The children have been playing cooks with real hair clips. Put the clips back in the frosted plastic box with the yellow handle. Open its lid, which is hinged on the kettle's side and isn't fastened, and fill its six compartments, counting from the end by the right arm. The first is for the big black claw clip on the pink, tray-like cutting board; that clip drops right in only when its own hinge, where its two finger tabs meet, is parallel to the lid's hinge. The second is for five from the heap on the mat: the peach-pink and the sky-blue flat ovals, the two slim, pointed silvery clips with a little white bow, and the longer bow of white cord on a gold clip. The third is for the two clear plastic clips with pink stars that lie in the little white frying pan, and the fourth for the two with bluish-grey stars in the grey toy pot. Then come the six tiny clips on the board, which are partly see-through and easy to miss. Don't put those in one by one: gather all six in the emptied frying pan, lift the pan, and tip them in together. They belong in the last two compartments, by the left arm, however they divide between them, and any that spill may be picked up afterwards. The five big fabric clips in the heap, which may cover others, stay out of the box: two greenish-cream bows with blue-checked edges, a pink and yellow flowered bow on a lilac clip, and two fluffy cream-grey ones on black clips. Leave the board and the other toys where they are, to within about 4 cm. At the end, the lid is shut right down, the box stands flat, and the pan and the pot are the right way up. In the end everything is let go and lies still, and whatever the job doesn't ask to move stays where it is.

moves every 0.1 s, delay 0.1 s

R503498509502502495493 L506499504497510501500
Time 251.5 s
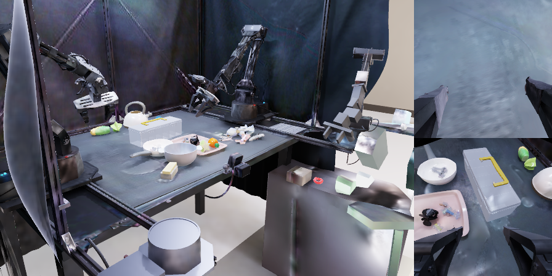C519 R482587594433569474545510411063 L393583547476584548581490558063

R507496513503502491493 L506499504497510501500
R509490521502506486500 L511497509496516501500
R507488515499507488500 L510495510498512500500
R512484526501510481489 L519493517494526501493
R511485520500507483489 L516494514496521500493
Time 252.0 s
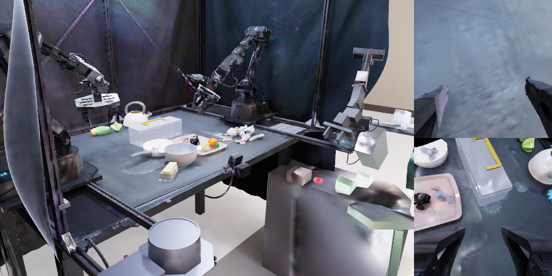C519 R488586604447583483545511411052 L397584548484588545593498537061

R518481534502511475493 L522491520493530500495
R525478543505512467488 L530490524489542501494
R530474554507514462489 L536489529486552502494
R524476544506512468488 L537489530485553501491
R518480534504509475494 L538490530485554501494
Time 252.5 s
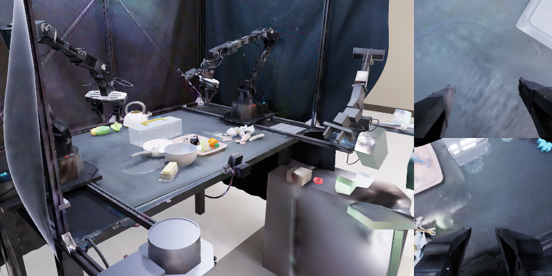C519 R500578626494600501531503405032 L409584557507597524592503460048

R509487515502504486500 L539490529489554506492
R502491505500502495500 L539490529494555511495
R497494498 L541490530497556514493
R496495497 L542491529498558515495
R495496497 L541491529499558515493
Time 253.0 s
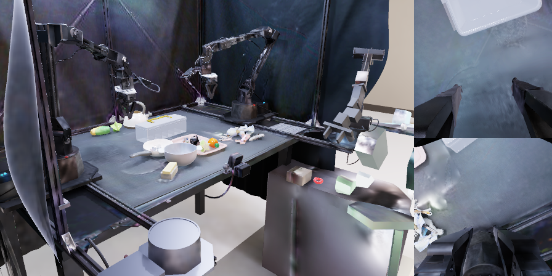C519 R503577629503600503529502404031 L422583568502600506536505407038

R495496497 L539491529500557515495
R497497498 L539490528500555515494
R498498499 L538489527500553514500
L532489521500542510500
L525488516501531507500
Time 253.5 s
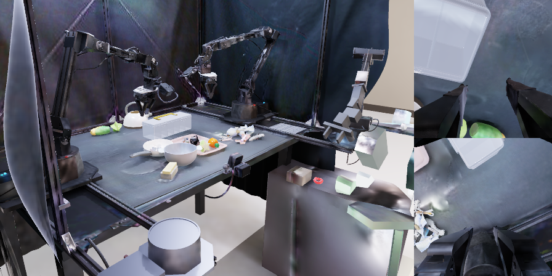C519 R502576628502600502529501404031 L435584579483598506455498411031

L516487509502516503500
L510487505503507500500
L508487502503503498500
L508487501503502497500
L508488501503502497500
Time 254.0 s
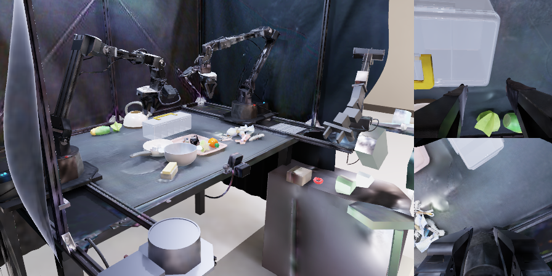C519 R502576628502600502529501404031 L437584582480598508444495417031

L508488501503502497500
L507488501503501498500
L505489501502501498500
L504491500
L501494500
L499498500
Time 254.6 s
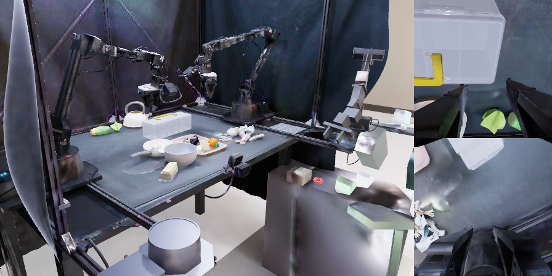C519 R502576628502600502529501404031 L439582582482598510442498418031

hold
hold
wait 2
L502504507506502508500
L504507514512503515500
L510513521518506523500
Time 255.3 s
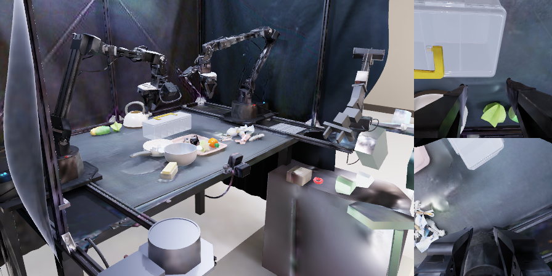C519 R502576628502600502529501404031 L438581584476595517442500419031

L514520525521508528500
L512520524520508526500
L509517520517507523500
L504515514510504514500
L501516508504502507500
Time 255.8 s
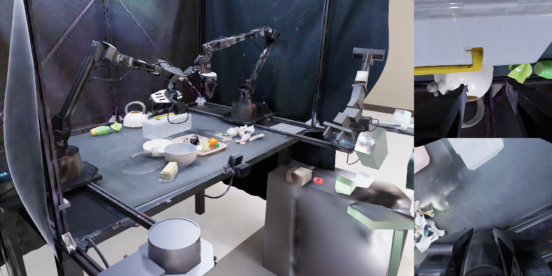C519 R502576628502600502529501404031 L443587592450575544433499425031

L499516506502500503500
L498518503
L498514502
L498511501
L496509500
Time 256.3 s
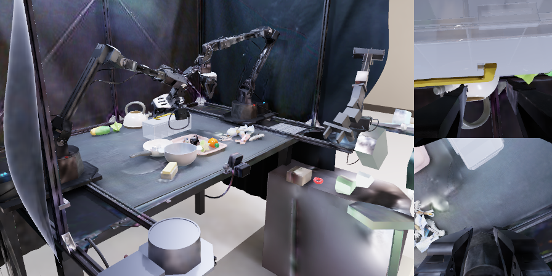C519 R502576628502600502529501404031 L444589593450574545433500426031

L497508500
L497509500
L497509500
L497506500
L498504499
L499503499
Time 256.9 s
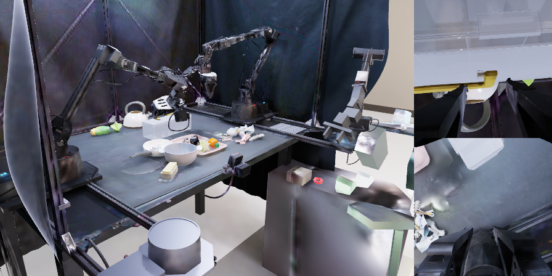C519 R502576628502600502529501404031 L443591594449573545433499426031

L499501500
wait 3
L499501500
L498502500
L499502500
hold
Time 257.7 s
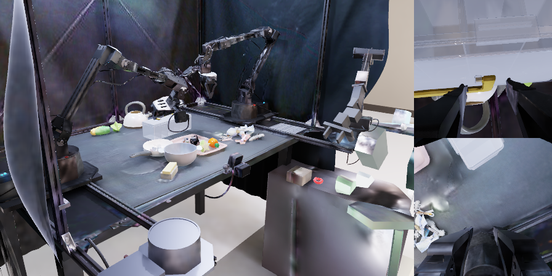C519 R501576628502600502529501404031 L443592593448573545433499426031

L500500500500500499470
L500500500500500499470
L500500500500500499483
L500500500500500499492
L500500500500500499493
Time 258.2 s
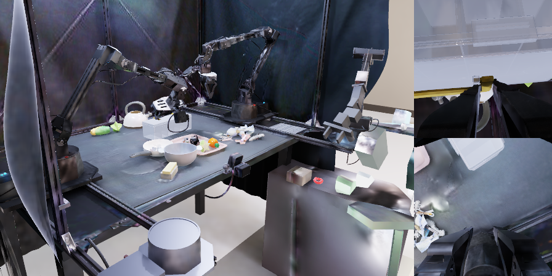C519 R501576628502600502529501404031 L443592593448573545433499426008

L500501500500499499493
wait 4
L498497501494499493493
L497494502488499486493
L496492504482500481492
L496491504480499478493
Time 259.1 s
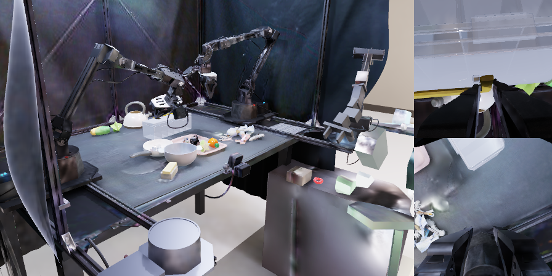C519 R501576628502600502529501404031 L442591594458584536433499426008

L495493505480499477493
L497491504480499477493
L496492503479500477493
L496493505479501477493
L491493510480500477493
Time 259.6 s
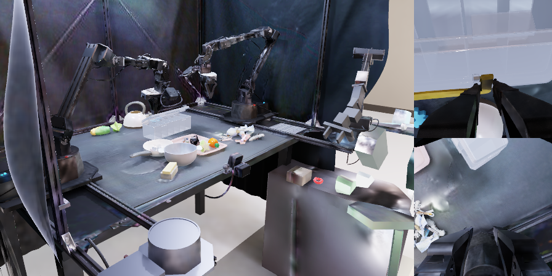C519 R501576628502600502529501404031 L440588596491599506434498425008

L487492513480500477493
L485494514482501480493
L485496513484501482493
L492497506490502489493
L498497501496502495493
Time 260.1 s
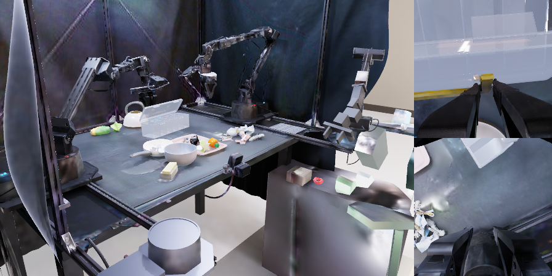C519 R501576628502600502529501404031 L434587602520596481435498424008

L503497499499503498493
L504497498
L503498499
L503498499
L503498499
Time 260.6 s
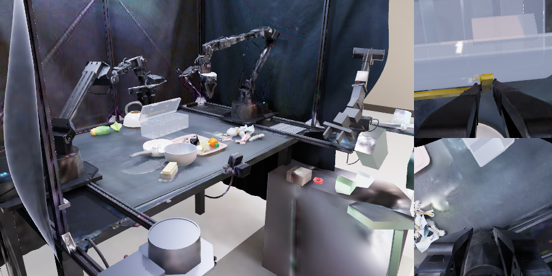C519 R501576628502600502529501404031 L434587602521596479434498425008

L502499499
L502499499
L502499499
L502499499
L502499499
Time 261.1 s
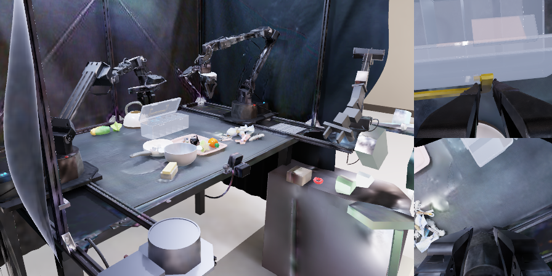C519 R501576628502600502529501404031 L434587601521596479434498425008

hold
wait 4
L499499496496499496493
L499499493491498491493
L498500491488498487493
L494502492487498486493
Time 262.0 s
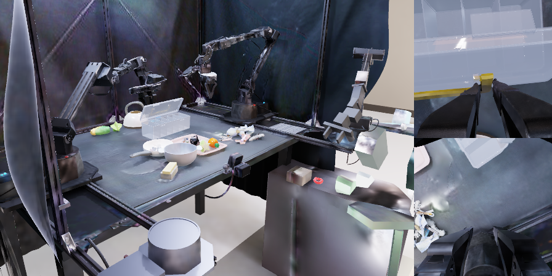C519 R501576628502600502529501404031 L437586598528592472432498426008

L492502493487498486493
L494502493488499486493
L496502496492499491493
L497501499496499496493
L498501501
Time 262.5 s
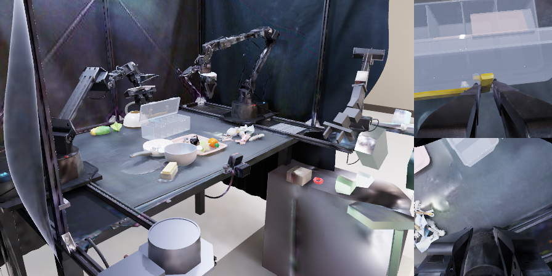C519 R501576628502600502529501404031 L435587595542581460433498426008

L498501502
L498501502
L497501501
L497501501
L498501501
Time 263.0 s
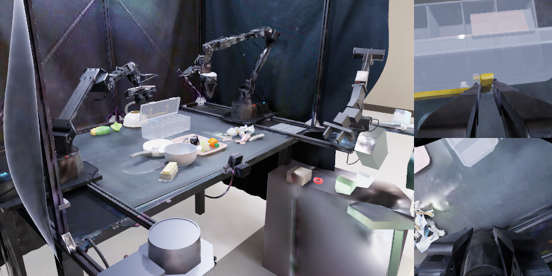C519 R501576628502600502529501404031 L435587596542581459433498426008

L498501501
L497501501
L498500501
hold
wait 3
L500500500500500500521
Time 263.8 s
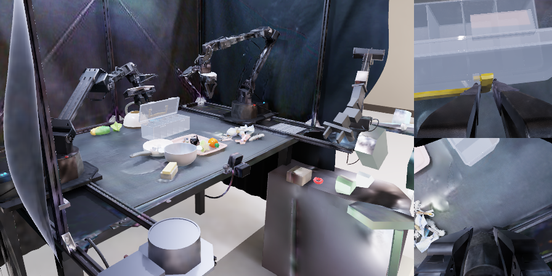C519 R501576628502600502529501404031 L435587596542581459433498426008

L500500500500500500521
L500501500500500500516
hold
hold
hold
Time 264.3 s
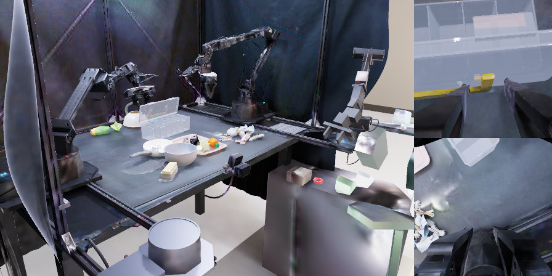C519 R501576628502600502529501404031 L435587596543581460433498426028

L495494504507500508500
L491488509514500516500
R499501492500489500500 L494468509522500523500
R497502484500478500500 L500450505526500527500
R494504470500461500500 L521448493521500522500
R492504460500450500500 L537453483516500516500
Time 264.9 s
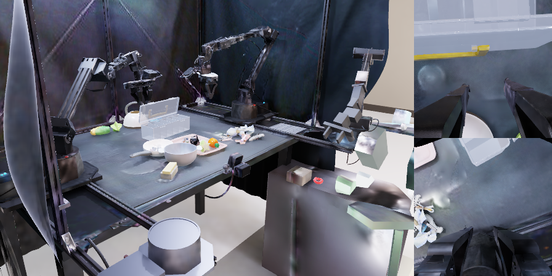C519 R501576624502600502550500414031 L432576599515598484437497423028

R491504455500444500506 L550470473507501507500
R491504454499443501506 L557482467502502501500
R491504455499444501506 L552491458499488497507
R491505455499444501500 L547494449499474495507
R492504454500444500505 L542493443501466494510
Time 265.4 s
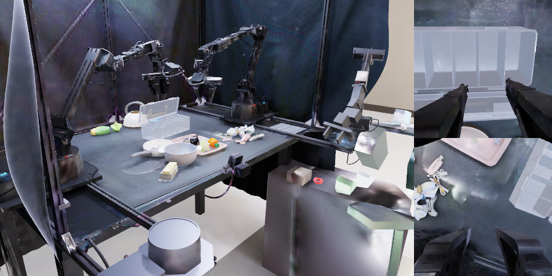C519 R497579606501600502599499484038 L453571584513599488450496414034

R492504454500444500500 L540495441501465494507
R492504454500443500505 L538498439500465494511
R493504454499444501500 L537500438500464494508
R493504454499444500505 L530502444504465490509
R493504454499444500500 L524503451509466486506
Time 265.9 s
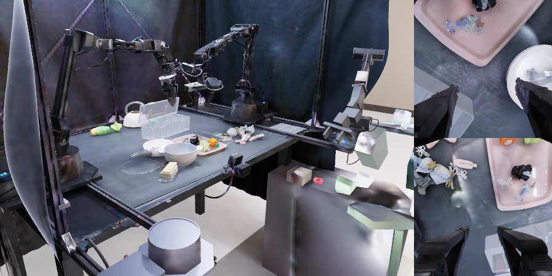C519 R493582587501600502574498567045 L468570559525597500508498400049

R493503454499444500500 L516504462517466480506
R494503454499444501500 L512505468522467477500
R495503454499444500505 L510506470525468476506
R495502454499444500505 L506507476522474482500
R497501470499465500500 L507506478518484486500
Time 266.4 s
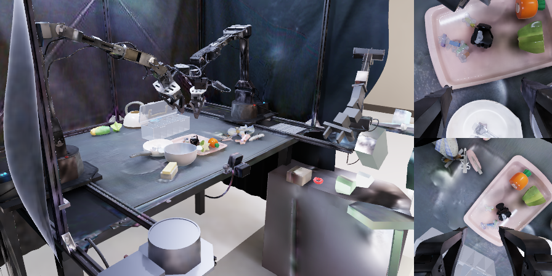C519 R488585568501600502494498600051 L472572546539580545565511425058

R500507476499474500500 L505506481517488490500
R501506487499485501500 L506505483516490491500
R501511483499481501500 L506506480519485490500
R501506487499487501500 L506504483516490493500
R501514491500492501500 L506505484515492495505
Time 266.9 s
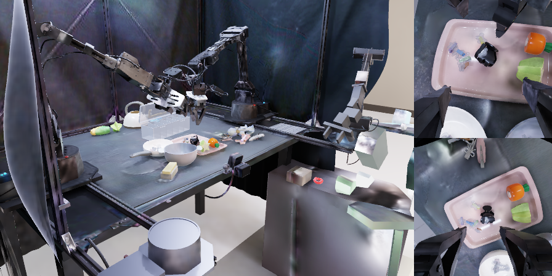C519 R487590562501600502465499594051 L474572538537559572586508449058

R502521495 L504507487514490495505
R503516497 L502508491510493498500
R505508500 L503506492506499502500
R505501501 L501506497503501503500
R505499500 L500507499502501503500
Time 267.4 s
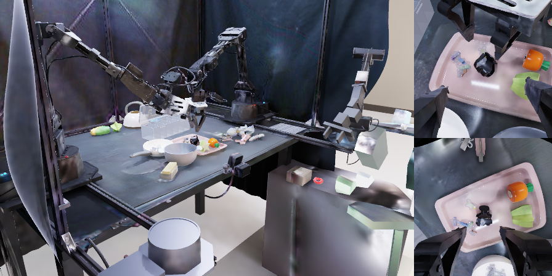C519 R487595560500600501464499593051 L475572536533549581591507460062

R505499500 L501507499502502503500
R505499501 L501507498502502503500
R504499501 L501505498501502503500
R503498500 L501503499
R501497500 L501502498
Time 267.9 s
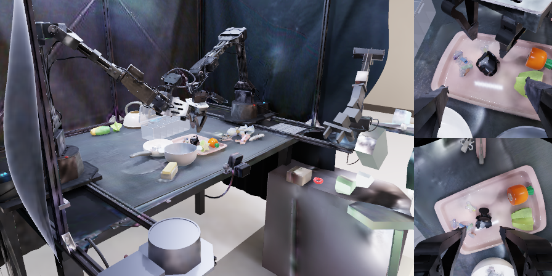C519 R488595561501600502463498593051 L475574536532548581591509459062

R500497500
R500497499
R500497499
R500498499
hold
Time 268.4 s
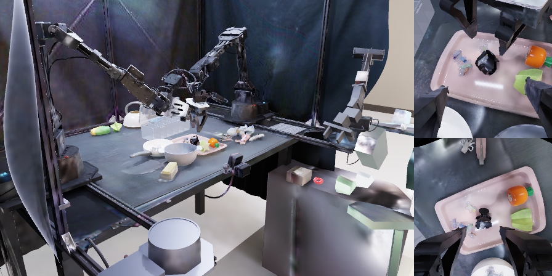C519 R488595561500600502463498593051 L475574535533548581590510458062

hold
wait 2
R494506501499506500483
R488514503500512500483
R488519503500512499485
R490523505501509499493
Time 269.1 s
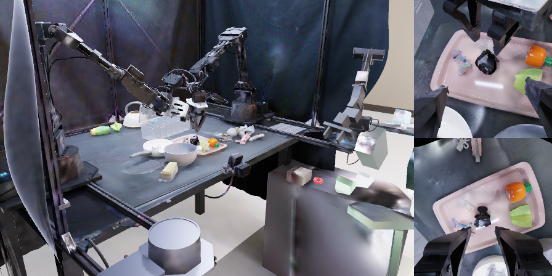C519 R486597560500600501470499595033 L475574535533548581590510458062

R494518504501505499500
R497513504501503499500
R497509505501503499500
R497508504501502499500
R497508505501502499500
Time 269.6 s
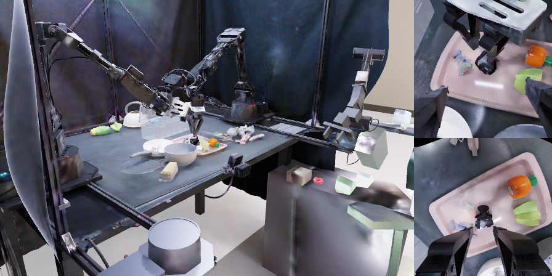C519 R485599560499600500472500596030 L475574535533548581590510458062

R498508505502502498500
R498506504
R499503501
hold
hold
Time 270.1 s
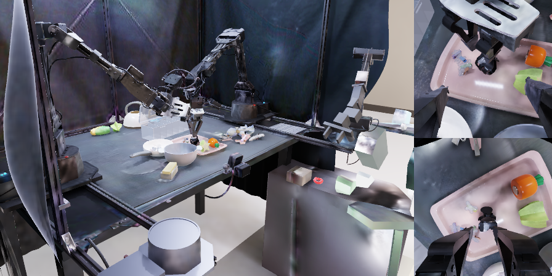C519 R485601561501600502474498596030 L475574535533548581590510458062

hold
R499498499
hold
R499499498
hold
R500503499
R501506500
R501509500
R501510501
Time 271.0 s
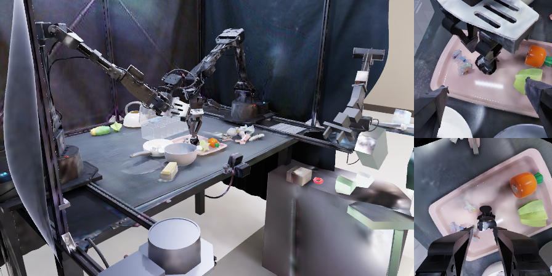C519 R484602561501600501474499597030 L475574535533548581590510458062

R502508502
R503506503
R503505503
R503504503
R503504503
R503504503
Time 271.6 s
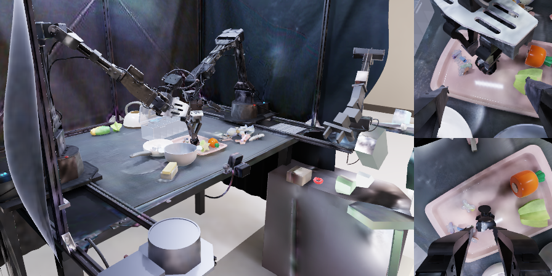C519 R484603560500600501474499597030 L475574535533548581590510458062

R502503503
R501501501
hold
hold
hold
R500500501500500500470
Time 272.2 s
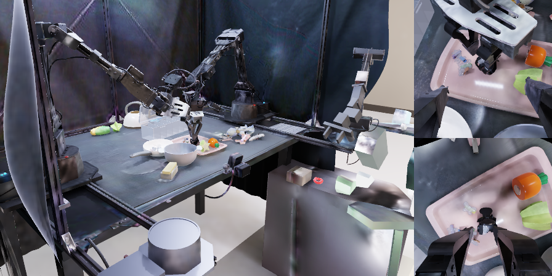C519 R485604561501600502474499597030 L475574535533548581590510458062

R500500501500500500470
R500500500500500500483
R500499499499500501486
R500499499499500501486
R500499500500500500486
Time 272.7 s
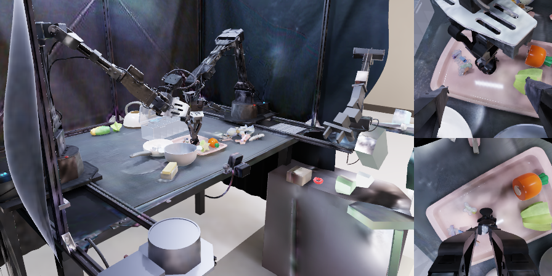C519 R485604561501600502474499597014 L475574535533548581590510458062

hold
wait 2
R497493498
R496485497
R486485488
R476488479
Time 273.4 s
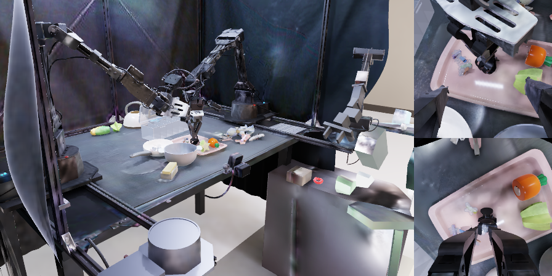C519 R483601559501600502474498597014 L475574535533548581590510458062

R477502480
R482513486
R489518491
R493519494
R495515496
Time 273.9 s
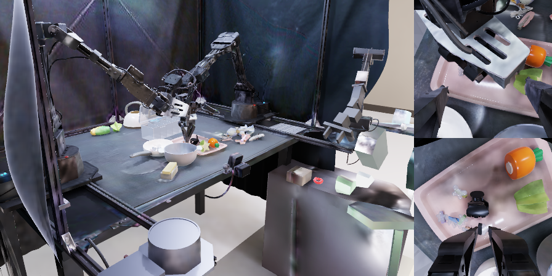C519 R478607555502600502475498597014 L475574535533548581590510458062

R496513498
R498508500
R499504501
R498501501500499500514
R499501501500499500514
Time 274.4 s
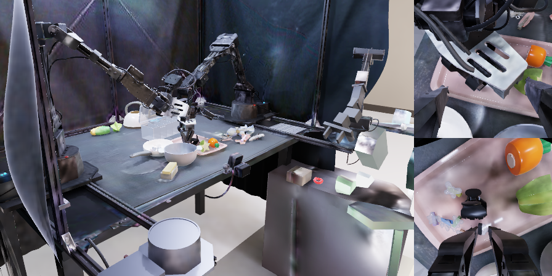C519 R477610555501600502475499597015 L475574535533548581590510458062

R499501500500499500512
hold
hold
hold
hold
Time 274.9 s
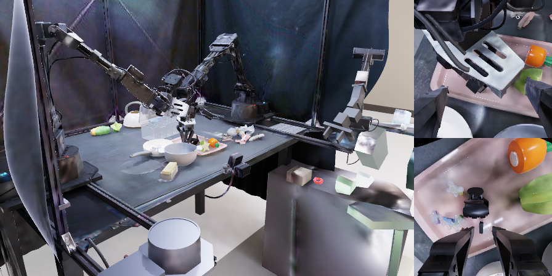C519 R477610555501600502474499597027 L475574535533548581590510458062

R501487500
R501473500
R508463504499500501509
R513454506498500502509
R520465510498500502516
R526479513498500501512
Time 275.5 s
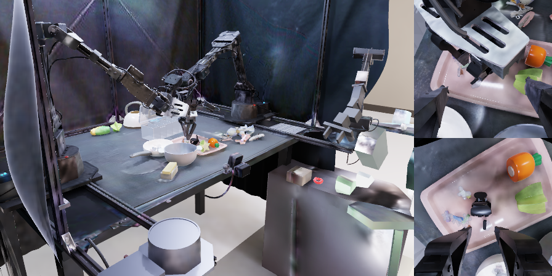C519 R482600559502600503474498597043 L475574535533548581590510458062

R519490508499500501507
R509492502
R503493500
R501492499
R501492499
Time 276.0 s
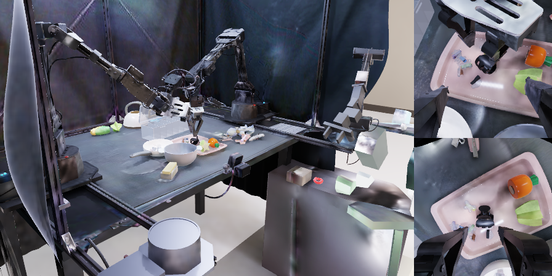C519 R485600561502600503474498596046 L475574535533548581590510458062

R501492499
R501494499
R501496499
hold
hold
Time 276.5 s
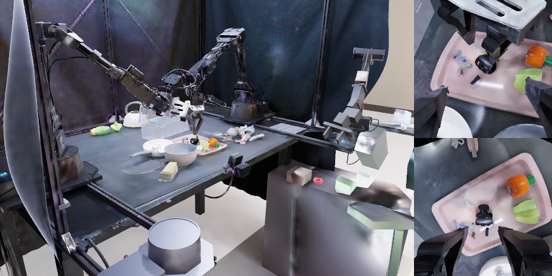C519 R485598560501600502474499597046 L475574535533548581590510458062

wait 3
R500509501
R501517501
R501523502
R502525502
R501525502
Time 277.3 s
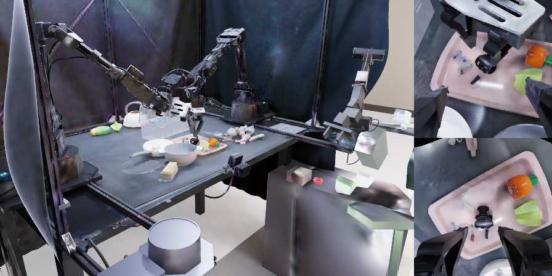C519 R486602560500600500474500597046 L475574535533548581590510458062

R501524502
R501521502
R501519501
R500514501
R501510502
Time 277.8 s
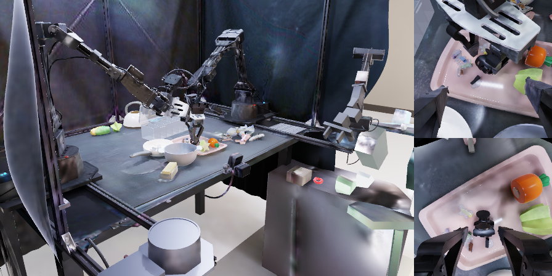C519 R485607560500600500474500597046 L475574535533548581590510458062

R501509502
R501507502
R501507502
R501507502
R501506501
R500504501
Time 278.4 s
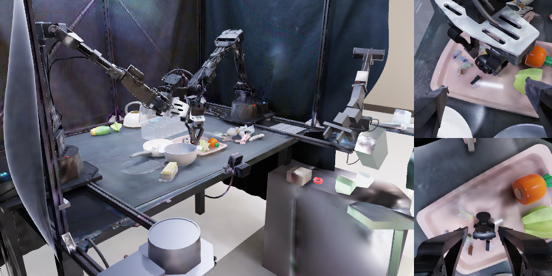C519 R486609560500600501474499597046 L475574535533548581590510458062

R500502501
hold
hold
R500500500500500500460
R500500500500500500460
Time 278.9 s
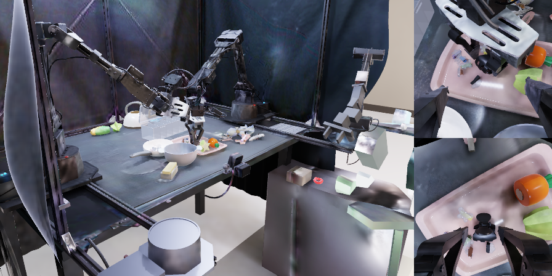C519 R486609560501600501474499597035 L475574535533548581590510458062

R500500500500500500466
R500500500500500500466
R500500500500500500466
hold
R499492500
R499484499
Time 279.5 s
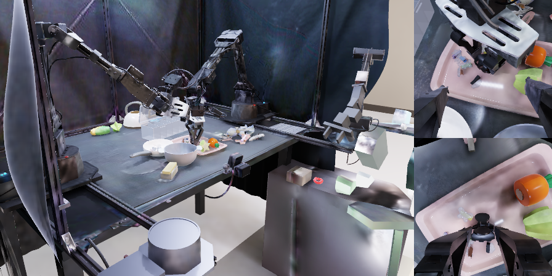C519 R486609561501600503474498597034 L475574535533548581590510458062

R498470502
R494455504
R493454505497500502490
R492459506497500502490
R492473504
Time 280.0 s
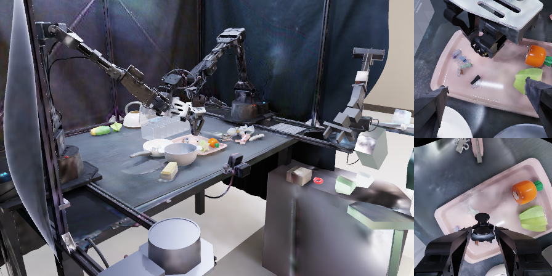C519 R487598563502600503474497596034 L475574535533548581590510458062

R493483501
R494489498
R494490498
R494491498
R494491497
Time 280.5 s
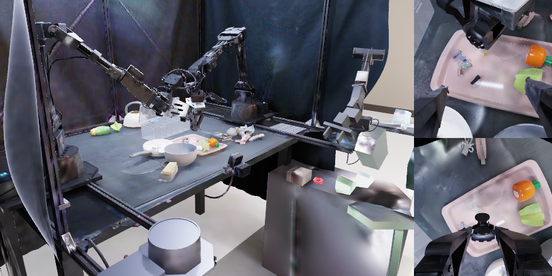C519 R486595564502600503474498597034 L475574535533548581590510458062

R495493498
R497495499
R499498500
hold
hold
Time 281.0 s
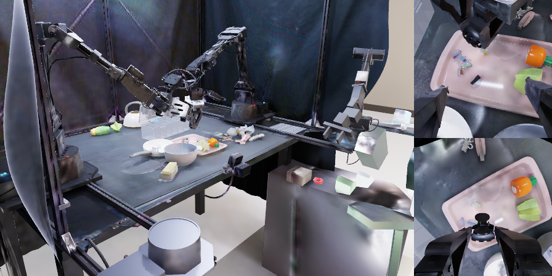C519 R485593564501600501474499597034 L475574535533548581590510458062

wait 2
R499496513500508501490 L506499511504494503500
R498491527501517503490 L511497522507488506500
R497487549502528505490 L518494533511483509500
R498485562502534506490 L522493539513480511500
R498483569502537506490 L523492543514478511500
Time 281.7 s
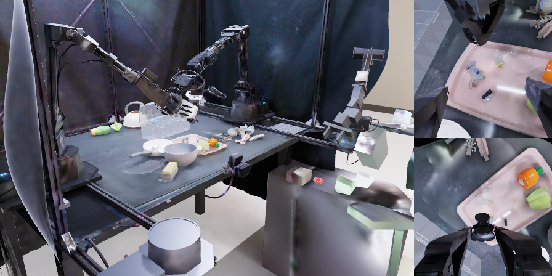C519 R483586579494600502509499600034 L481574546510540591594527478062

R498484570502538506490 L521490546514477511500
R494491566503535505490 L519489547515476511500
R489497562503531504490 L519489547515476510500
R482507554504525502490 L519489545515476510500
R477514548504520501490 L519487546515477510500
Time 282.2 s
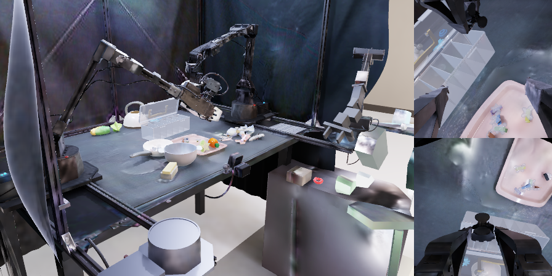C519 R478581603487599507552501585034 L491574562476520595588546512062

R478517538503514500490 L515486539513480508500
R481519531503512499490 L511484533512483505500
R490517519503507498490 L506485520508490501500
R497514509503503498490 L501486511505495498500
R501510503502501498490 L499486505503498497500
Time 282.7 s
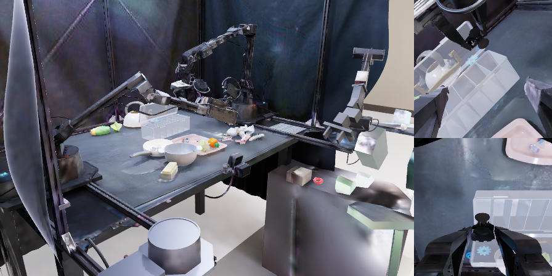C519 R470583614486598511564501576034 L496574573456504590577553535062

R503510501 L499485504502499497500
R503510501502501497490 L499486504502500497500
R504510501502500497490 L499487504502500497500
R503507501 L498488504502500497500
R503505500 L498489503502500497500
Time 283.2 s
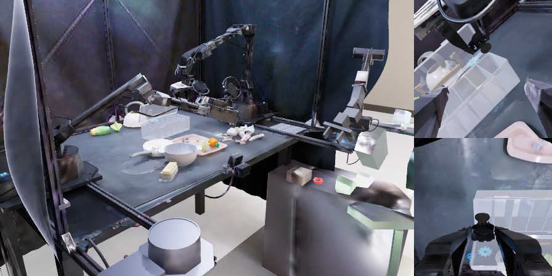C519 R471585614487598512565499576034 L496573574456503590577552536062

R501502500 L499490502
L500492500
L500495500
L500497500
hold
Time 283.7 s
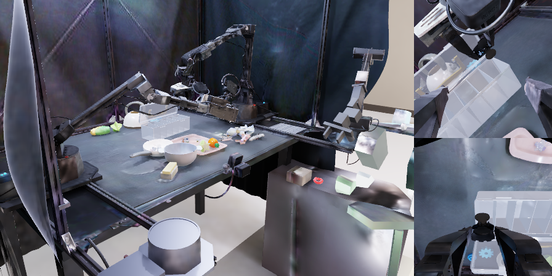C519 R471586614488598513565498576034 L496570574456503590578550537062

hold
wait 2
R497506500502500503490
R494513500505500506490
R494517500504500505490
R496519501502499503490
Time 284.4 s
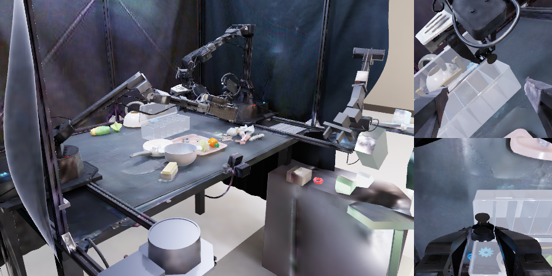C519 R470589614484597516565498576034 L496570574456503590579550537062

R497519503
R497518503
R497511503
R498505503
R499501503
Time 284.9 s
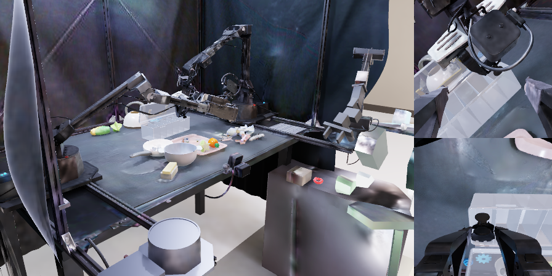C519 R469595614482597516564499577034 L496570574456503590579550537062

R499501503
R499501503
R499501503
R499501502
R500501502
R500501502
R499501502
R499501502
R500501502
R500501502
R500501502
R500501502500501500514
R500501502500501500509
R500501502500501499507
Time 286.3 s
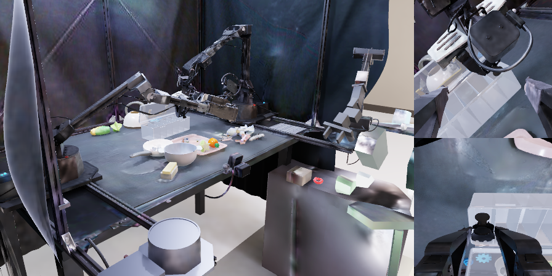C519 R468595614481597516564500577042 L496570574456503590579550537062

R501501503
R501501503
R501501502
hold
hold
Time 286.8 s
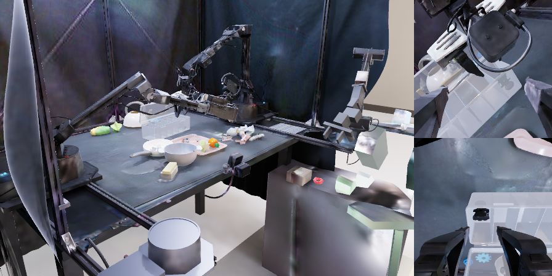C519 R469595615483597517565499576042 L496570574457504590579550536062

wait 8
R504487499 L508500501492506498500
R507473497 L515500501486513496500
R523463500496511498494 L525499502478520492500
R537458503491521498494 L531499501473525491500
R551463509487531496489 L534501502471527490500
R560472516485536493491 L533502503470527489500
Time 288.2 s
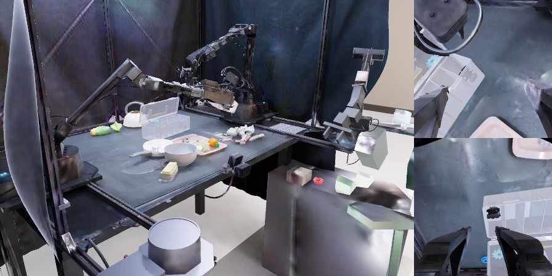C519 R481584617491599513581499559034 L506570575484536592588547496062

R552480516487531493491 L533503503470526489500
R542485512490525494495 L533502503470526488500
R524491505494513497500 L534499503470526487500
R510495500497505499500 L536493503470526485500
R502498498 L532492502475521486500
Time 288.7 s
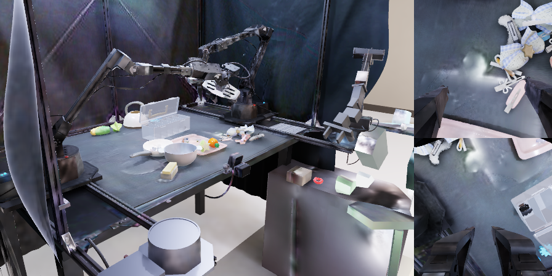C519 R497578622501600502596498529025 L519571575524574563580521445062

R500498498 L527499501479517489500
R500498498 L519506498487510494500
R500498498 L513507496494505497500
R500498498 L509506497498502498500
R500499498 L507506498
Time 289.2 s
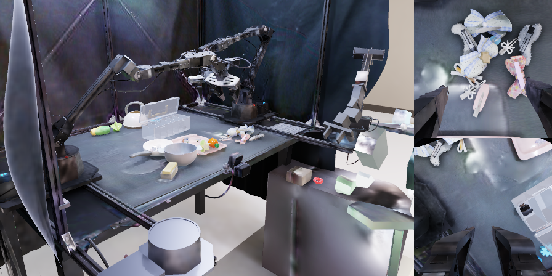C519 R497578622501600502596499529025 L524569576538580546574503433062

R500499499 L507507498
L507506498
L505505499
L503503500
L502502500
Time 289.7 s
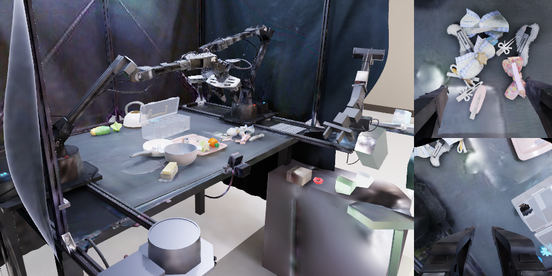C519 R497578622501600501596499529025 L525571576539580545573502432062

hold
hold
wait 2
R502503489500490500500 L494501491504497496500
R502503489500490500500 L493501489505497496500
R506505482500482500500 L489496479509495492500
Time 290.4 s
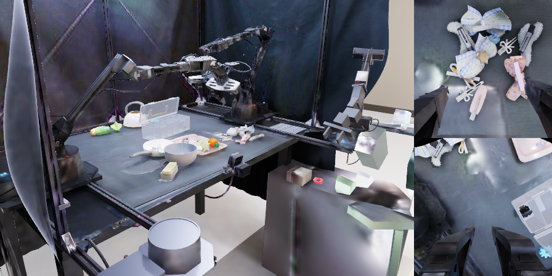C519 R498578620501600501594499535025 L524574575540578548575502434062

R511510470500469500500 L482495469513492488500
R516516456500456499500 L477497462517490486500
R514514468501468499500 L483497468514495490500
R515515467501466499500 L483500470514496493500
R509511481501478499500 L484501480511497495500
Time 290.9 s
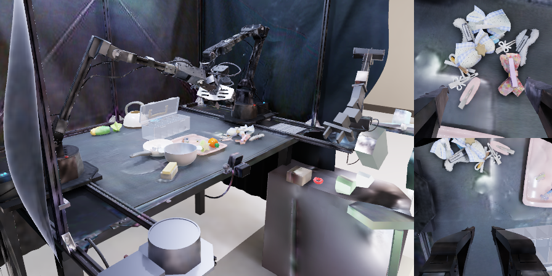C519 R502582606500600501567499574025 L518574563544560567585498447062

R513514469501468500500 L479502476514494493500
R508509479501478500500 L483501481511496495500
R512512468500468500500 L485501477512497495500
R513514459500459500500 L483501478512495494500
R518517449500449500495 L486500486509496497500
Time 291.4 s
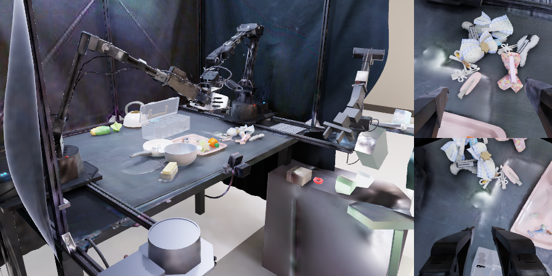C519 R507588594501600501525498597025 L511575555543544579589494454062

R520518446500447500495 L492499492506499500500
R517520452500454500500 L494498499
R514523459500460500500 L493499501
R508526475500477500500 L493499502
R504528489500490501500 L494499502
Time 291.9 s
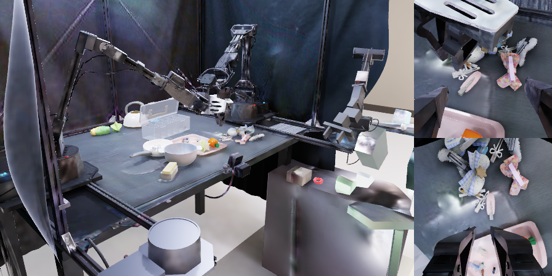C519 R513597574501600502460499592021 L510575552544540580589495454062

R500518497 L495500502
R501510502 L497500501
R502505504
R502503505
R502503505
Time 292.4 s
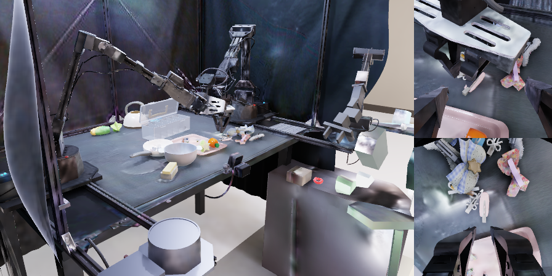C519 R513601572500600500459500591021 L510575552543540581589496454062

R502503505
R502502503
R501501503
hold
hold
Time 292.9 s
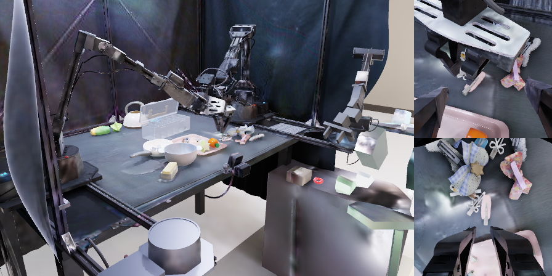C519 R514602574500600502458499591021 L509575552543540581589496454062

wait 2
R499511498
R498523495
R498526497
R500523499
R500518500
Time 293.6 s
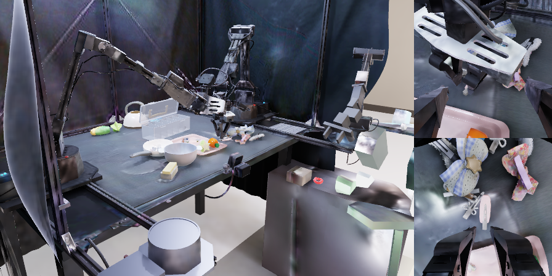C519 R513609573500600501458499591021 L509575552543540581589496455062

R500515499
R500509500
R500506501
R500506501
R500506501
R500506501
R500506501
R500506501
R500506501
R500506501
R500506501
R500506501
R500506501
R500506501
R500504501501501499480
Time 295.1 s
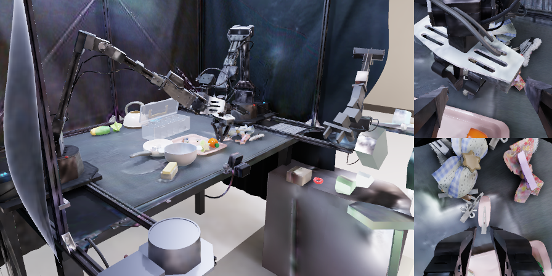C519 R513611572500600501458499591020 L509575552543540581589496455062

R500501501501501499480
R499501504501501499491
R499502504501501499494
R498502504501501500494
R499502504501501500494
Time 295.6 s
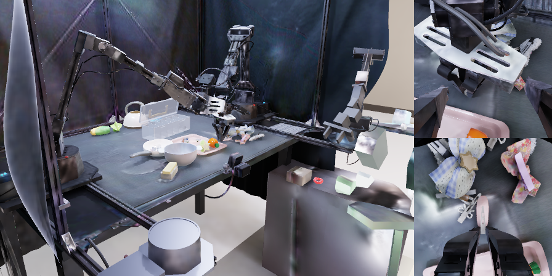C519 R514611571500600500457500590006 L509575552543540581589496455062

R498502504
R499502504
R499502503
R499501502
R499501502
R498501502
R498501502
R499501502
R499501502
R499501502
R499501502
R499501502
R499501502
R499501502
R499501502
R499501502
R499491502
R499481502
R498463502
R497448497
R488443506496511507494
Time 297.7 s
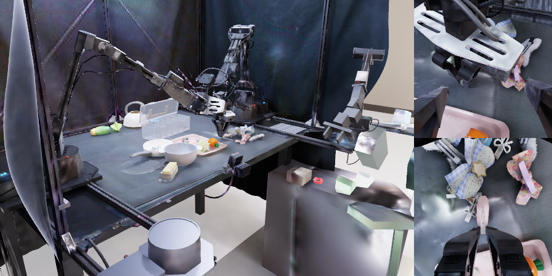C519 R514603575501600504458497591006 L509575552543540581589496455063

R479446518495522512494
R471453530495530517494
R468461540496533519494
R461469539497535520494
R454475536499535520494
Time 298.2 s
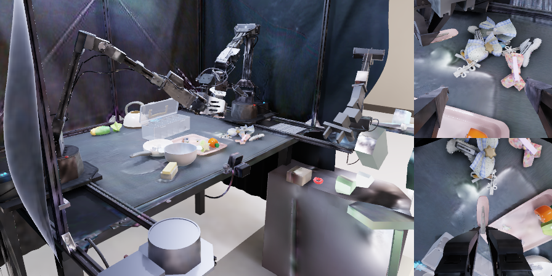C519 R502585589479598505504496600006 L509575552543540581589496455063

R445483529503533519494
R440489522505531517494
R436492516505530517494
R434494512505530517494
R441497513504522513494
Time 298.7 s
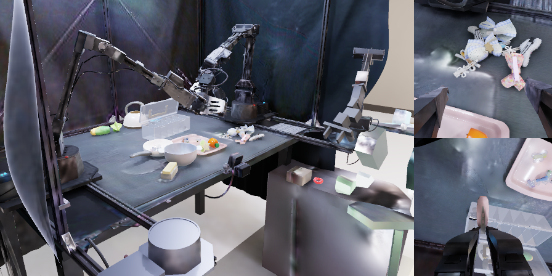C519 R477582602463588529555496583006 L509575552543540581589496455063

R447500515502514509494
R459501514500506505494
R467501512499502504494
R479498503498499503494
R488495497498498502494
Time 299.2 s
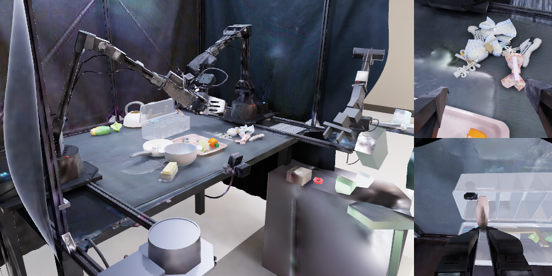C519 R462585611463585538567496574006 L509575552543540581589496455063

R493493493498498502494
R494493492498498502494
R495493491498498502494
R495493491498498502494
R496495494
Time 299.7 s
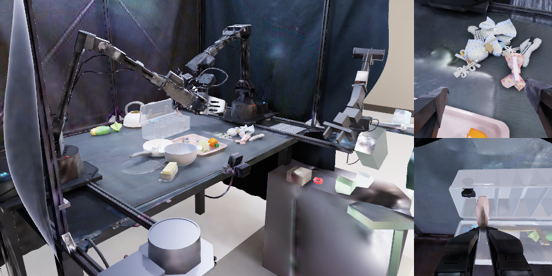C519 R461585610462585537566497575006 L509575552543540581589496455063

R498497496
R499498497
R500498498
R500499498
R500499498
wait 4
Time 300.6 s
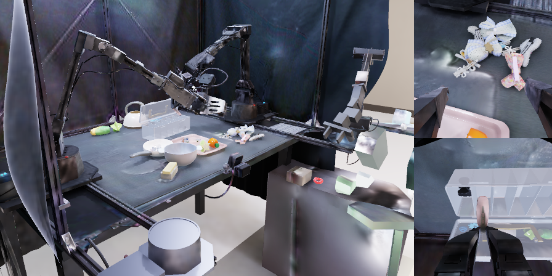C519 R461584609461585536565498576006 L509575552543540581589496455063

R498507502
R496515504
R496522506
R498527509
R498527511
R498527511
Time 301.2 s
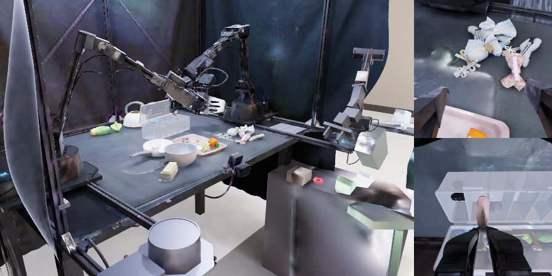C519 R459590608459585534564500577006 L509575552543540581589496455063

R500520510
R502512509
R502507508502501499514
R502506508502501499506
R503506508
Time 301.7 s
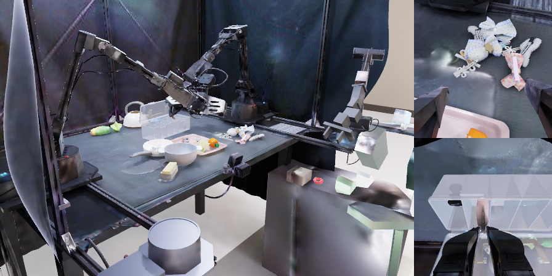C519 R458593609459585534564500577014 L509575552543540581589496455063

R503506508
R502505507
R501503504
R501501502
hold
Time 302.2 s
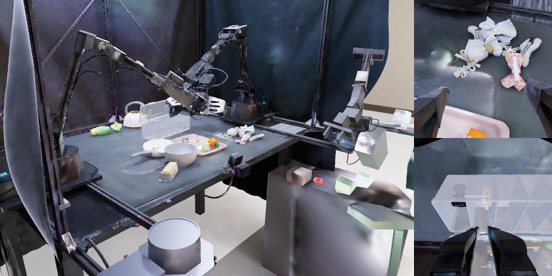C519 R458595611460585535564499576012 L509575552543540581589496455063

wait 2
R505489495
R510477491
R522469484498496498500
R532464475496491496500
R545472472494484492500
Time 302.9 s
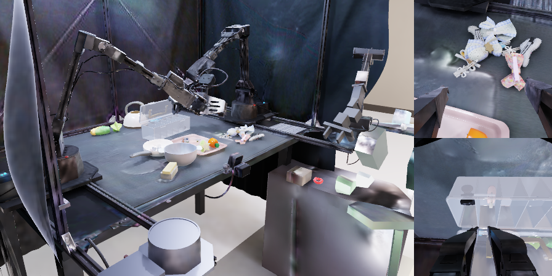C519 R465588608462586534563497578012 L509575552543540581589496455063

R556481472493479489500
R562488473492477487500
R564491475492477485500
R564496473492476484500
R563501472493475484500
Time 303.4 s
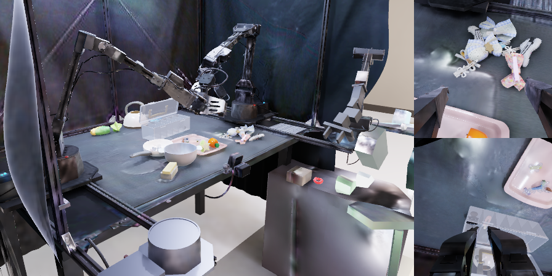C519 R492582596474596511529497596012 L509575552543540581589496455063

R559514468495473482500
R555524467497472480500
R546533469498475481500
R539539472499478483500
R525538483500487490500
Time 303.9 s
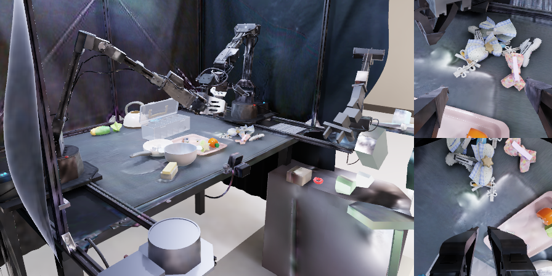C519 R510592584496600502494498600012 L509575552543540581589496455063

R514534491500494495500
R507521497500498498500
R504510498
R504504499
R504502499
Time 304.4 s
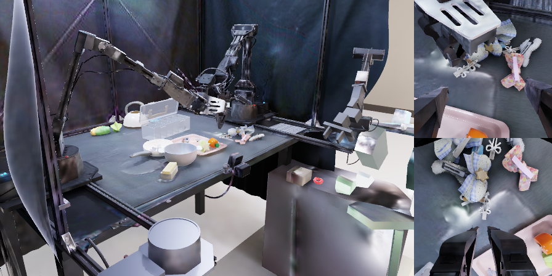C519 R513600582499600501490499599012 L509575552543540581589496455063

R504502499
R504502499
R503501500
R502501499
hold
hold
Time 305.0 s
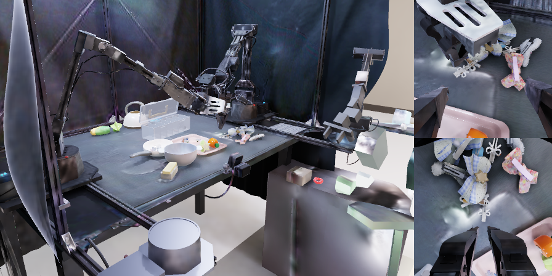C519 R514601582500600502489499599012 L509575552543540581589496455063

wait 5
R499510499500500500509
R498520498500500500509
R499523499500500500506
R499520500
R499515500
R499512500
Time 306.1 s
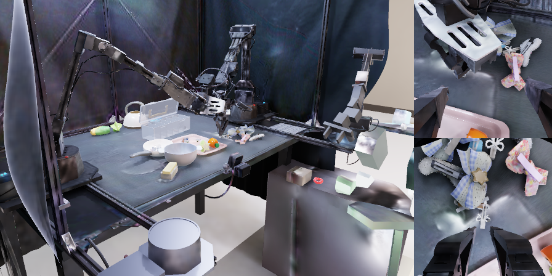C519 R514609582500600502488498599020 L509575552543540581589496455063

R499507500
R499503500
hold
hold
hold
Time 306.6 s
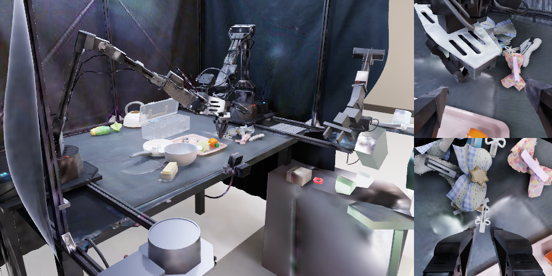C519 R514610582500600501488499599020 L509575552543540581589496455063

hold
R500500500500500500479
R499500500500500500479
R500500500500500500491
R499500500500500500494
R499500500500500500494
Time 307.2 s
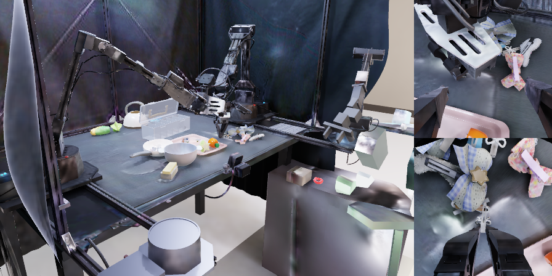C519 R514610582500600502488499599007 L509575552543540581589496455063

R499500500500500500494
R499490500
R499480500
R498461499
R497447497
R485442506499511508494
R473443516499521515494
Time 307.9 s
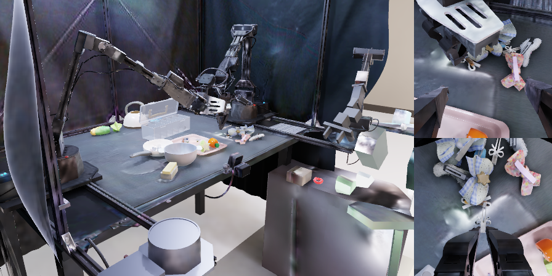C519 R512594585497600504495496600007 L509575552543540581589496455063

R457451526500531523494
R447458531501535527494
R438472528504532525494
R431481524506528521494
R427489521508526518494
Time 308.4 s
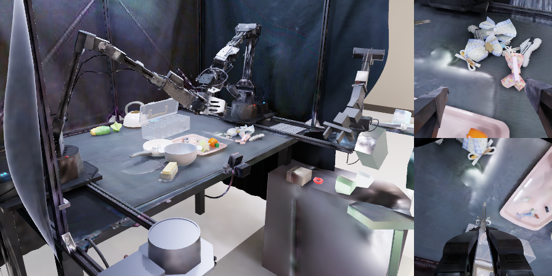C519 R492582596470594516539497592007 L509575552543540581589496455063

R426493520508526517494
R433497520507520514494
R439500521505515511494
R452502521502509507494
R462503520500504505494
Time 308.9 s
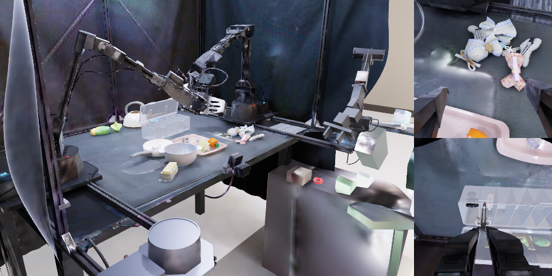C519 R467584606462585536564496577007 L509575552543540581589496455063

R477500511499501503494
R487497504
R493495499
R494495498
R495495498
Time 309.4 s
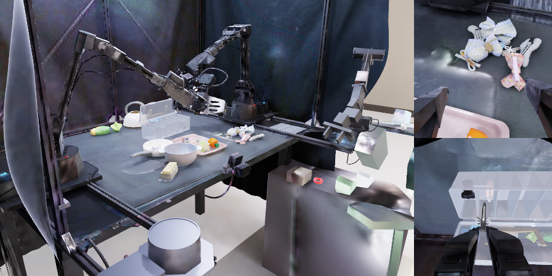C519 R462585610462585536565497576007 L509575552543540581589496455063

R495495497
R496496498
R497497499
R499498499
hold
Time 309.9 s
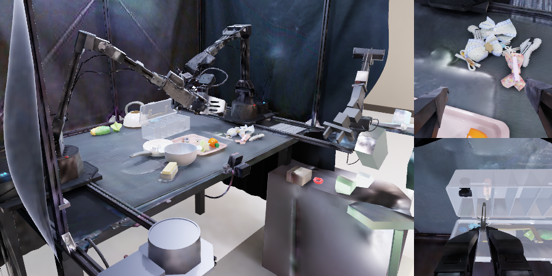C519 R461584609461585536565498576006 L509575552543540581589496455063

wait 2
R498507502502500503494
R496515504504500505494
R497522505504500504494
R500526504504499502494
R501525503
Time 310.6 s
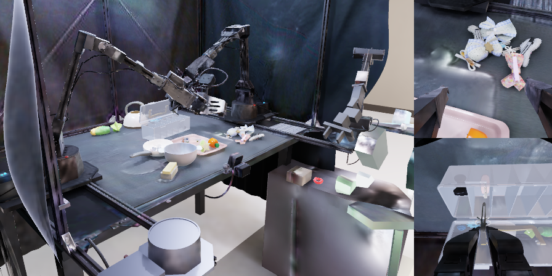C519 R458589610456581538565500576006 L509575552543540581589496455063

R502525503
R503517502
R503510502
R504505503501501499514
R504504503501501499506
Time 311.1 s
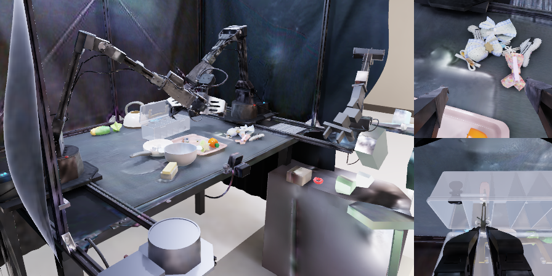C519 R457594610455581539564499576008 L509575552543540581589496455063

R504504503
R504504503
R504503502
R503502501
hold
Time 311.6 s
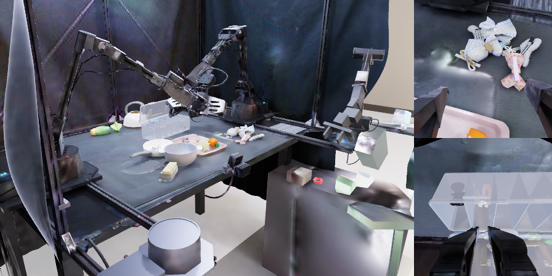C519 R458595611456581539565499576012 L509575552543540581589496455063

hold
hold
R506488495
R511476491
R525468486497495498505
R536466484495491495505
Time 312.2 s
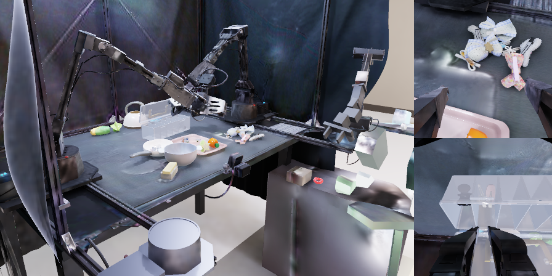C519 R463590609457581540564497577013 L509575552543540581589496455063

R552474487493486491512
R563484491493482488509
R567490493492481486514
R569492493492480486510
R569495491492480485515
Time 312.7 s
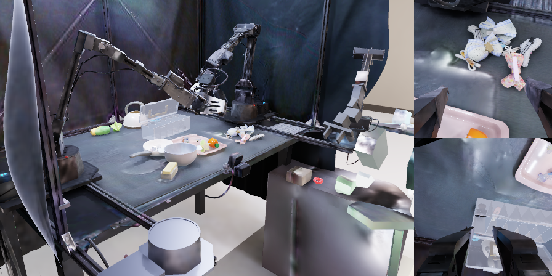C519 R488582605464591521542496591033 L509575552543540581589496455063

R569496490492480485511
R567502483494480484508
R566507477496480483500
R563514470498480483500
R560517466498480483500
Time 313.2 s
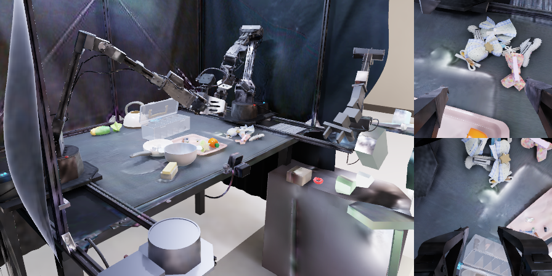C519 R517583597482598504511498599045 L509575552543540581589496455063

R554522466499481484500
R549525468499483485500
R531527478499490491500
R515529486498496495500
R505520494
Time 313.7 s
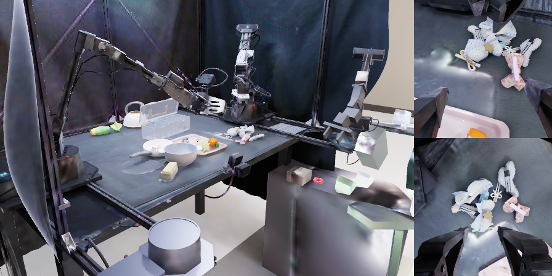C519 R534594587499600502490498599045 L509575552543540581589496455063

R502511498
R501503499
R501502499
R501502500
R501502500
hold
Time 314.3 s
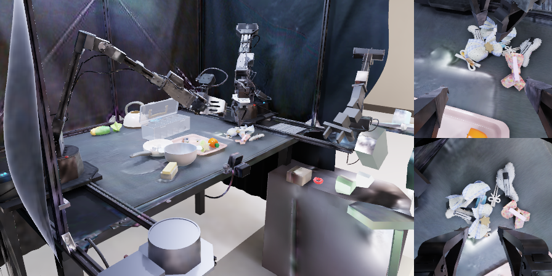C519 R534596586500600501490499599045 L509575552543540581589496455063

hold
hold
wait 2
R498509499
R497518499
R497522500
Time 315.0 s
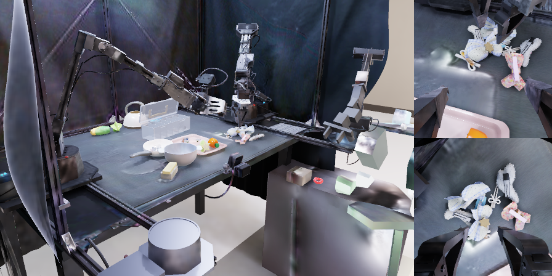C519 R534599586500600501489499599045 L509575552543540581589496455063

R498520500
R499516500
R500513500
R500508500
R500504500
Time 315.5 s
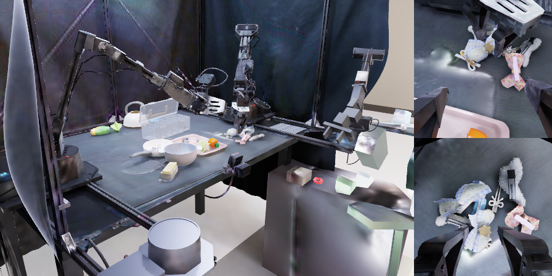C519 R534606586500600501489499599045 L509575552543540581589496455063

hold
hold
hold
hold
R500500500500500500460
R500500500500500500460
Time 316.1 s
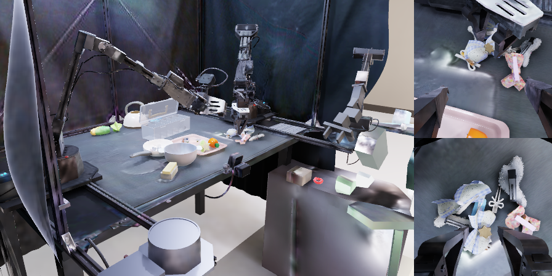C519 R534607586500600501489499599032 L509575552543540581589496455063

R500500501501500500468
R500500500500500500473
R500500500500500500474
R500500500500500500474
hold
R499488501
R498476501
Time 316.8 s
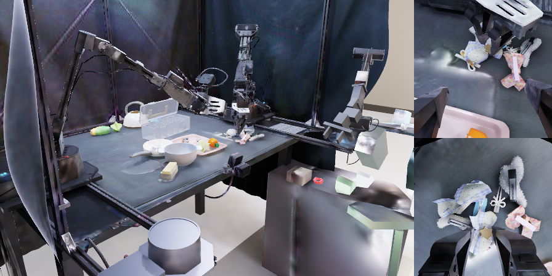C519 R534606587500600502489498599026 L509575552543540581589496455063

R485476511
R472482520
R462490530
R460495535
R463500535
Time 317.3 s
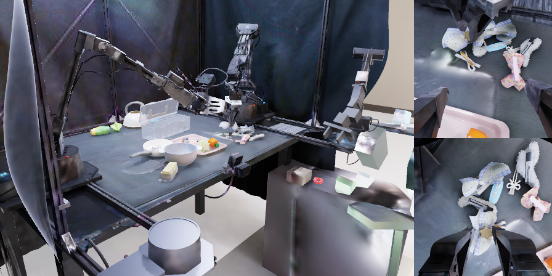C519 R523600596501600501488499599026 L509575552543540581589496455063

R465502533
R478511521
R489519511
R498520503
R499517501
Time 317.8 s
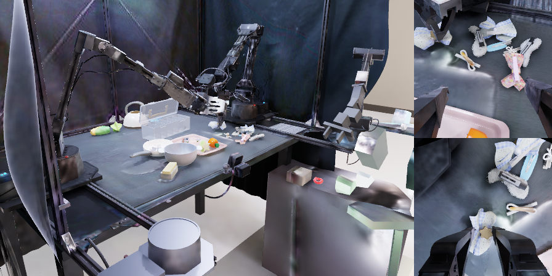C519 R514605604501600501489499599026 L509575552543540581589496455063

R499510501
R500505501
R500502501501500500520
R500501501501500500520
R500501501501500500517
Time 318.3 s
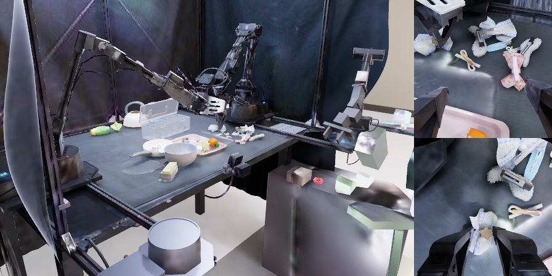C519 R514607604501600501489499599042 L509575552543540581589496455063

hold
hold
hold
hold
R500485500
R501471500
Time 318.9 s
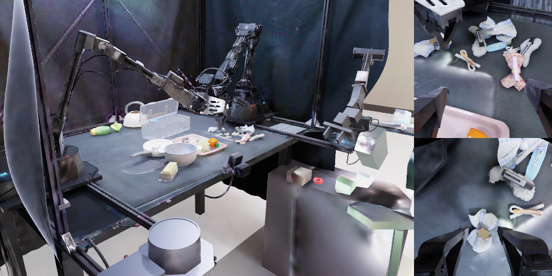C519 R515606605501600502490498599045 L509575552543540581589496455063

R500463493499509501500
R501463487498518501500
R505473480498533501491
R507483475499545501491
R509491471499552501488
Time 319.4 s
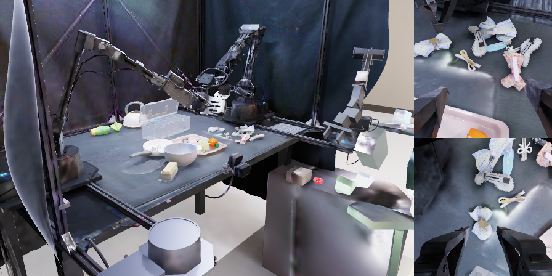C519 R516595601501600503530497595037 L509575552543540581589496455063

R509494470499553501493
R509494469499553501489
R509494469498553501492
R508498472498549501490
R507502474498545501494
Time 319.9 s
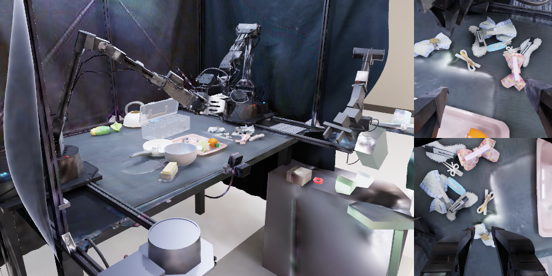C519 R521594591501600504593498538021 L509575552543540581589496455063

R504512480498527501500
R502521485498510501500
R500515490
R501507495
R501501497
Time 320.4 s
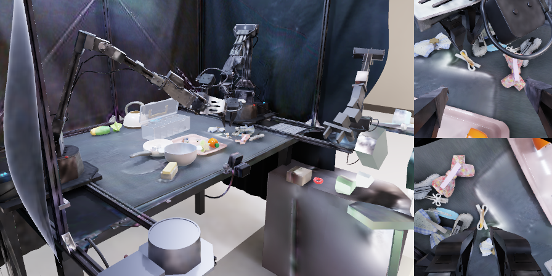C519 R521600587501600503599499515018 L509575552543540581589496455063

R501500498
R501499498
R501499497
R501499497
R501499498
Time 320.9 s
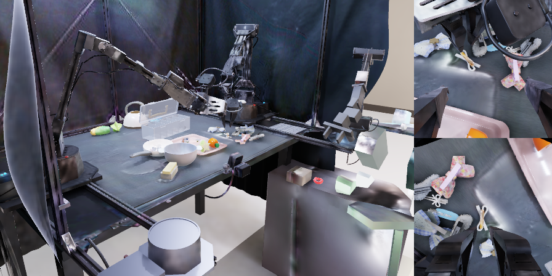C519 R522600586500600503599499515018 L509575552543540581589496455063

hold
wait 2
R501508499
R502518498
R503523500
R502523502
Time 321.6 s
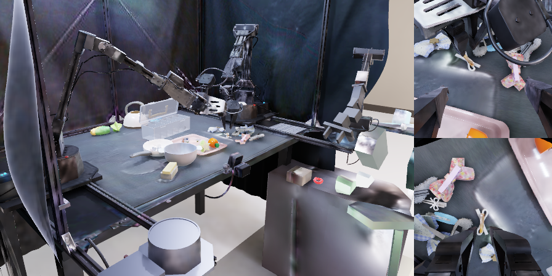C519 R522604585500600502599500516018 L509575552543540581589496455063

R501518501
R501515501
R501509502
R501505502
R501503502
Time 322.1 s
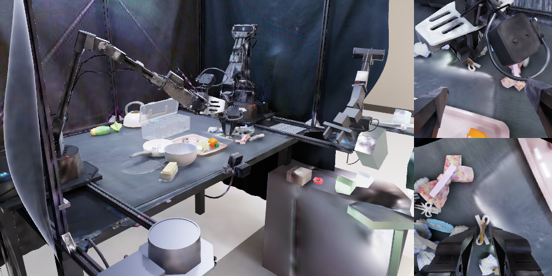C519 R522609585500600501599500516018 L509575552543540581589496455063

R501503503
R501503503
R501502502
R501502502
hold
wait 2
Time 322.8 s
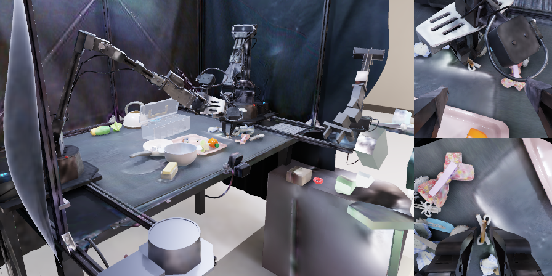C519 R522610586500600502599499516018 L509575552543540581589496455063

hold
hold
R500500500500500500482
R500500500500500500482
R499500499500500500493
R499500499500500500495
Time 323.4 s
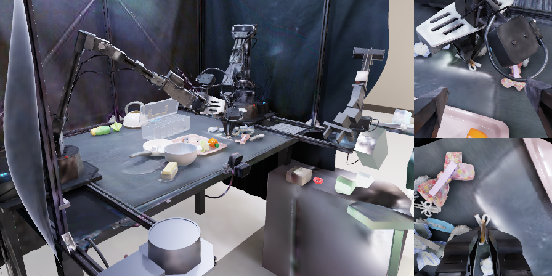C519 R522610586500600502599499515005 L509575552543540581589496455063

R499500500500500500495
R499500500500500500495
R499500500
R500491500
R500482500
R499465498
R498453495
R487447501500495502495
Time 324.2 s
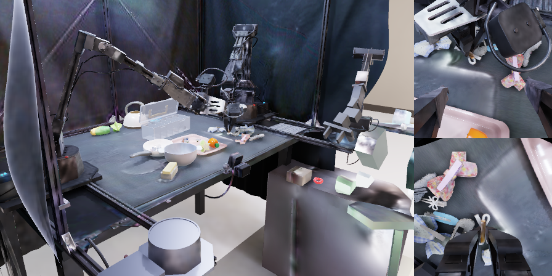C519 R523602587501600504599498515005 L509575552543540581589496455063

R477447508503489503495
R461454517508482504495
R451461523510478506495
R443469523511477507495
R438475521511477507495
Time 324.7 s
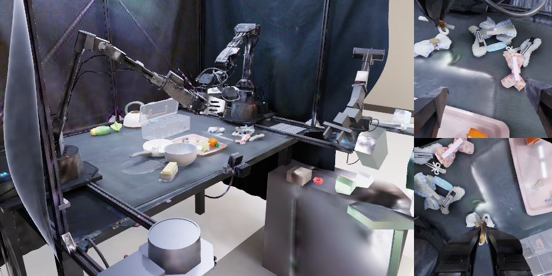C519 R508585594494599516590499543005 L509575552543540581589496455063

R434483515510478507495
R432489511509480508495
R431494508508481509495
R430495507508481509495
R437498512506486507495
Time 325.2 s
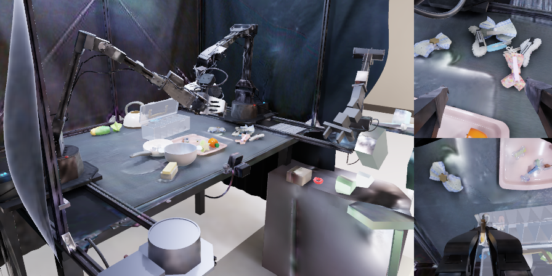C519 R478582600477594525570497572005 L509575552543540581589496455063

R444501517504490505495
R457503519501495504495
R467503518500498503495
R480500511
R489497505
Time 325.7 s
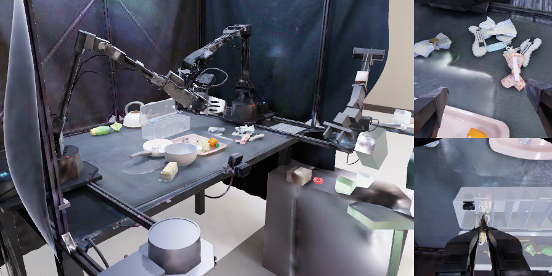C519 R465585606474593526565497576005 L509575552543540581589496455063

R494495501
R495494499
R495494499
R496495500
R496496500
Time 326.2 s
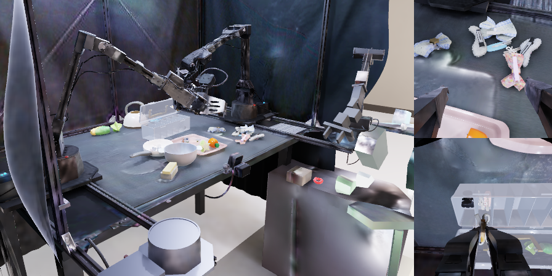C519 R464584606473593526565498576005 L509575552543540581589496455063

R498497500
R499497501
R499498501
R499498501
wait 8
R499508501501500501496
R499516502502501502496
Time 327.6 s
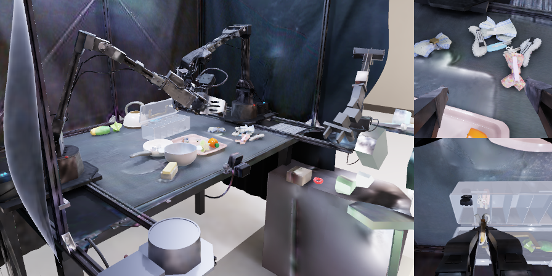C519 R462584607471592526565499576005 L509575552543540581589496455063

R500523503
R502529504503500500496
R502529503
R503529503
R504521502
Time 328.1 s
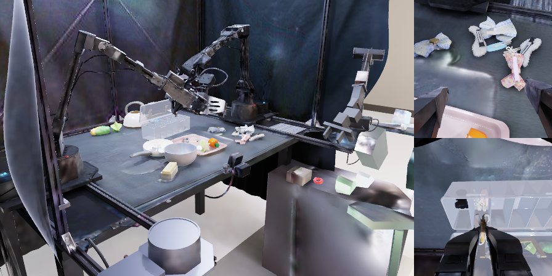C519 R461591607468591527565500576005 L509575552543540581589496455063

R504514502
R505509502501500498514
R505509503501500498508
R505508503501500498505
R505508502
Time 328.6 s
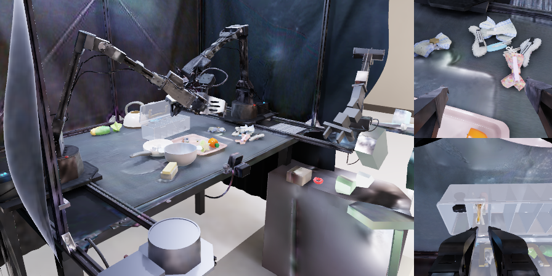C519 R461593607469591527565500576013 L509575552543540581589496455063

R504506502
R503504502
R501502500
hold
hold
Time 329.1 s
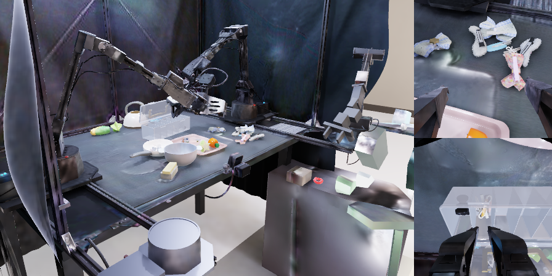C519 R462595608470591528565498576013 L509575552543540581589496455063

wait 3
R504488497
R507475494
R521467491499496499500
R534465487497492497500
R550474489495488495500
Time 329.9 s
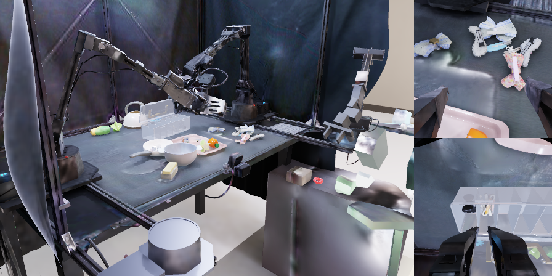C519 R468587606471592527563497578013 L509575552543540581589496455063

R561484493495486492500
R566490495494484491500
R567492495494484491500
R567494494494484491500
R567497492495483490500
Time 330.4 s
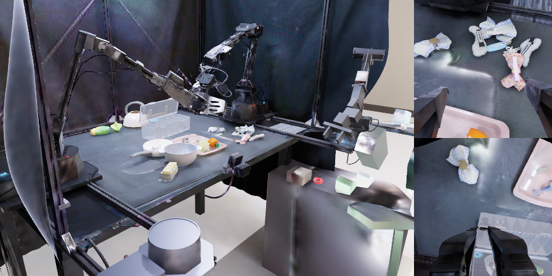C519 R495582604478597513545498589013 L509575552543540581589496455063

R566503485496484490500
R564508479497485490500
R560514472498486491500
R556518468499488491500
R554520465499488492500
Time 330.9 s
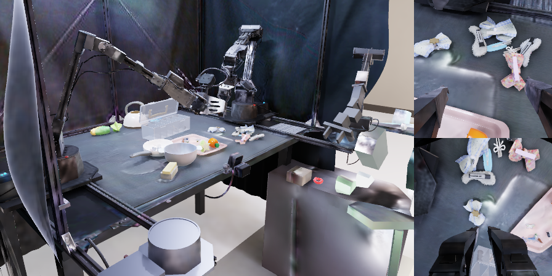C519 R521585594489599504524499597013 L509575552543540581589496455063

R554521465499488492500
R549523466499489492500
R544525468499491493500
R527527478499495495500
R514527487499497498500
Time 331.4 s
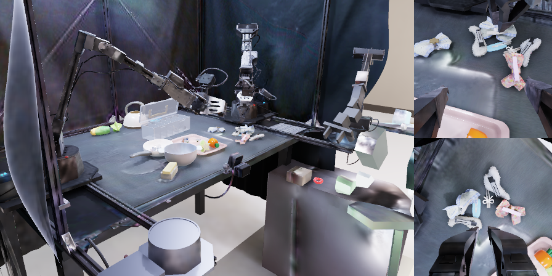C519 R540596582499600503509498600013 L509575552543540581589496455063

R504517494
R503509499
R502503500
R502503501
R502502501
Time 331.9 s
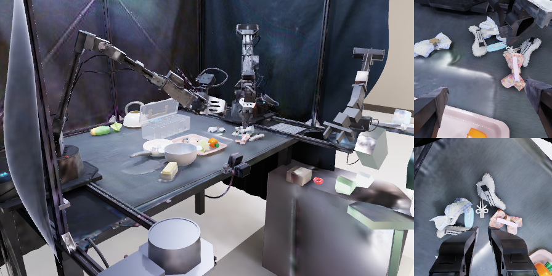C519 R540600581499600501509499600013 L509575552543540581589496455063

R502502501
R502501500
R502501500
hold
hold
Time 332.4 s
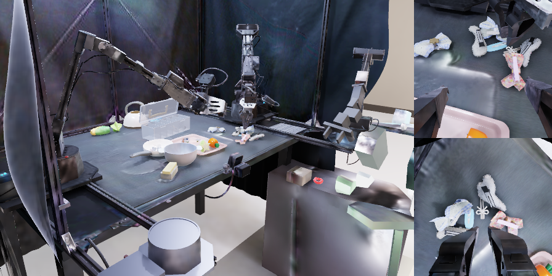C519 R541601581499600502509498600013 L509575552543540581589496455063

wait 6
R501509501
R502518501
R502523502
R501522501
R500517500
R499513499
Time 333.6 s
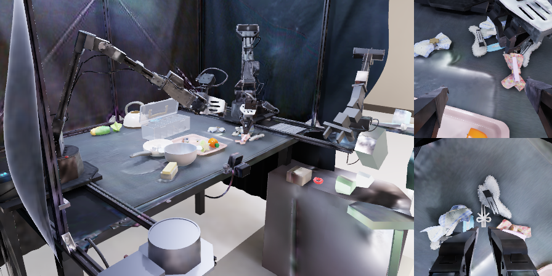C519 R541608581499600502508498600013 L509575552543540581589496455063

R499507499
R500503500
hold
hold
hold
R499500500499501500487
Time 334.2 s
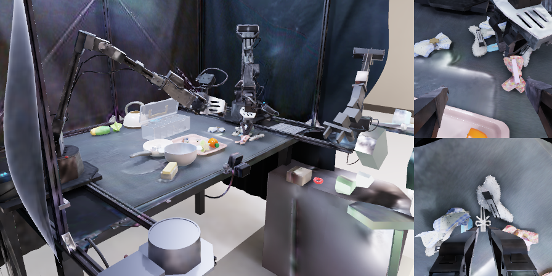C519 R541610581499600502508498600013 L509575552543540581589496455063

R499500500499501500487
R500500500500500500494
R500500500500500500494
R500500500500500500494
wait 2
R495498503
R490495505
R491485504
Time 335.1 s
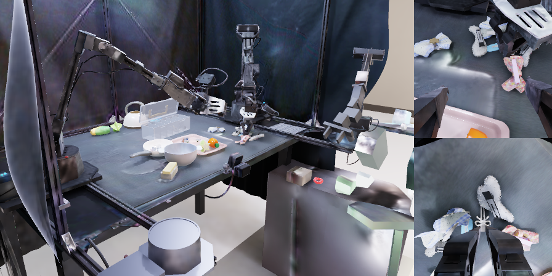C519 R541610582499600502508498600006 L509575552543540581589496455063

R494475501
R496459500
R495447498
R479448508499505505494
R463455519500511509494
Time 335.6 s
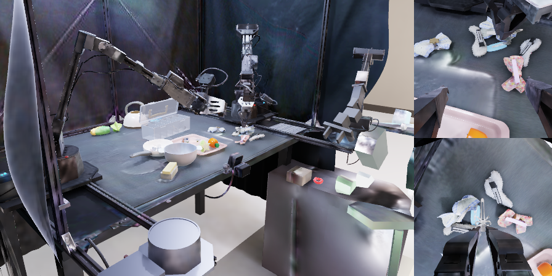C519 R538595585498600503510497599006 L509575552543540581589496455063

R449465528501515513494
R444471532502516514494
R440476533503516515494
R438479533504516515494
R435484526505516515494
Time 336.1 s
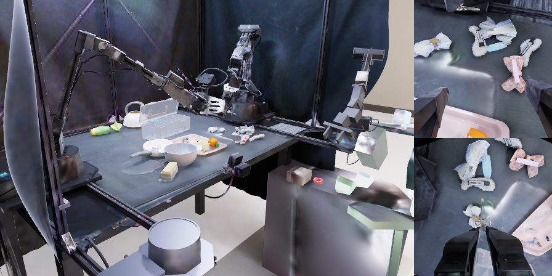C519 R513583600478597511535497594006 L509575552543540581589496455063

R431487517505516515494
R428491507506516514494
R426494501507515513494
R425496497507515513494
R425496497507515513494
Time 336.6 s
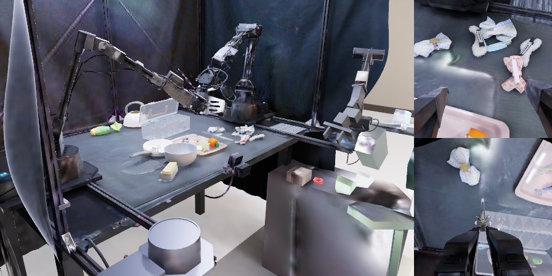C519 R487582603467590527555496583006 L509575552543540581589496455063

R431498503505511511494
R437500510504508509494
R450502515502505506494
R462503517500502504494
R476499512
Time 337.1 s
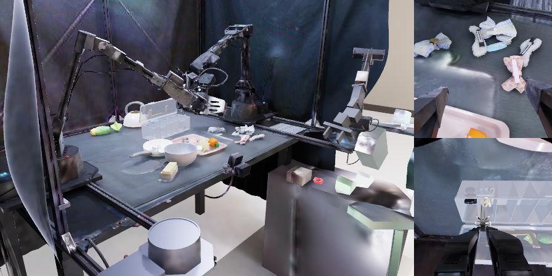C519 R465585608462585536565497576006 L509575552543540581589496455063

R486496505
R492495501
R494495499
R494495499
R494495499
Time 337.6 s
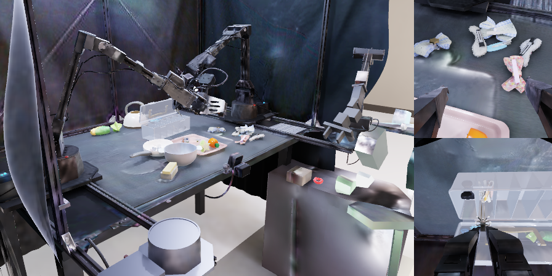C519 R462585609461585536566498576006 L509575552543540581589496455063

R495495499
R497497500
R498498500
hold
hold
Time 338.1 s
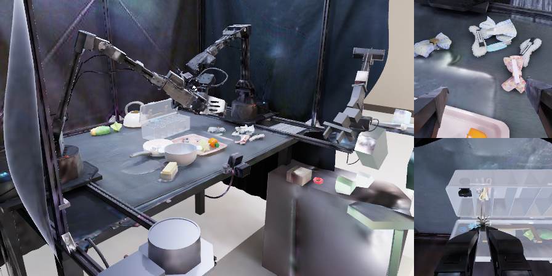C519 R461584609460585535565499576006 L509575552543540581589496455063

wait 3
R498507502
R496515503
R496521504
R497525506
R499525506
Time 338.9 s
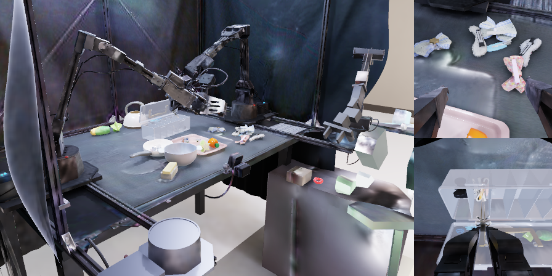C519 R459589609459584535564500577006 L509575552543540581589496455063

R500525506
R502517505
R503510504
R504505504501501499514
R504504503501501499506
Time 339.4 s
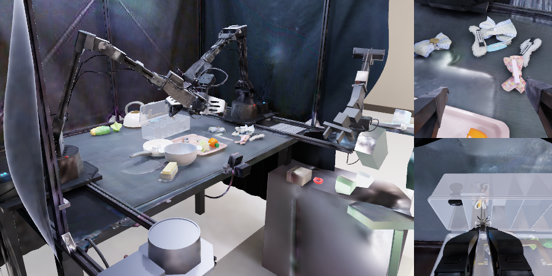C519 R458594610459584535564500577008 L509575552543540581589496455063

R504503503
R504503503
R504503503
R502502501
R501501500
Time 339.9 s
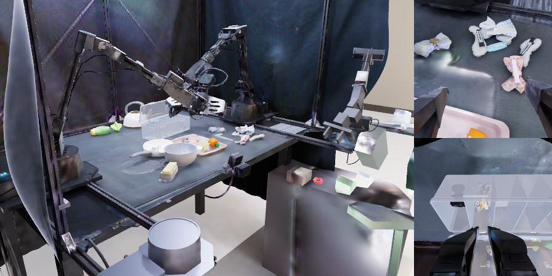C519 R458595610460585535565499576012 L509575552543540581589496455063

hold
R506489496
R511477491
R524468487498497499500
R535465484496494497500
R550474488494491494500
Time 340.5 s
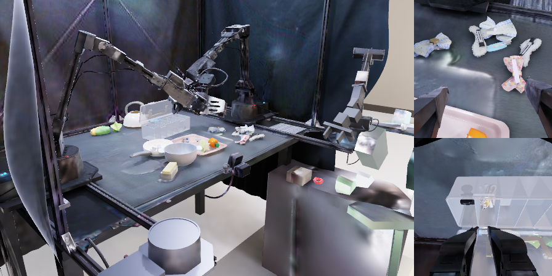C519 R468586608462586534563497577012 L509575552543540581589496455063

R562484494493490491500
R567490496492489490500
R568492497492488489500
R568494497492488489500
R568495498493488489500
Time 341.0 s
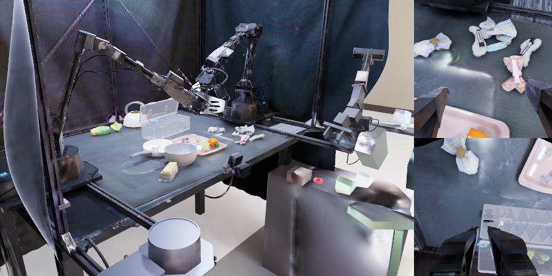C519 R496582608472594519550498586012 L509575552543540581589496455063

R568500493493488488505
R568504488494488488505
R565511478495487487500
R561517471496488487500
R558521467496489488500
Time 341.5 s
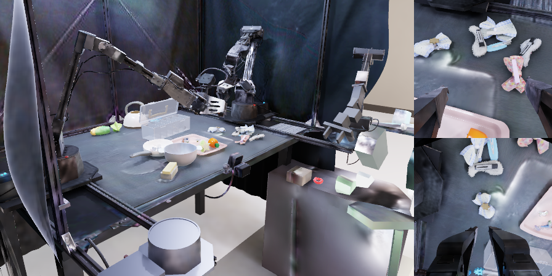C519 R520584601485599507536499593016 L509575552543540581589496455063

R556523465497490488500
R551526466497490489500
R546529469497491490500
R530530479498495493500
R516531490499498496500
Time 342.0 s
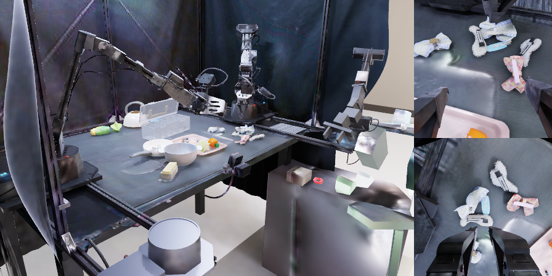C519 R540595588498600502523499597016 L509575552543540581589496455063

R506521496
R504511499
R504504500
R504502500
R503502499
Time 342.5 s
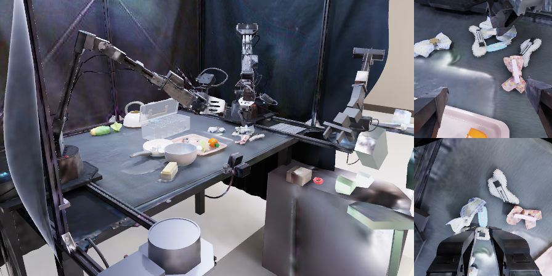C519 R540600588499600501523499597016 L509575552543540581589496455063

R503501499
R503501499
hold
hold
hold
hold
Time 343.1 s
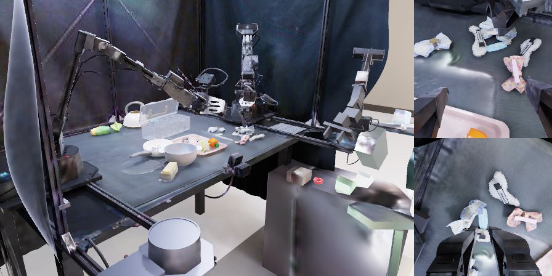C519 R541600588500600501523499597016 L509575552543540581589496455063

R500509498500500500495
R500519498500500500495
R500524500
R500523501
R500518501
R500514501
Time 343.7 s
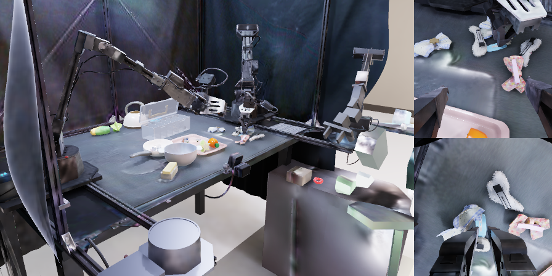C519 R541608587500600501523499597012 L509575552543540581589496455063

R500508502
R500504502
R500503503
R500503503
R500503503
R500502502
R500502502
R500502502
R500503503
R500502502
R500502502
R500502502
R500503503
R500502503501500500488
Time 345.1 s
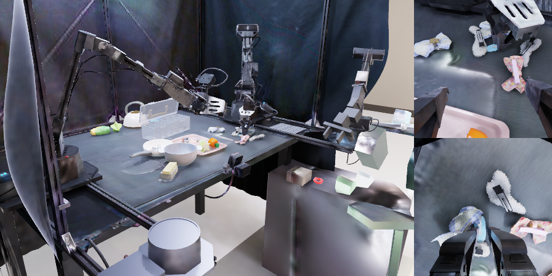C519 R541610587500600501523499597012 L509575552543540581589496455063

R500500502501500500488
R500500503
R500501503
hold
hold
R500501502
hold
R500501502
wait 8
R499502501
hold
R499502501
R498502498
R495502495
R493502492
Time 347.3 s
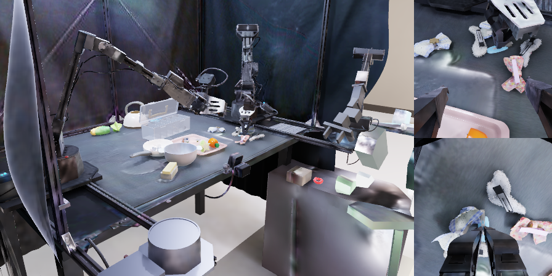C519 R541610587500600502523498597000 L509575552543540581589496455063

R491501488
R490501485
R489502486
R490502489
R492501493
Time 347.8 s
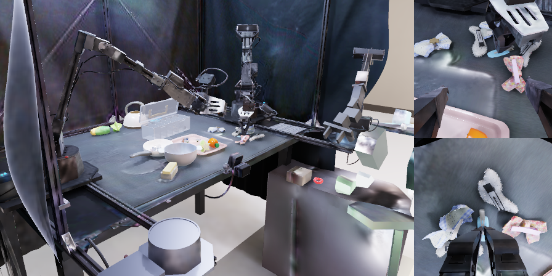C519 R540610583500600503522497597000 L509575552543540581589496455063

R494501495
R494501495
R494502496
R494502496
R494501495
R494501495
R494501495
R494501496
R494501496
R494501496
R494501496
R490501494
R486501492
R486501493
R489502495
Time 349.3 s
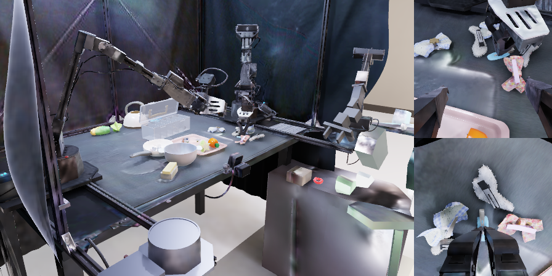C519 R538610582500600502522498598000 L509575552543540581589496455063

R493495498
R495487499
R503483497499501501514
R513479491498501501510
R518479486497500501515
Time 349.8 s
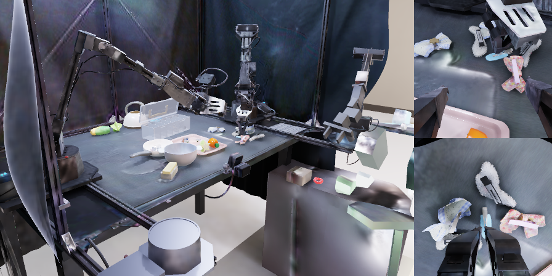C519 R539607583500600505524495597010 L509575552543540581589496455063

R519481485496499500508
R511485487496499500505
R504489490496500500500
R501491490496500500500
R500492490496500500500
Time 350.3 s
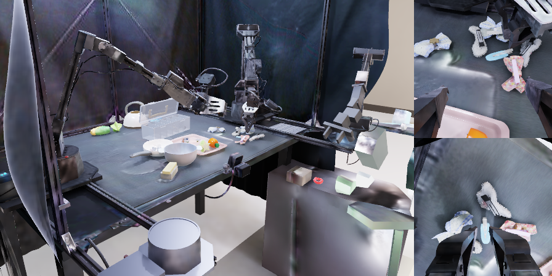C519 R544604582499600505523495597017 L509575552543540581589496455063

R500492490496500500500
R500492490496500500500
R500494493
R500496496
R500498498
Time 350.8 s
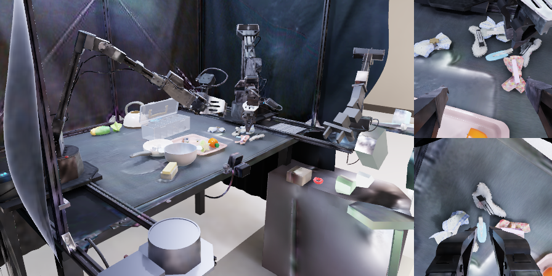C519 R544602580499600502522498597017 L509575552543540581589496455063

hold
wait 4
R501506502
R503513503500498500500
R503517505
R503519507
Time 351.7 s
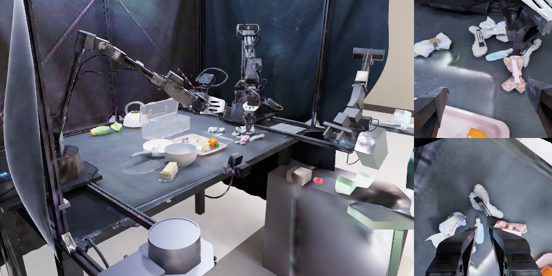C519 R544604579499600500522500598017 L509575552543540581589496455063

R502513506
R501509506
R500506506
R500505506
R500505506
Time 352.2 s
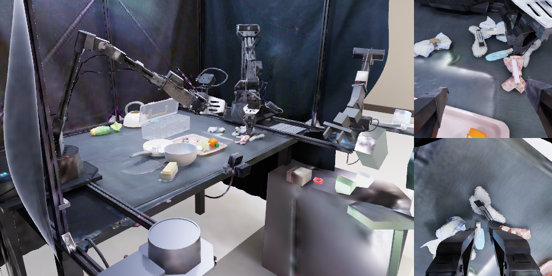C519 R545606579499600499521501598017 L509575552543540581589496455063

R500505506
R500504504
R500502503
hold
hold
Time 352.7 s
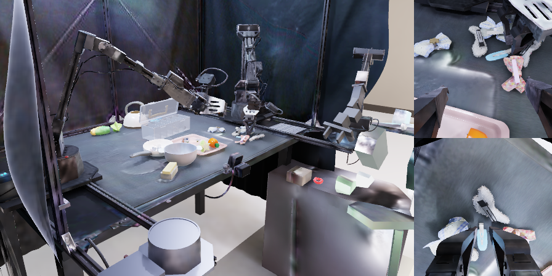C519 R545608581499600501521499598017 L509575552543540581589496455063

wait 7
R500503499
R500506499
R500508500
R500509501
R500507501
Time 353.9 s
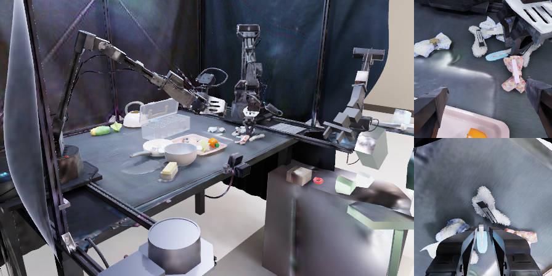C519 R545610580499600501521499598017 L509575552543540581589496455063

R500504501
R500502501
hold
hold
R500501501501500500482
R500501501501500500482
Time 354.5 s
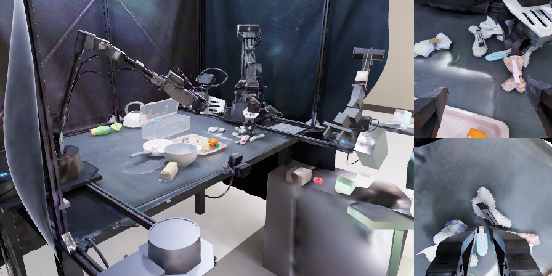C519 R545611581499600501521499598007 L509575552543540581589496455063

R500500500500500500493
R500500500500500500494
R500500500500500500494
R500500501500500500494
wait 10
R500490499
R500480500
R499462498
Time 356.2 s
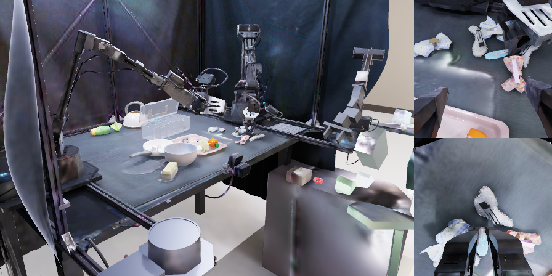C519 R545609582499600503521497598006 L509575552543540581589496455063

R498448495
R483448506499503500494
R468453516499507501494
R452463527499512501494
R445471532499513502494
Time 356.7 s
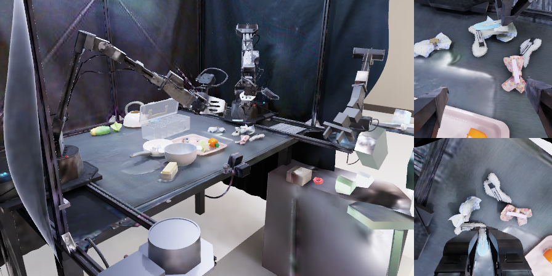C519 R537590588499600503526497597006 L509575552543540581589496455063

R442477536499513502494
R441480539500513502494
R437484531501514502494
R434486523501515502494
R429490506501515502494
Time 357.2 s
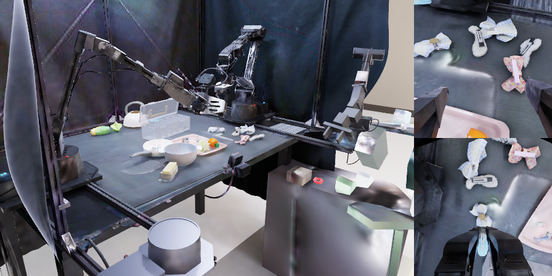C519 R512582602497600504544498590006 L509575552543540581589496455063

R426494494500514502494
R425497486500514502494
R425498484500514502494
R429500491500511502494
R434503500500509502494
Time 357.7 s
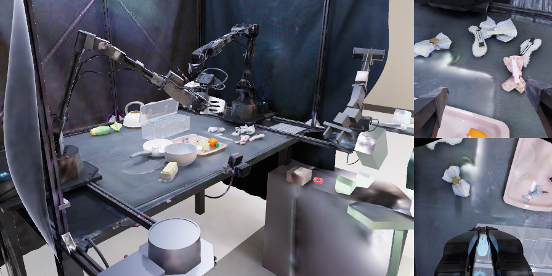C519 R483582599497600506561497579006 L509575552543540581589496455063

R447504510500506502494
R459505517500503502494
R474501512
R485498506
R491496500
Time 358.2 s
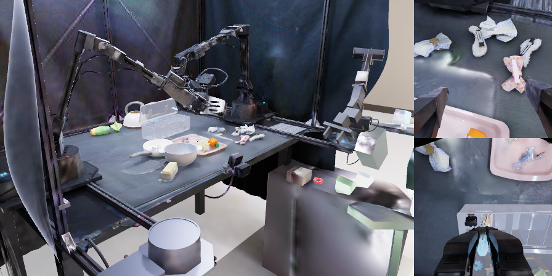C519 R469585604498600507565496576006 L509575552543540581589496455063

R493496499
R493496499
R493496500
R495496500
R496497500
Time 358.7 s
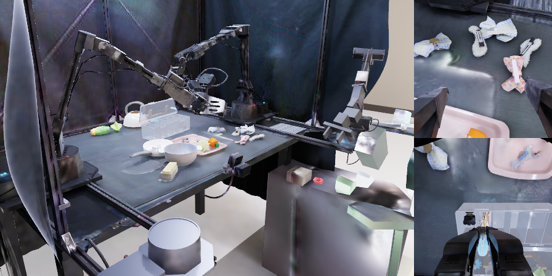C519 R468585603496600506564497576006 L509575552543540581589496455063

R498499501
R499500501
hold
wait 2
R500508500
R500515499
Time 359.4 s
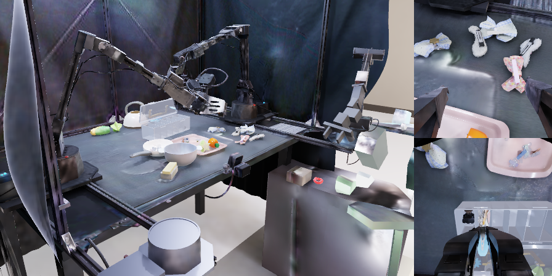C519 R467585603496600506565498576006 L509575552543540581589496455063

R501521500
R503525501
R504526501
R504525501
R504516501
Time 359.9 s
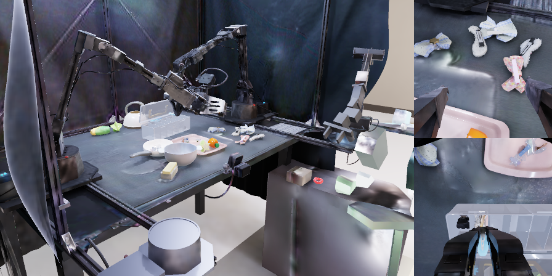C519 R466593603495600506564499577006 L509575552543540581589496455063

R504509502
R505505502500501499514
R505504502500501499506
R504503501
R502501500
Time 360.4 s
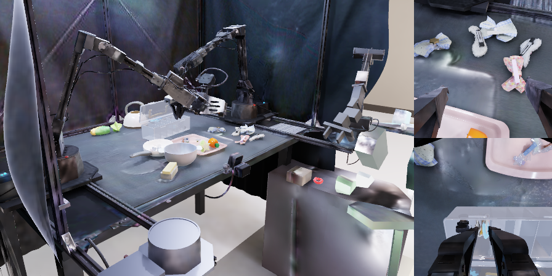C519 R467595603496600506564498577012 L509575552543540581589496455063

hold
hold
hold
hold
hold
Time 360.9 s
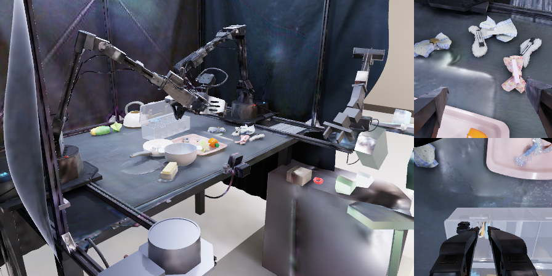C519 R467596603496600506564498577012 L509575552543540581589496455063

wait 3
R504486498 L491503497492504507500
R506474496 L483504495485509514500
R511467498499510501500 L474505496480511517491
R507476497499509501500 L475502497480510513491
R510477499499515501500 L474504497479508514494
R505485499499510501500 L480502492480509511500
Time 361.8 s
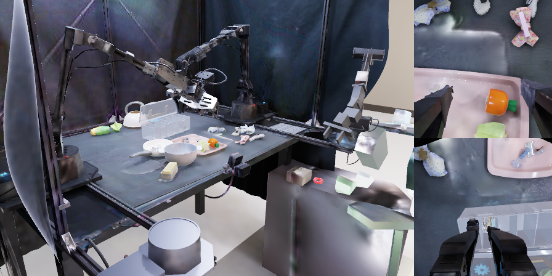C519 R471587604498600507574497567012 L499578550539569560579508439054

R510485503499520502500 L476501491475511515494
R507491503499515502500 L484498493480508510494
R513492508499522501500 L477500492474510516500
R517492513499530500506 L474500491477519517495
R521490517498538500505 L469504490479527518500
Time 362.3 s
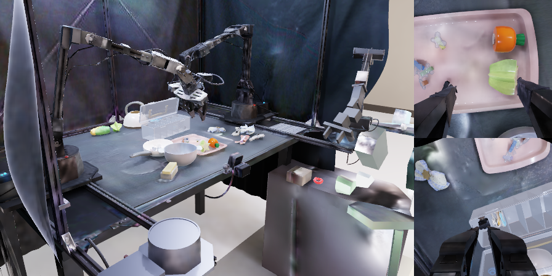C519 R477583607498600506595500533015 L486580545524595522558504419046

R521490519498540501506 L472507493488533511500
R521491519498541501500 L477506493495538506500
R522492519498541500500 L480506494498540502500
R522492519498540500500 L478506493499541501500
R522492519499540499505 L477504493499541500500
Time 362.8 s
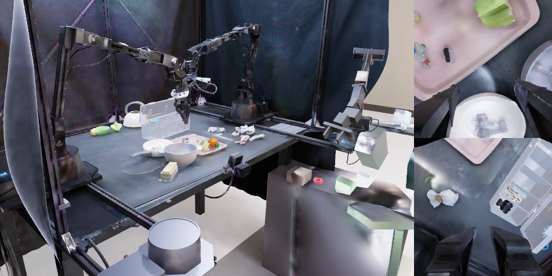C519 R486579615499600505597502475019 L476582543521598503504502400045

R521492519499541500505 L475505493499540500500
R521492519498541500505 L476505493499540501494
R521492519498540500500 L476505493499540501494
R521493519498540500500 L476505492499541501495
R521493519498540499500 L476505492499541501500
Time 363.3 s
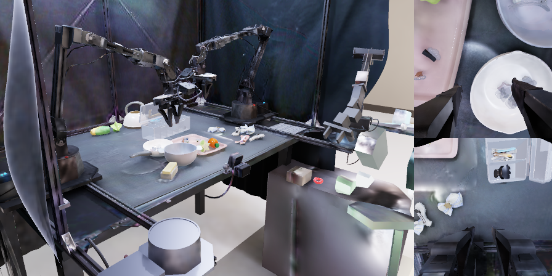C519 R496575623501600503561502421025 L465585541516598490440501420039

R517495516499534499500 L476506492499541501500
R514496513499527499500 L475507492499541501500
R508499507500515499500 L475507493499541501500
R503500503500506499500 L474506493500541502500
L478506493500534502500
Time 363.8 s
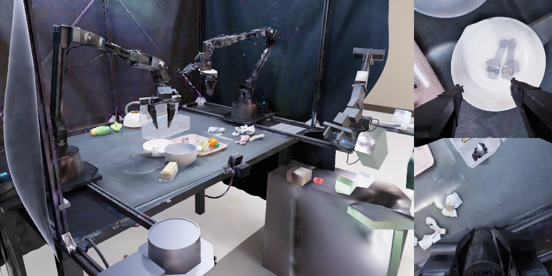C519 R502572628501600501530501404025 L455587539505598483403500476038

R499502500 L482505494499528502500
R498502501 L489503495499515501500
R498502501 L495502496499506500500
R498502500 L498502497
L499502497
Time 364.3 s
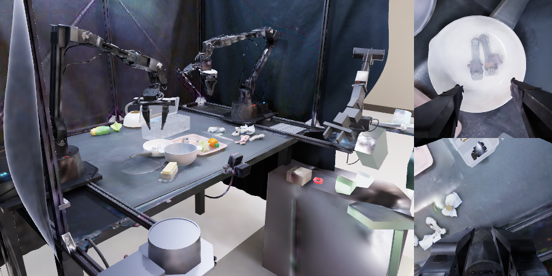C519 R502573628502600501529501404025 L450588538499598483400499500038

L500502498
L500502498
L500502498
hold
hold
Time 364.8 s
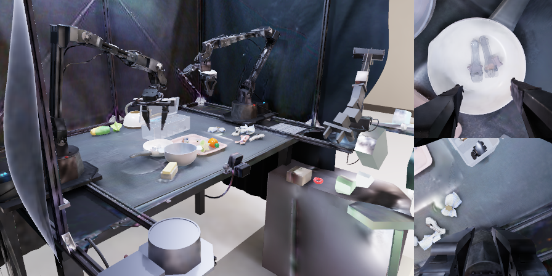C519 R502573628502600501529501404025 L450588537499598482400499500038

hold
hold
L503511498505499500487
L507524497510498500487
L510531496513499500484
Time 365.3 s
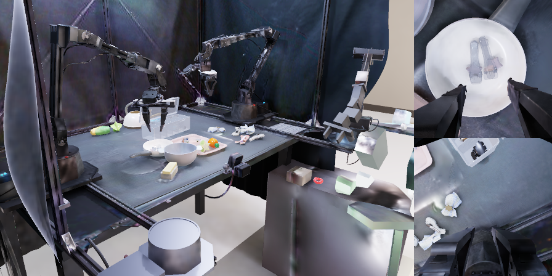C519 R502573628502600501529501404025 L450592538499599487400499497027

L514533493514501500491
L509530494509501501495
L505526496505501501500
L502518498
L501510498
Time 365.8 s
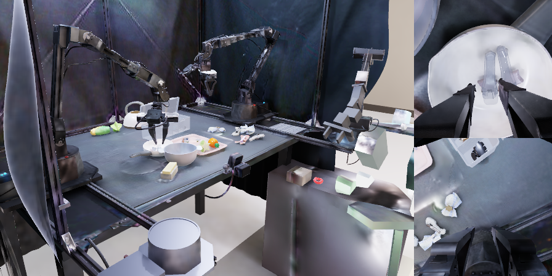C519 R501573628502600501529501404025 L453603536500600499400500497018

L500506498
L500504498
L500504497
L501504498
L501503497
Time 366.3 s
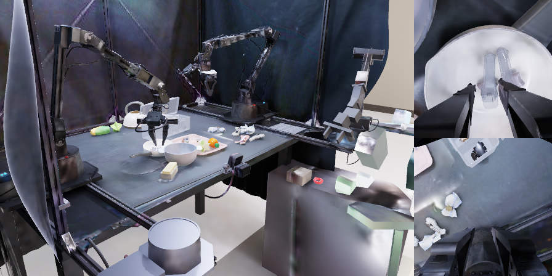C519 R501573628502600501529501404025 L453603536499600499400499497018

L501501498
hold
hold
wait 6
L500505500
L499511500
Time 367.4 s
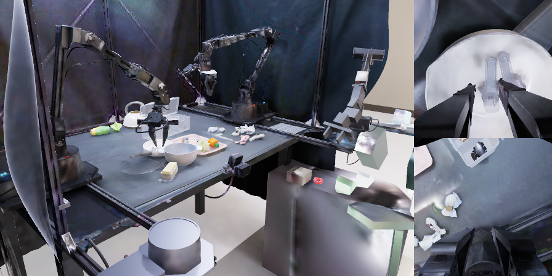C519 R501573628502600501529501404025 L453604536499600499400499497018

L499514500
L499515500
L499512500
L499511500
L499510501
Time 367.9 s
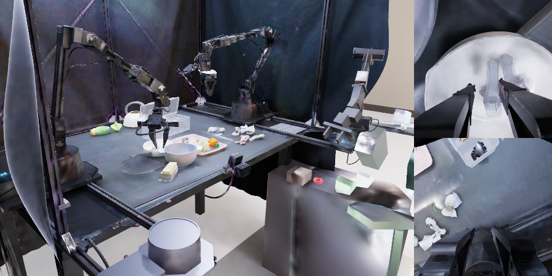C519 R501573628502600501529501404026 L453606536499600500400499497018

L499510500
L499511500
L499511500
L499511500
L499511500
L499511500
L499511500
L499511500
L499511500
L499511500
L499511500
L499511500
L498504500
L497497500
L497498500
L497500500
L497500500
L498500501
L498500501
hold
L499503500
L498506500
L498508500
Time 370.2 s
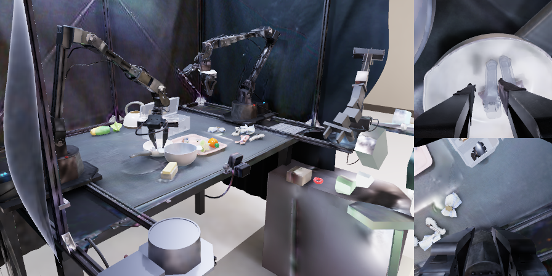C519 R501573628502600501529501404026 L453606535499600499400499497018

L499510501
L500509501
L500508501
L500508501
L499508501
L500508501
L500508502
L500508501
L500508501
L500508501
L500508501
L500508501
L500508501
L500508501
L499506501
L498503501
L495503501
L493504501
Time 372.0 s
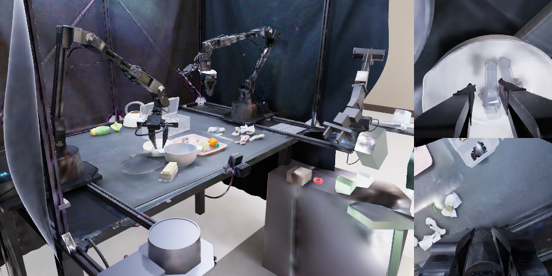C519 R501573628502600501529501404026 L453606535499600500400499498018

L494502501
L495499501
L498497502
L500497501
L500498502
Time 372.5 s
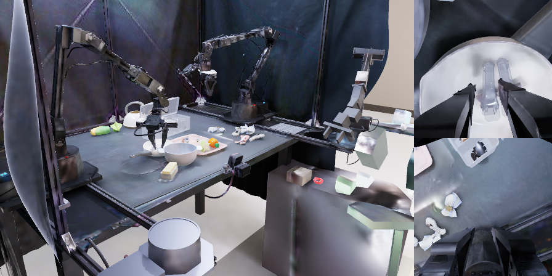C519 R501573628502600501529501404026 L452606535499600499400499498018

L501498503
L501498503
L501498504
L502498504
L502498504
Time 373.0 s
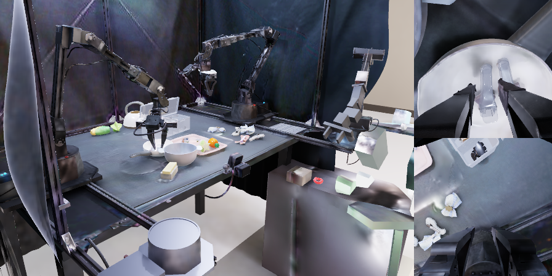C519 R501573628502600501529501404026 L452606535499600499400499498018

L501499503
hold
hold
hold
hold
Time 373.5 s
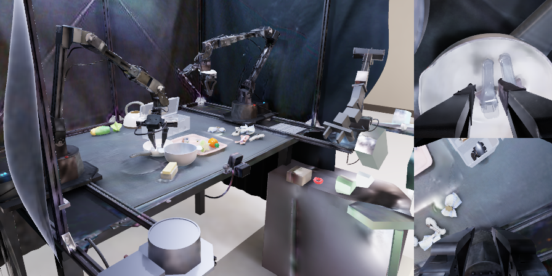C519 R501573628502600501529501404026 L452606536499600499400499497018

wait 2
L501500500
L502500500
L501504499
L501506499
L500508499
L500509498
L499507498
L498505497
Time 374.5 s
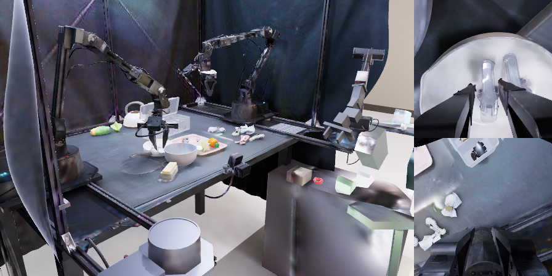C519 R501573628502600501529501404026 L453608536499600500400499497018

L498503497
L497503496
L497503496
L498503497
hold
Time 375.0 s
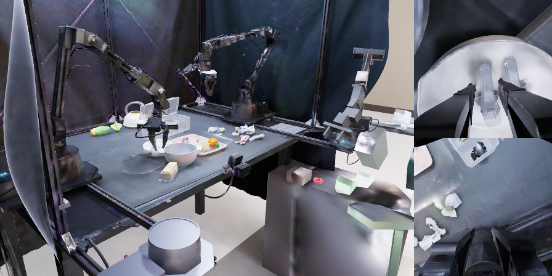C519 R501573628502600501529501404026 L453608536499600499400499497018

hold
hold
L500501499499500500483
L500500499499500500483
L500500500500500500489
L501500500500500499489
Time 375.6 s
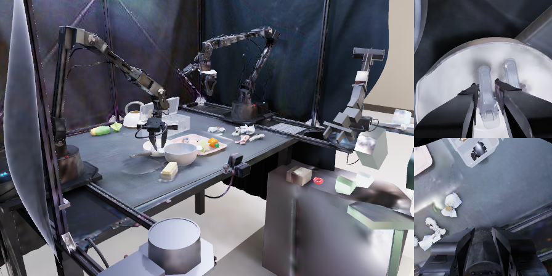C519 R501573628502600501529501404026 L453609536499600499400499497012

L501500500500500499489
hold
L500490500
L500480499
L501461501
L502447503
L506442517504496500490
L509442529506491501490
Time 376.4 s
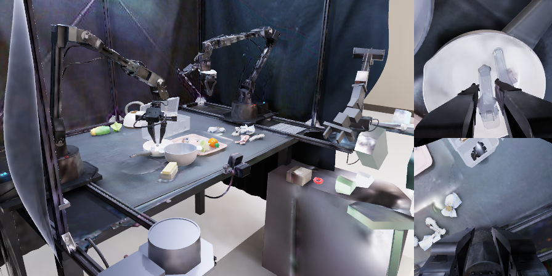C519 R501573628502600501529501404026 L452595535498600498400497496012

L512458548510482503490
L513473561512476504490
L513486569513473505490
L514489571513473505490
L514489571513473505490
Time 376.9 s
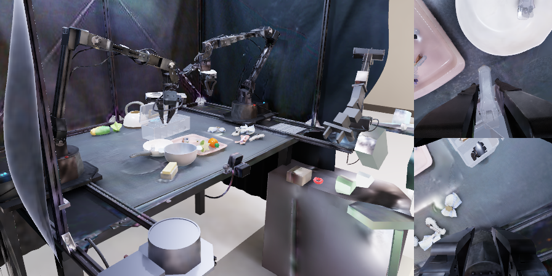C519 R501573628502600501529501404026 L459586558489599511408493462012

L513488571514473505490
L513487571514473505490
L512486571514473505490
L501488564512478504490
L489492556510482502490
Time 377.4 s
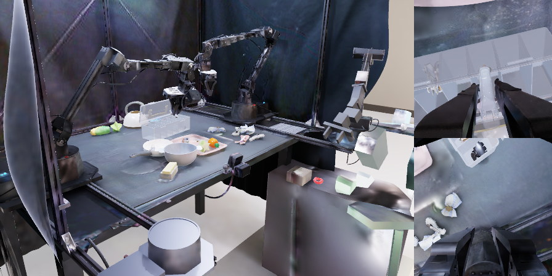C519 R501573628502600501529501404026 L465585586473594520429494430012

L480494544507489500490
L476495534505494499490
L483491521504498499490
L492488511503499499490
L498487506503500499490
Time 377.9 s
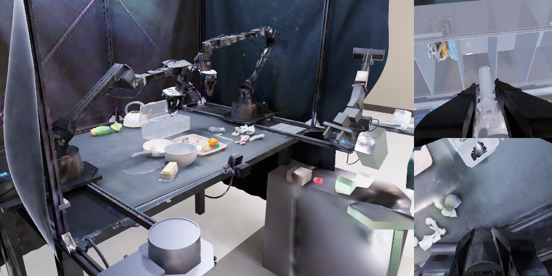C519 R501573628502600501529501404026 L458588598470593520436496423012

L500487504504500499490
L500488504503500499490
L501487504503500499490
L500486503503499499490
L500492502
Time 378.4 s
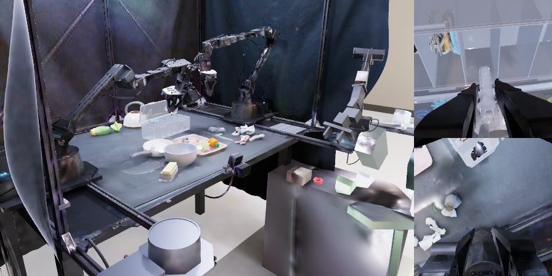C519 R501573628502600501529501404026 L458586599470593522436497423012

L500495501
L501495500
L500495500
L500495500
L500496500
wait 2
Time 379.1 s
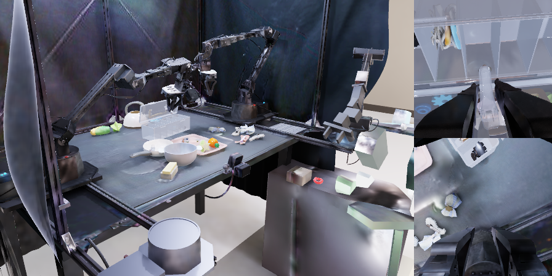C519 R501573628502600501529501404026 L458585599470593522436498423012

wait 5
L502506500
L503511500
L503516500
L502521499
L501522499
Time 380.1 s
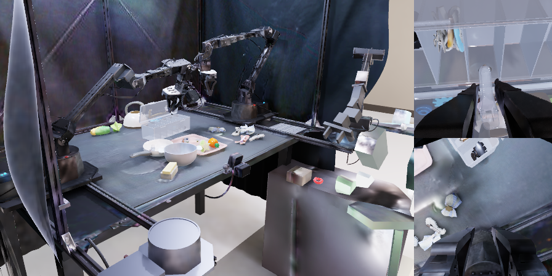C519 R501573628502600501529501404026 L458588600470593523437499422012

L502520499
L501518499
L501516499
L501511499
L501505499
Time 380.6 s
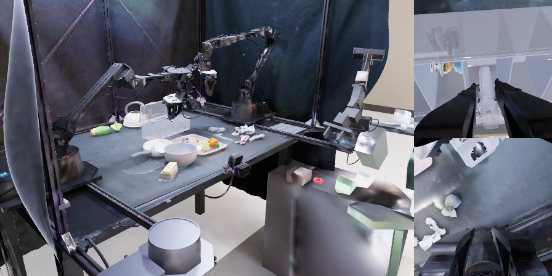C519 R501573628502600501529501404026 L458596600470593523437498423012

L501501499500500500514
L501500499500500500506
L501500499
hold
hold
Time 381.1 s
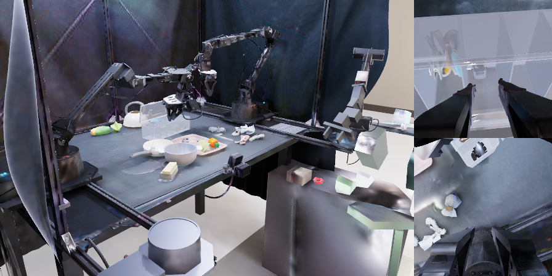C519 R501573628502600501529501404026 L458596599470593523437498422018

hold
hold
hold
hold
L503488498
L506475495
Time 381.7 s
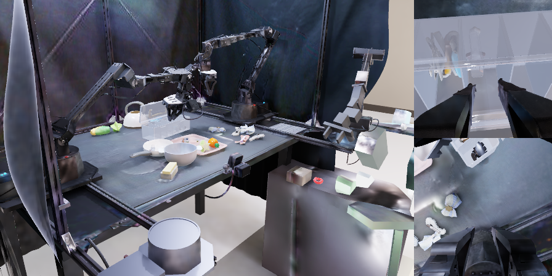C519 R501573628502600501529501404026 L458595599470593522437498422018

L504471479496506497500
L500476462492512495500
L494486448488517492500
L489496440486520491500
L486504436484521490504
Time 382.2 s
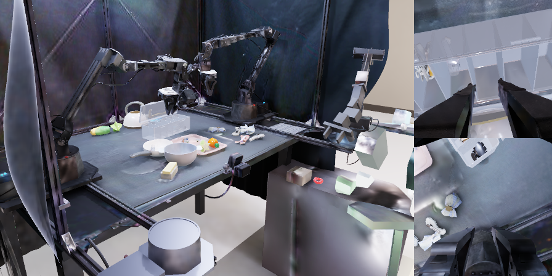C519 R501573628502600501529501404026 L457586583480597515424495435018

L485507434484521491500
L484508434484520491505
L484509434483520491500
L484509435483520491500
L484510435483520492500
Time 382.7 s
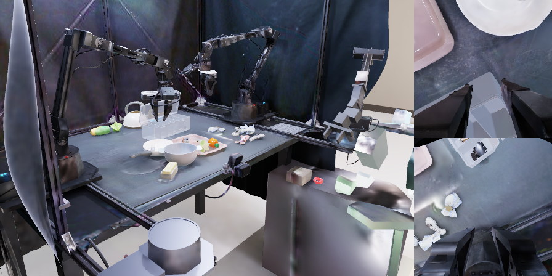C519 R501573628502600501529501404026 L450586551498600494405496469023

L487510447486516494500
L490509459488512495500
L494509477492506498500
L497509489495502500500
L499509496497500501500
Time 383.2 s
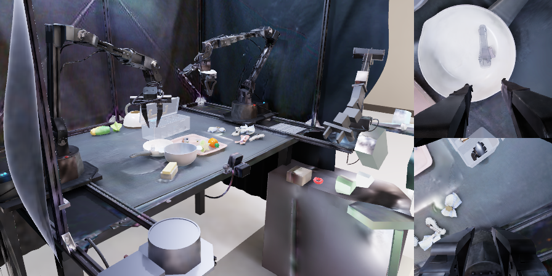C519 R501573628502600501529501404026 L447586539503599484402500482023

L499509498497500501500
L499508498497500501500
L499508498497500501500
L499508499
L499507499
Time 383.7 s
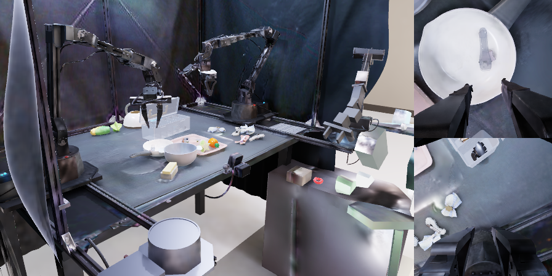C519 R501573628502600501529501404026 L447587539503599483402500482023

L499504499
L499502500
hold
hold
hold
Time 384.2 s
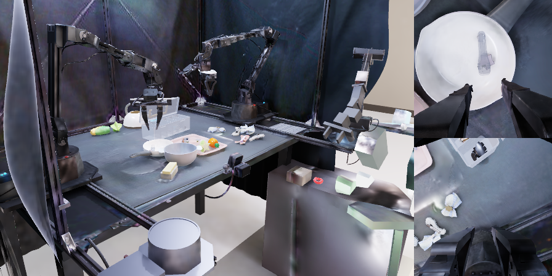C519 R501573628502600501529501404026 L447588538502598482402499482023

hold
L501514495500500506500
L502528490500499512500
L503536486499499515500
L505537485499500515500
L503531490500501509500
L503525496500501504500
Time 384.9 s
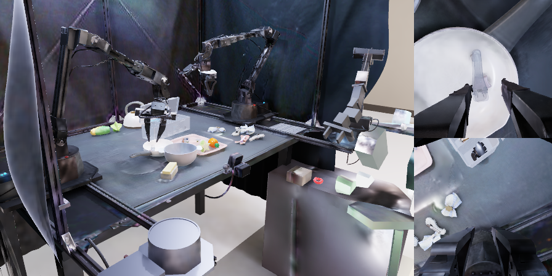C519 R501573628502600501529501404026 L447601534485597480404480480023

L501521499
L500519498
L500512498
L500506498
hold
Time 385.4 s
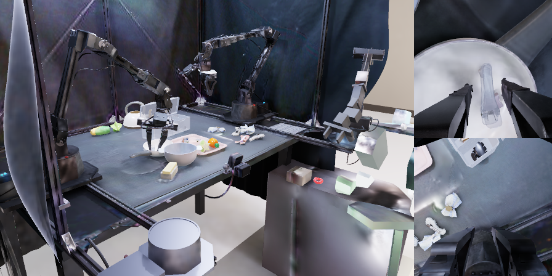C519 R501573628502600501529501404026 L448608534484597480404480480023

hold
hold
hold
hold
hold
hold
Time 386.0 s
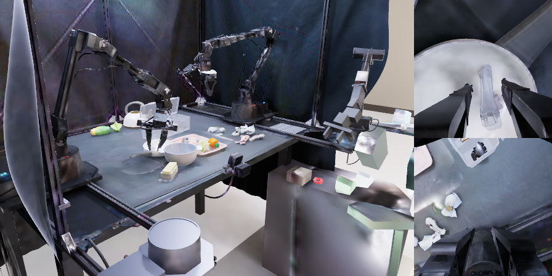C519 R501573628502600501529501404026 L447608534484597480404480480023

L501499500501500500477
L501499500501500500477
L500500500500500500489
L501499500500500499489
L501499500500500499489
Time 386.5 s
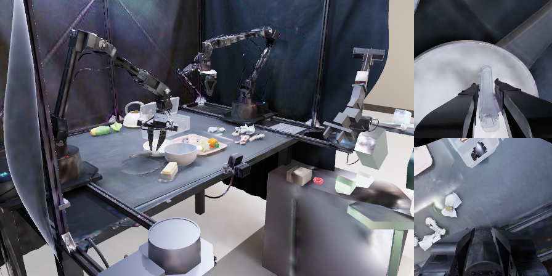C519 R501573628502600501529501404026 L448608534483597480404480480012

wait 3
L500488501
L500478501
L500461502
L502448503
L507445517506496501490
L512448531511492502490
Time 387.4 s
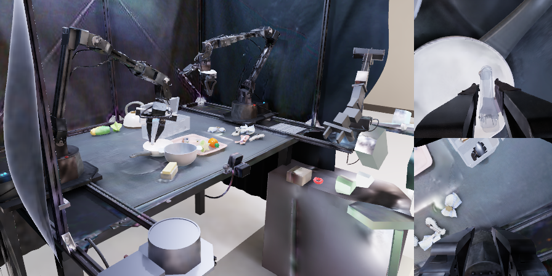C519 R501573628502600501529501404026 L448593534483597481405479479012

L517464550518487504490
L520478562522484505490
L522491568523483507490
L522494569523483507490
L523494569524483507490
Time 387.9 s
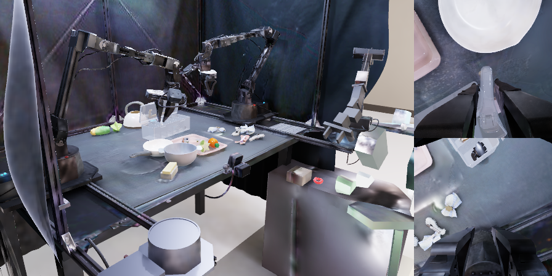C519 R501573628502600501529501404026 L455584559476597505415481451011

L524493568524483507490
L524492569524483507490
L524491568524483507490
L511494561521485506490
L498497554517488504490
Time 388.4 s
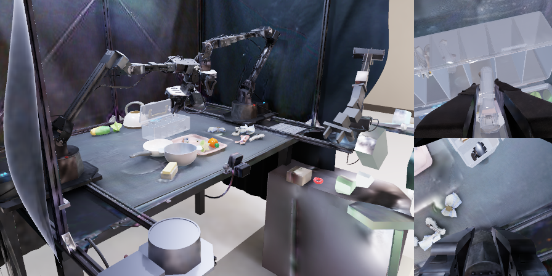C519 R501573628502600501529501404026 L465584587461588528432493427011

L486499542511493502490
L477501535506495500490
L481497523504497499490
L490495514503499499490
L497495507
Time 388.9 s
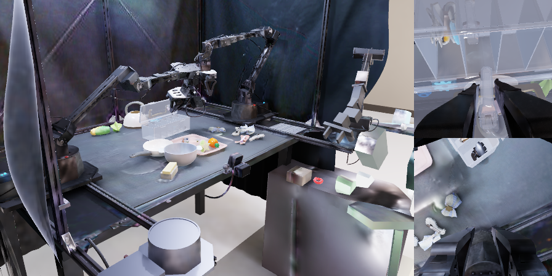C519 R501573628502600501529501404026 L459586599457585532437497422011

L499494504
L499494503
L499495503
L499494503
L499494502
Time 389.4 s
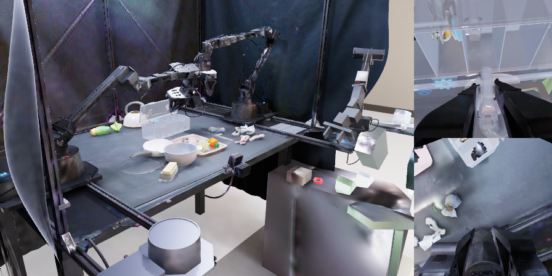C519 R501573628502600501529501404026 L459586599457584533437498423011

L501495501
L501495501
L501495501
L500496501
L500498500
L500498500
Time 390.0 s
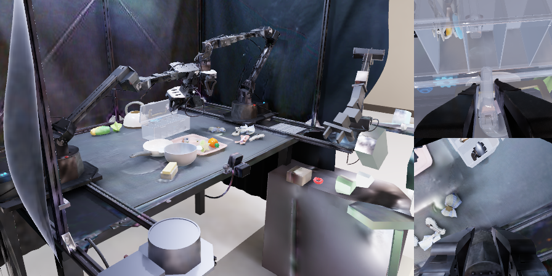C519 R501573628502600501529501404026 L459585600457584533436498423011

L500498500
L500498500
L500498500
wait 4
L499507501
L498513502500499500490
L498519501
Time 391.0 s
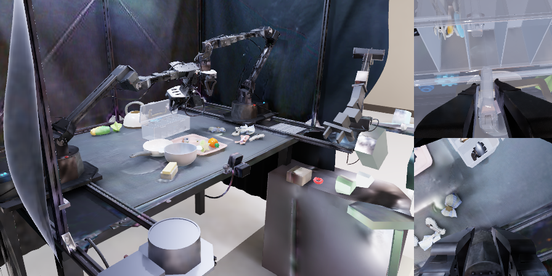C519 R501573628502600501529501404026 L459586600458584534436499423011

L498523501
L498523501
L498523500
L498516500
L498509500
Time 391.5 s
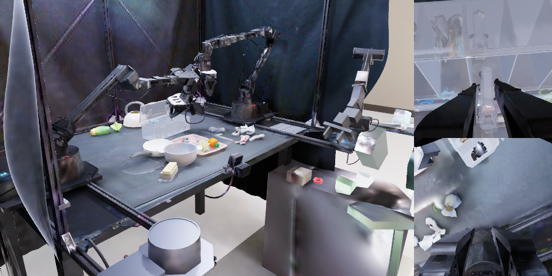C519 R501573628502600501529501404026 L460594600458584534436499423011

L497505499499499501514
L497504499499499501506
L498504500
L498504500
L498503500
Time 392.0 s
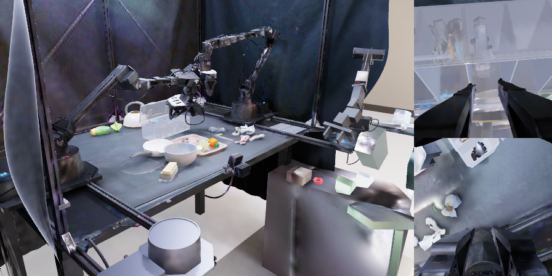C519 R501573628502600501529501404026 L459594600457584534436499423017

L499503501
L499503501
L499504500
L500504500
L499503500
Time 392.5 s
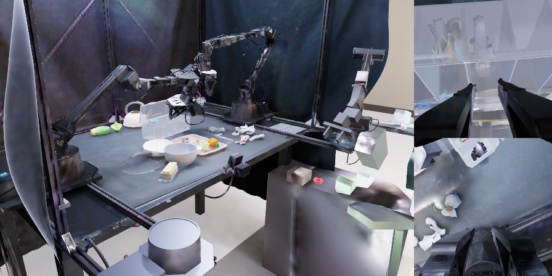C519 R501573628502600501529501404026 L459594600457584534437499423017

L499503500
L499502500
hold
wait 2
L503487497
L506475495
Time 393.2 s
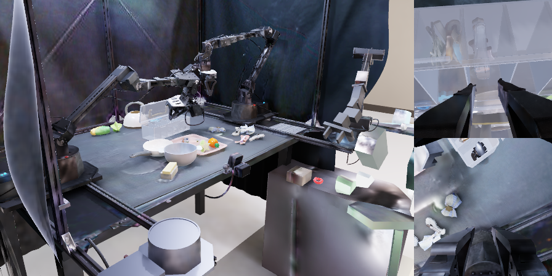C519 R501573628502600501529501404026 L459594600457584533437498422017

L510471478498498496500
L514474460496497492500
L517480442494497488500
L519484433493497485500
L518490429492497484500
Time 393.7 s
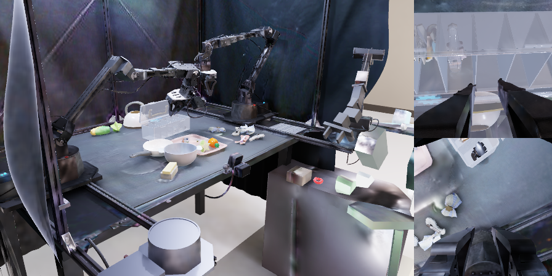C519 R501573628502600501529501404026 L462587584464590524443499418017

L516494428491496484500
L515495428491496484504
L514496428491496485500
L514497428491496485505
L514498427491495485500
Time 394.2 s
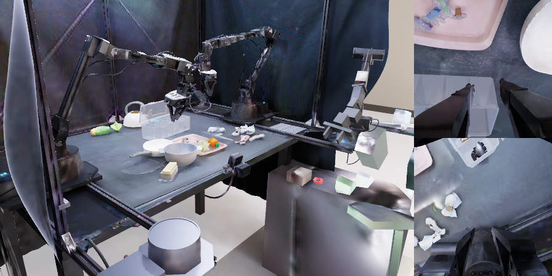C519 R501573628502600501529501404026 L467585555484598510451501413021

L514498427491495484500
L514499427490496484500
L513499428490496484500
L512501429490495485500
L510500441492496488500
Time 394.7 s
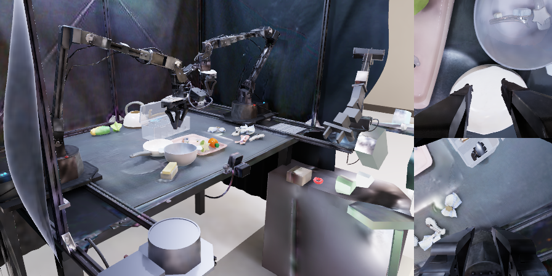C519 R501573628502600501529501404026 L472584526506600497459500409023

L508501453494497491500
L505502472496499495500
L503503485498500498500
L501502493
L500503494
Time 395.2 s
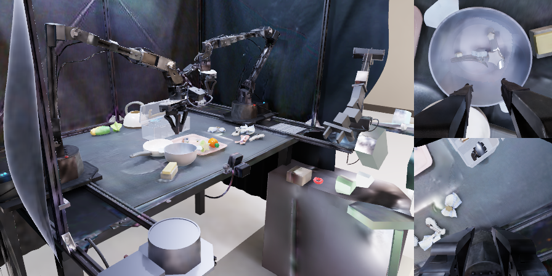C519 R501573628502600501529501404026 L474584516514599493462499407023

L501502494
L501502494
L501502495
L500502496
hold
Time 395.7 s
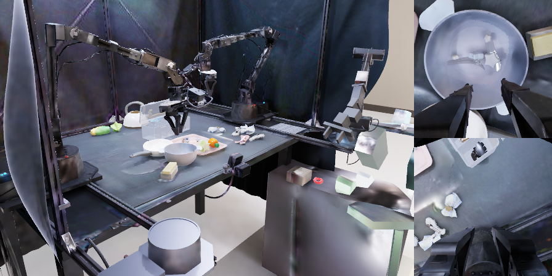C519 R501573628502600501529501404026 L474584514514599493462498408023

hold
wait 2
L501502501500490501505
L501505502500479501505
L501511503500464503505
L501514505500453505500
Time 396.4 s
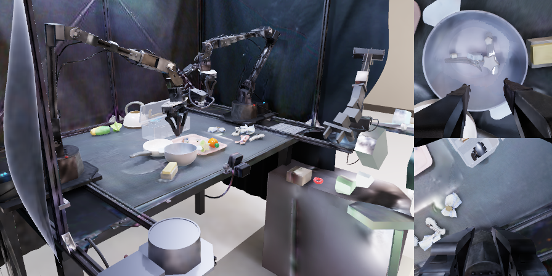C519 R501573628502600501529501404026 L474586514514599496486497401028

L500517505500446506500
L499521506500444507500
L500522506500444508506
L500521507500445508506
L501517506501453507505
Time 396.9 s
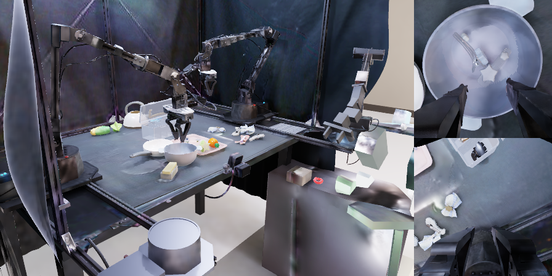C519 R501573628502600501529501404026 L474593516503600504570500429034

L501513506501462505500
L502513505501478503500
L501516505501490502500
L502518505501497501500
L501520504
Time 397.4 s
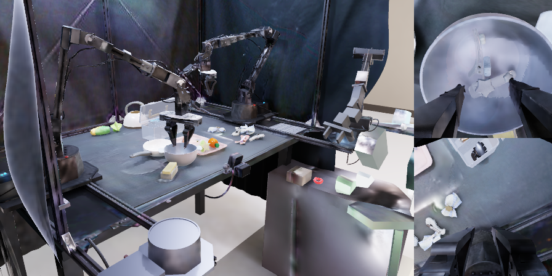C519 R501573628502600501529501404026 L475599517499600505590503457036

L499522503
L497523502
L496524502
L497523502
L497517502
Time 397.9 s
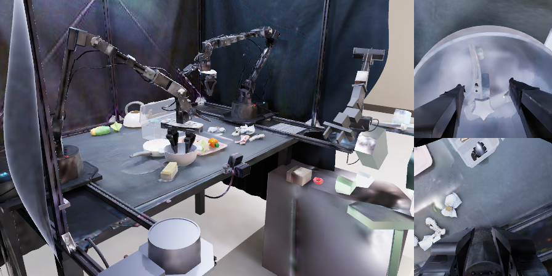C519 R501573628502600501529501404026 L476606517499600505591503458036

L497510502
L496507501
L496505502
L496505502
L497505502
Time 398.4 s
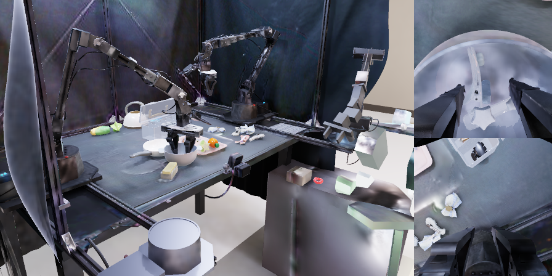C519 R501573628502600501529501404026 L475607517498600505590504458036

L497504501
L498502501
hold
hold
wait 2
L500500500500500500465
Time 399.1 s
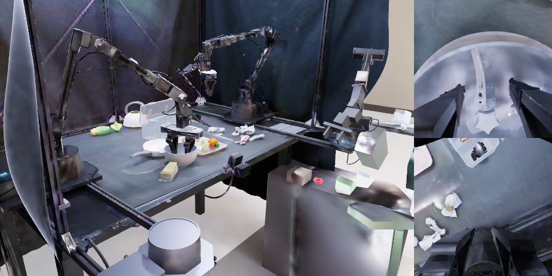C519 R501573628502600501529501404026 L475608517497600505590505457036

L500500500500500500465
L500500500500500500478
L500500501500500500480
L500500500500500500480
L500500500500500500480
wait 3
L501493503
L502487505
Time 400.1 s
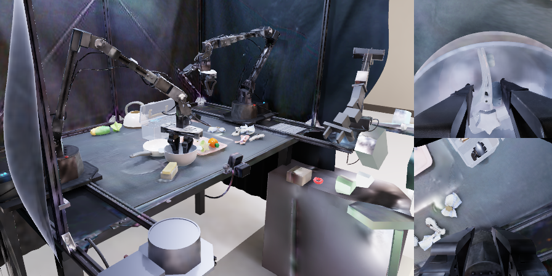C519 R501573628502600501529501404026 L474608517496600505590505457021

L504472505
L506458505
L504441511501502498490
L502432516501503498490
L495445536499521503490
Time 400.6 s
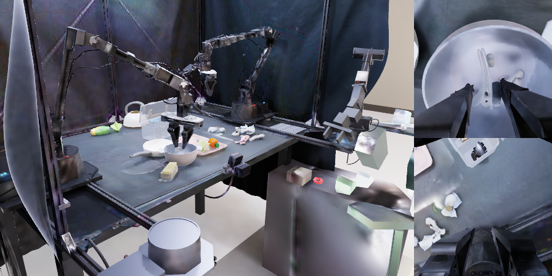C519 R501573628502600501529501404026 L474593519494600504589508455021

L489462553497538508490
L485479568496546511490
L483489573496546512490
L483492574497546512490
L484492573497547511490
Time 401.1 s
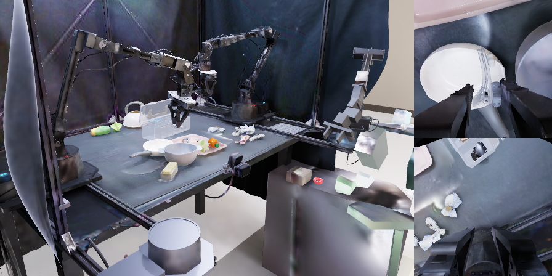C519 R501573628502600501529501404026 L468585545481598505536512408021

L484491573497547511490
L483491574497547512490
L483489574497547512490
L483490574497547512490
L479492566499537509490
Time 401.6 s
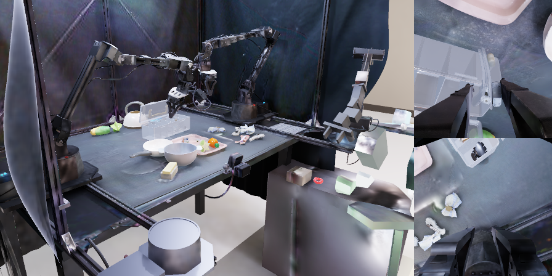C519 R501573628502600501529501404026 L461584576470594516458502409021

L475495560500528506490
L474497546501515502490
L475500534502506500490
L485497519
L494495509
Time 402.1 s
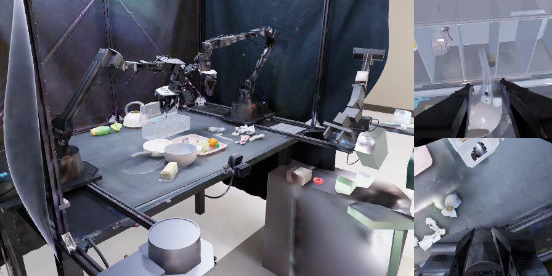C519 R501573628502600501529501404026 L450586594469593522438497422021

L500495503
L501495502
L501495501
L501495501
L501496501
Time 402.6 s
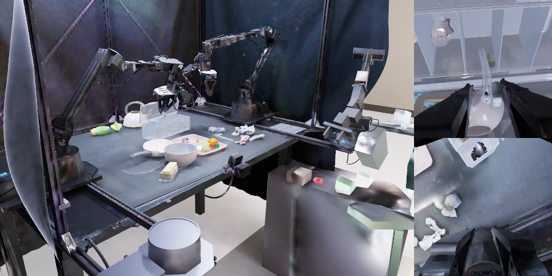C519 R501573628502600501529501404026 L450586595469593522437498422021

L501496500
L501496500
L501496500
L501496500
L500496501
L501496500
L501496500
L501496500
L500498501
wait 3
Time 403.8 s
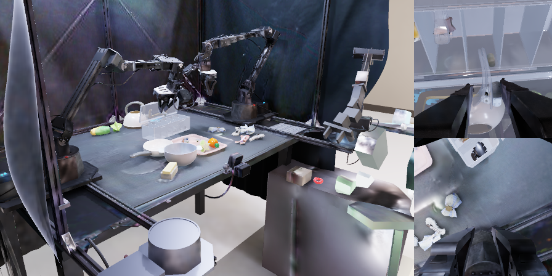C519 R501573628502600501529501404026 L450585595470593523437499422021

hold
L501506499
L501512499
L501519499
L500524497
L499527497
L499527497
L499522497
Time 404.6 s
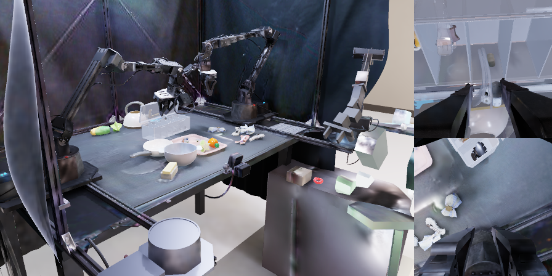C519 R501573628502600501529501404026 L450590595471593524437501422021

L499517497
L499515496497500501514
L499514496497500502506
L498514497498500502500
L498514497498500502500
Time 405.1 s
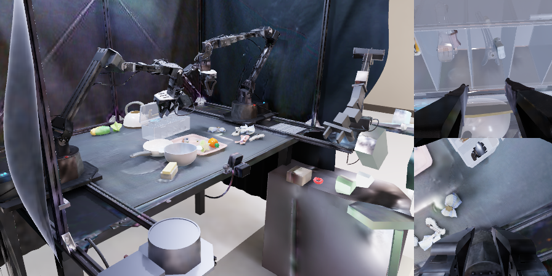C519 R501573628502600501529501404026 L450591595471593524437501422027

L498510497
L499506498
L500503499
L501502499
hold
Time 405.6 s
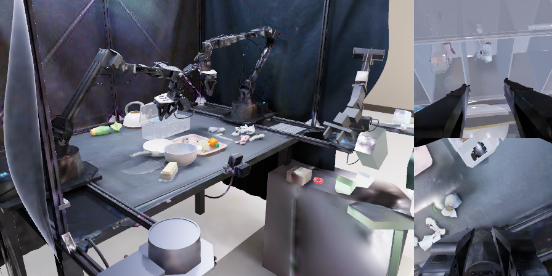C519 R501573628502600501529501404026 L450594595470593523437499422027

hold
hold
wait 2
L503487497
L506475495
L512468479499497496500
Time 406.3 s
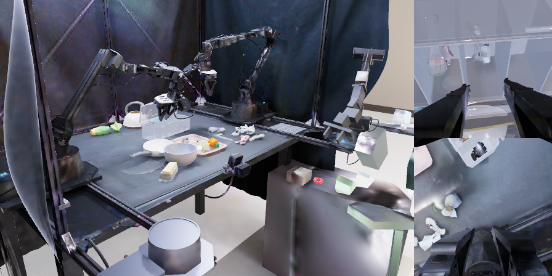C519 R501573628502600501529501404026 L450593593469593521437497422027

L517468464498495493500
L520474449497492489500
L520483439496491488500
L519489436496490487500
L518492435496490487500
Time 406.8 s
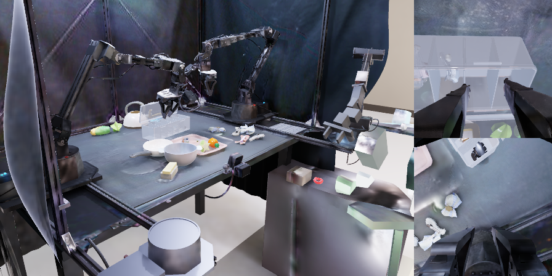C519 R501573628502600501529501404026 L457586572478597513448499415027

L518492435496490487500
L519493434495490487500
L519494435495490487500
L519496435495490487500
L518496435495489487500
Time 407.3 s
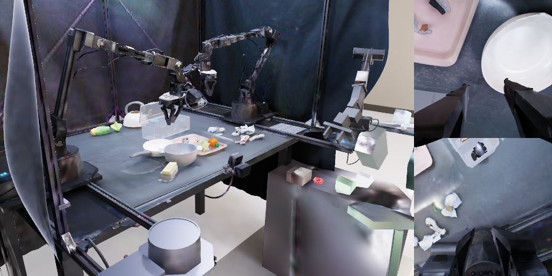C519 R501573628502600501529501404026 L465585544494600504463501407027

L518496435495489486500
L518497435494490487500
L518497436494490487500
L515498449496492490500
L512498461497494492500
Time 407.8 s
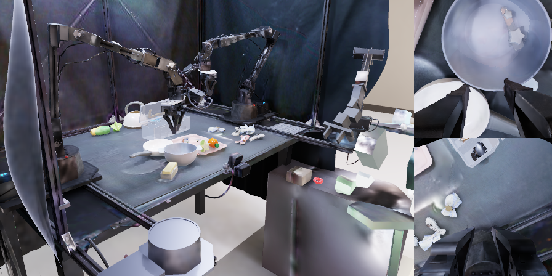C519 R501573628502600501529501404026 L472585516511599497479500402027

L507499479498497495500
L504498491499499497500
L502498499
L501499500
hold
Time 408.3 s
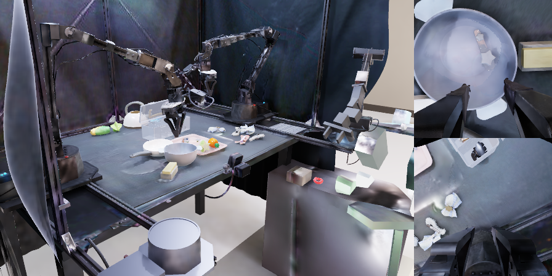C519 R501573628502600501529501404026 L473585511514599496481499402027

L501498500
hold
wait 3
L503511500494492503500
L507522500488485507500
L510532500482480510500
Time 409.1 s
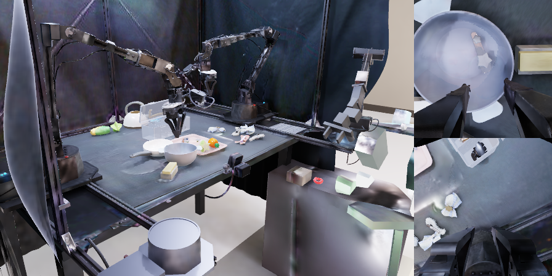C519 R501573628502600501529501404026 L474588510512599491489492401027

L511534503481478511500
L508528504487485507500
L505523503494492504500
L503519502498497501500
L503518502
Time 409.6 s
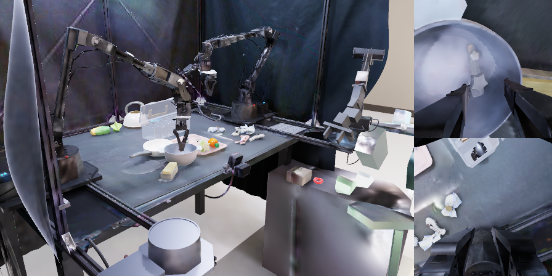C519 R501573628502600501529501404026 L477599510506597477510476403027

L501520502
L499522501
L498521501
L498521500
L498515500
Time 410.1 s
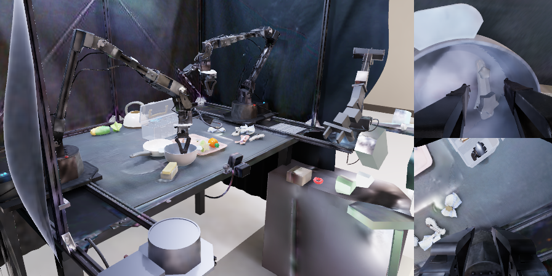C519 R501573628502600501529501404026 L478606510507597477511476404027

L498509500
L497505500
L498504501
L497504500
L498503500
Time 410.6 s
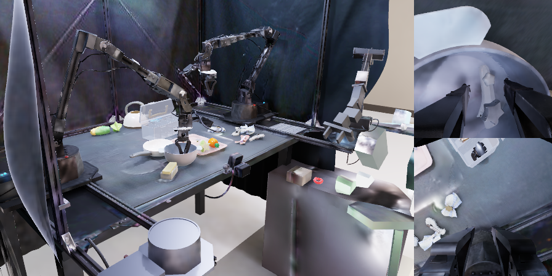C519 R501573628502600501529501404026 L478608510506597476511476404027

L499501501
hold
hold
hold
hold
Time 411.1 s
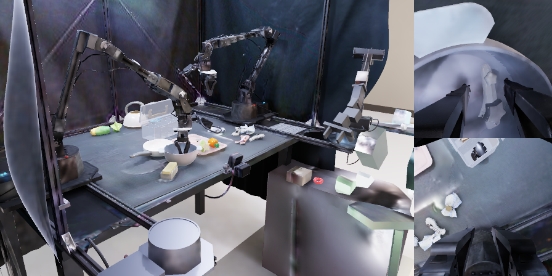C519 R501573628502600501529501404026 L477609510506597476511475404027

hold
L500500500500500500473
L500500500500501500473
L500500500500500500486
L501500500500500500487
L500500500500500500487
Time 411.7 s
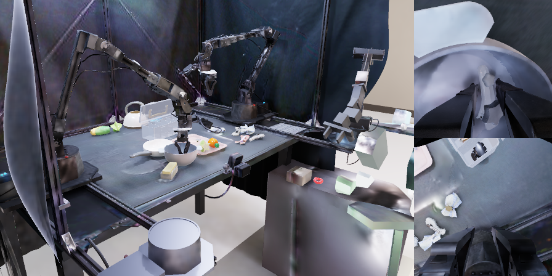C519 R501573628502600501529501404026 L477609510505597476510475404014

L501500500500500500487
L500489500
L500478501
L502458501
L504440502
L500437517503504499490
L497440532505509500490
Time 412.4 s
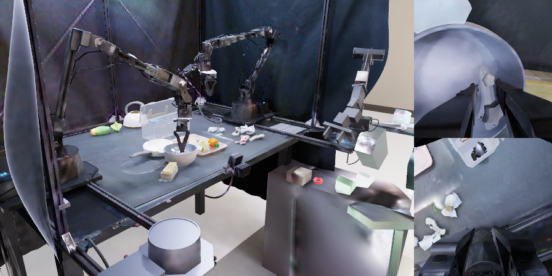C519 R501573628502600501529501404026 L477594511503597475509475404014

L491460553508515502490
L488477565509519503490
L486490570509520505490
L485494572509520505490
L485495572510520505490
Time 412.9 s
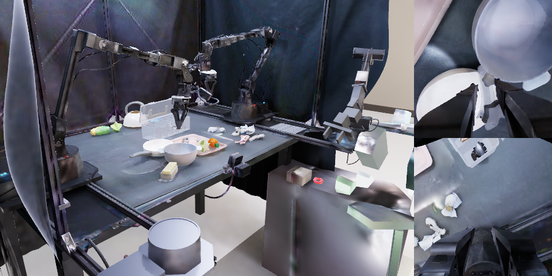C519 R501573628502600501529501404026 L471584537492599486482485403014

L486495572510520505490
L487494571510520505490
L486493571510520505490
L486493572510520505490
L485493572510520505490
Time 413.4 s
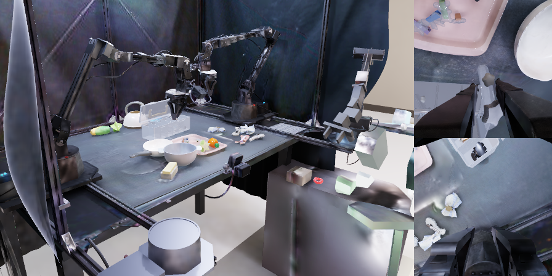C519 R501573628502600501529501404026 L465584568483599503451494413014

L482495565508516504490
L478497557507512503490
L476501542505506502490
L475502531503502500490
L486499517
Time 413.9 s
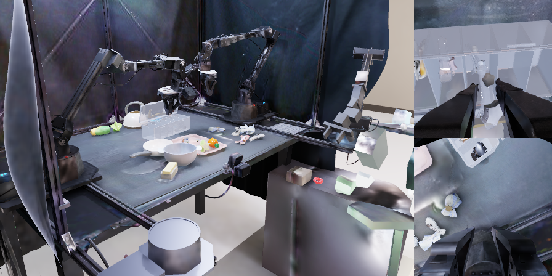C519 R501573628502600501529501404026 L454587591480597512437497422014

L495495508
L501494502
L504494501
L504494501
L505494500
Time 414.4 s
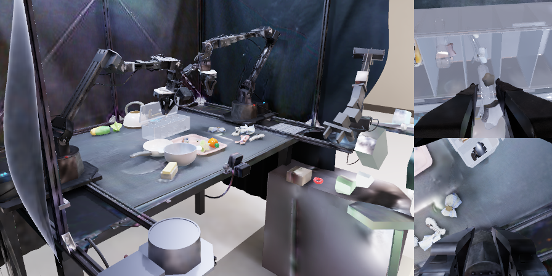C519 R501573628502600501529501404026 L453587592480597512438497422014

L503495500
L503495499
L503495499
L502496500
L501496500
L501496500
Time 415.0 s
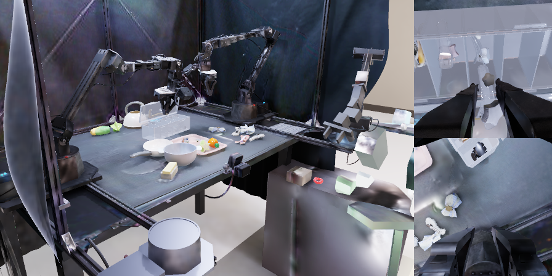C519 R501573628502600501529501404026 L454587592480597513437497422013

L500496501
L500497500
L500497500
L500498500
hold
hold
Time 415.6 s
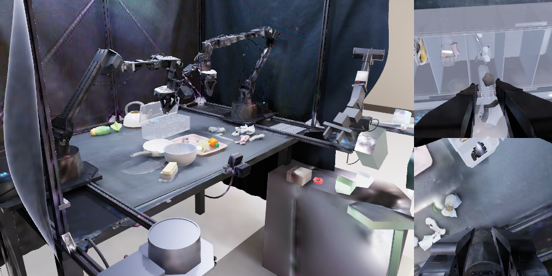C519 R501573628502600501529501404026 L454586592481597513437498422013

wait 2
L500507500
L500513500
L499519499
L499521498
L499522498
L499522498
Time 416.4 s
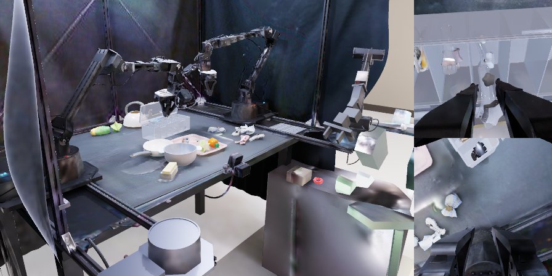C519 R501573628502600501529501404026 L454590593482597515437500423013

L499518498
L498514497
L498512497499500502514
L498510497499500502509
L499509496498500501507
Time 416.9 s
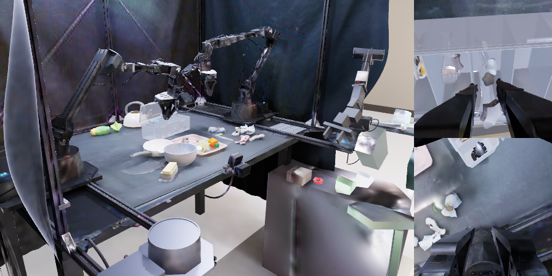C519 R501573628502600501529501404026 L454593593481597515436500423022

L499508497
L499507498
L498507498
L499505499
L499504500
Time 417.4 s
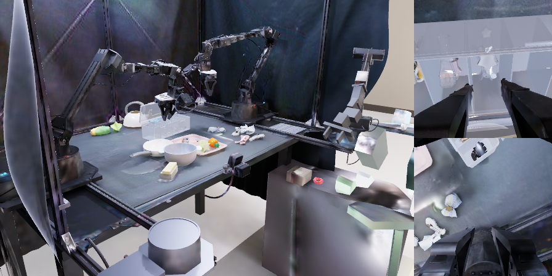C519 R501573628502600501529501404026 L454594592481597514436499423022

L499503500
hold
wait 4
L503487498
L506474495
L517473481496505496500
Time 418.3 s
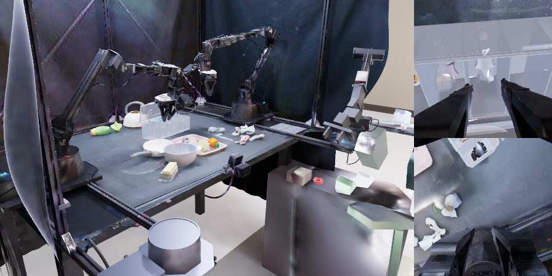C519 R501573628502600501529501404026 L454593591480597512437497422022

L528475467491511491500
L537483454486517486506
L540493445483519483506
L539500443481520482508
L539502443481519482505
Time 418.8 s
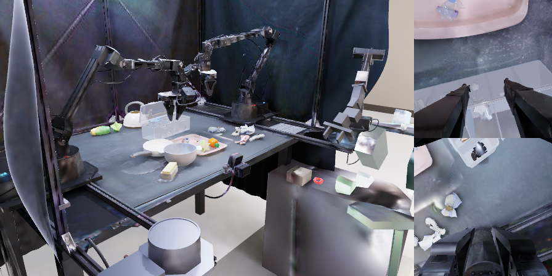C519 R501573628502600501529501404026 L467591573498600492421494439029

L532500453485516485505
L525498463488512488500
L515494479494507493500
L507493490498503496500
L503494495
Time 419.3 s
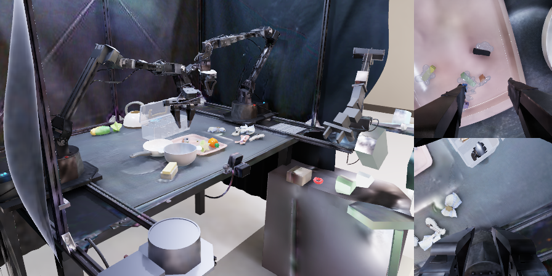C519 R501573628502600501529501404026 L476593560510596476412497453034

L503493497
L502493498
L502492498
L502494498
L502496499
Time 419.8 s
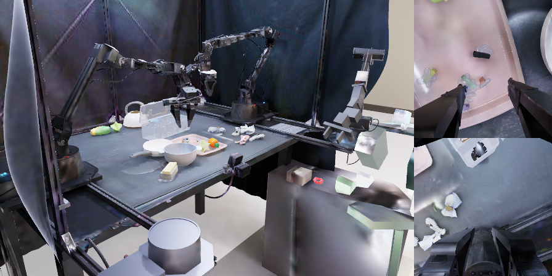C519 R501573628502600501529501404026 L476591559511596476412498453034

L501498499
hold
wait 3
L501513497506505503500
L503524494512510505500
L505533491517514507500
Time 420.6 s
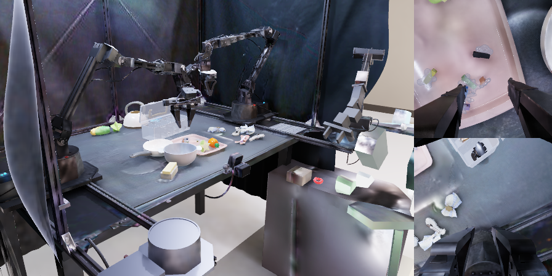C519 R501573628502600501529501404026 L476595559507598481409499458034

L506536490520516508500
L503531494514511506500
L501524498508506503500
L498519502503501501500
L496520504
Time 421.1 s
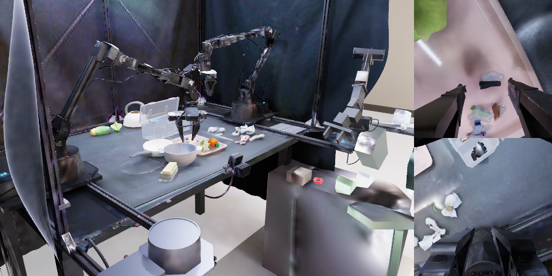C519 R501573628502600501529501404026 L479606555500600499404500473034

L496515503
L495513503
L495511502
L495511502
L495511502
L495511502
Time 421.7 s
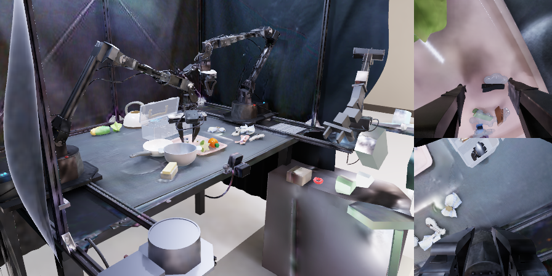C519 R501573628502600501529501404026 L479608555500600499404500473034

L496507502
L497504502
L497501502
L498501502
hold
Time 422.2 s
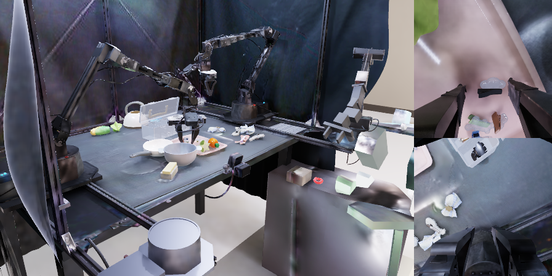C519 R501573628502600501529501404026 L478610555499600499404499472034

hold
hold
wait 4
L501500499500500500466
L500499500500500500466
L500499500500500500479
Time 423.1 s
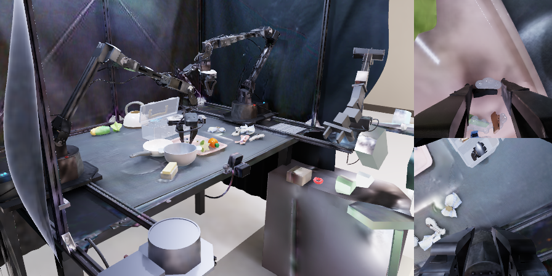C519 R501573628502600501529501404026 L478610555499600499404499472022

L501500499500500500479
L500500500500500500479
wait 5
L500488500
L500476500
L491464496
L484452494
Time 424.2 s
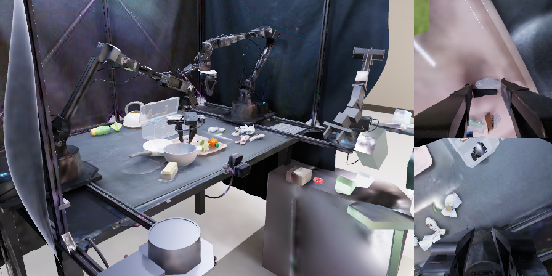C519 R501573628502600501529501404026 L476606554497600497404496472022

L464463486
L447480480
L441492477
L442497477
L460509483
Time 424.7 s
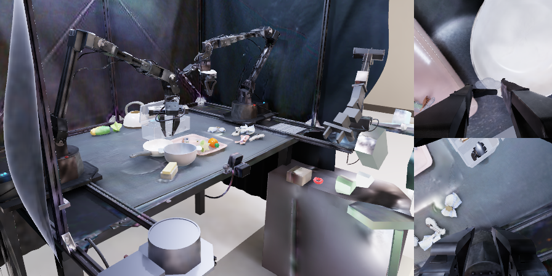C519 R501573628502600501529501404026 L456598546498600498404498471022

L475520489
L489526495
L496526498
L498519499500501500514
L498511500500501501512
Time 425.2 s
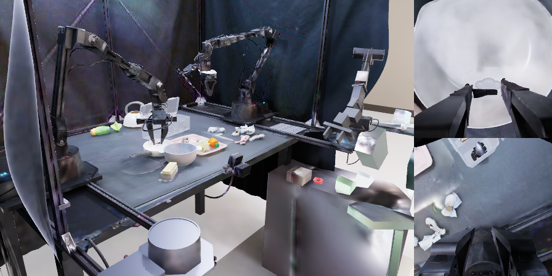C519 R501573628502600501529501404026 L450606543500600499404500471023

L498505499499501501510
L498504499
L499504499
L498504500
L499502500
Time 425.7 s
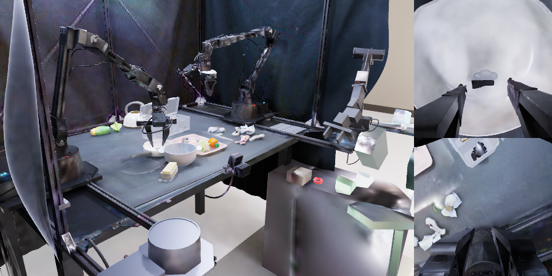C519 R501573628502600501529501404026 L450607543499600499404499472033

hold
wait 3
L500487500
L500474500
L513465512498508499500
L526462524495516498500
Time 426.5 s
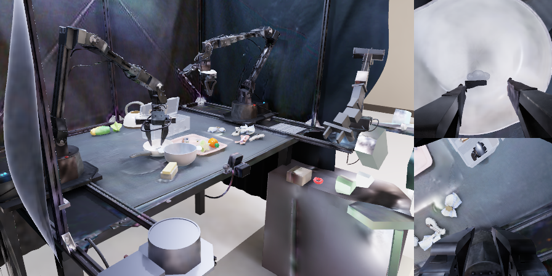C519 R501573628502600501529501404026 L450602543498600496403497475033

L538475536491524499500
L544488542488528500500
L547495544487530500500
L548495544488530499500
L539495535490524499495
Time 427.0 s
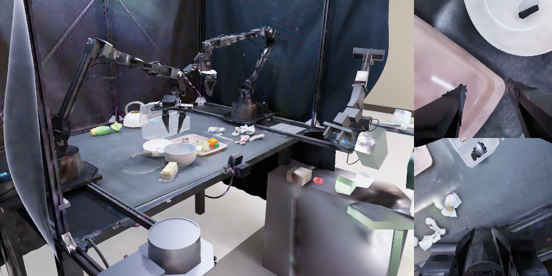C519 R501573628502600501529501404026 L469597561493598480402497520033

L530494526493519499495
L516493515497510499500
L507492507499504499500
L504490503
L502491503
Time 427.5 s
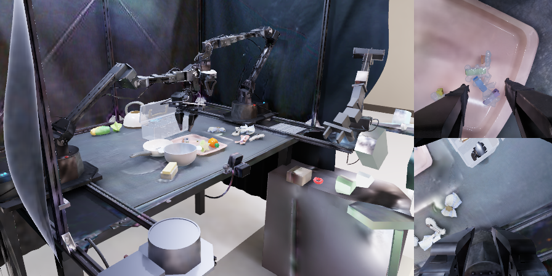C519 R501573628502600501529501404026 L476598567489596473406499535029

L501491502
L501491502
L501492501
L502492502
L502493501
L501494501
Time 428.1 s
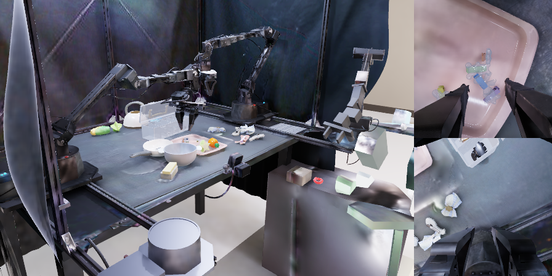C519 R501573628502600501529501404026 L476597567489596474406499535029

L501496500
L501496500
L500498500
hold
hold
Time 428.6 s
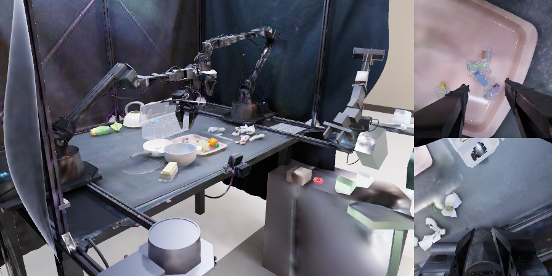C519 R501573628502600501529501404026 L476596567490596474406500535029

hold
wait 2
L498508496508502497500
L495512493510503496500
L494518488518506493500
L495523486517506494500
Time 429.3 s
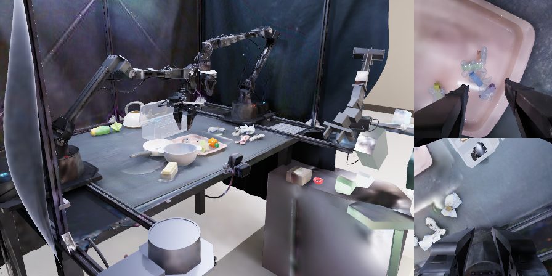C519 R501573628502600501529501404026 L473599567494599486407500536029

L498526487515506494500
L500526491508504497500
L499526495503502500500
L500517497
L501512496
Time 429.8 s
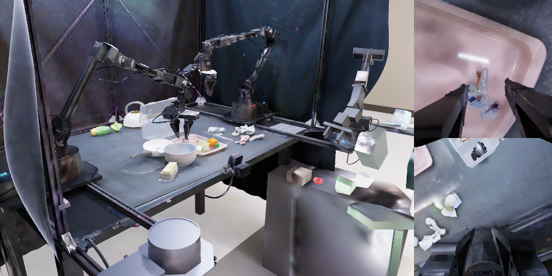C519 R501573628502600501529501404026 L473606564500600500409500540029

L501510495
L501510495
L501510495
L501509496
L499508497
L498505499
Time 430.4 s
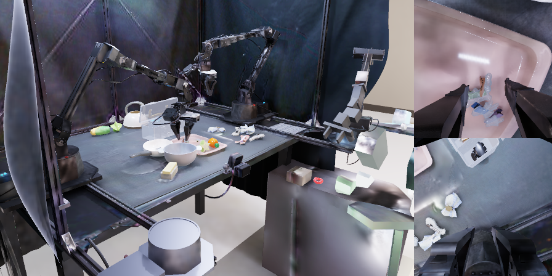C519 R501573628502600501529501404026 L473608563499600499409500541029

L499503499
hold
hold
hold
hold
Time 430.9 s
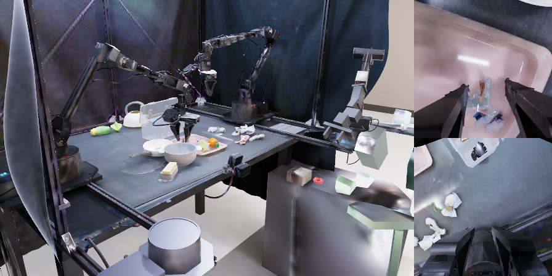C519 R501573628502600501529501404026 L473609563499600499409499541029

hold
L500500500499500499472
L500500500500500500472
L500500501500500500485
L500500501500500500492
L500500501500500500492
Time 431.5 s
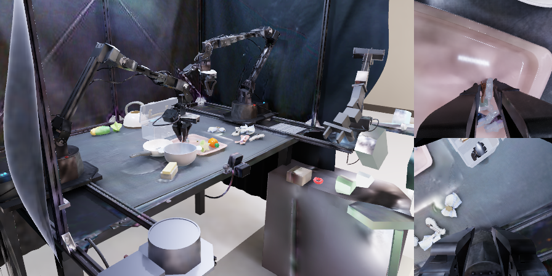C519 R501573628502600501529501404026 L473609563499600499409500541009

L500500500500500500492
L500487500
L500475500
L493465489
L486456479
L475466461502500498492
L467482447
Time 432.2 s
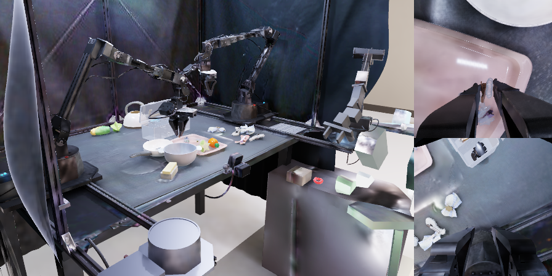C519 R501573628502600501529501404026 L467599556498600498409499541009

L464492442
L464496443
L473508459
L482519474
L491527488
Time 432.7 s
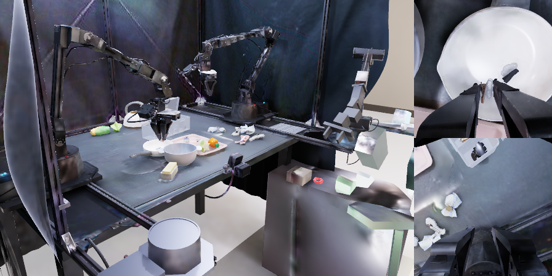C519 R501573628502600501529501404026 L454600535498600498409499542009

L496527495
L499519498500500500514
L499512498499500500512
L499506498499500500509
L499504499
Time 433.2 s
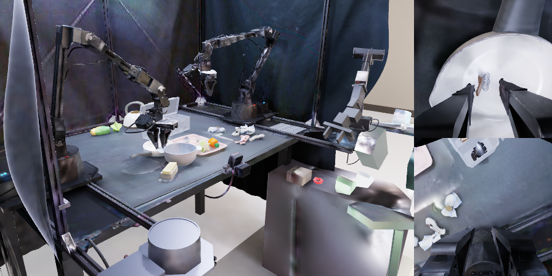C519 R501573628502600501529501404026 L454606535500600499409500541020

L498504499
L498504499
L498503499
hold
hold
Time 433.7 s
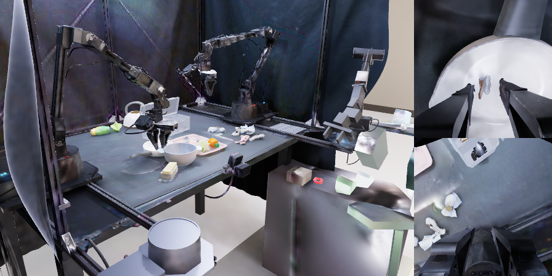C519 R501573628502600501529501404026 L454607534500600499409500542020

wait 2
L500488500
L500476500
L509466511499499501500
L519461524499499500500
L528472539496498501509
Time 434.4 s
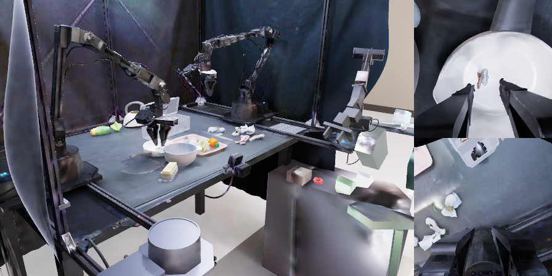C519 R501573628502600501529501404026 L456599536497600497409499542020

L532486548494497502509
L534494553493496502510
L536495553494496502506
L535495552494496502508
L535494551494497502506
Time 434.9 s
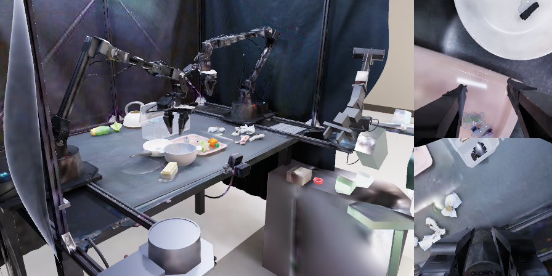C519 R501573628502600501529501404026 L470598556493599485407499538035

L527493542495497501506
L520491533497497500500
L511490519
L504489510
L502489505
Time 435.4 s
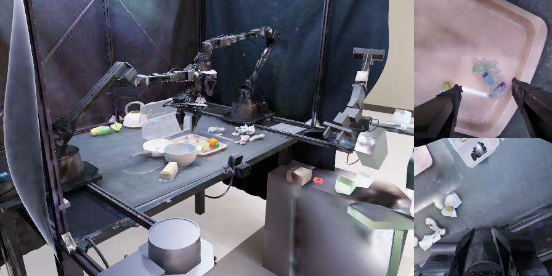C519 R501573628502600501529501404026 L478599568490597479407499536040

L501489505
L501490505
L501490505
L500492503
L499494502
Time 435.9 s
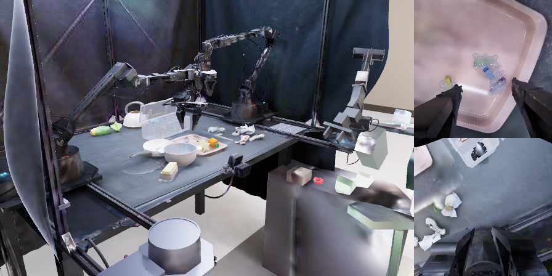C519 R501573628502600501529501404026 L479597568491597479407499536040

L501494501
L501495501
L501496501
L501496500
L501496501
L501496501
L500497500
hold
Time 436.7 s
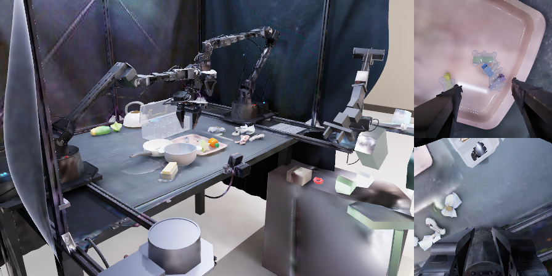C519 R501573628502600501529501404026 L479596569492598480406499535040

hold
L500503499
L500502499
L499503499
L499502500
hold
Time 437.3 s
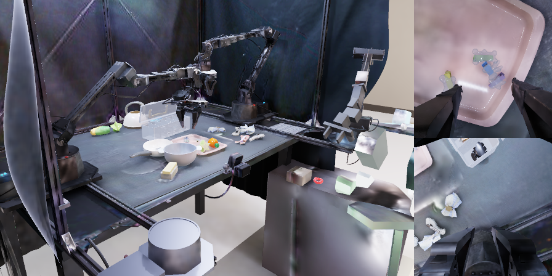C519 R501573628502600501529501404026 L479596569492598480406500535040

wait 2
L498512496507502497500
L498513495508503497500
L498519492515505494500
L499522489513505495500
L501524490511505495500
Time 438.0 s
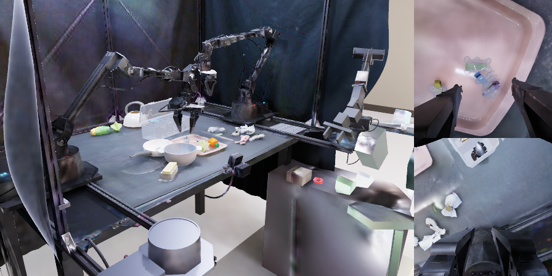C519 R501573628502600501529501404026 L476603567497600494407500537040

L502522493506504498500
L501522497502503499500
L501514499
L502509498
L501507498
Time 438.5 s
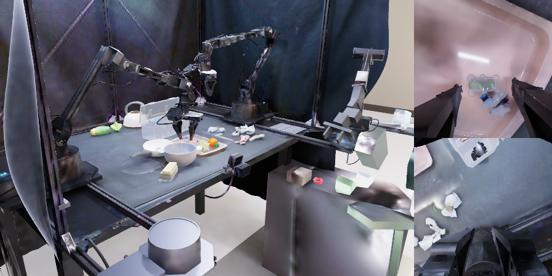C519 R501573628502600501529501404026 L477608566500600499408500539040

L500507497
L500507497
L500506498
L500506498
L500505498
L501504498
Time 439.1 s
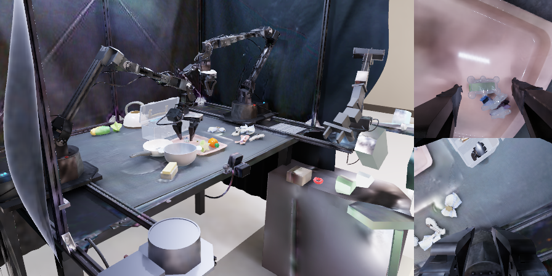C519 R501573628502600501529501404026 L476609566500600499408500540040

L501503498
L500502499
hold
hold
hold
L500500500500500500460
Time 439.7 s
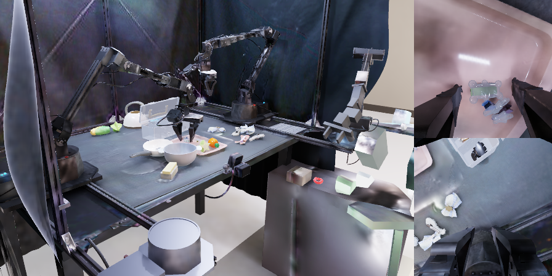C519 R501573628502600501529501404026 L477610566499600498408500540040

L500500500500500500460
L500500500500500500474
L500500500500500500476
L500500500500500500476
L500500500500500500476
L500489500
L500478500
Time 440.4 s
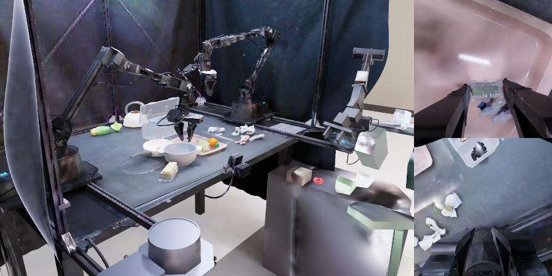C519 R501573628502600501529501404026 L476609565498600497408500540025

L494464494
L490452490
L476461476503500498490
L463478463
L456489456
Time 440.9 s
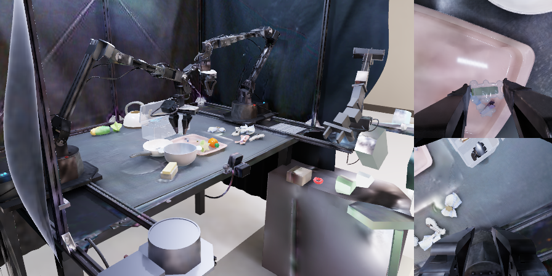C519 R501573628502600501529501404026 L468599557499600498408500540025

L454493455
L455496457
L457499459
L469510471
L481519482
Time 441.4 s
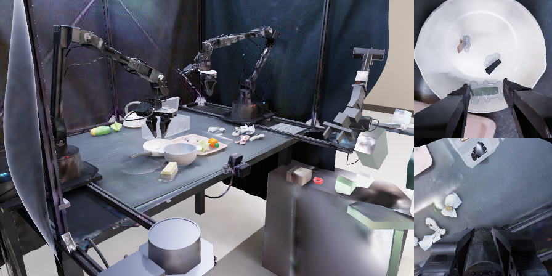C519 R501573628502600501529501404026 L450598539500600499408500540025

L491525492
L496526497
L498518499499499501514
L499511499499499501512
L499506499499499501510
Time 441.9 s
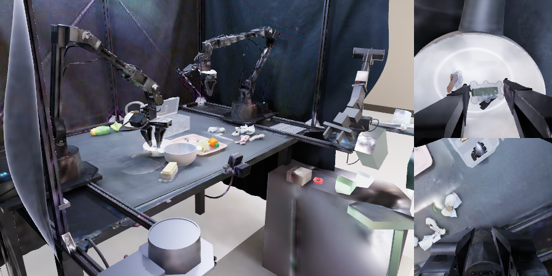C519 R501573628502600501529501404026 L448605537500600499408500540035

L499505499
L498504499
L498504499
L498503499
hold
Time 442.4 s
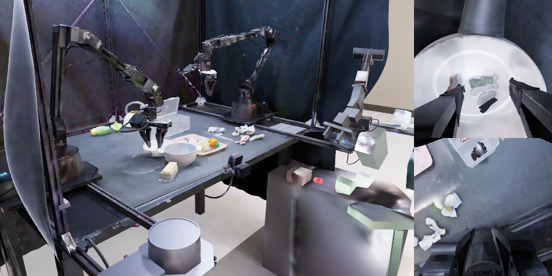C519 R501573628502600501529501404026 L448606537500600499408500540036

hold
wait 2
L500487500
L500474500
L511467515498494500500
L523465530497488499500
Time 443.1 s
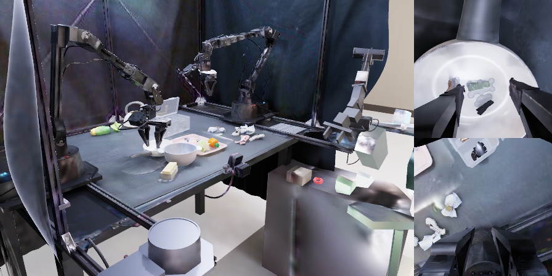C519 R501573628502600501529501404026 L448601537498600497408499538036

L533477543494481500500
L536488551492477500500
L538494554490476500500
L538494555490476500500
L539494555491476500495
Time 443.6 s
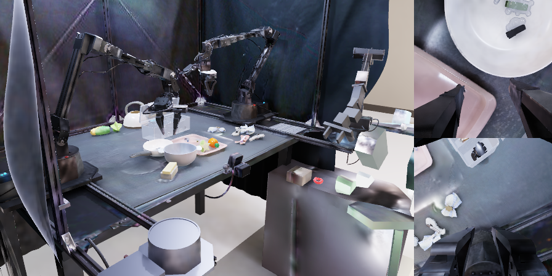C519 R501573628502600501529501404026 L466598559499598481400499502035

L538493554491477500495
L531492544493481499500
L522490533495486499500
L512488520499493498500
L505487511501497498500
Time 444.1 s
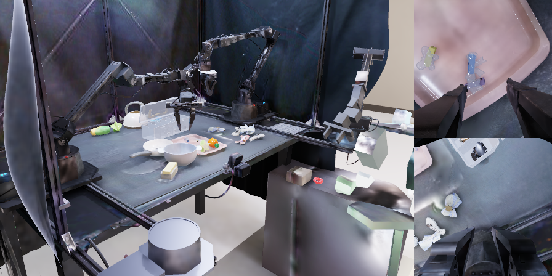C519 R501573628502600501529501404026 L476599572502596472402496480032

L503487506502499497500
L501488505502499497500
L501488505502499497500
L500488505502500498500
L500488504
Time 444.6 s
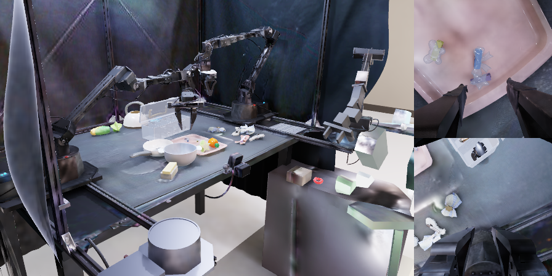C519 R501573628502600501529501404026 L477598573503596472402497479032

L500490503
L500493502
L501493502
L501495501
L501496500
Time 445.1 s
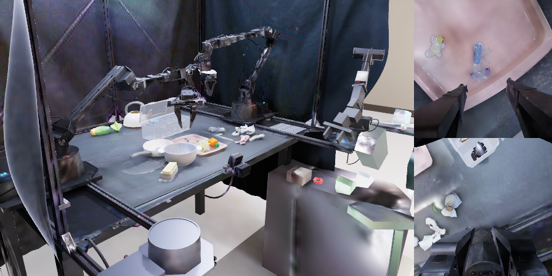C519 R501573628502600501529501404026 L477597574504596473402498479032

hold
hold
hold
hold
L501509495507505501500
L501516492514509502500
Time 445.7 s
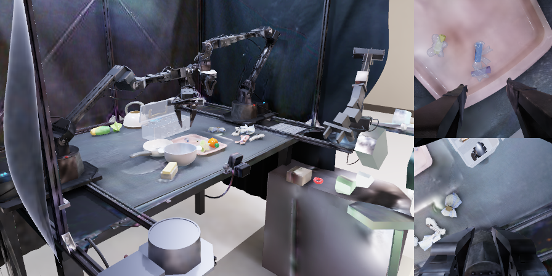C519 R501573628502600501529501404026 L476597574503597475402498480032

L503522487519513502500
L506526482521515503500
L505526486514511503500
L502523492507506502500
L499523496
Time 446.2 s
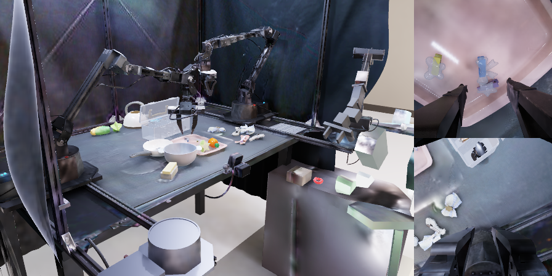C519 R501573628502600501529501404026 L478605570500600498400500496032

L497521499
L497517498
L497513498
L496512497
L497511497
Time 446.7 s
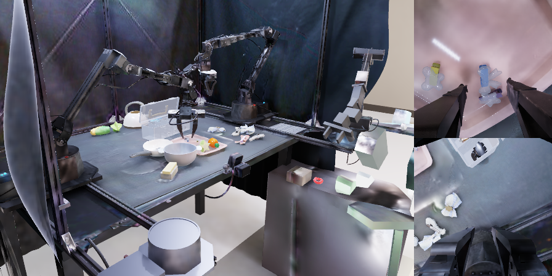C519 R501573628502600501529501404026 L478607570501600500400501496032

L496512497
L496512497
L498509498
L499508498
L499506498
L499503500
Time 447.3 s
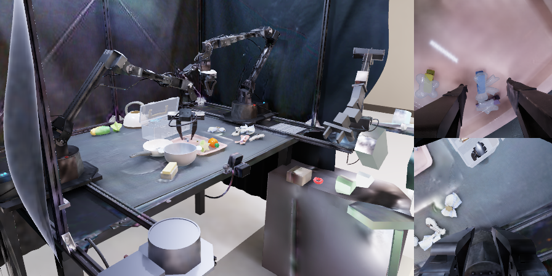C519 R501573628502600501529501404026 L477609569499600499400499496032

hold
hold
hold
hold
hold
L501500500500500500469
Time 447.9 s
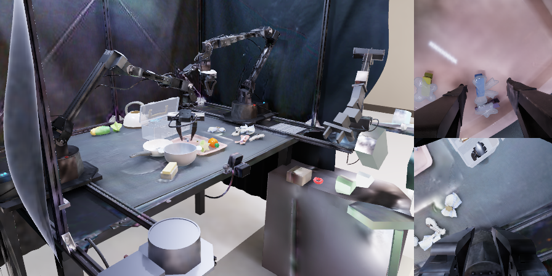C519 R501573628502600501529501404026 L477610569499600499400499496032

L501500500500500500469
L501500500500500500482
L501500500500500500482
L501500500500500500482
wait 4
L500493498
L500486496
L499469495
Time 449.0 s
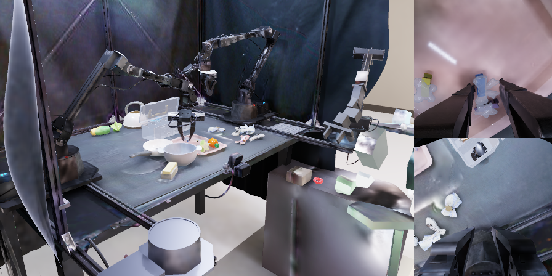C519 R501573628502600501529501404026 L477610569498600497400498496019

L499454495
L489456480502500498490
L477467464503500497490
L468481451502500498490
L464489447
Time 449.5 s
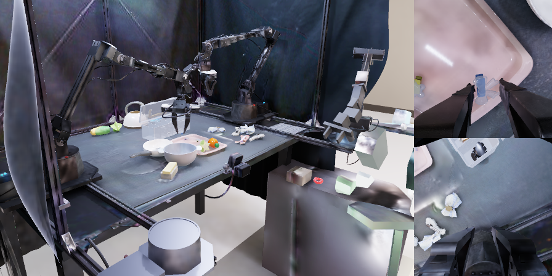C519 R501573628502600501529501404026 L469598559498600498400498495019

L464495448
L464498451
L474510465
L484519478
L492525489
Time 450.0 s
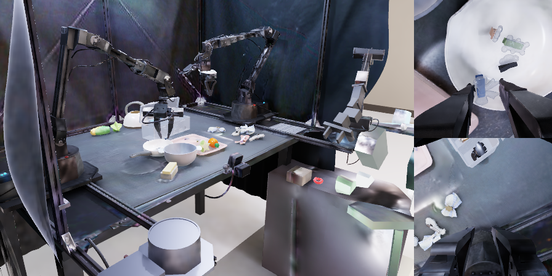C519 R501573628502600501529501404026 L456600542499600499400499496019

L497525494
L498518495500500500514
L498512496499500501512
L498506496499500501510
L498505496
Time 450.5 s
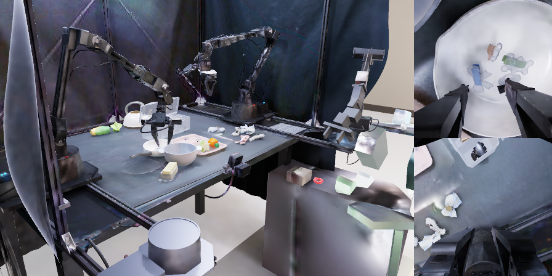C519 R501573628502600501529501404026 L456606541500600500400500495030

L498504496
L498504496
L499503497
L499503497
L499502498
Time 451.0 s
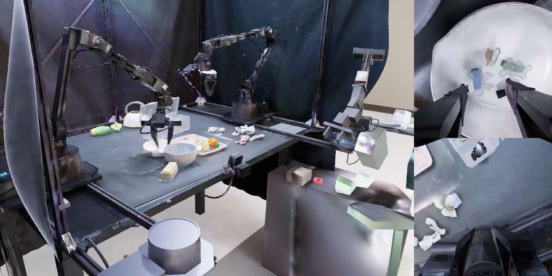C519 R501573628502600501529501404026 L456606540499600499400499496030

hold
hold
hold
L500484501
L501469501
L512464522497494498500
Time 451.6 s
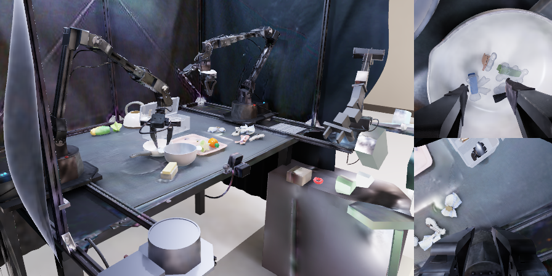C519 R501573628502600501529501404026 L454604539497600497400497496030

L524466543494488496500
L529480560491483496500
L530489567489480496500
L531494569489480496506
L533494568489480496506
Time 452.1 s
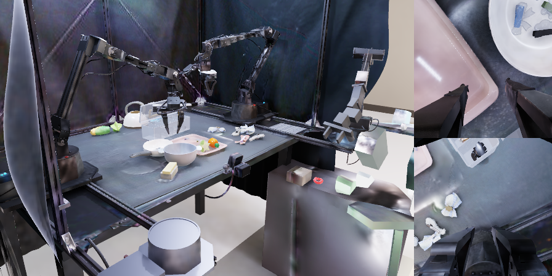C519 R501573628502600501529501404026 L468598561503599484404498473032

L527493556491484496500
L520492545493488496500
L511490527497493497500
L504490513500497498500
L501488506502499497500
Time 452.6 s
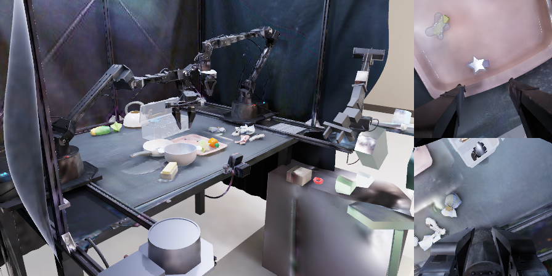C519 R501573628502600501529501404026 L475599577508596474409496458035

L501489505502500497500
L501489504
L500488504
L499489505
L500489504
L500490503
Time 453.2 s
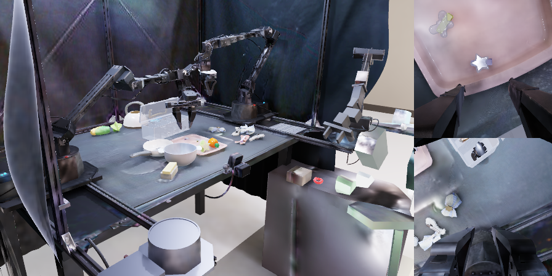C519 R501573628502600501529501404026 L476598577509596474410497457035

L501492502
L501496501
hold
hold
hold
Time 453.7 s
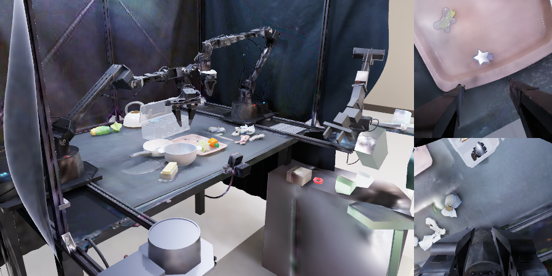C519 R501573628502600501529501404026 L476596578510596475410499457035

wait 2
L502508496506497504500
L504516492513495507500
L507522487517494510500
L511526482518495511500
L508526485512497508500
L504522491506500504500
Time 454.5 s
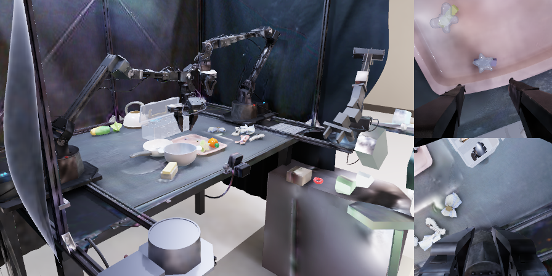C519 R501573628502600501529501404026 L478603575501600498414499450035

L498520497
L496520499
L496516499
L496513498
L496511498
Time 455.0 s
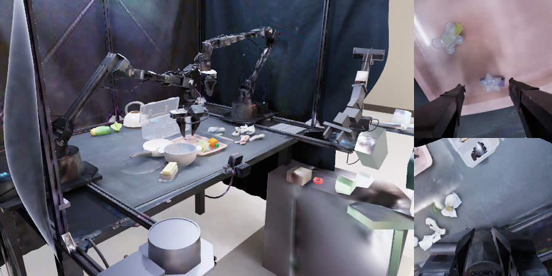C519 R501573628502600501529501404026 L479607574501600500413501450035

L496511498
L496511498
L496511498
L496511497
L497509498
L498506499
L499503499
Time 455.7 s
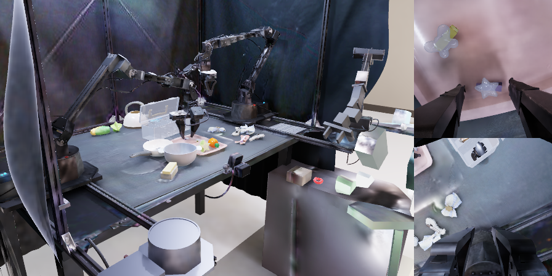C519 R501573628502600501529501404026 L478609574499600499413499450035

hold
hold
hold
hold
L500500500500500500465
L500500500500500500465
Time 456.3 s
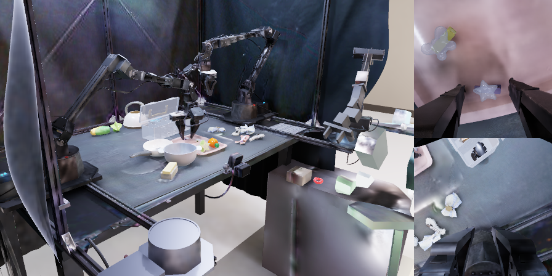C519 R501573628502600501529501404026 L478610574499600499414498450022

L501500500500500500478
L501500500500500500479
L500500500500500500479
hold
L500488500
L500477500
L495464493
L491454487
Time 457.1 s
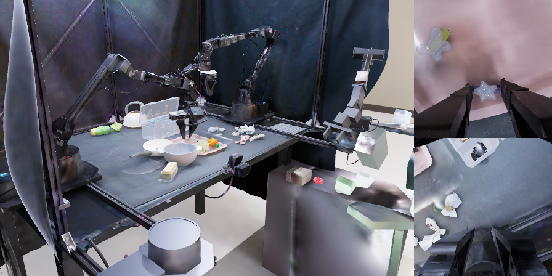C519 R501573628502600501529501404026 L476605572497600497414496450022

L478461470
L468477456
L464488449
L463492446
L464494445
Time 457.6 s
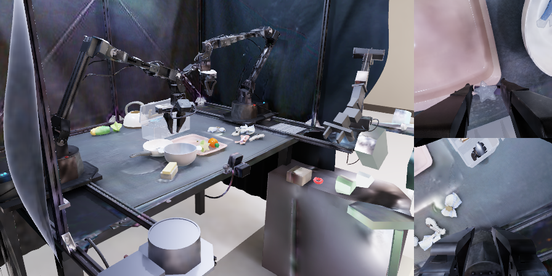C519 R501573628502600501529501404026 L462598556498600498414497449022

L463496445
L472505459
L481515471
L491523484
L497525492
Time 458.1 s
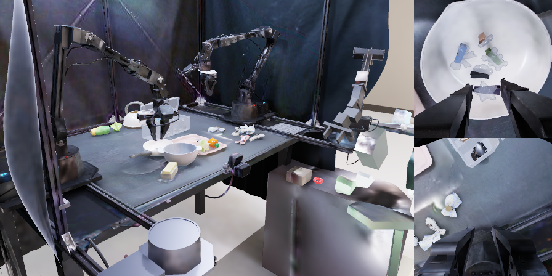C519 R501573628502600501529501404026 L451601540499600499414499449022

L500517496500501500514
L500511497499501500512
L500506497499501501510
L500505496
L499505497
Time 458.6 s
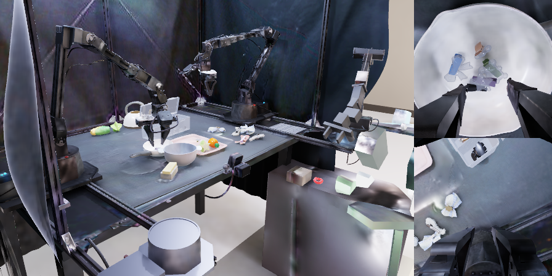C519 R501573628502600501529501404026 L451604540500600500414500449032

L500504496
L500503497
L500502498
hold
hold
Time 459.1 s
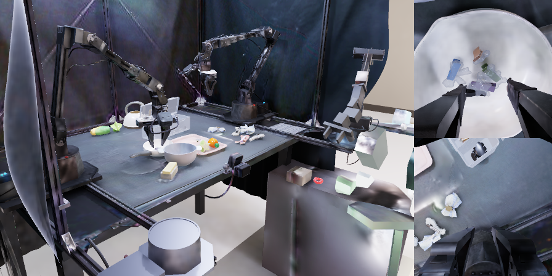C519 R501573628502600501529501404026 L451605539499600499414499449032

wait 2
L500487500
L500475500
L515469513499492497500
L531468527498484493500
L542479538496477492500
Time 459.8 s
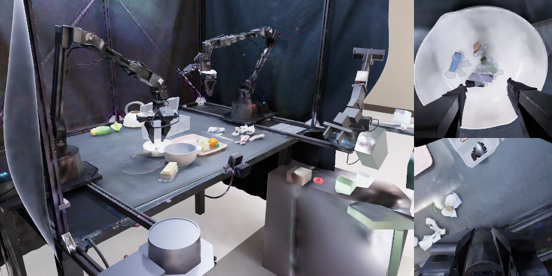C519 R501573628502600501529501404026 L455598541500600496417498444032

L545490544494474491500
L547494548494472491505
L547494548495472491505
L547493548495473490505
L547493547495474490500
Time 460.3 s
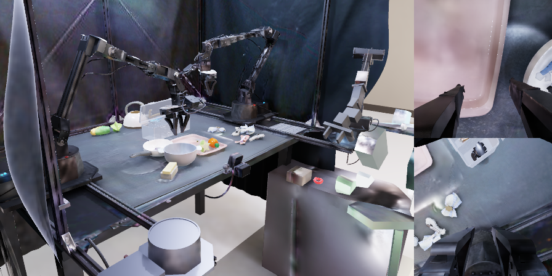C519 R501573628502600501529501404026 L475598558513599490446498416037

L538492539496478492500
L529490532498483493500
L516489520500491495500
L507489513501496496500
L502489510501498497500
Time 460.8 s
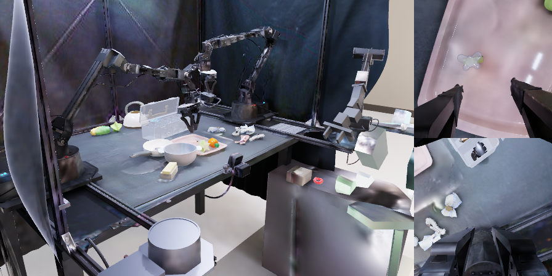C519 R501573628502600501529501404026 L486599568521597488464496407039

L501489508502498497500
L501489508502498497500
L500489507502498498500
L501489506502498498500
L500491505
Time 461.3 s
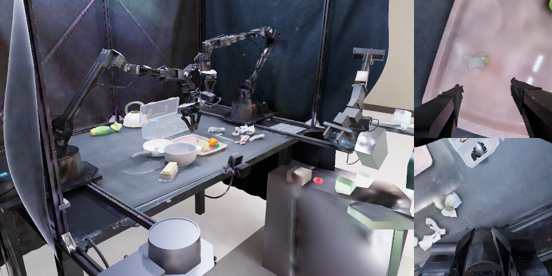C519 R501573628502600501529501404026 L486599569522597488466496406039

L501491503
L502492502
L501494501
L501497500
hold
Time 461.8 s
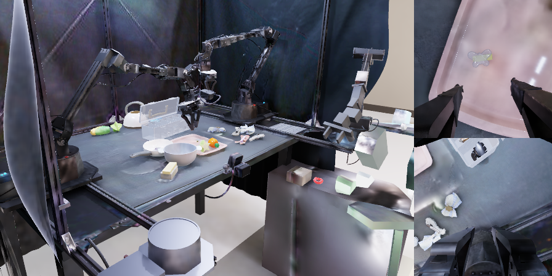C519 R501573628502600501529501404026 L486597570523597490466498406039

hold
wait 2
L504508499502503507500
L508516498505505514500
L511527495506507519500
L515533489507509521500
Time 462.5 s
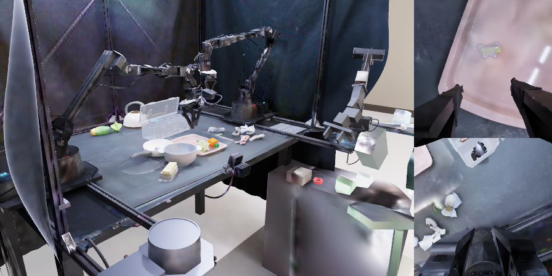C519 R501573628502600501529501404026 L487598572512599495464500407039

L511532491504507515500
L505529495501504508500
L500526499500501504500
L497525501
L496520500
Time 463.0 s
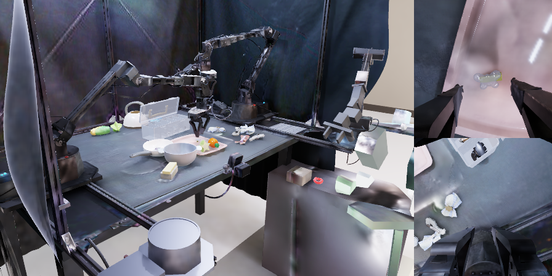C519 R501573628502600501529501404026 L491605570501600500458501409039

L496518498498500503500
L495516497498500503500
L495516497498500503500
L496513498498500503500
L495513497498500503500
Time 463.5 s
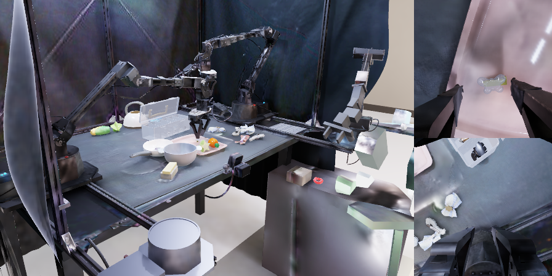C519 R501573628502600501529501404026 L491607570501600500458500409039

L496510498
L498506499
L499504499
L499503500
hold
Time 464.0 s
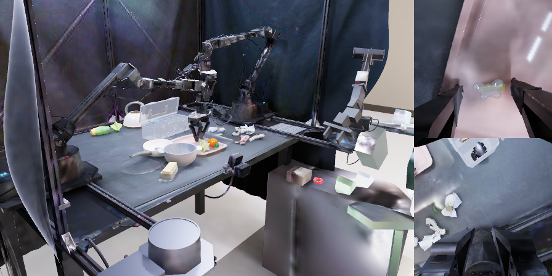C519 R501573628502600501529501404026 L490609569499600499458498409039

hold
hold
hold
L500500500500500500462
L501499500500500500462
L500499501500500499475
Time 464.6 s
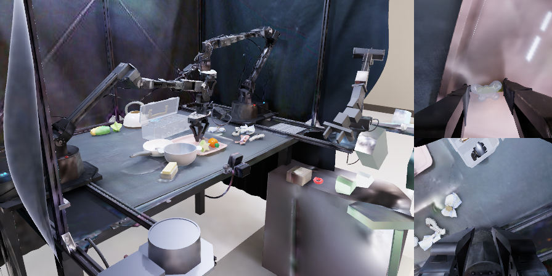C519 R501573628502600501529501404026 L490610569498600498458498409026

L501499500500500499476
L500499500500500500475
hold
L501487500
L501475500
L491464493
L482458485
L466465472
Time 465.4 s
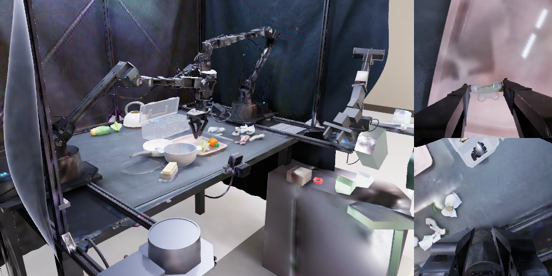C519 R501573628502600501529501404026 L487603566497600497458496409026

L455479462
L449490456
L446495454
L446497454
L446498454
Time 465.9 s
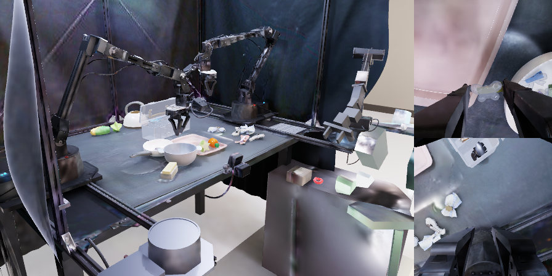C519 R501573628502600501529501404026 L466597548498600498459498409026

L457508464
L468516474
L481525486
L490528494
L495520498500500500514
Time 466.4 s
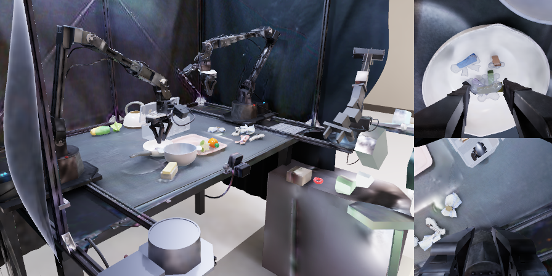C519 R501573628502600501529501404026 L455602538500600499459500409026

L496514498499501501512
L496509498499501502510
L495509498
L496508498
L496508497
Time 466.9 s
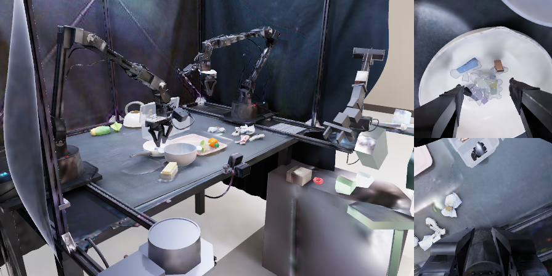C519 R501573628502600501529501404026 L454604538500600500458500409036

L497506498
L498503499
hold
hold
hold
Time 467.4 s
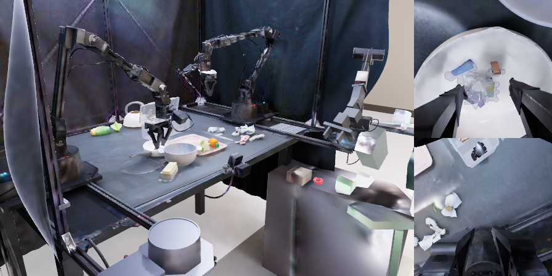C519 R501573628502600501529501404026 L453605537498600499458498409036

hold
L499486499
L499471499
L499463498502488495500
L499462498504476489500
L497469495505465485500
L493477493505460484500
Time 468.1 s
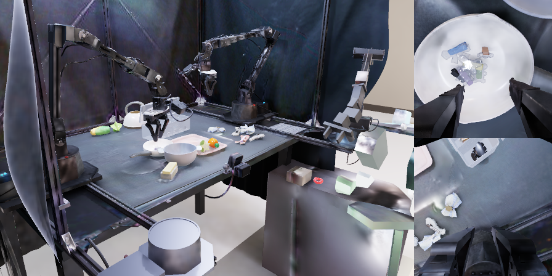C519 R501573628502600501529501404026 L452595536506600501481502402036

L493480491506459483505
L494481490506459483505
L493482491505460483505
L493483490505461484500
L494483489506461484500
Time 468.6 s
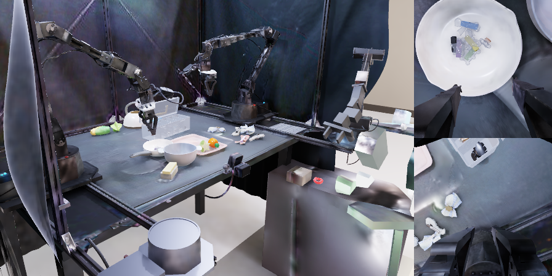C519 R501573628502600501529501404026 L447588532522596519548506413042

L495483488506462485500
L496486490506469487500
L496489492505475490500
L499493496504487494500
L501497498502497498500
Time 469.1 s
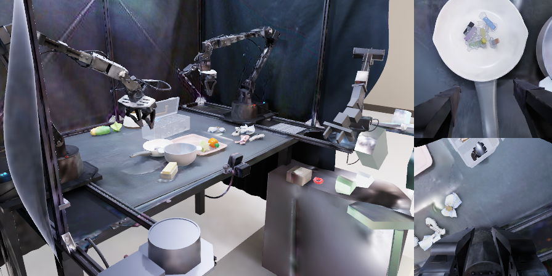C519 R501573628502600501529501404026 L444582528524590537584500446042

L502499500
L503499500
L502500500
L502500500
L502500500
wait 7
L496509494501499500500
L492518487
L486532477502500499500
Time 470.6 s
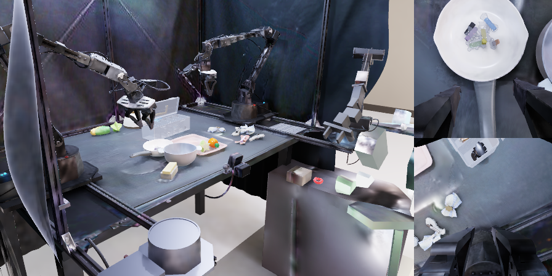C519 R501573628502600501529501404026 L444585527524589539584500446042

L482540472502500498500
L484538477
L488533485502501500500
L495526496
L499524501
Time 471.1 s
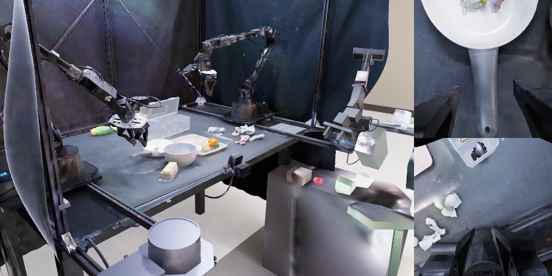C519 R501573628502600501529501404026 L439598519527587542585499447042

L500521505
L500520507
L498513505
L496507503
L495503502
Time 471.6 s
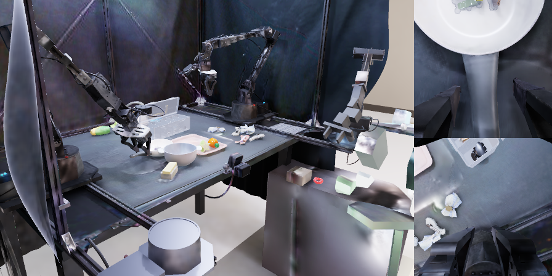C519 R501573628502600501529501404026 L441604521527587542584500445042

L495503502
L495502501
L495502501
L495501501
L496501501
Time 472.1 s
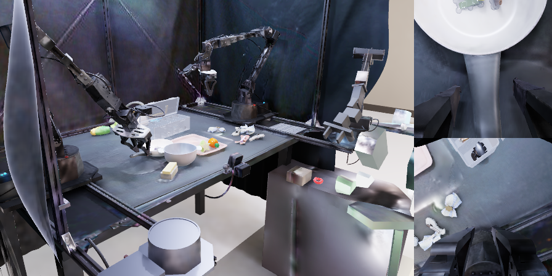C519 R501573628502600501529501404026 L440605521526587542584500446042

L498501500
hold
hold
hold
L500500500500501500460
L500500500500501500460
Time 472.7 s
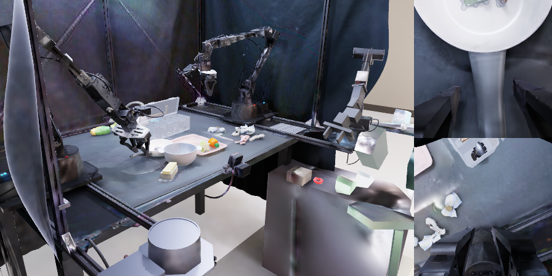C519 R501573628502600501529501404026 L440605521526587542585501447029

L500500500500500500471
L501500500500500500477
L500500500500500500477
L500500500500500500477
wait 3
L499487501
L497476502
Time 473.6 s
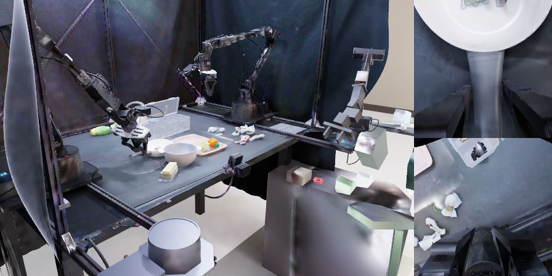C519 R501573628502600501529501404026 L439605521525588541584501446024

L499459503
L503448504500498497490
L511447513499492496490
L517451523497487496490
L525466537495479495490
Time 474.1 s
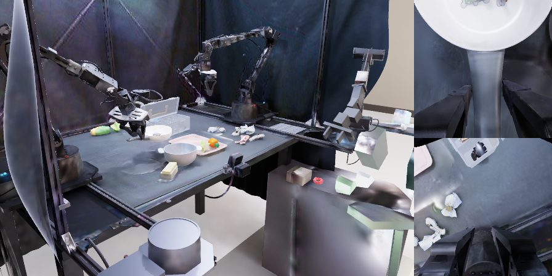C519 R501573628502600501529501404026 L440587524523588541588499452024

L531478547494475494490
L534486552494472494490
L535487553495472494490
L526485540491480489490
L515483526487489484490
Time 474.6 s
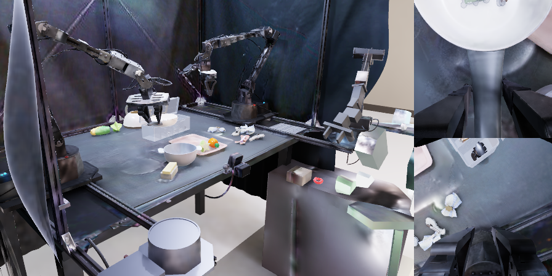C519 R501573628502600501529501404026 L452582542515591538599489489024

L506481516486495481490
L503481510486496480490
L505484506492498486490
L505486504497499491490
L506488503501500495490
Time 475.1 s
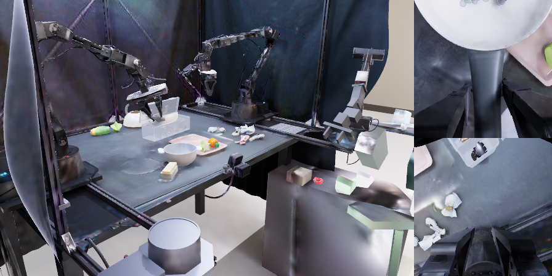C519 R501573628502600501529501404026 L453579545531593521595468499024

L506488503502501497490
L505489504502501498490
L505489504503501498490
L503491503
L502493502
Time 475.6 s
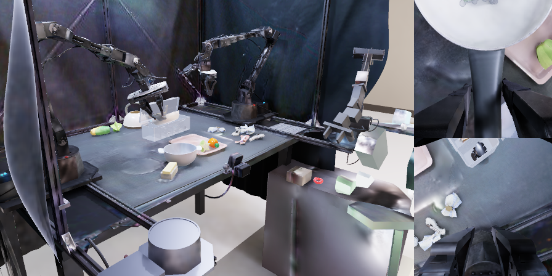C519 R501573628502600501529501404026 L454577546533592522594467499024

L502497501
hold
hold
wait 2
L497496503494500493490
L494491505487500485490
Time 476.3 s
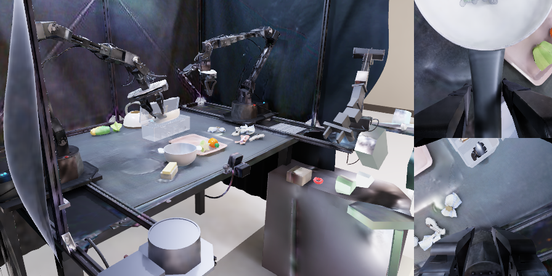C519 R501573628502600501529501404026 L455576546536591521593464496024

L488488510481498479490
L486487512478496475490
L486488512476497474490
L486488513476498473490
L484487515476499473490
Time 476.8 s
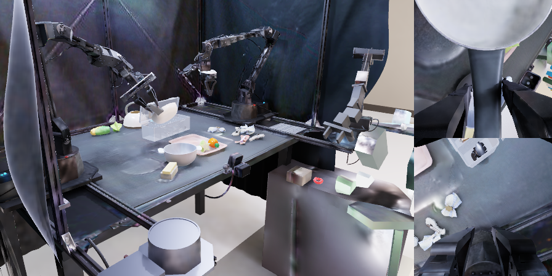C519 R501573628502600501529501404026 L448569552568573494573434514024

L483486515477499473490
L482486516478499474490
L482486516478499474490
L483488515481499477490
L484489514483500479490
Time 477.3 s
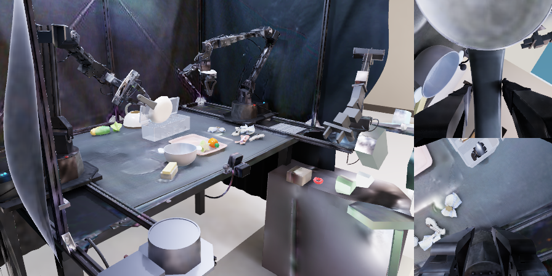C519 R501573628502600501529501404026 L440565558587545479549421537024

L486492512486500481490
L487494511487500483490
L487495510488500484490
L487495510488499484490
L488495510488499485490
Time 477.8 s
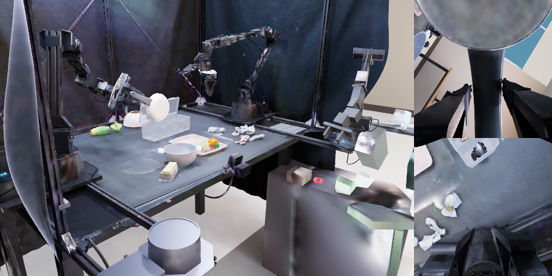C519 R501573628502600501529501404026 L434563564595517473530420552024

L487495510488499485490
L487496510489500485490
L487496510489499485490
L487496510489499486490
L486496509489499486490
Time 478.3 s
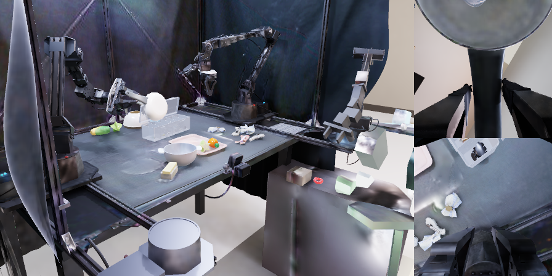C519 R501573628502600501529501404026 L430563568596498472517425563024

L487495509489499485490
L487495509489499485490
L488495508489500486490
L489495507490500486490
L492495504493499490490
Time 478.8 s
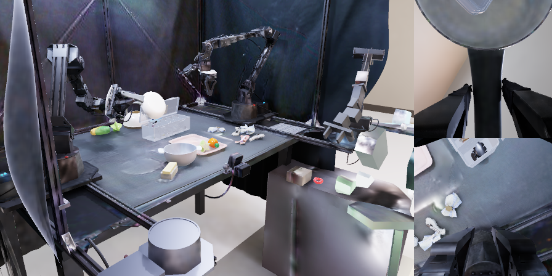C519 R501573628502600501529501404026 L426563572594477474505433574024

L494496502496499494490
L495496501498499496490
L496497500498500497490
L496496500
L497496500
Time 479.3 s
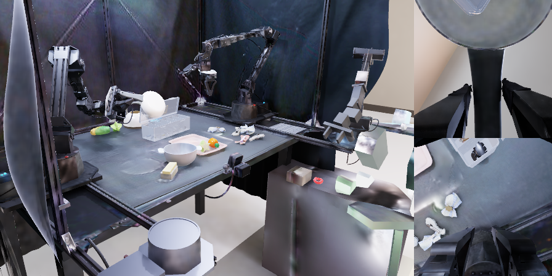C519 R501573628502600501529501404026 L425562572593473475502435576024

L497497500
L499499499
hold
hold
hold
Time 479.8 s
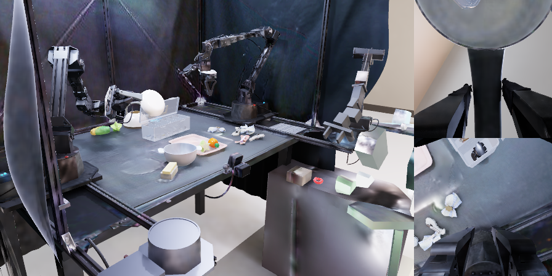C519 R501573628502600501529501404026 L424562572593472475501435576024

hold
hold
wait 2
L508498494508500508490
L516495487515500517490
L524489479524500526490
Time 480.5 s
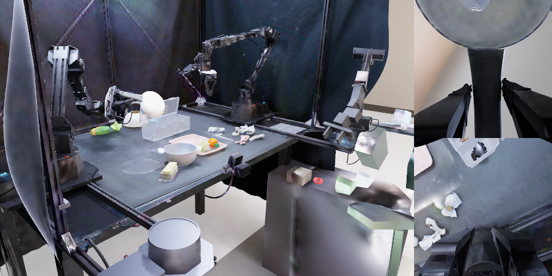C519 R501573628502600501529501404026 L426563571595480475505432573024

L530486474528500532490
L535490472530501534490
L535494472531502535490
L534503473531502535490
L532510474531502535490
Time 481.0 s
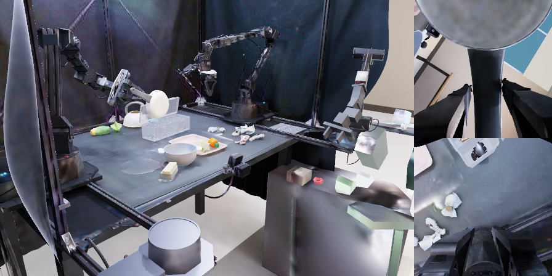C519 R501573628502600501529501404026 L439560560590539478544420541024

L531514475531501535490
L530516476531501535490
L525518481532501535490
L520519486532502535490
L516520490532503534490
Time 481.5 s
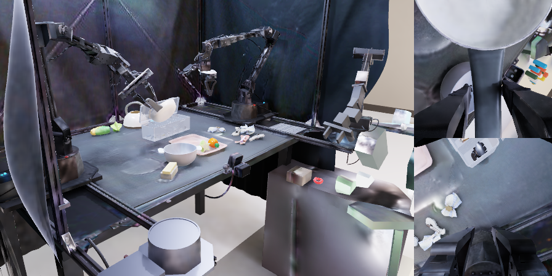C519 R501573628502600501529501404026 L450569549555584503583445512024

L513520492533503534490
L503521483531511528490
L495521474529520523490
L481521463524527516490
L474521456520531512490
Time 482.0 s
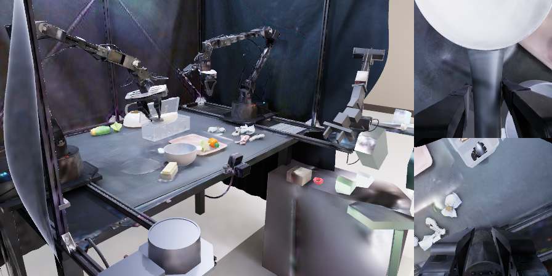C519 R501573628502600501529501404026 L449580537522592533597484481024

L474525456517531509490
L476530457515531509490
L486540472510521506490
L495546486506512503490
L501540496503506501490
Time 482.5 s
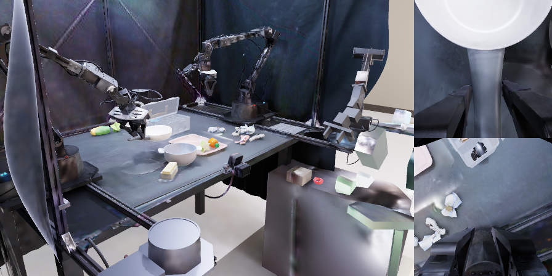C519 R501573628502600501529501404026 L438594522525588541587499450024

L503531499502505501490
L504523499501504501490
L504520499501504501490
L504512499501504501490
L504507499501504501490
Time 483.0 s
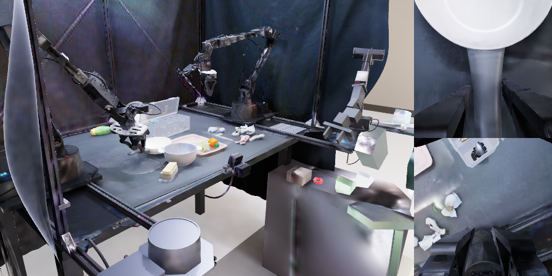C519 R501573628502600501529501404026 L438604522525587542586500449024

L504503499500504501490
L504503498500503501490
L503503499
L504502499
L503501499
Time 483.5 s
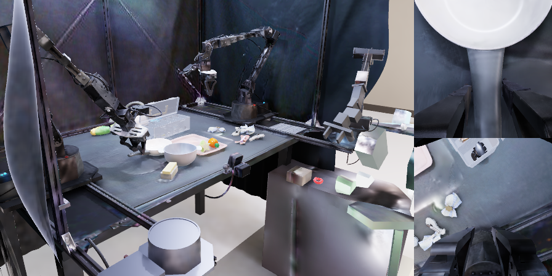C519 R501573628502600501529501404026 L438605522525587542585501448024

L503500499
L503500499
L502500500
L502500500
L502499500
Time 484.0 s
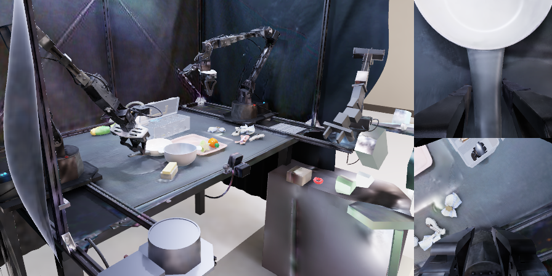C519 R501573628502600501529501404026 L438605522525587542585501447024

L502499500
hold
hold
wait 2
L500500500500500500517
L500499500500500500517
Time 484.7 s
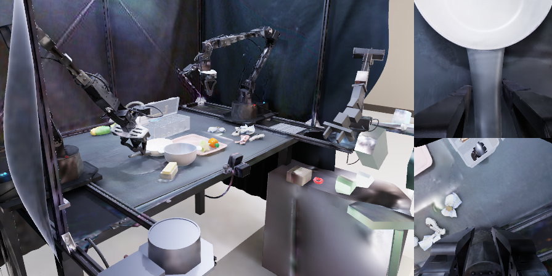C519 R501573628502600501529501404026 L439605522525587542585501447025

L500499500500500500515
hold
hold
hold
L499486501
L499473501
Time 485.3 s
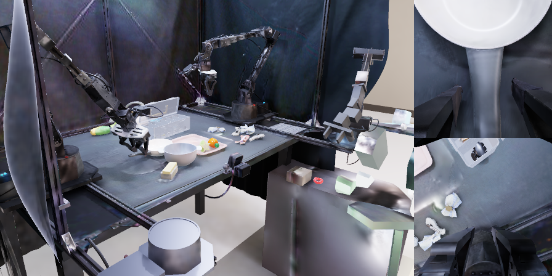C519 R501573628502600501529501404026 L439604521525588541584501446040

L500458502
L501449503499498498500
L503451515498506501500
L504456526497515504500
L505467544495523507500
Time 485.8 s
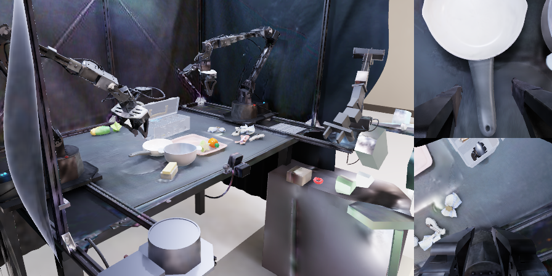C519 R501573628502600501529501404026 L440585525527589538576504435040

L508474555494529508500
L509481561494532509494
L511481562494534508494
L511481562494535509494
L510481562494535509500
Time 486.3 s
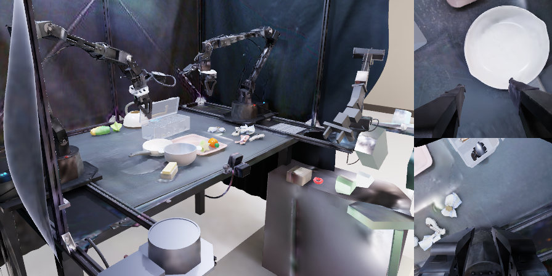C519 R501573628502600501529501404026 L445576550526595514528507404034

L510480562495535510500
L509480563496536510500
L502481562496536509495
L494482561497536508495
L479486558498533504500
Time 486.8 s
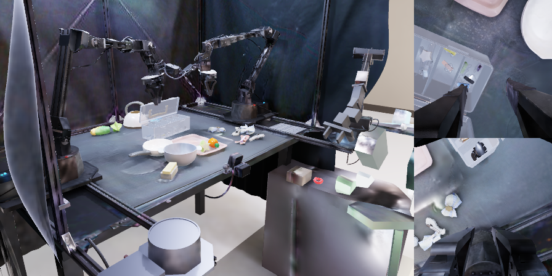C519 R501573628502600501529501404026 L448570577514599494467499405029

L468489555500530501500
L467491544500523499500
L471491533500516499500
L484491517501508499500
L493490506501503498500
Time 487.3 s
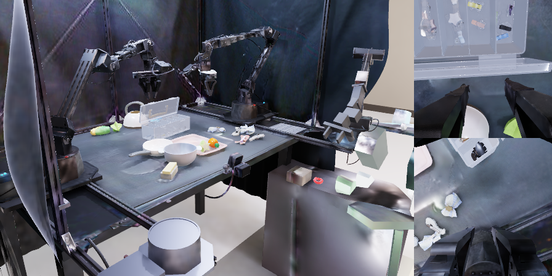C519 R501573628502600501529501404026 L437570595509599487437496422028

L499490501
L499490500
L499491500
L499491500
L499492500
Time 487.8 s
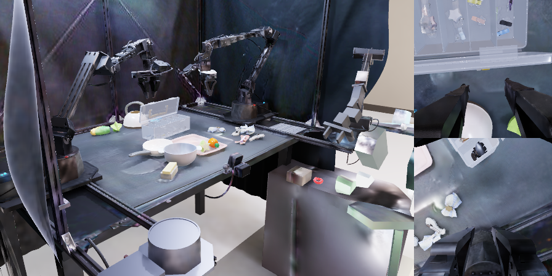C519 R501573628502600501529501404026 L438569595510599487436497423028

L498492500
L499493500
L498493500
L499494500
L500497500
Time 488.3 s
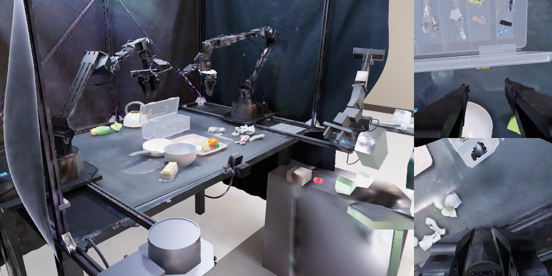C519 R501573628502600501529501404026 L437568595511599488437498423028

hold
hold
L490505508502500502500
L480511515503500504500
L477527517498499497500
L479543515491499490500
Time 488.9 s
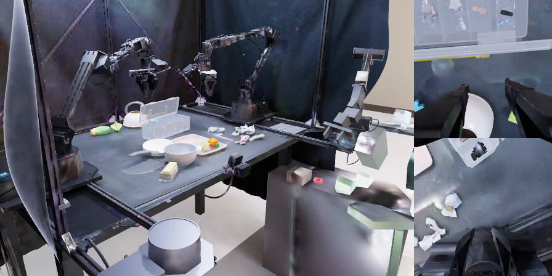C519 R501573628502600501529501404026 L434568598511599491436500423028

L491551504483499483500
L503550494478499480500
L512538489481500481500
L513527488484501485500
L513521490487501488500
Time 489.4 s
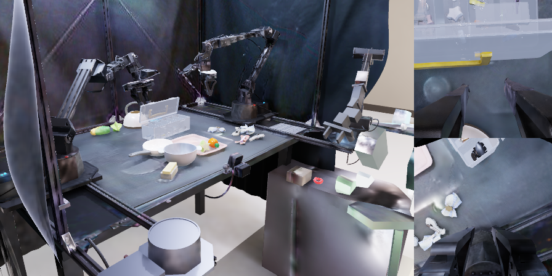C519 R501573628502600501529501404026 L433582598536589471437500422028

L511521490488501489500
L506516494492500493500
L502512496495499497500
L500512497496499500500
L500511497496500500500
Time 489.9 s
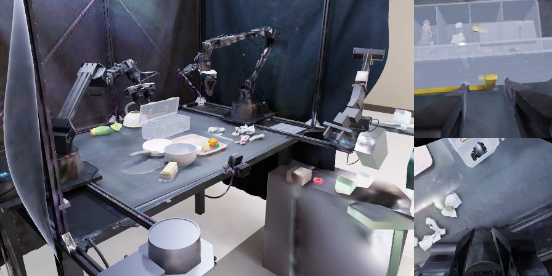C519 R501573628502600501529501404026 L436585597544583465437500423028

L500510497497500500500
L500511498497500500500
L500508498
L500506499
L500504499
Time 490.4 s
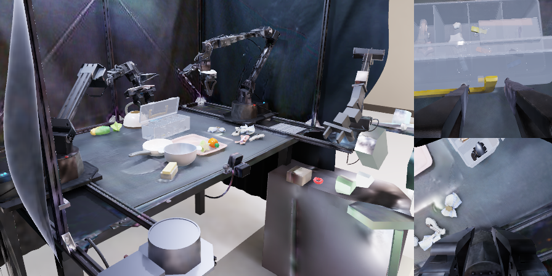C519 R501573628502600501529501404026 L436587596544582463437499423028

hold
hold
hold
L499500499500500500472
L499500498500500500472
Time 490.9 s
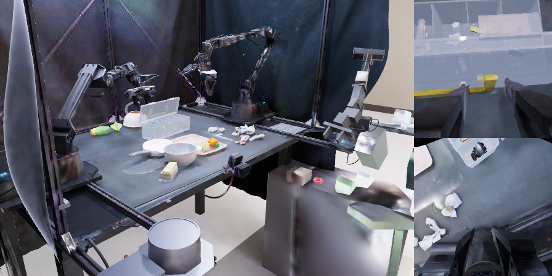C519 R501573628502600501529501404026 L436588596544581462437498423016

L499499498500500500485
L499497499501500500492
L500498499501500501492
L501498499501500501492
L501498500
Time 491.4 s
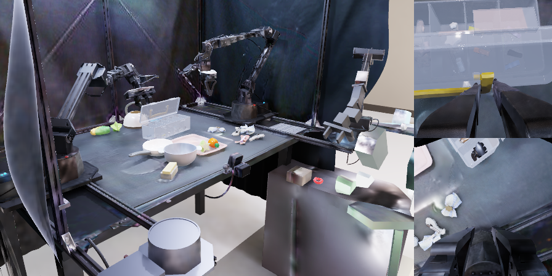C519 R501573628502600501529501404026 L436588595545581462437498422008

L500498500
L500498500
L500498500
L501498500
L501498499
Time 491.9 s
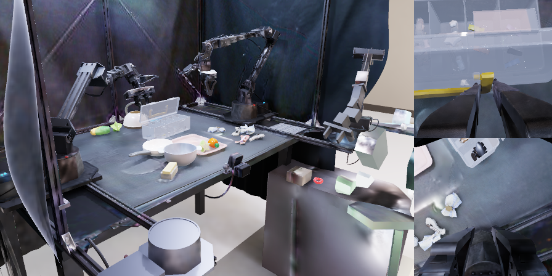C519 R501573628502600501529501404026 L435588596544582463437498422008

L500498500
L501498499
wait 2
L502498498506500507493
L504497498512501514493
L508498496517501521493
L511499494520501524493
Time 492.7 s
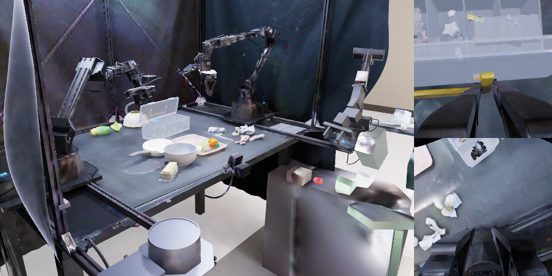C519 R501573628502600501529501404026 L435587595528593475438498422008

L511501493521501525493
L510502493521501525493
L508503494521501525493
L507504495521501525493
L506506496521502525493
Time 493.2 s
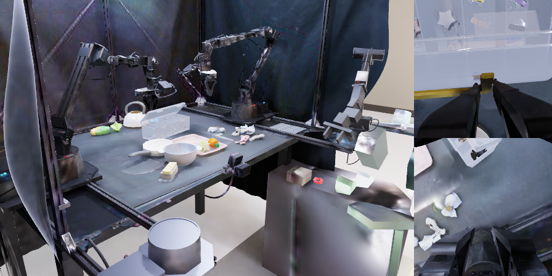C519 R501573628502600501529501404026 L439588592494600502439498421008

L506506496521502526493
L505507498520502524493
L504507499519502523493
L502506500516502519493
L502506501513502516493
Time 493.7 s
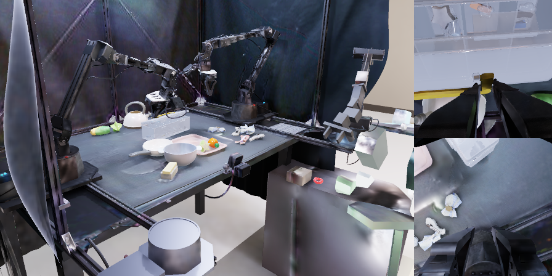C519 R501573628502600501529501404026 L441590589461587530438499421008

L501508501511501514493
L502511501510501514492
L502511501506501510492
L500510501502501506492
L499509502500501503492
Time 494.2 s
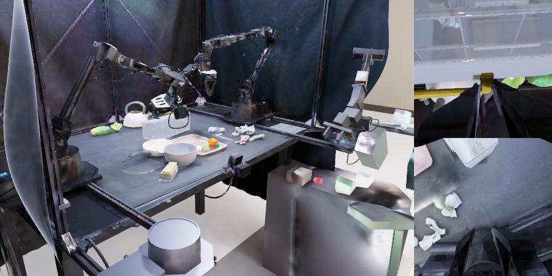C519 R501573628502600501529501404026 L442590589450577540438501422009

L499509502
L499509502
L499509501
L498507501
L499505501
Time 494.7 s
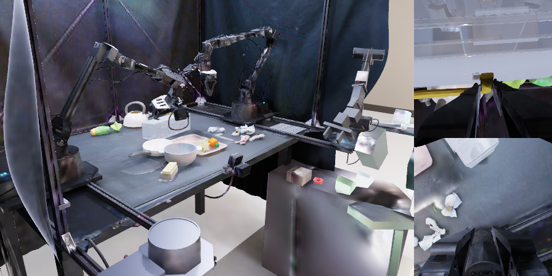C519 R501573628502600501529501404026 L442591590449576541437500422008

L499502500
hold
hold
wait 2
L500500500500500500519
L501499500500500500519
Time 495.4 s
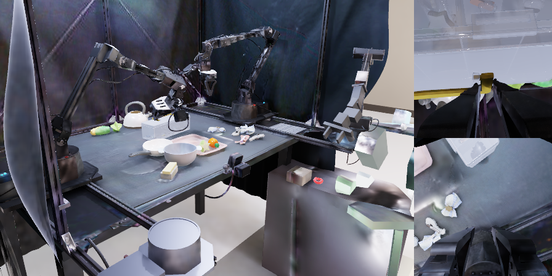C519 R501573628502600501529501404026 L442592590449576541437499422011

L500500500500500500515
hold
hold
hold
L500489501
L500479501
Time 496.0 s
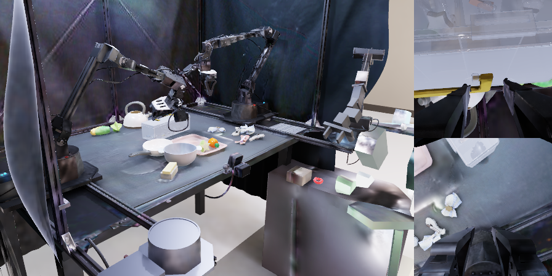C519 R501573628502600501529501404026 L442592589448575540437498422026

L501472501491500488500
L503466502483499476500
L500463505478498468500
L497462507477496466500
L499462505477497465500
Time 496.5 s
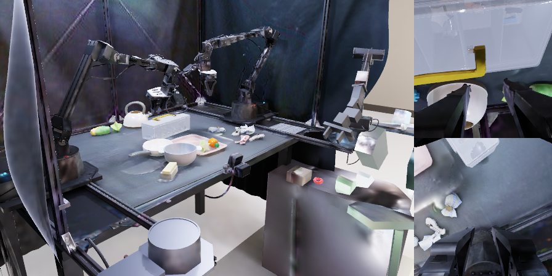C519 R501573628502600501529501404026 L442581589477597513436495423026

L503463503476498465500
L505470502480499471500
L504478502483499477500
L504486501491500486500
L505492500496501492500
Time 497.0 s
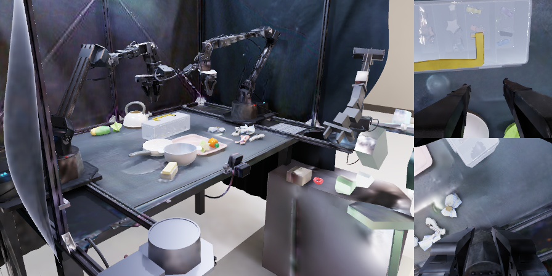C519 R501573628502600501529501404026 L441572591510599488438497422026

L505495500499501496500
L505496500
L504496500
L504496500
L503496500
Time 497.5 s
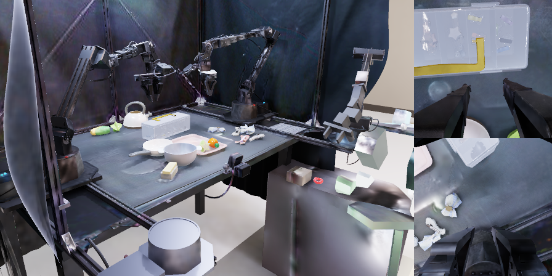C519 R501573628502600501529501404026 L442572590512598487438497422026

L502497500
hold
hold
hold
hold
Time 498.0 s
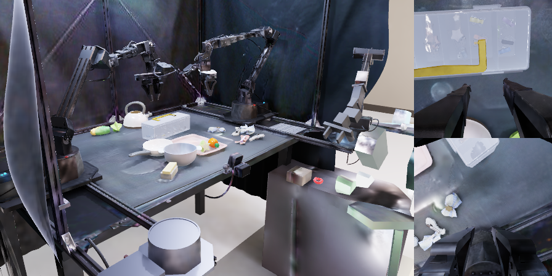C519 R501573628502600501529501404026 L442571590513598487437498422026

hold
hold
hold
hold
hold
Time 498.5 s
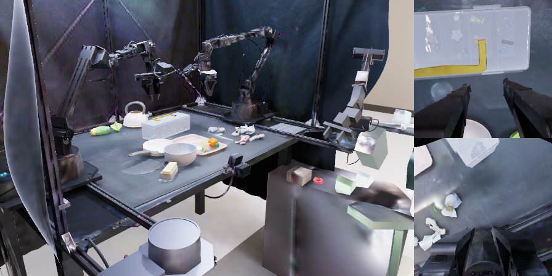C519 R501573628502600501529501404026 L442571590513598487437498422026

hold
hold
hold
hold
hold
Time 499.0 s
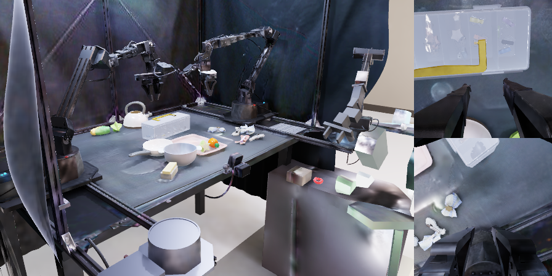C519 R501573628502600501529501404026 L442571590513598487437498422026

done
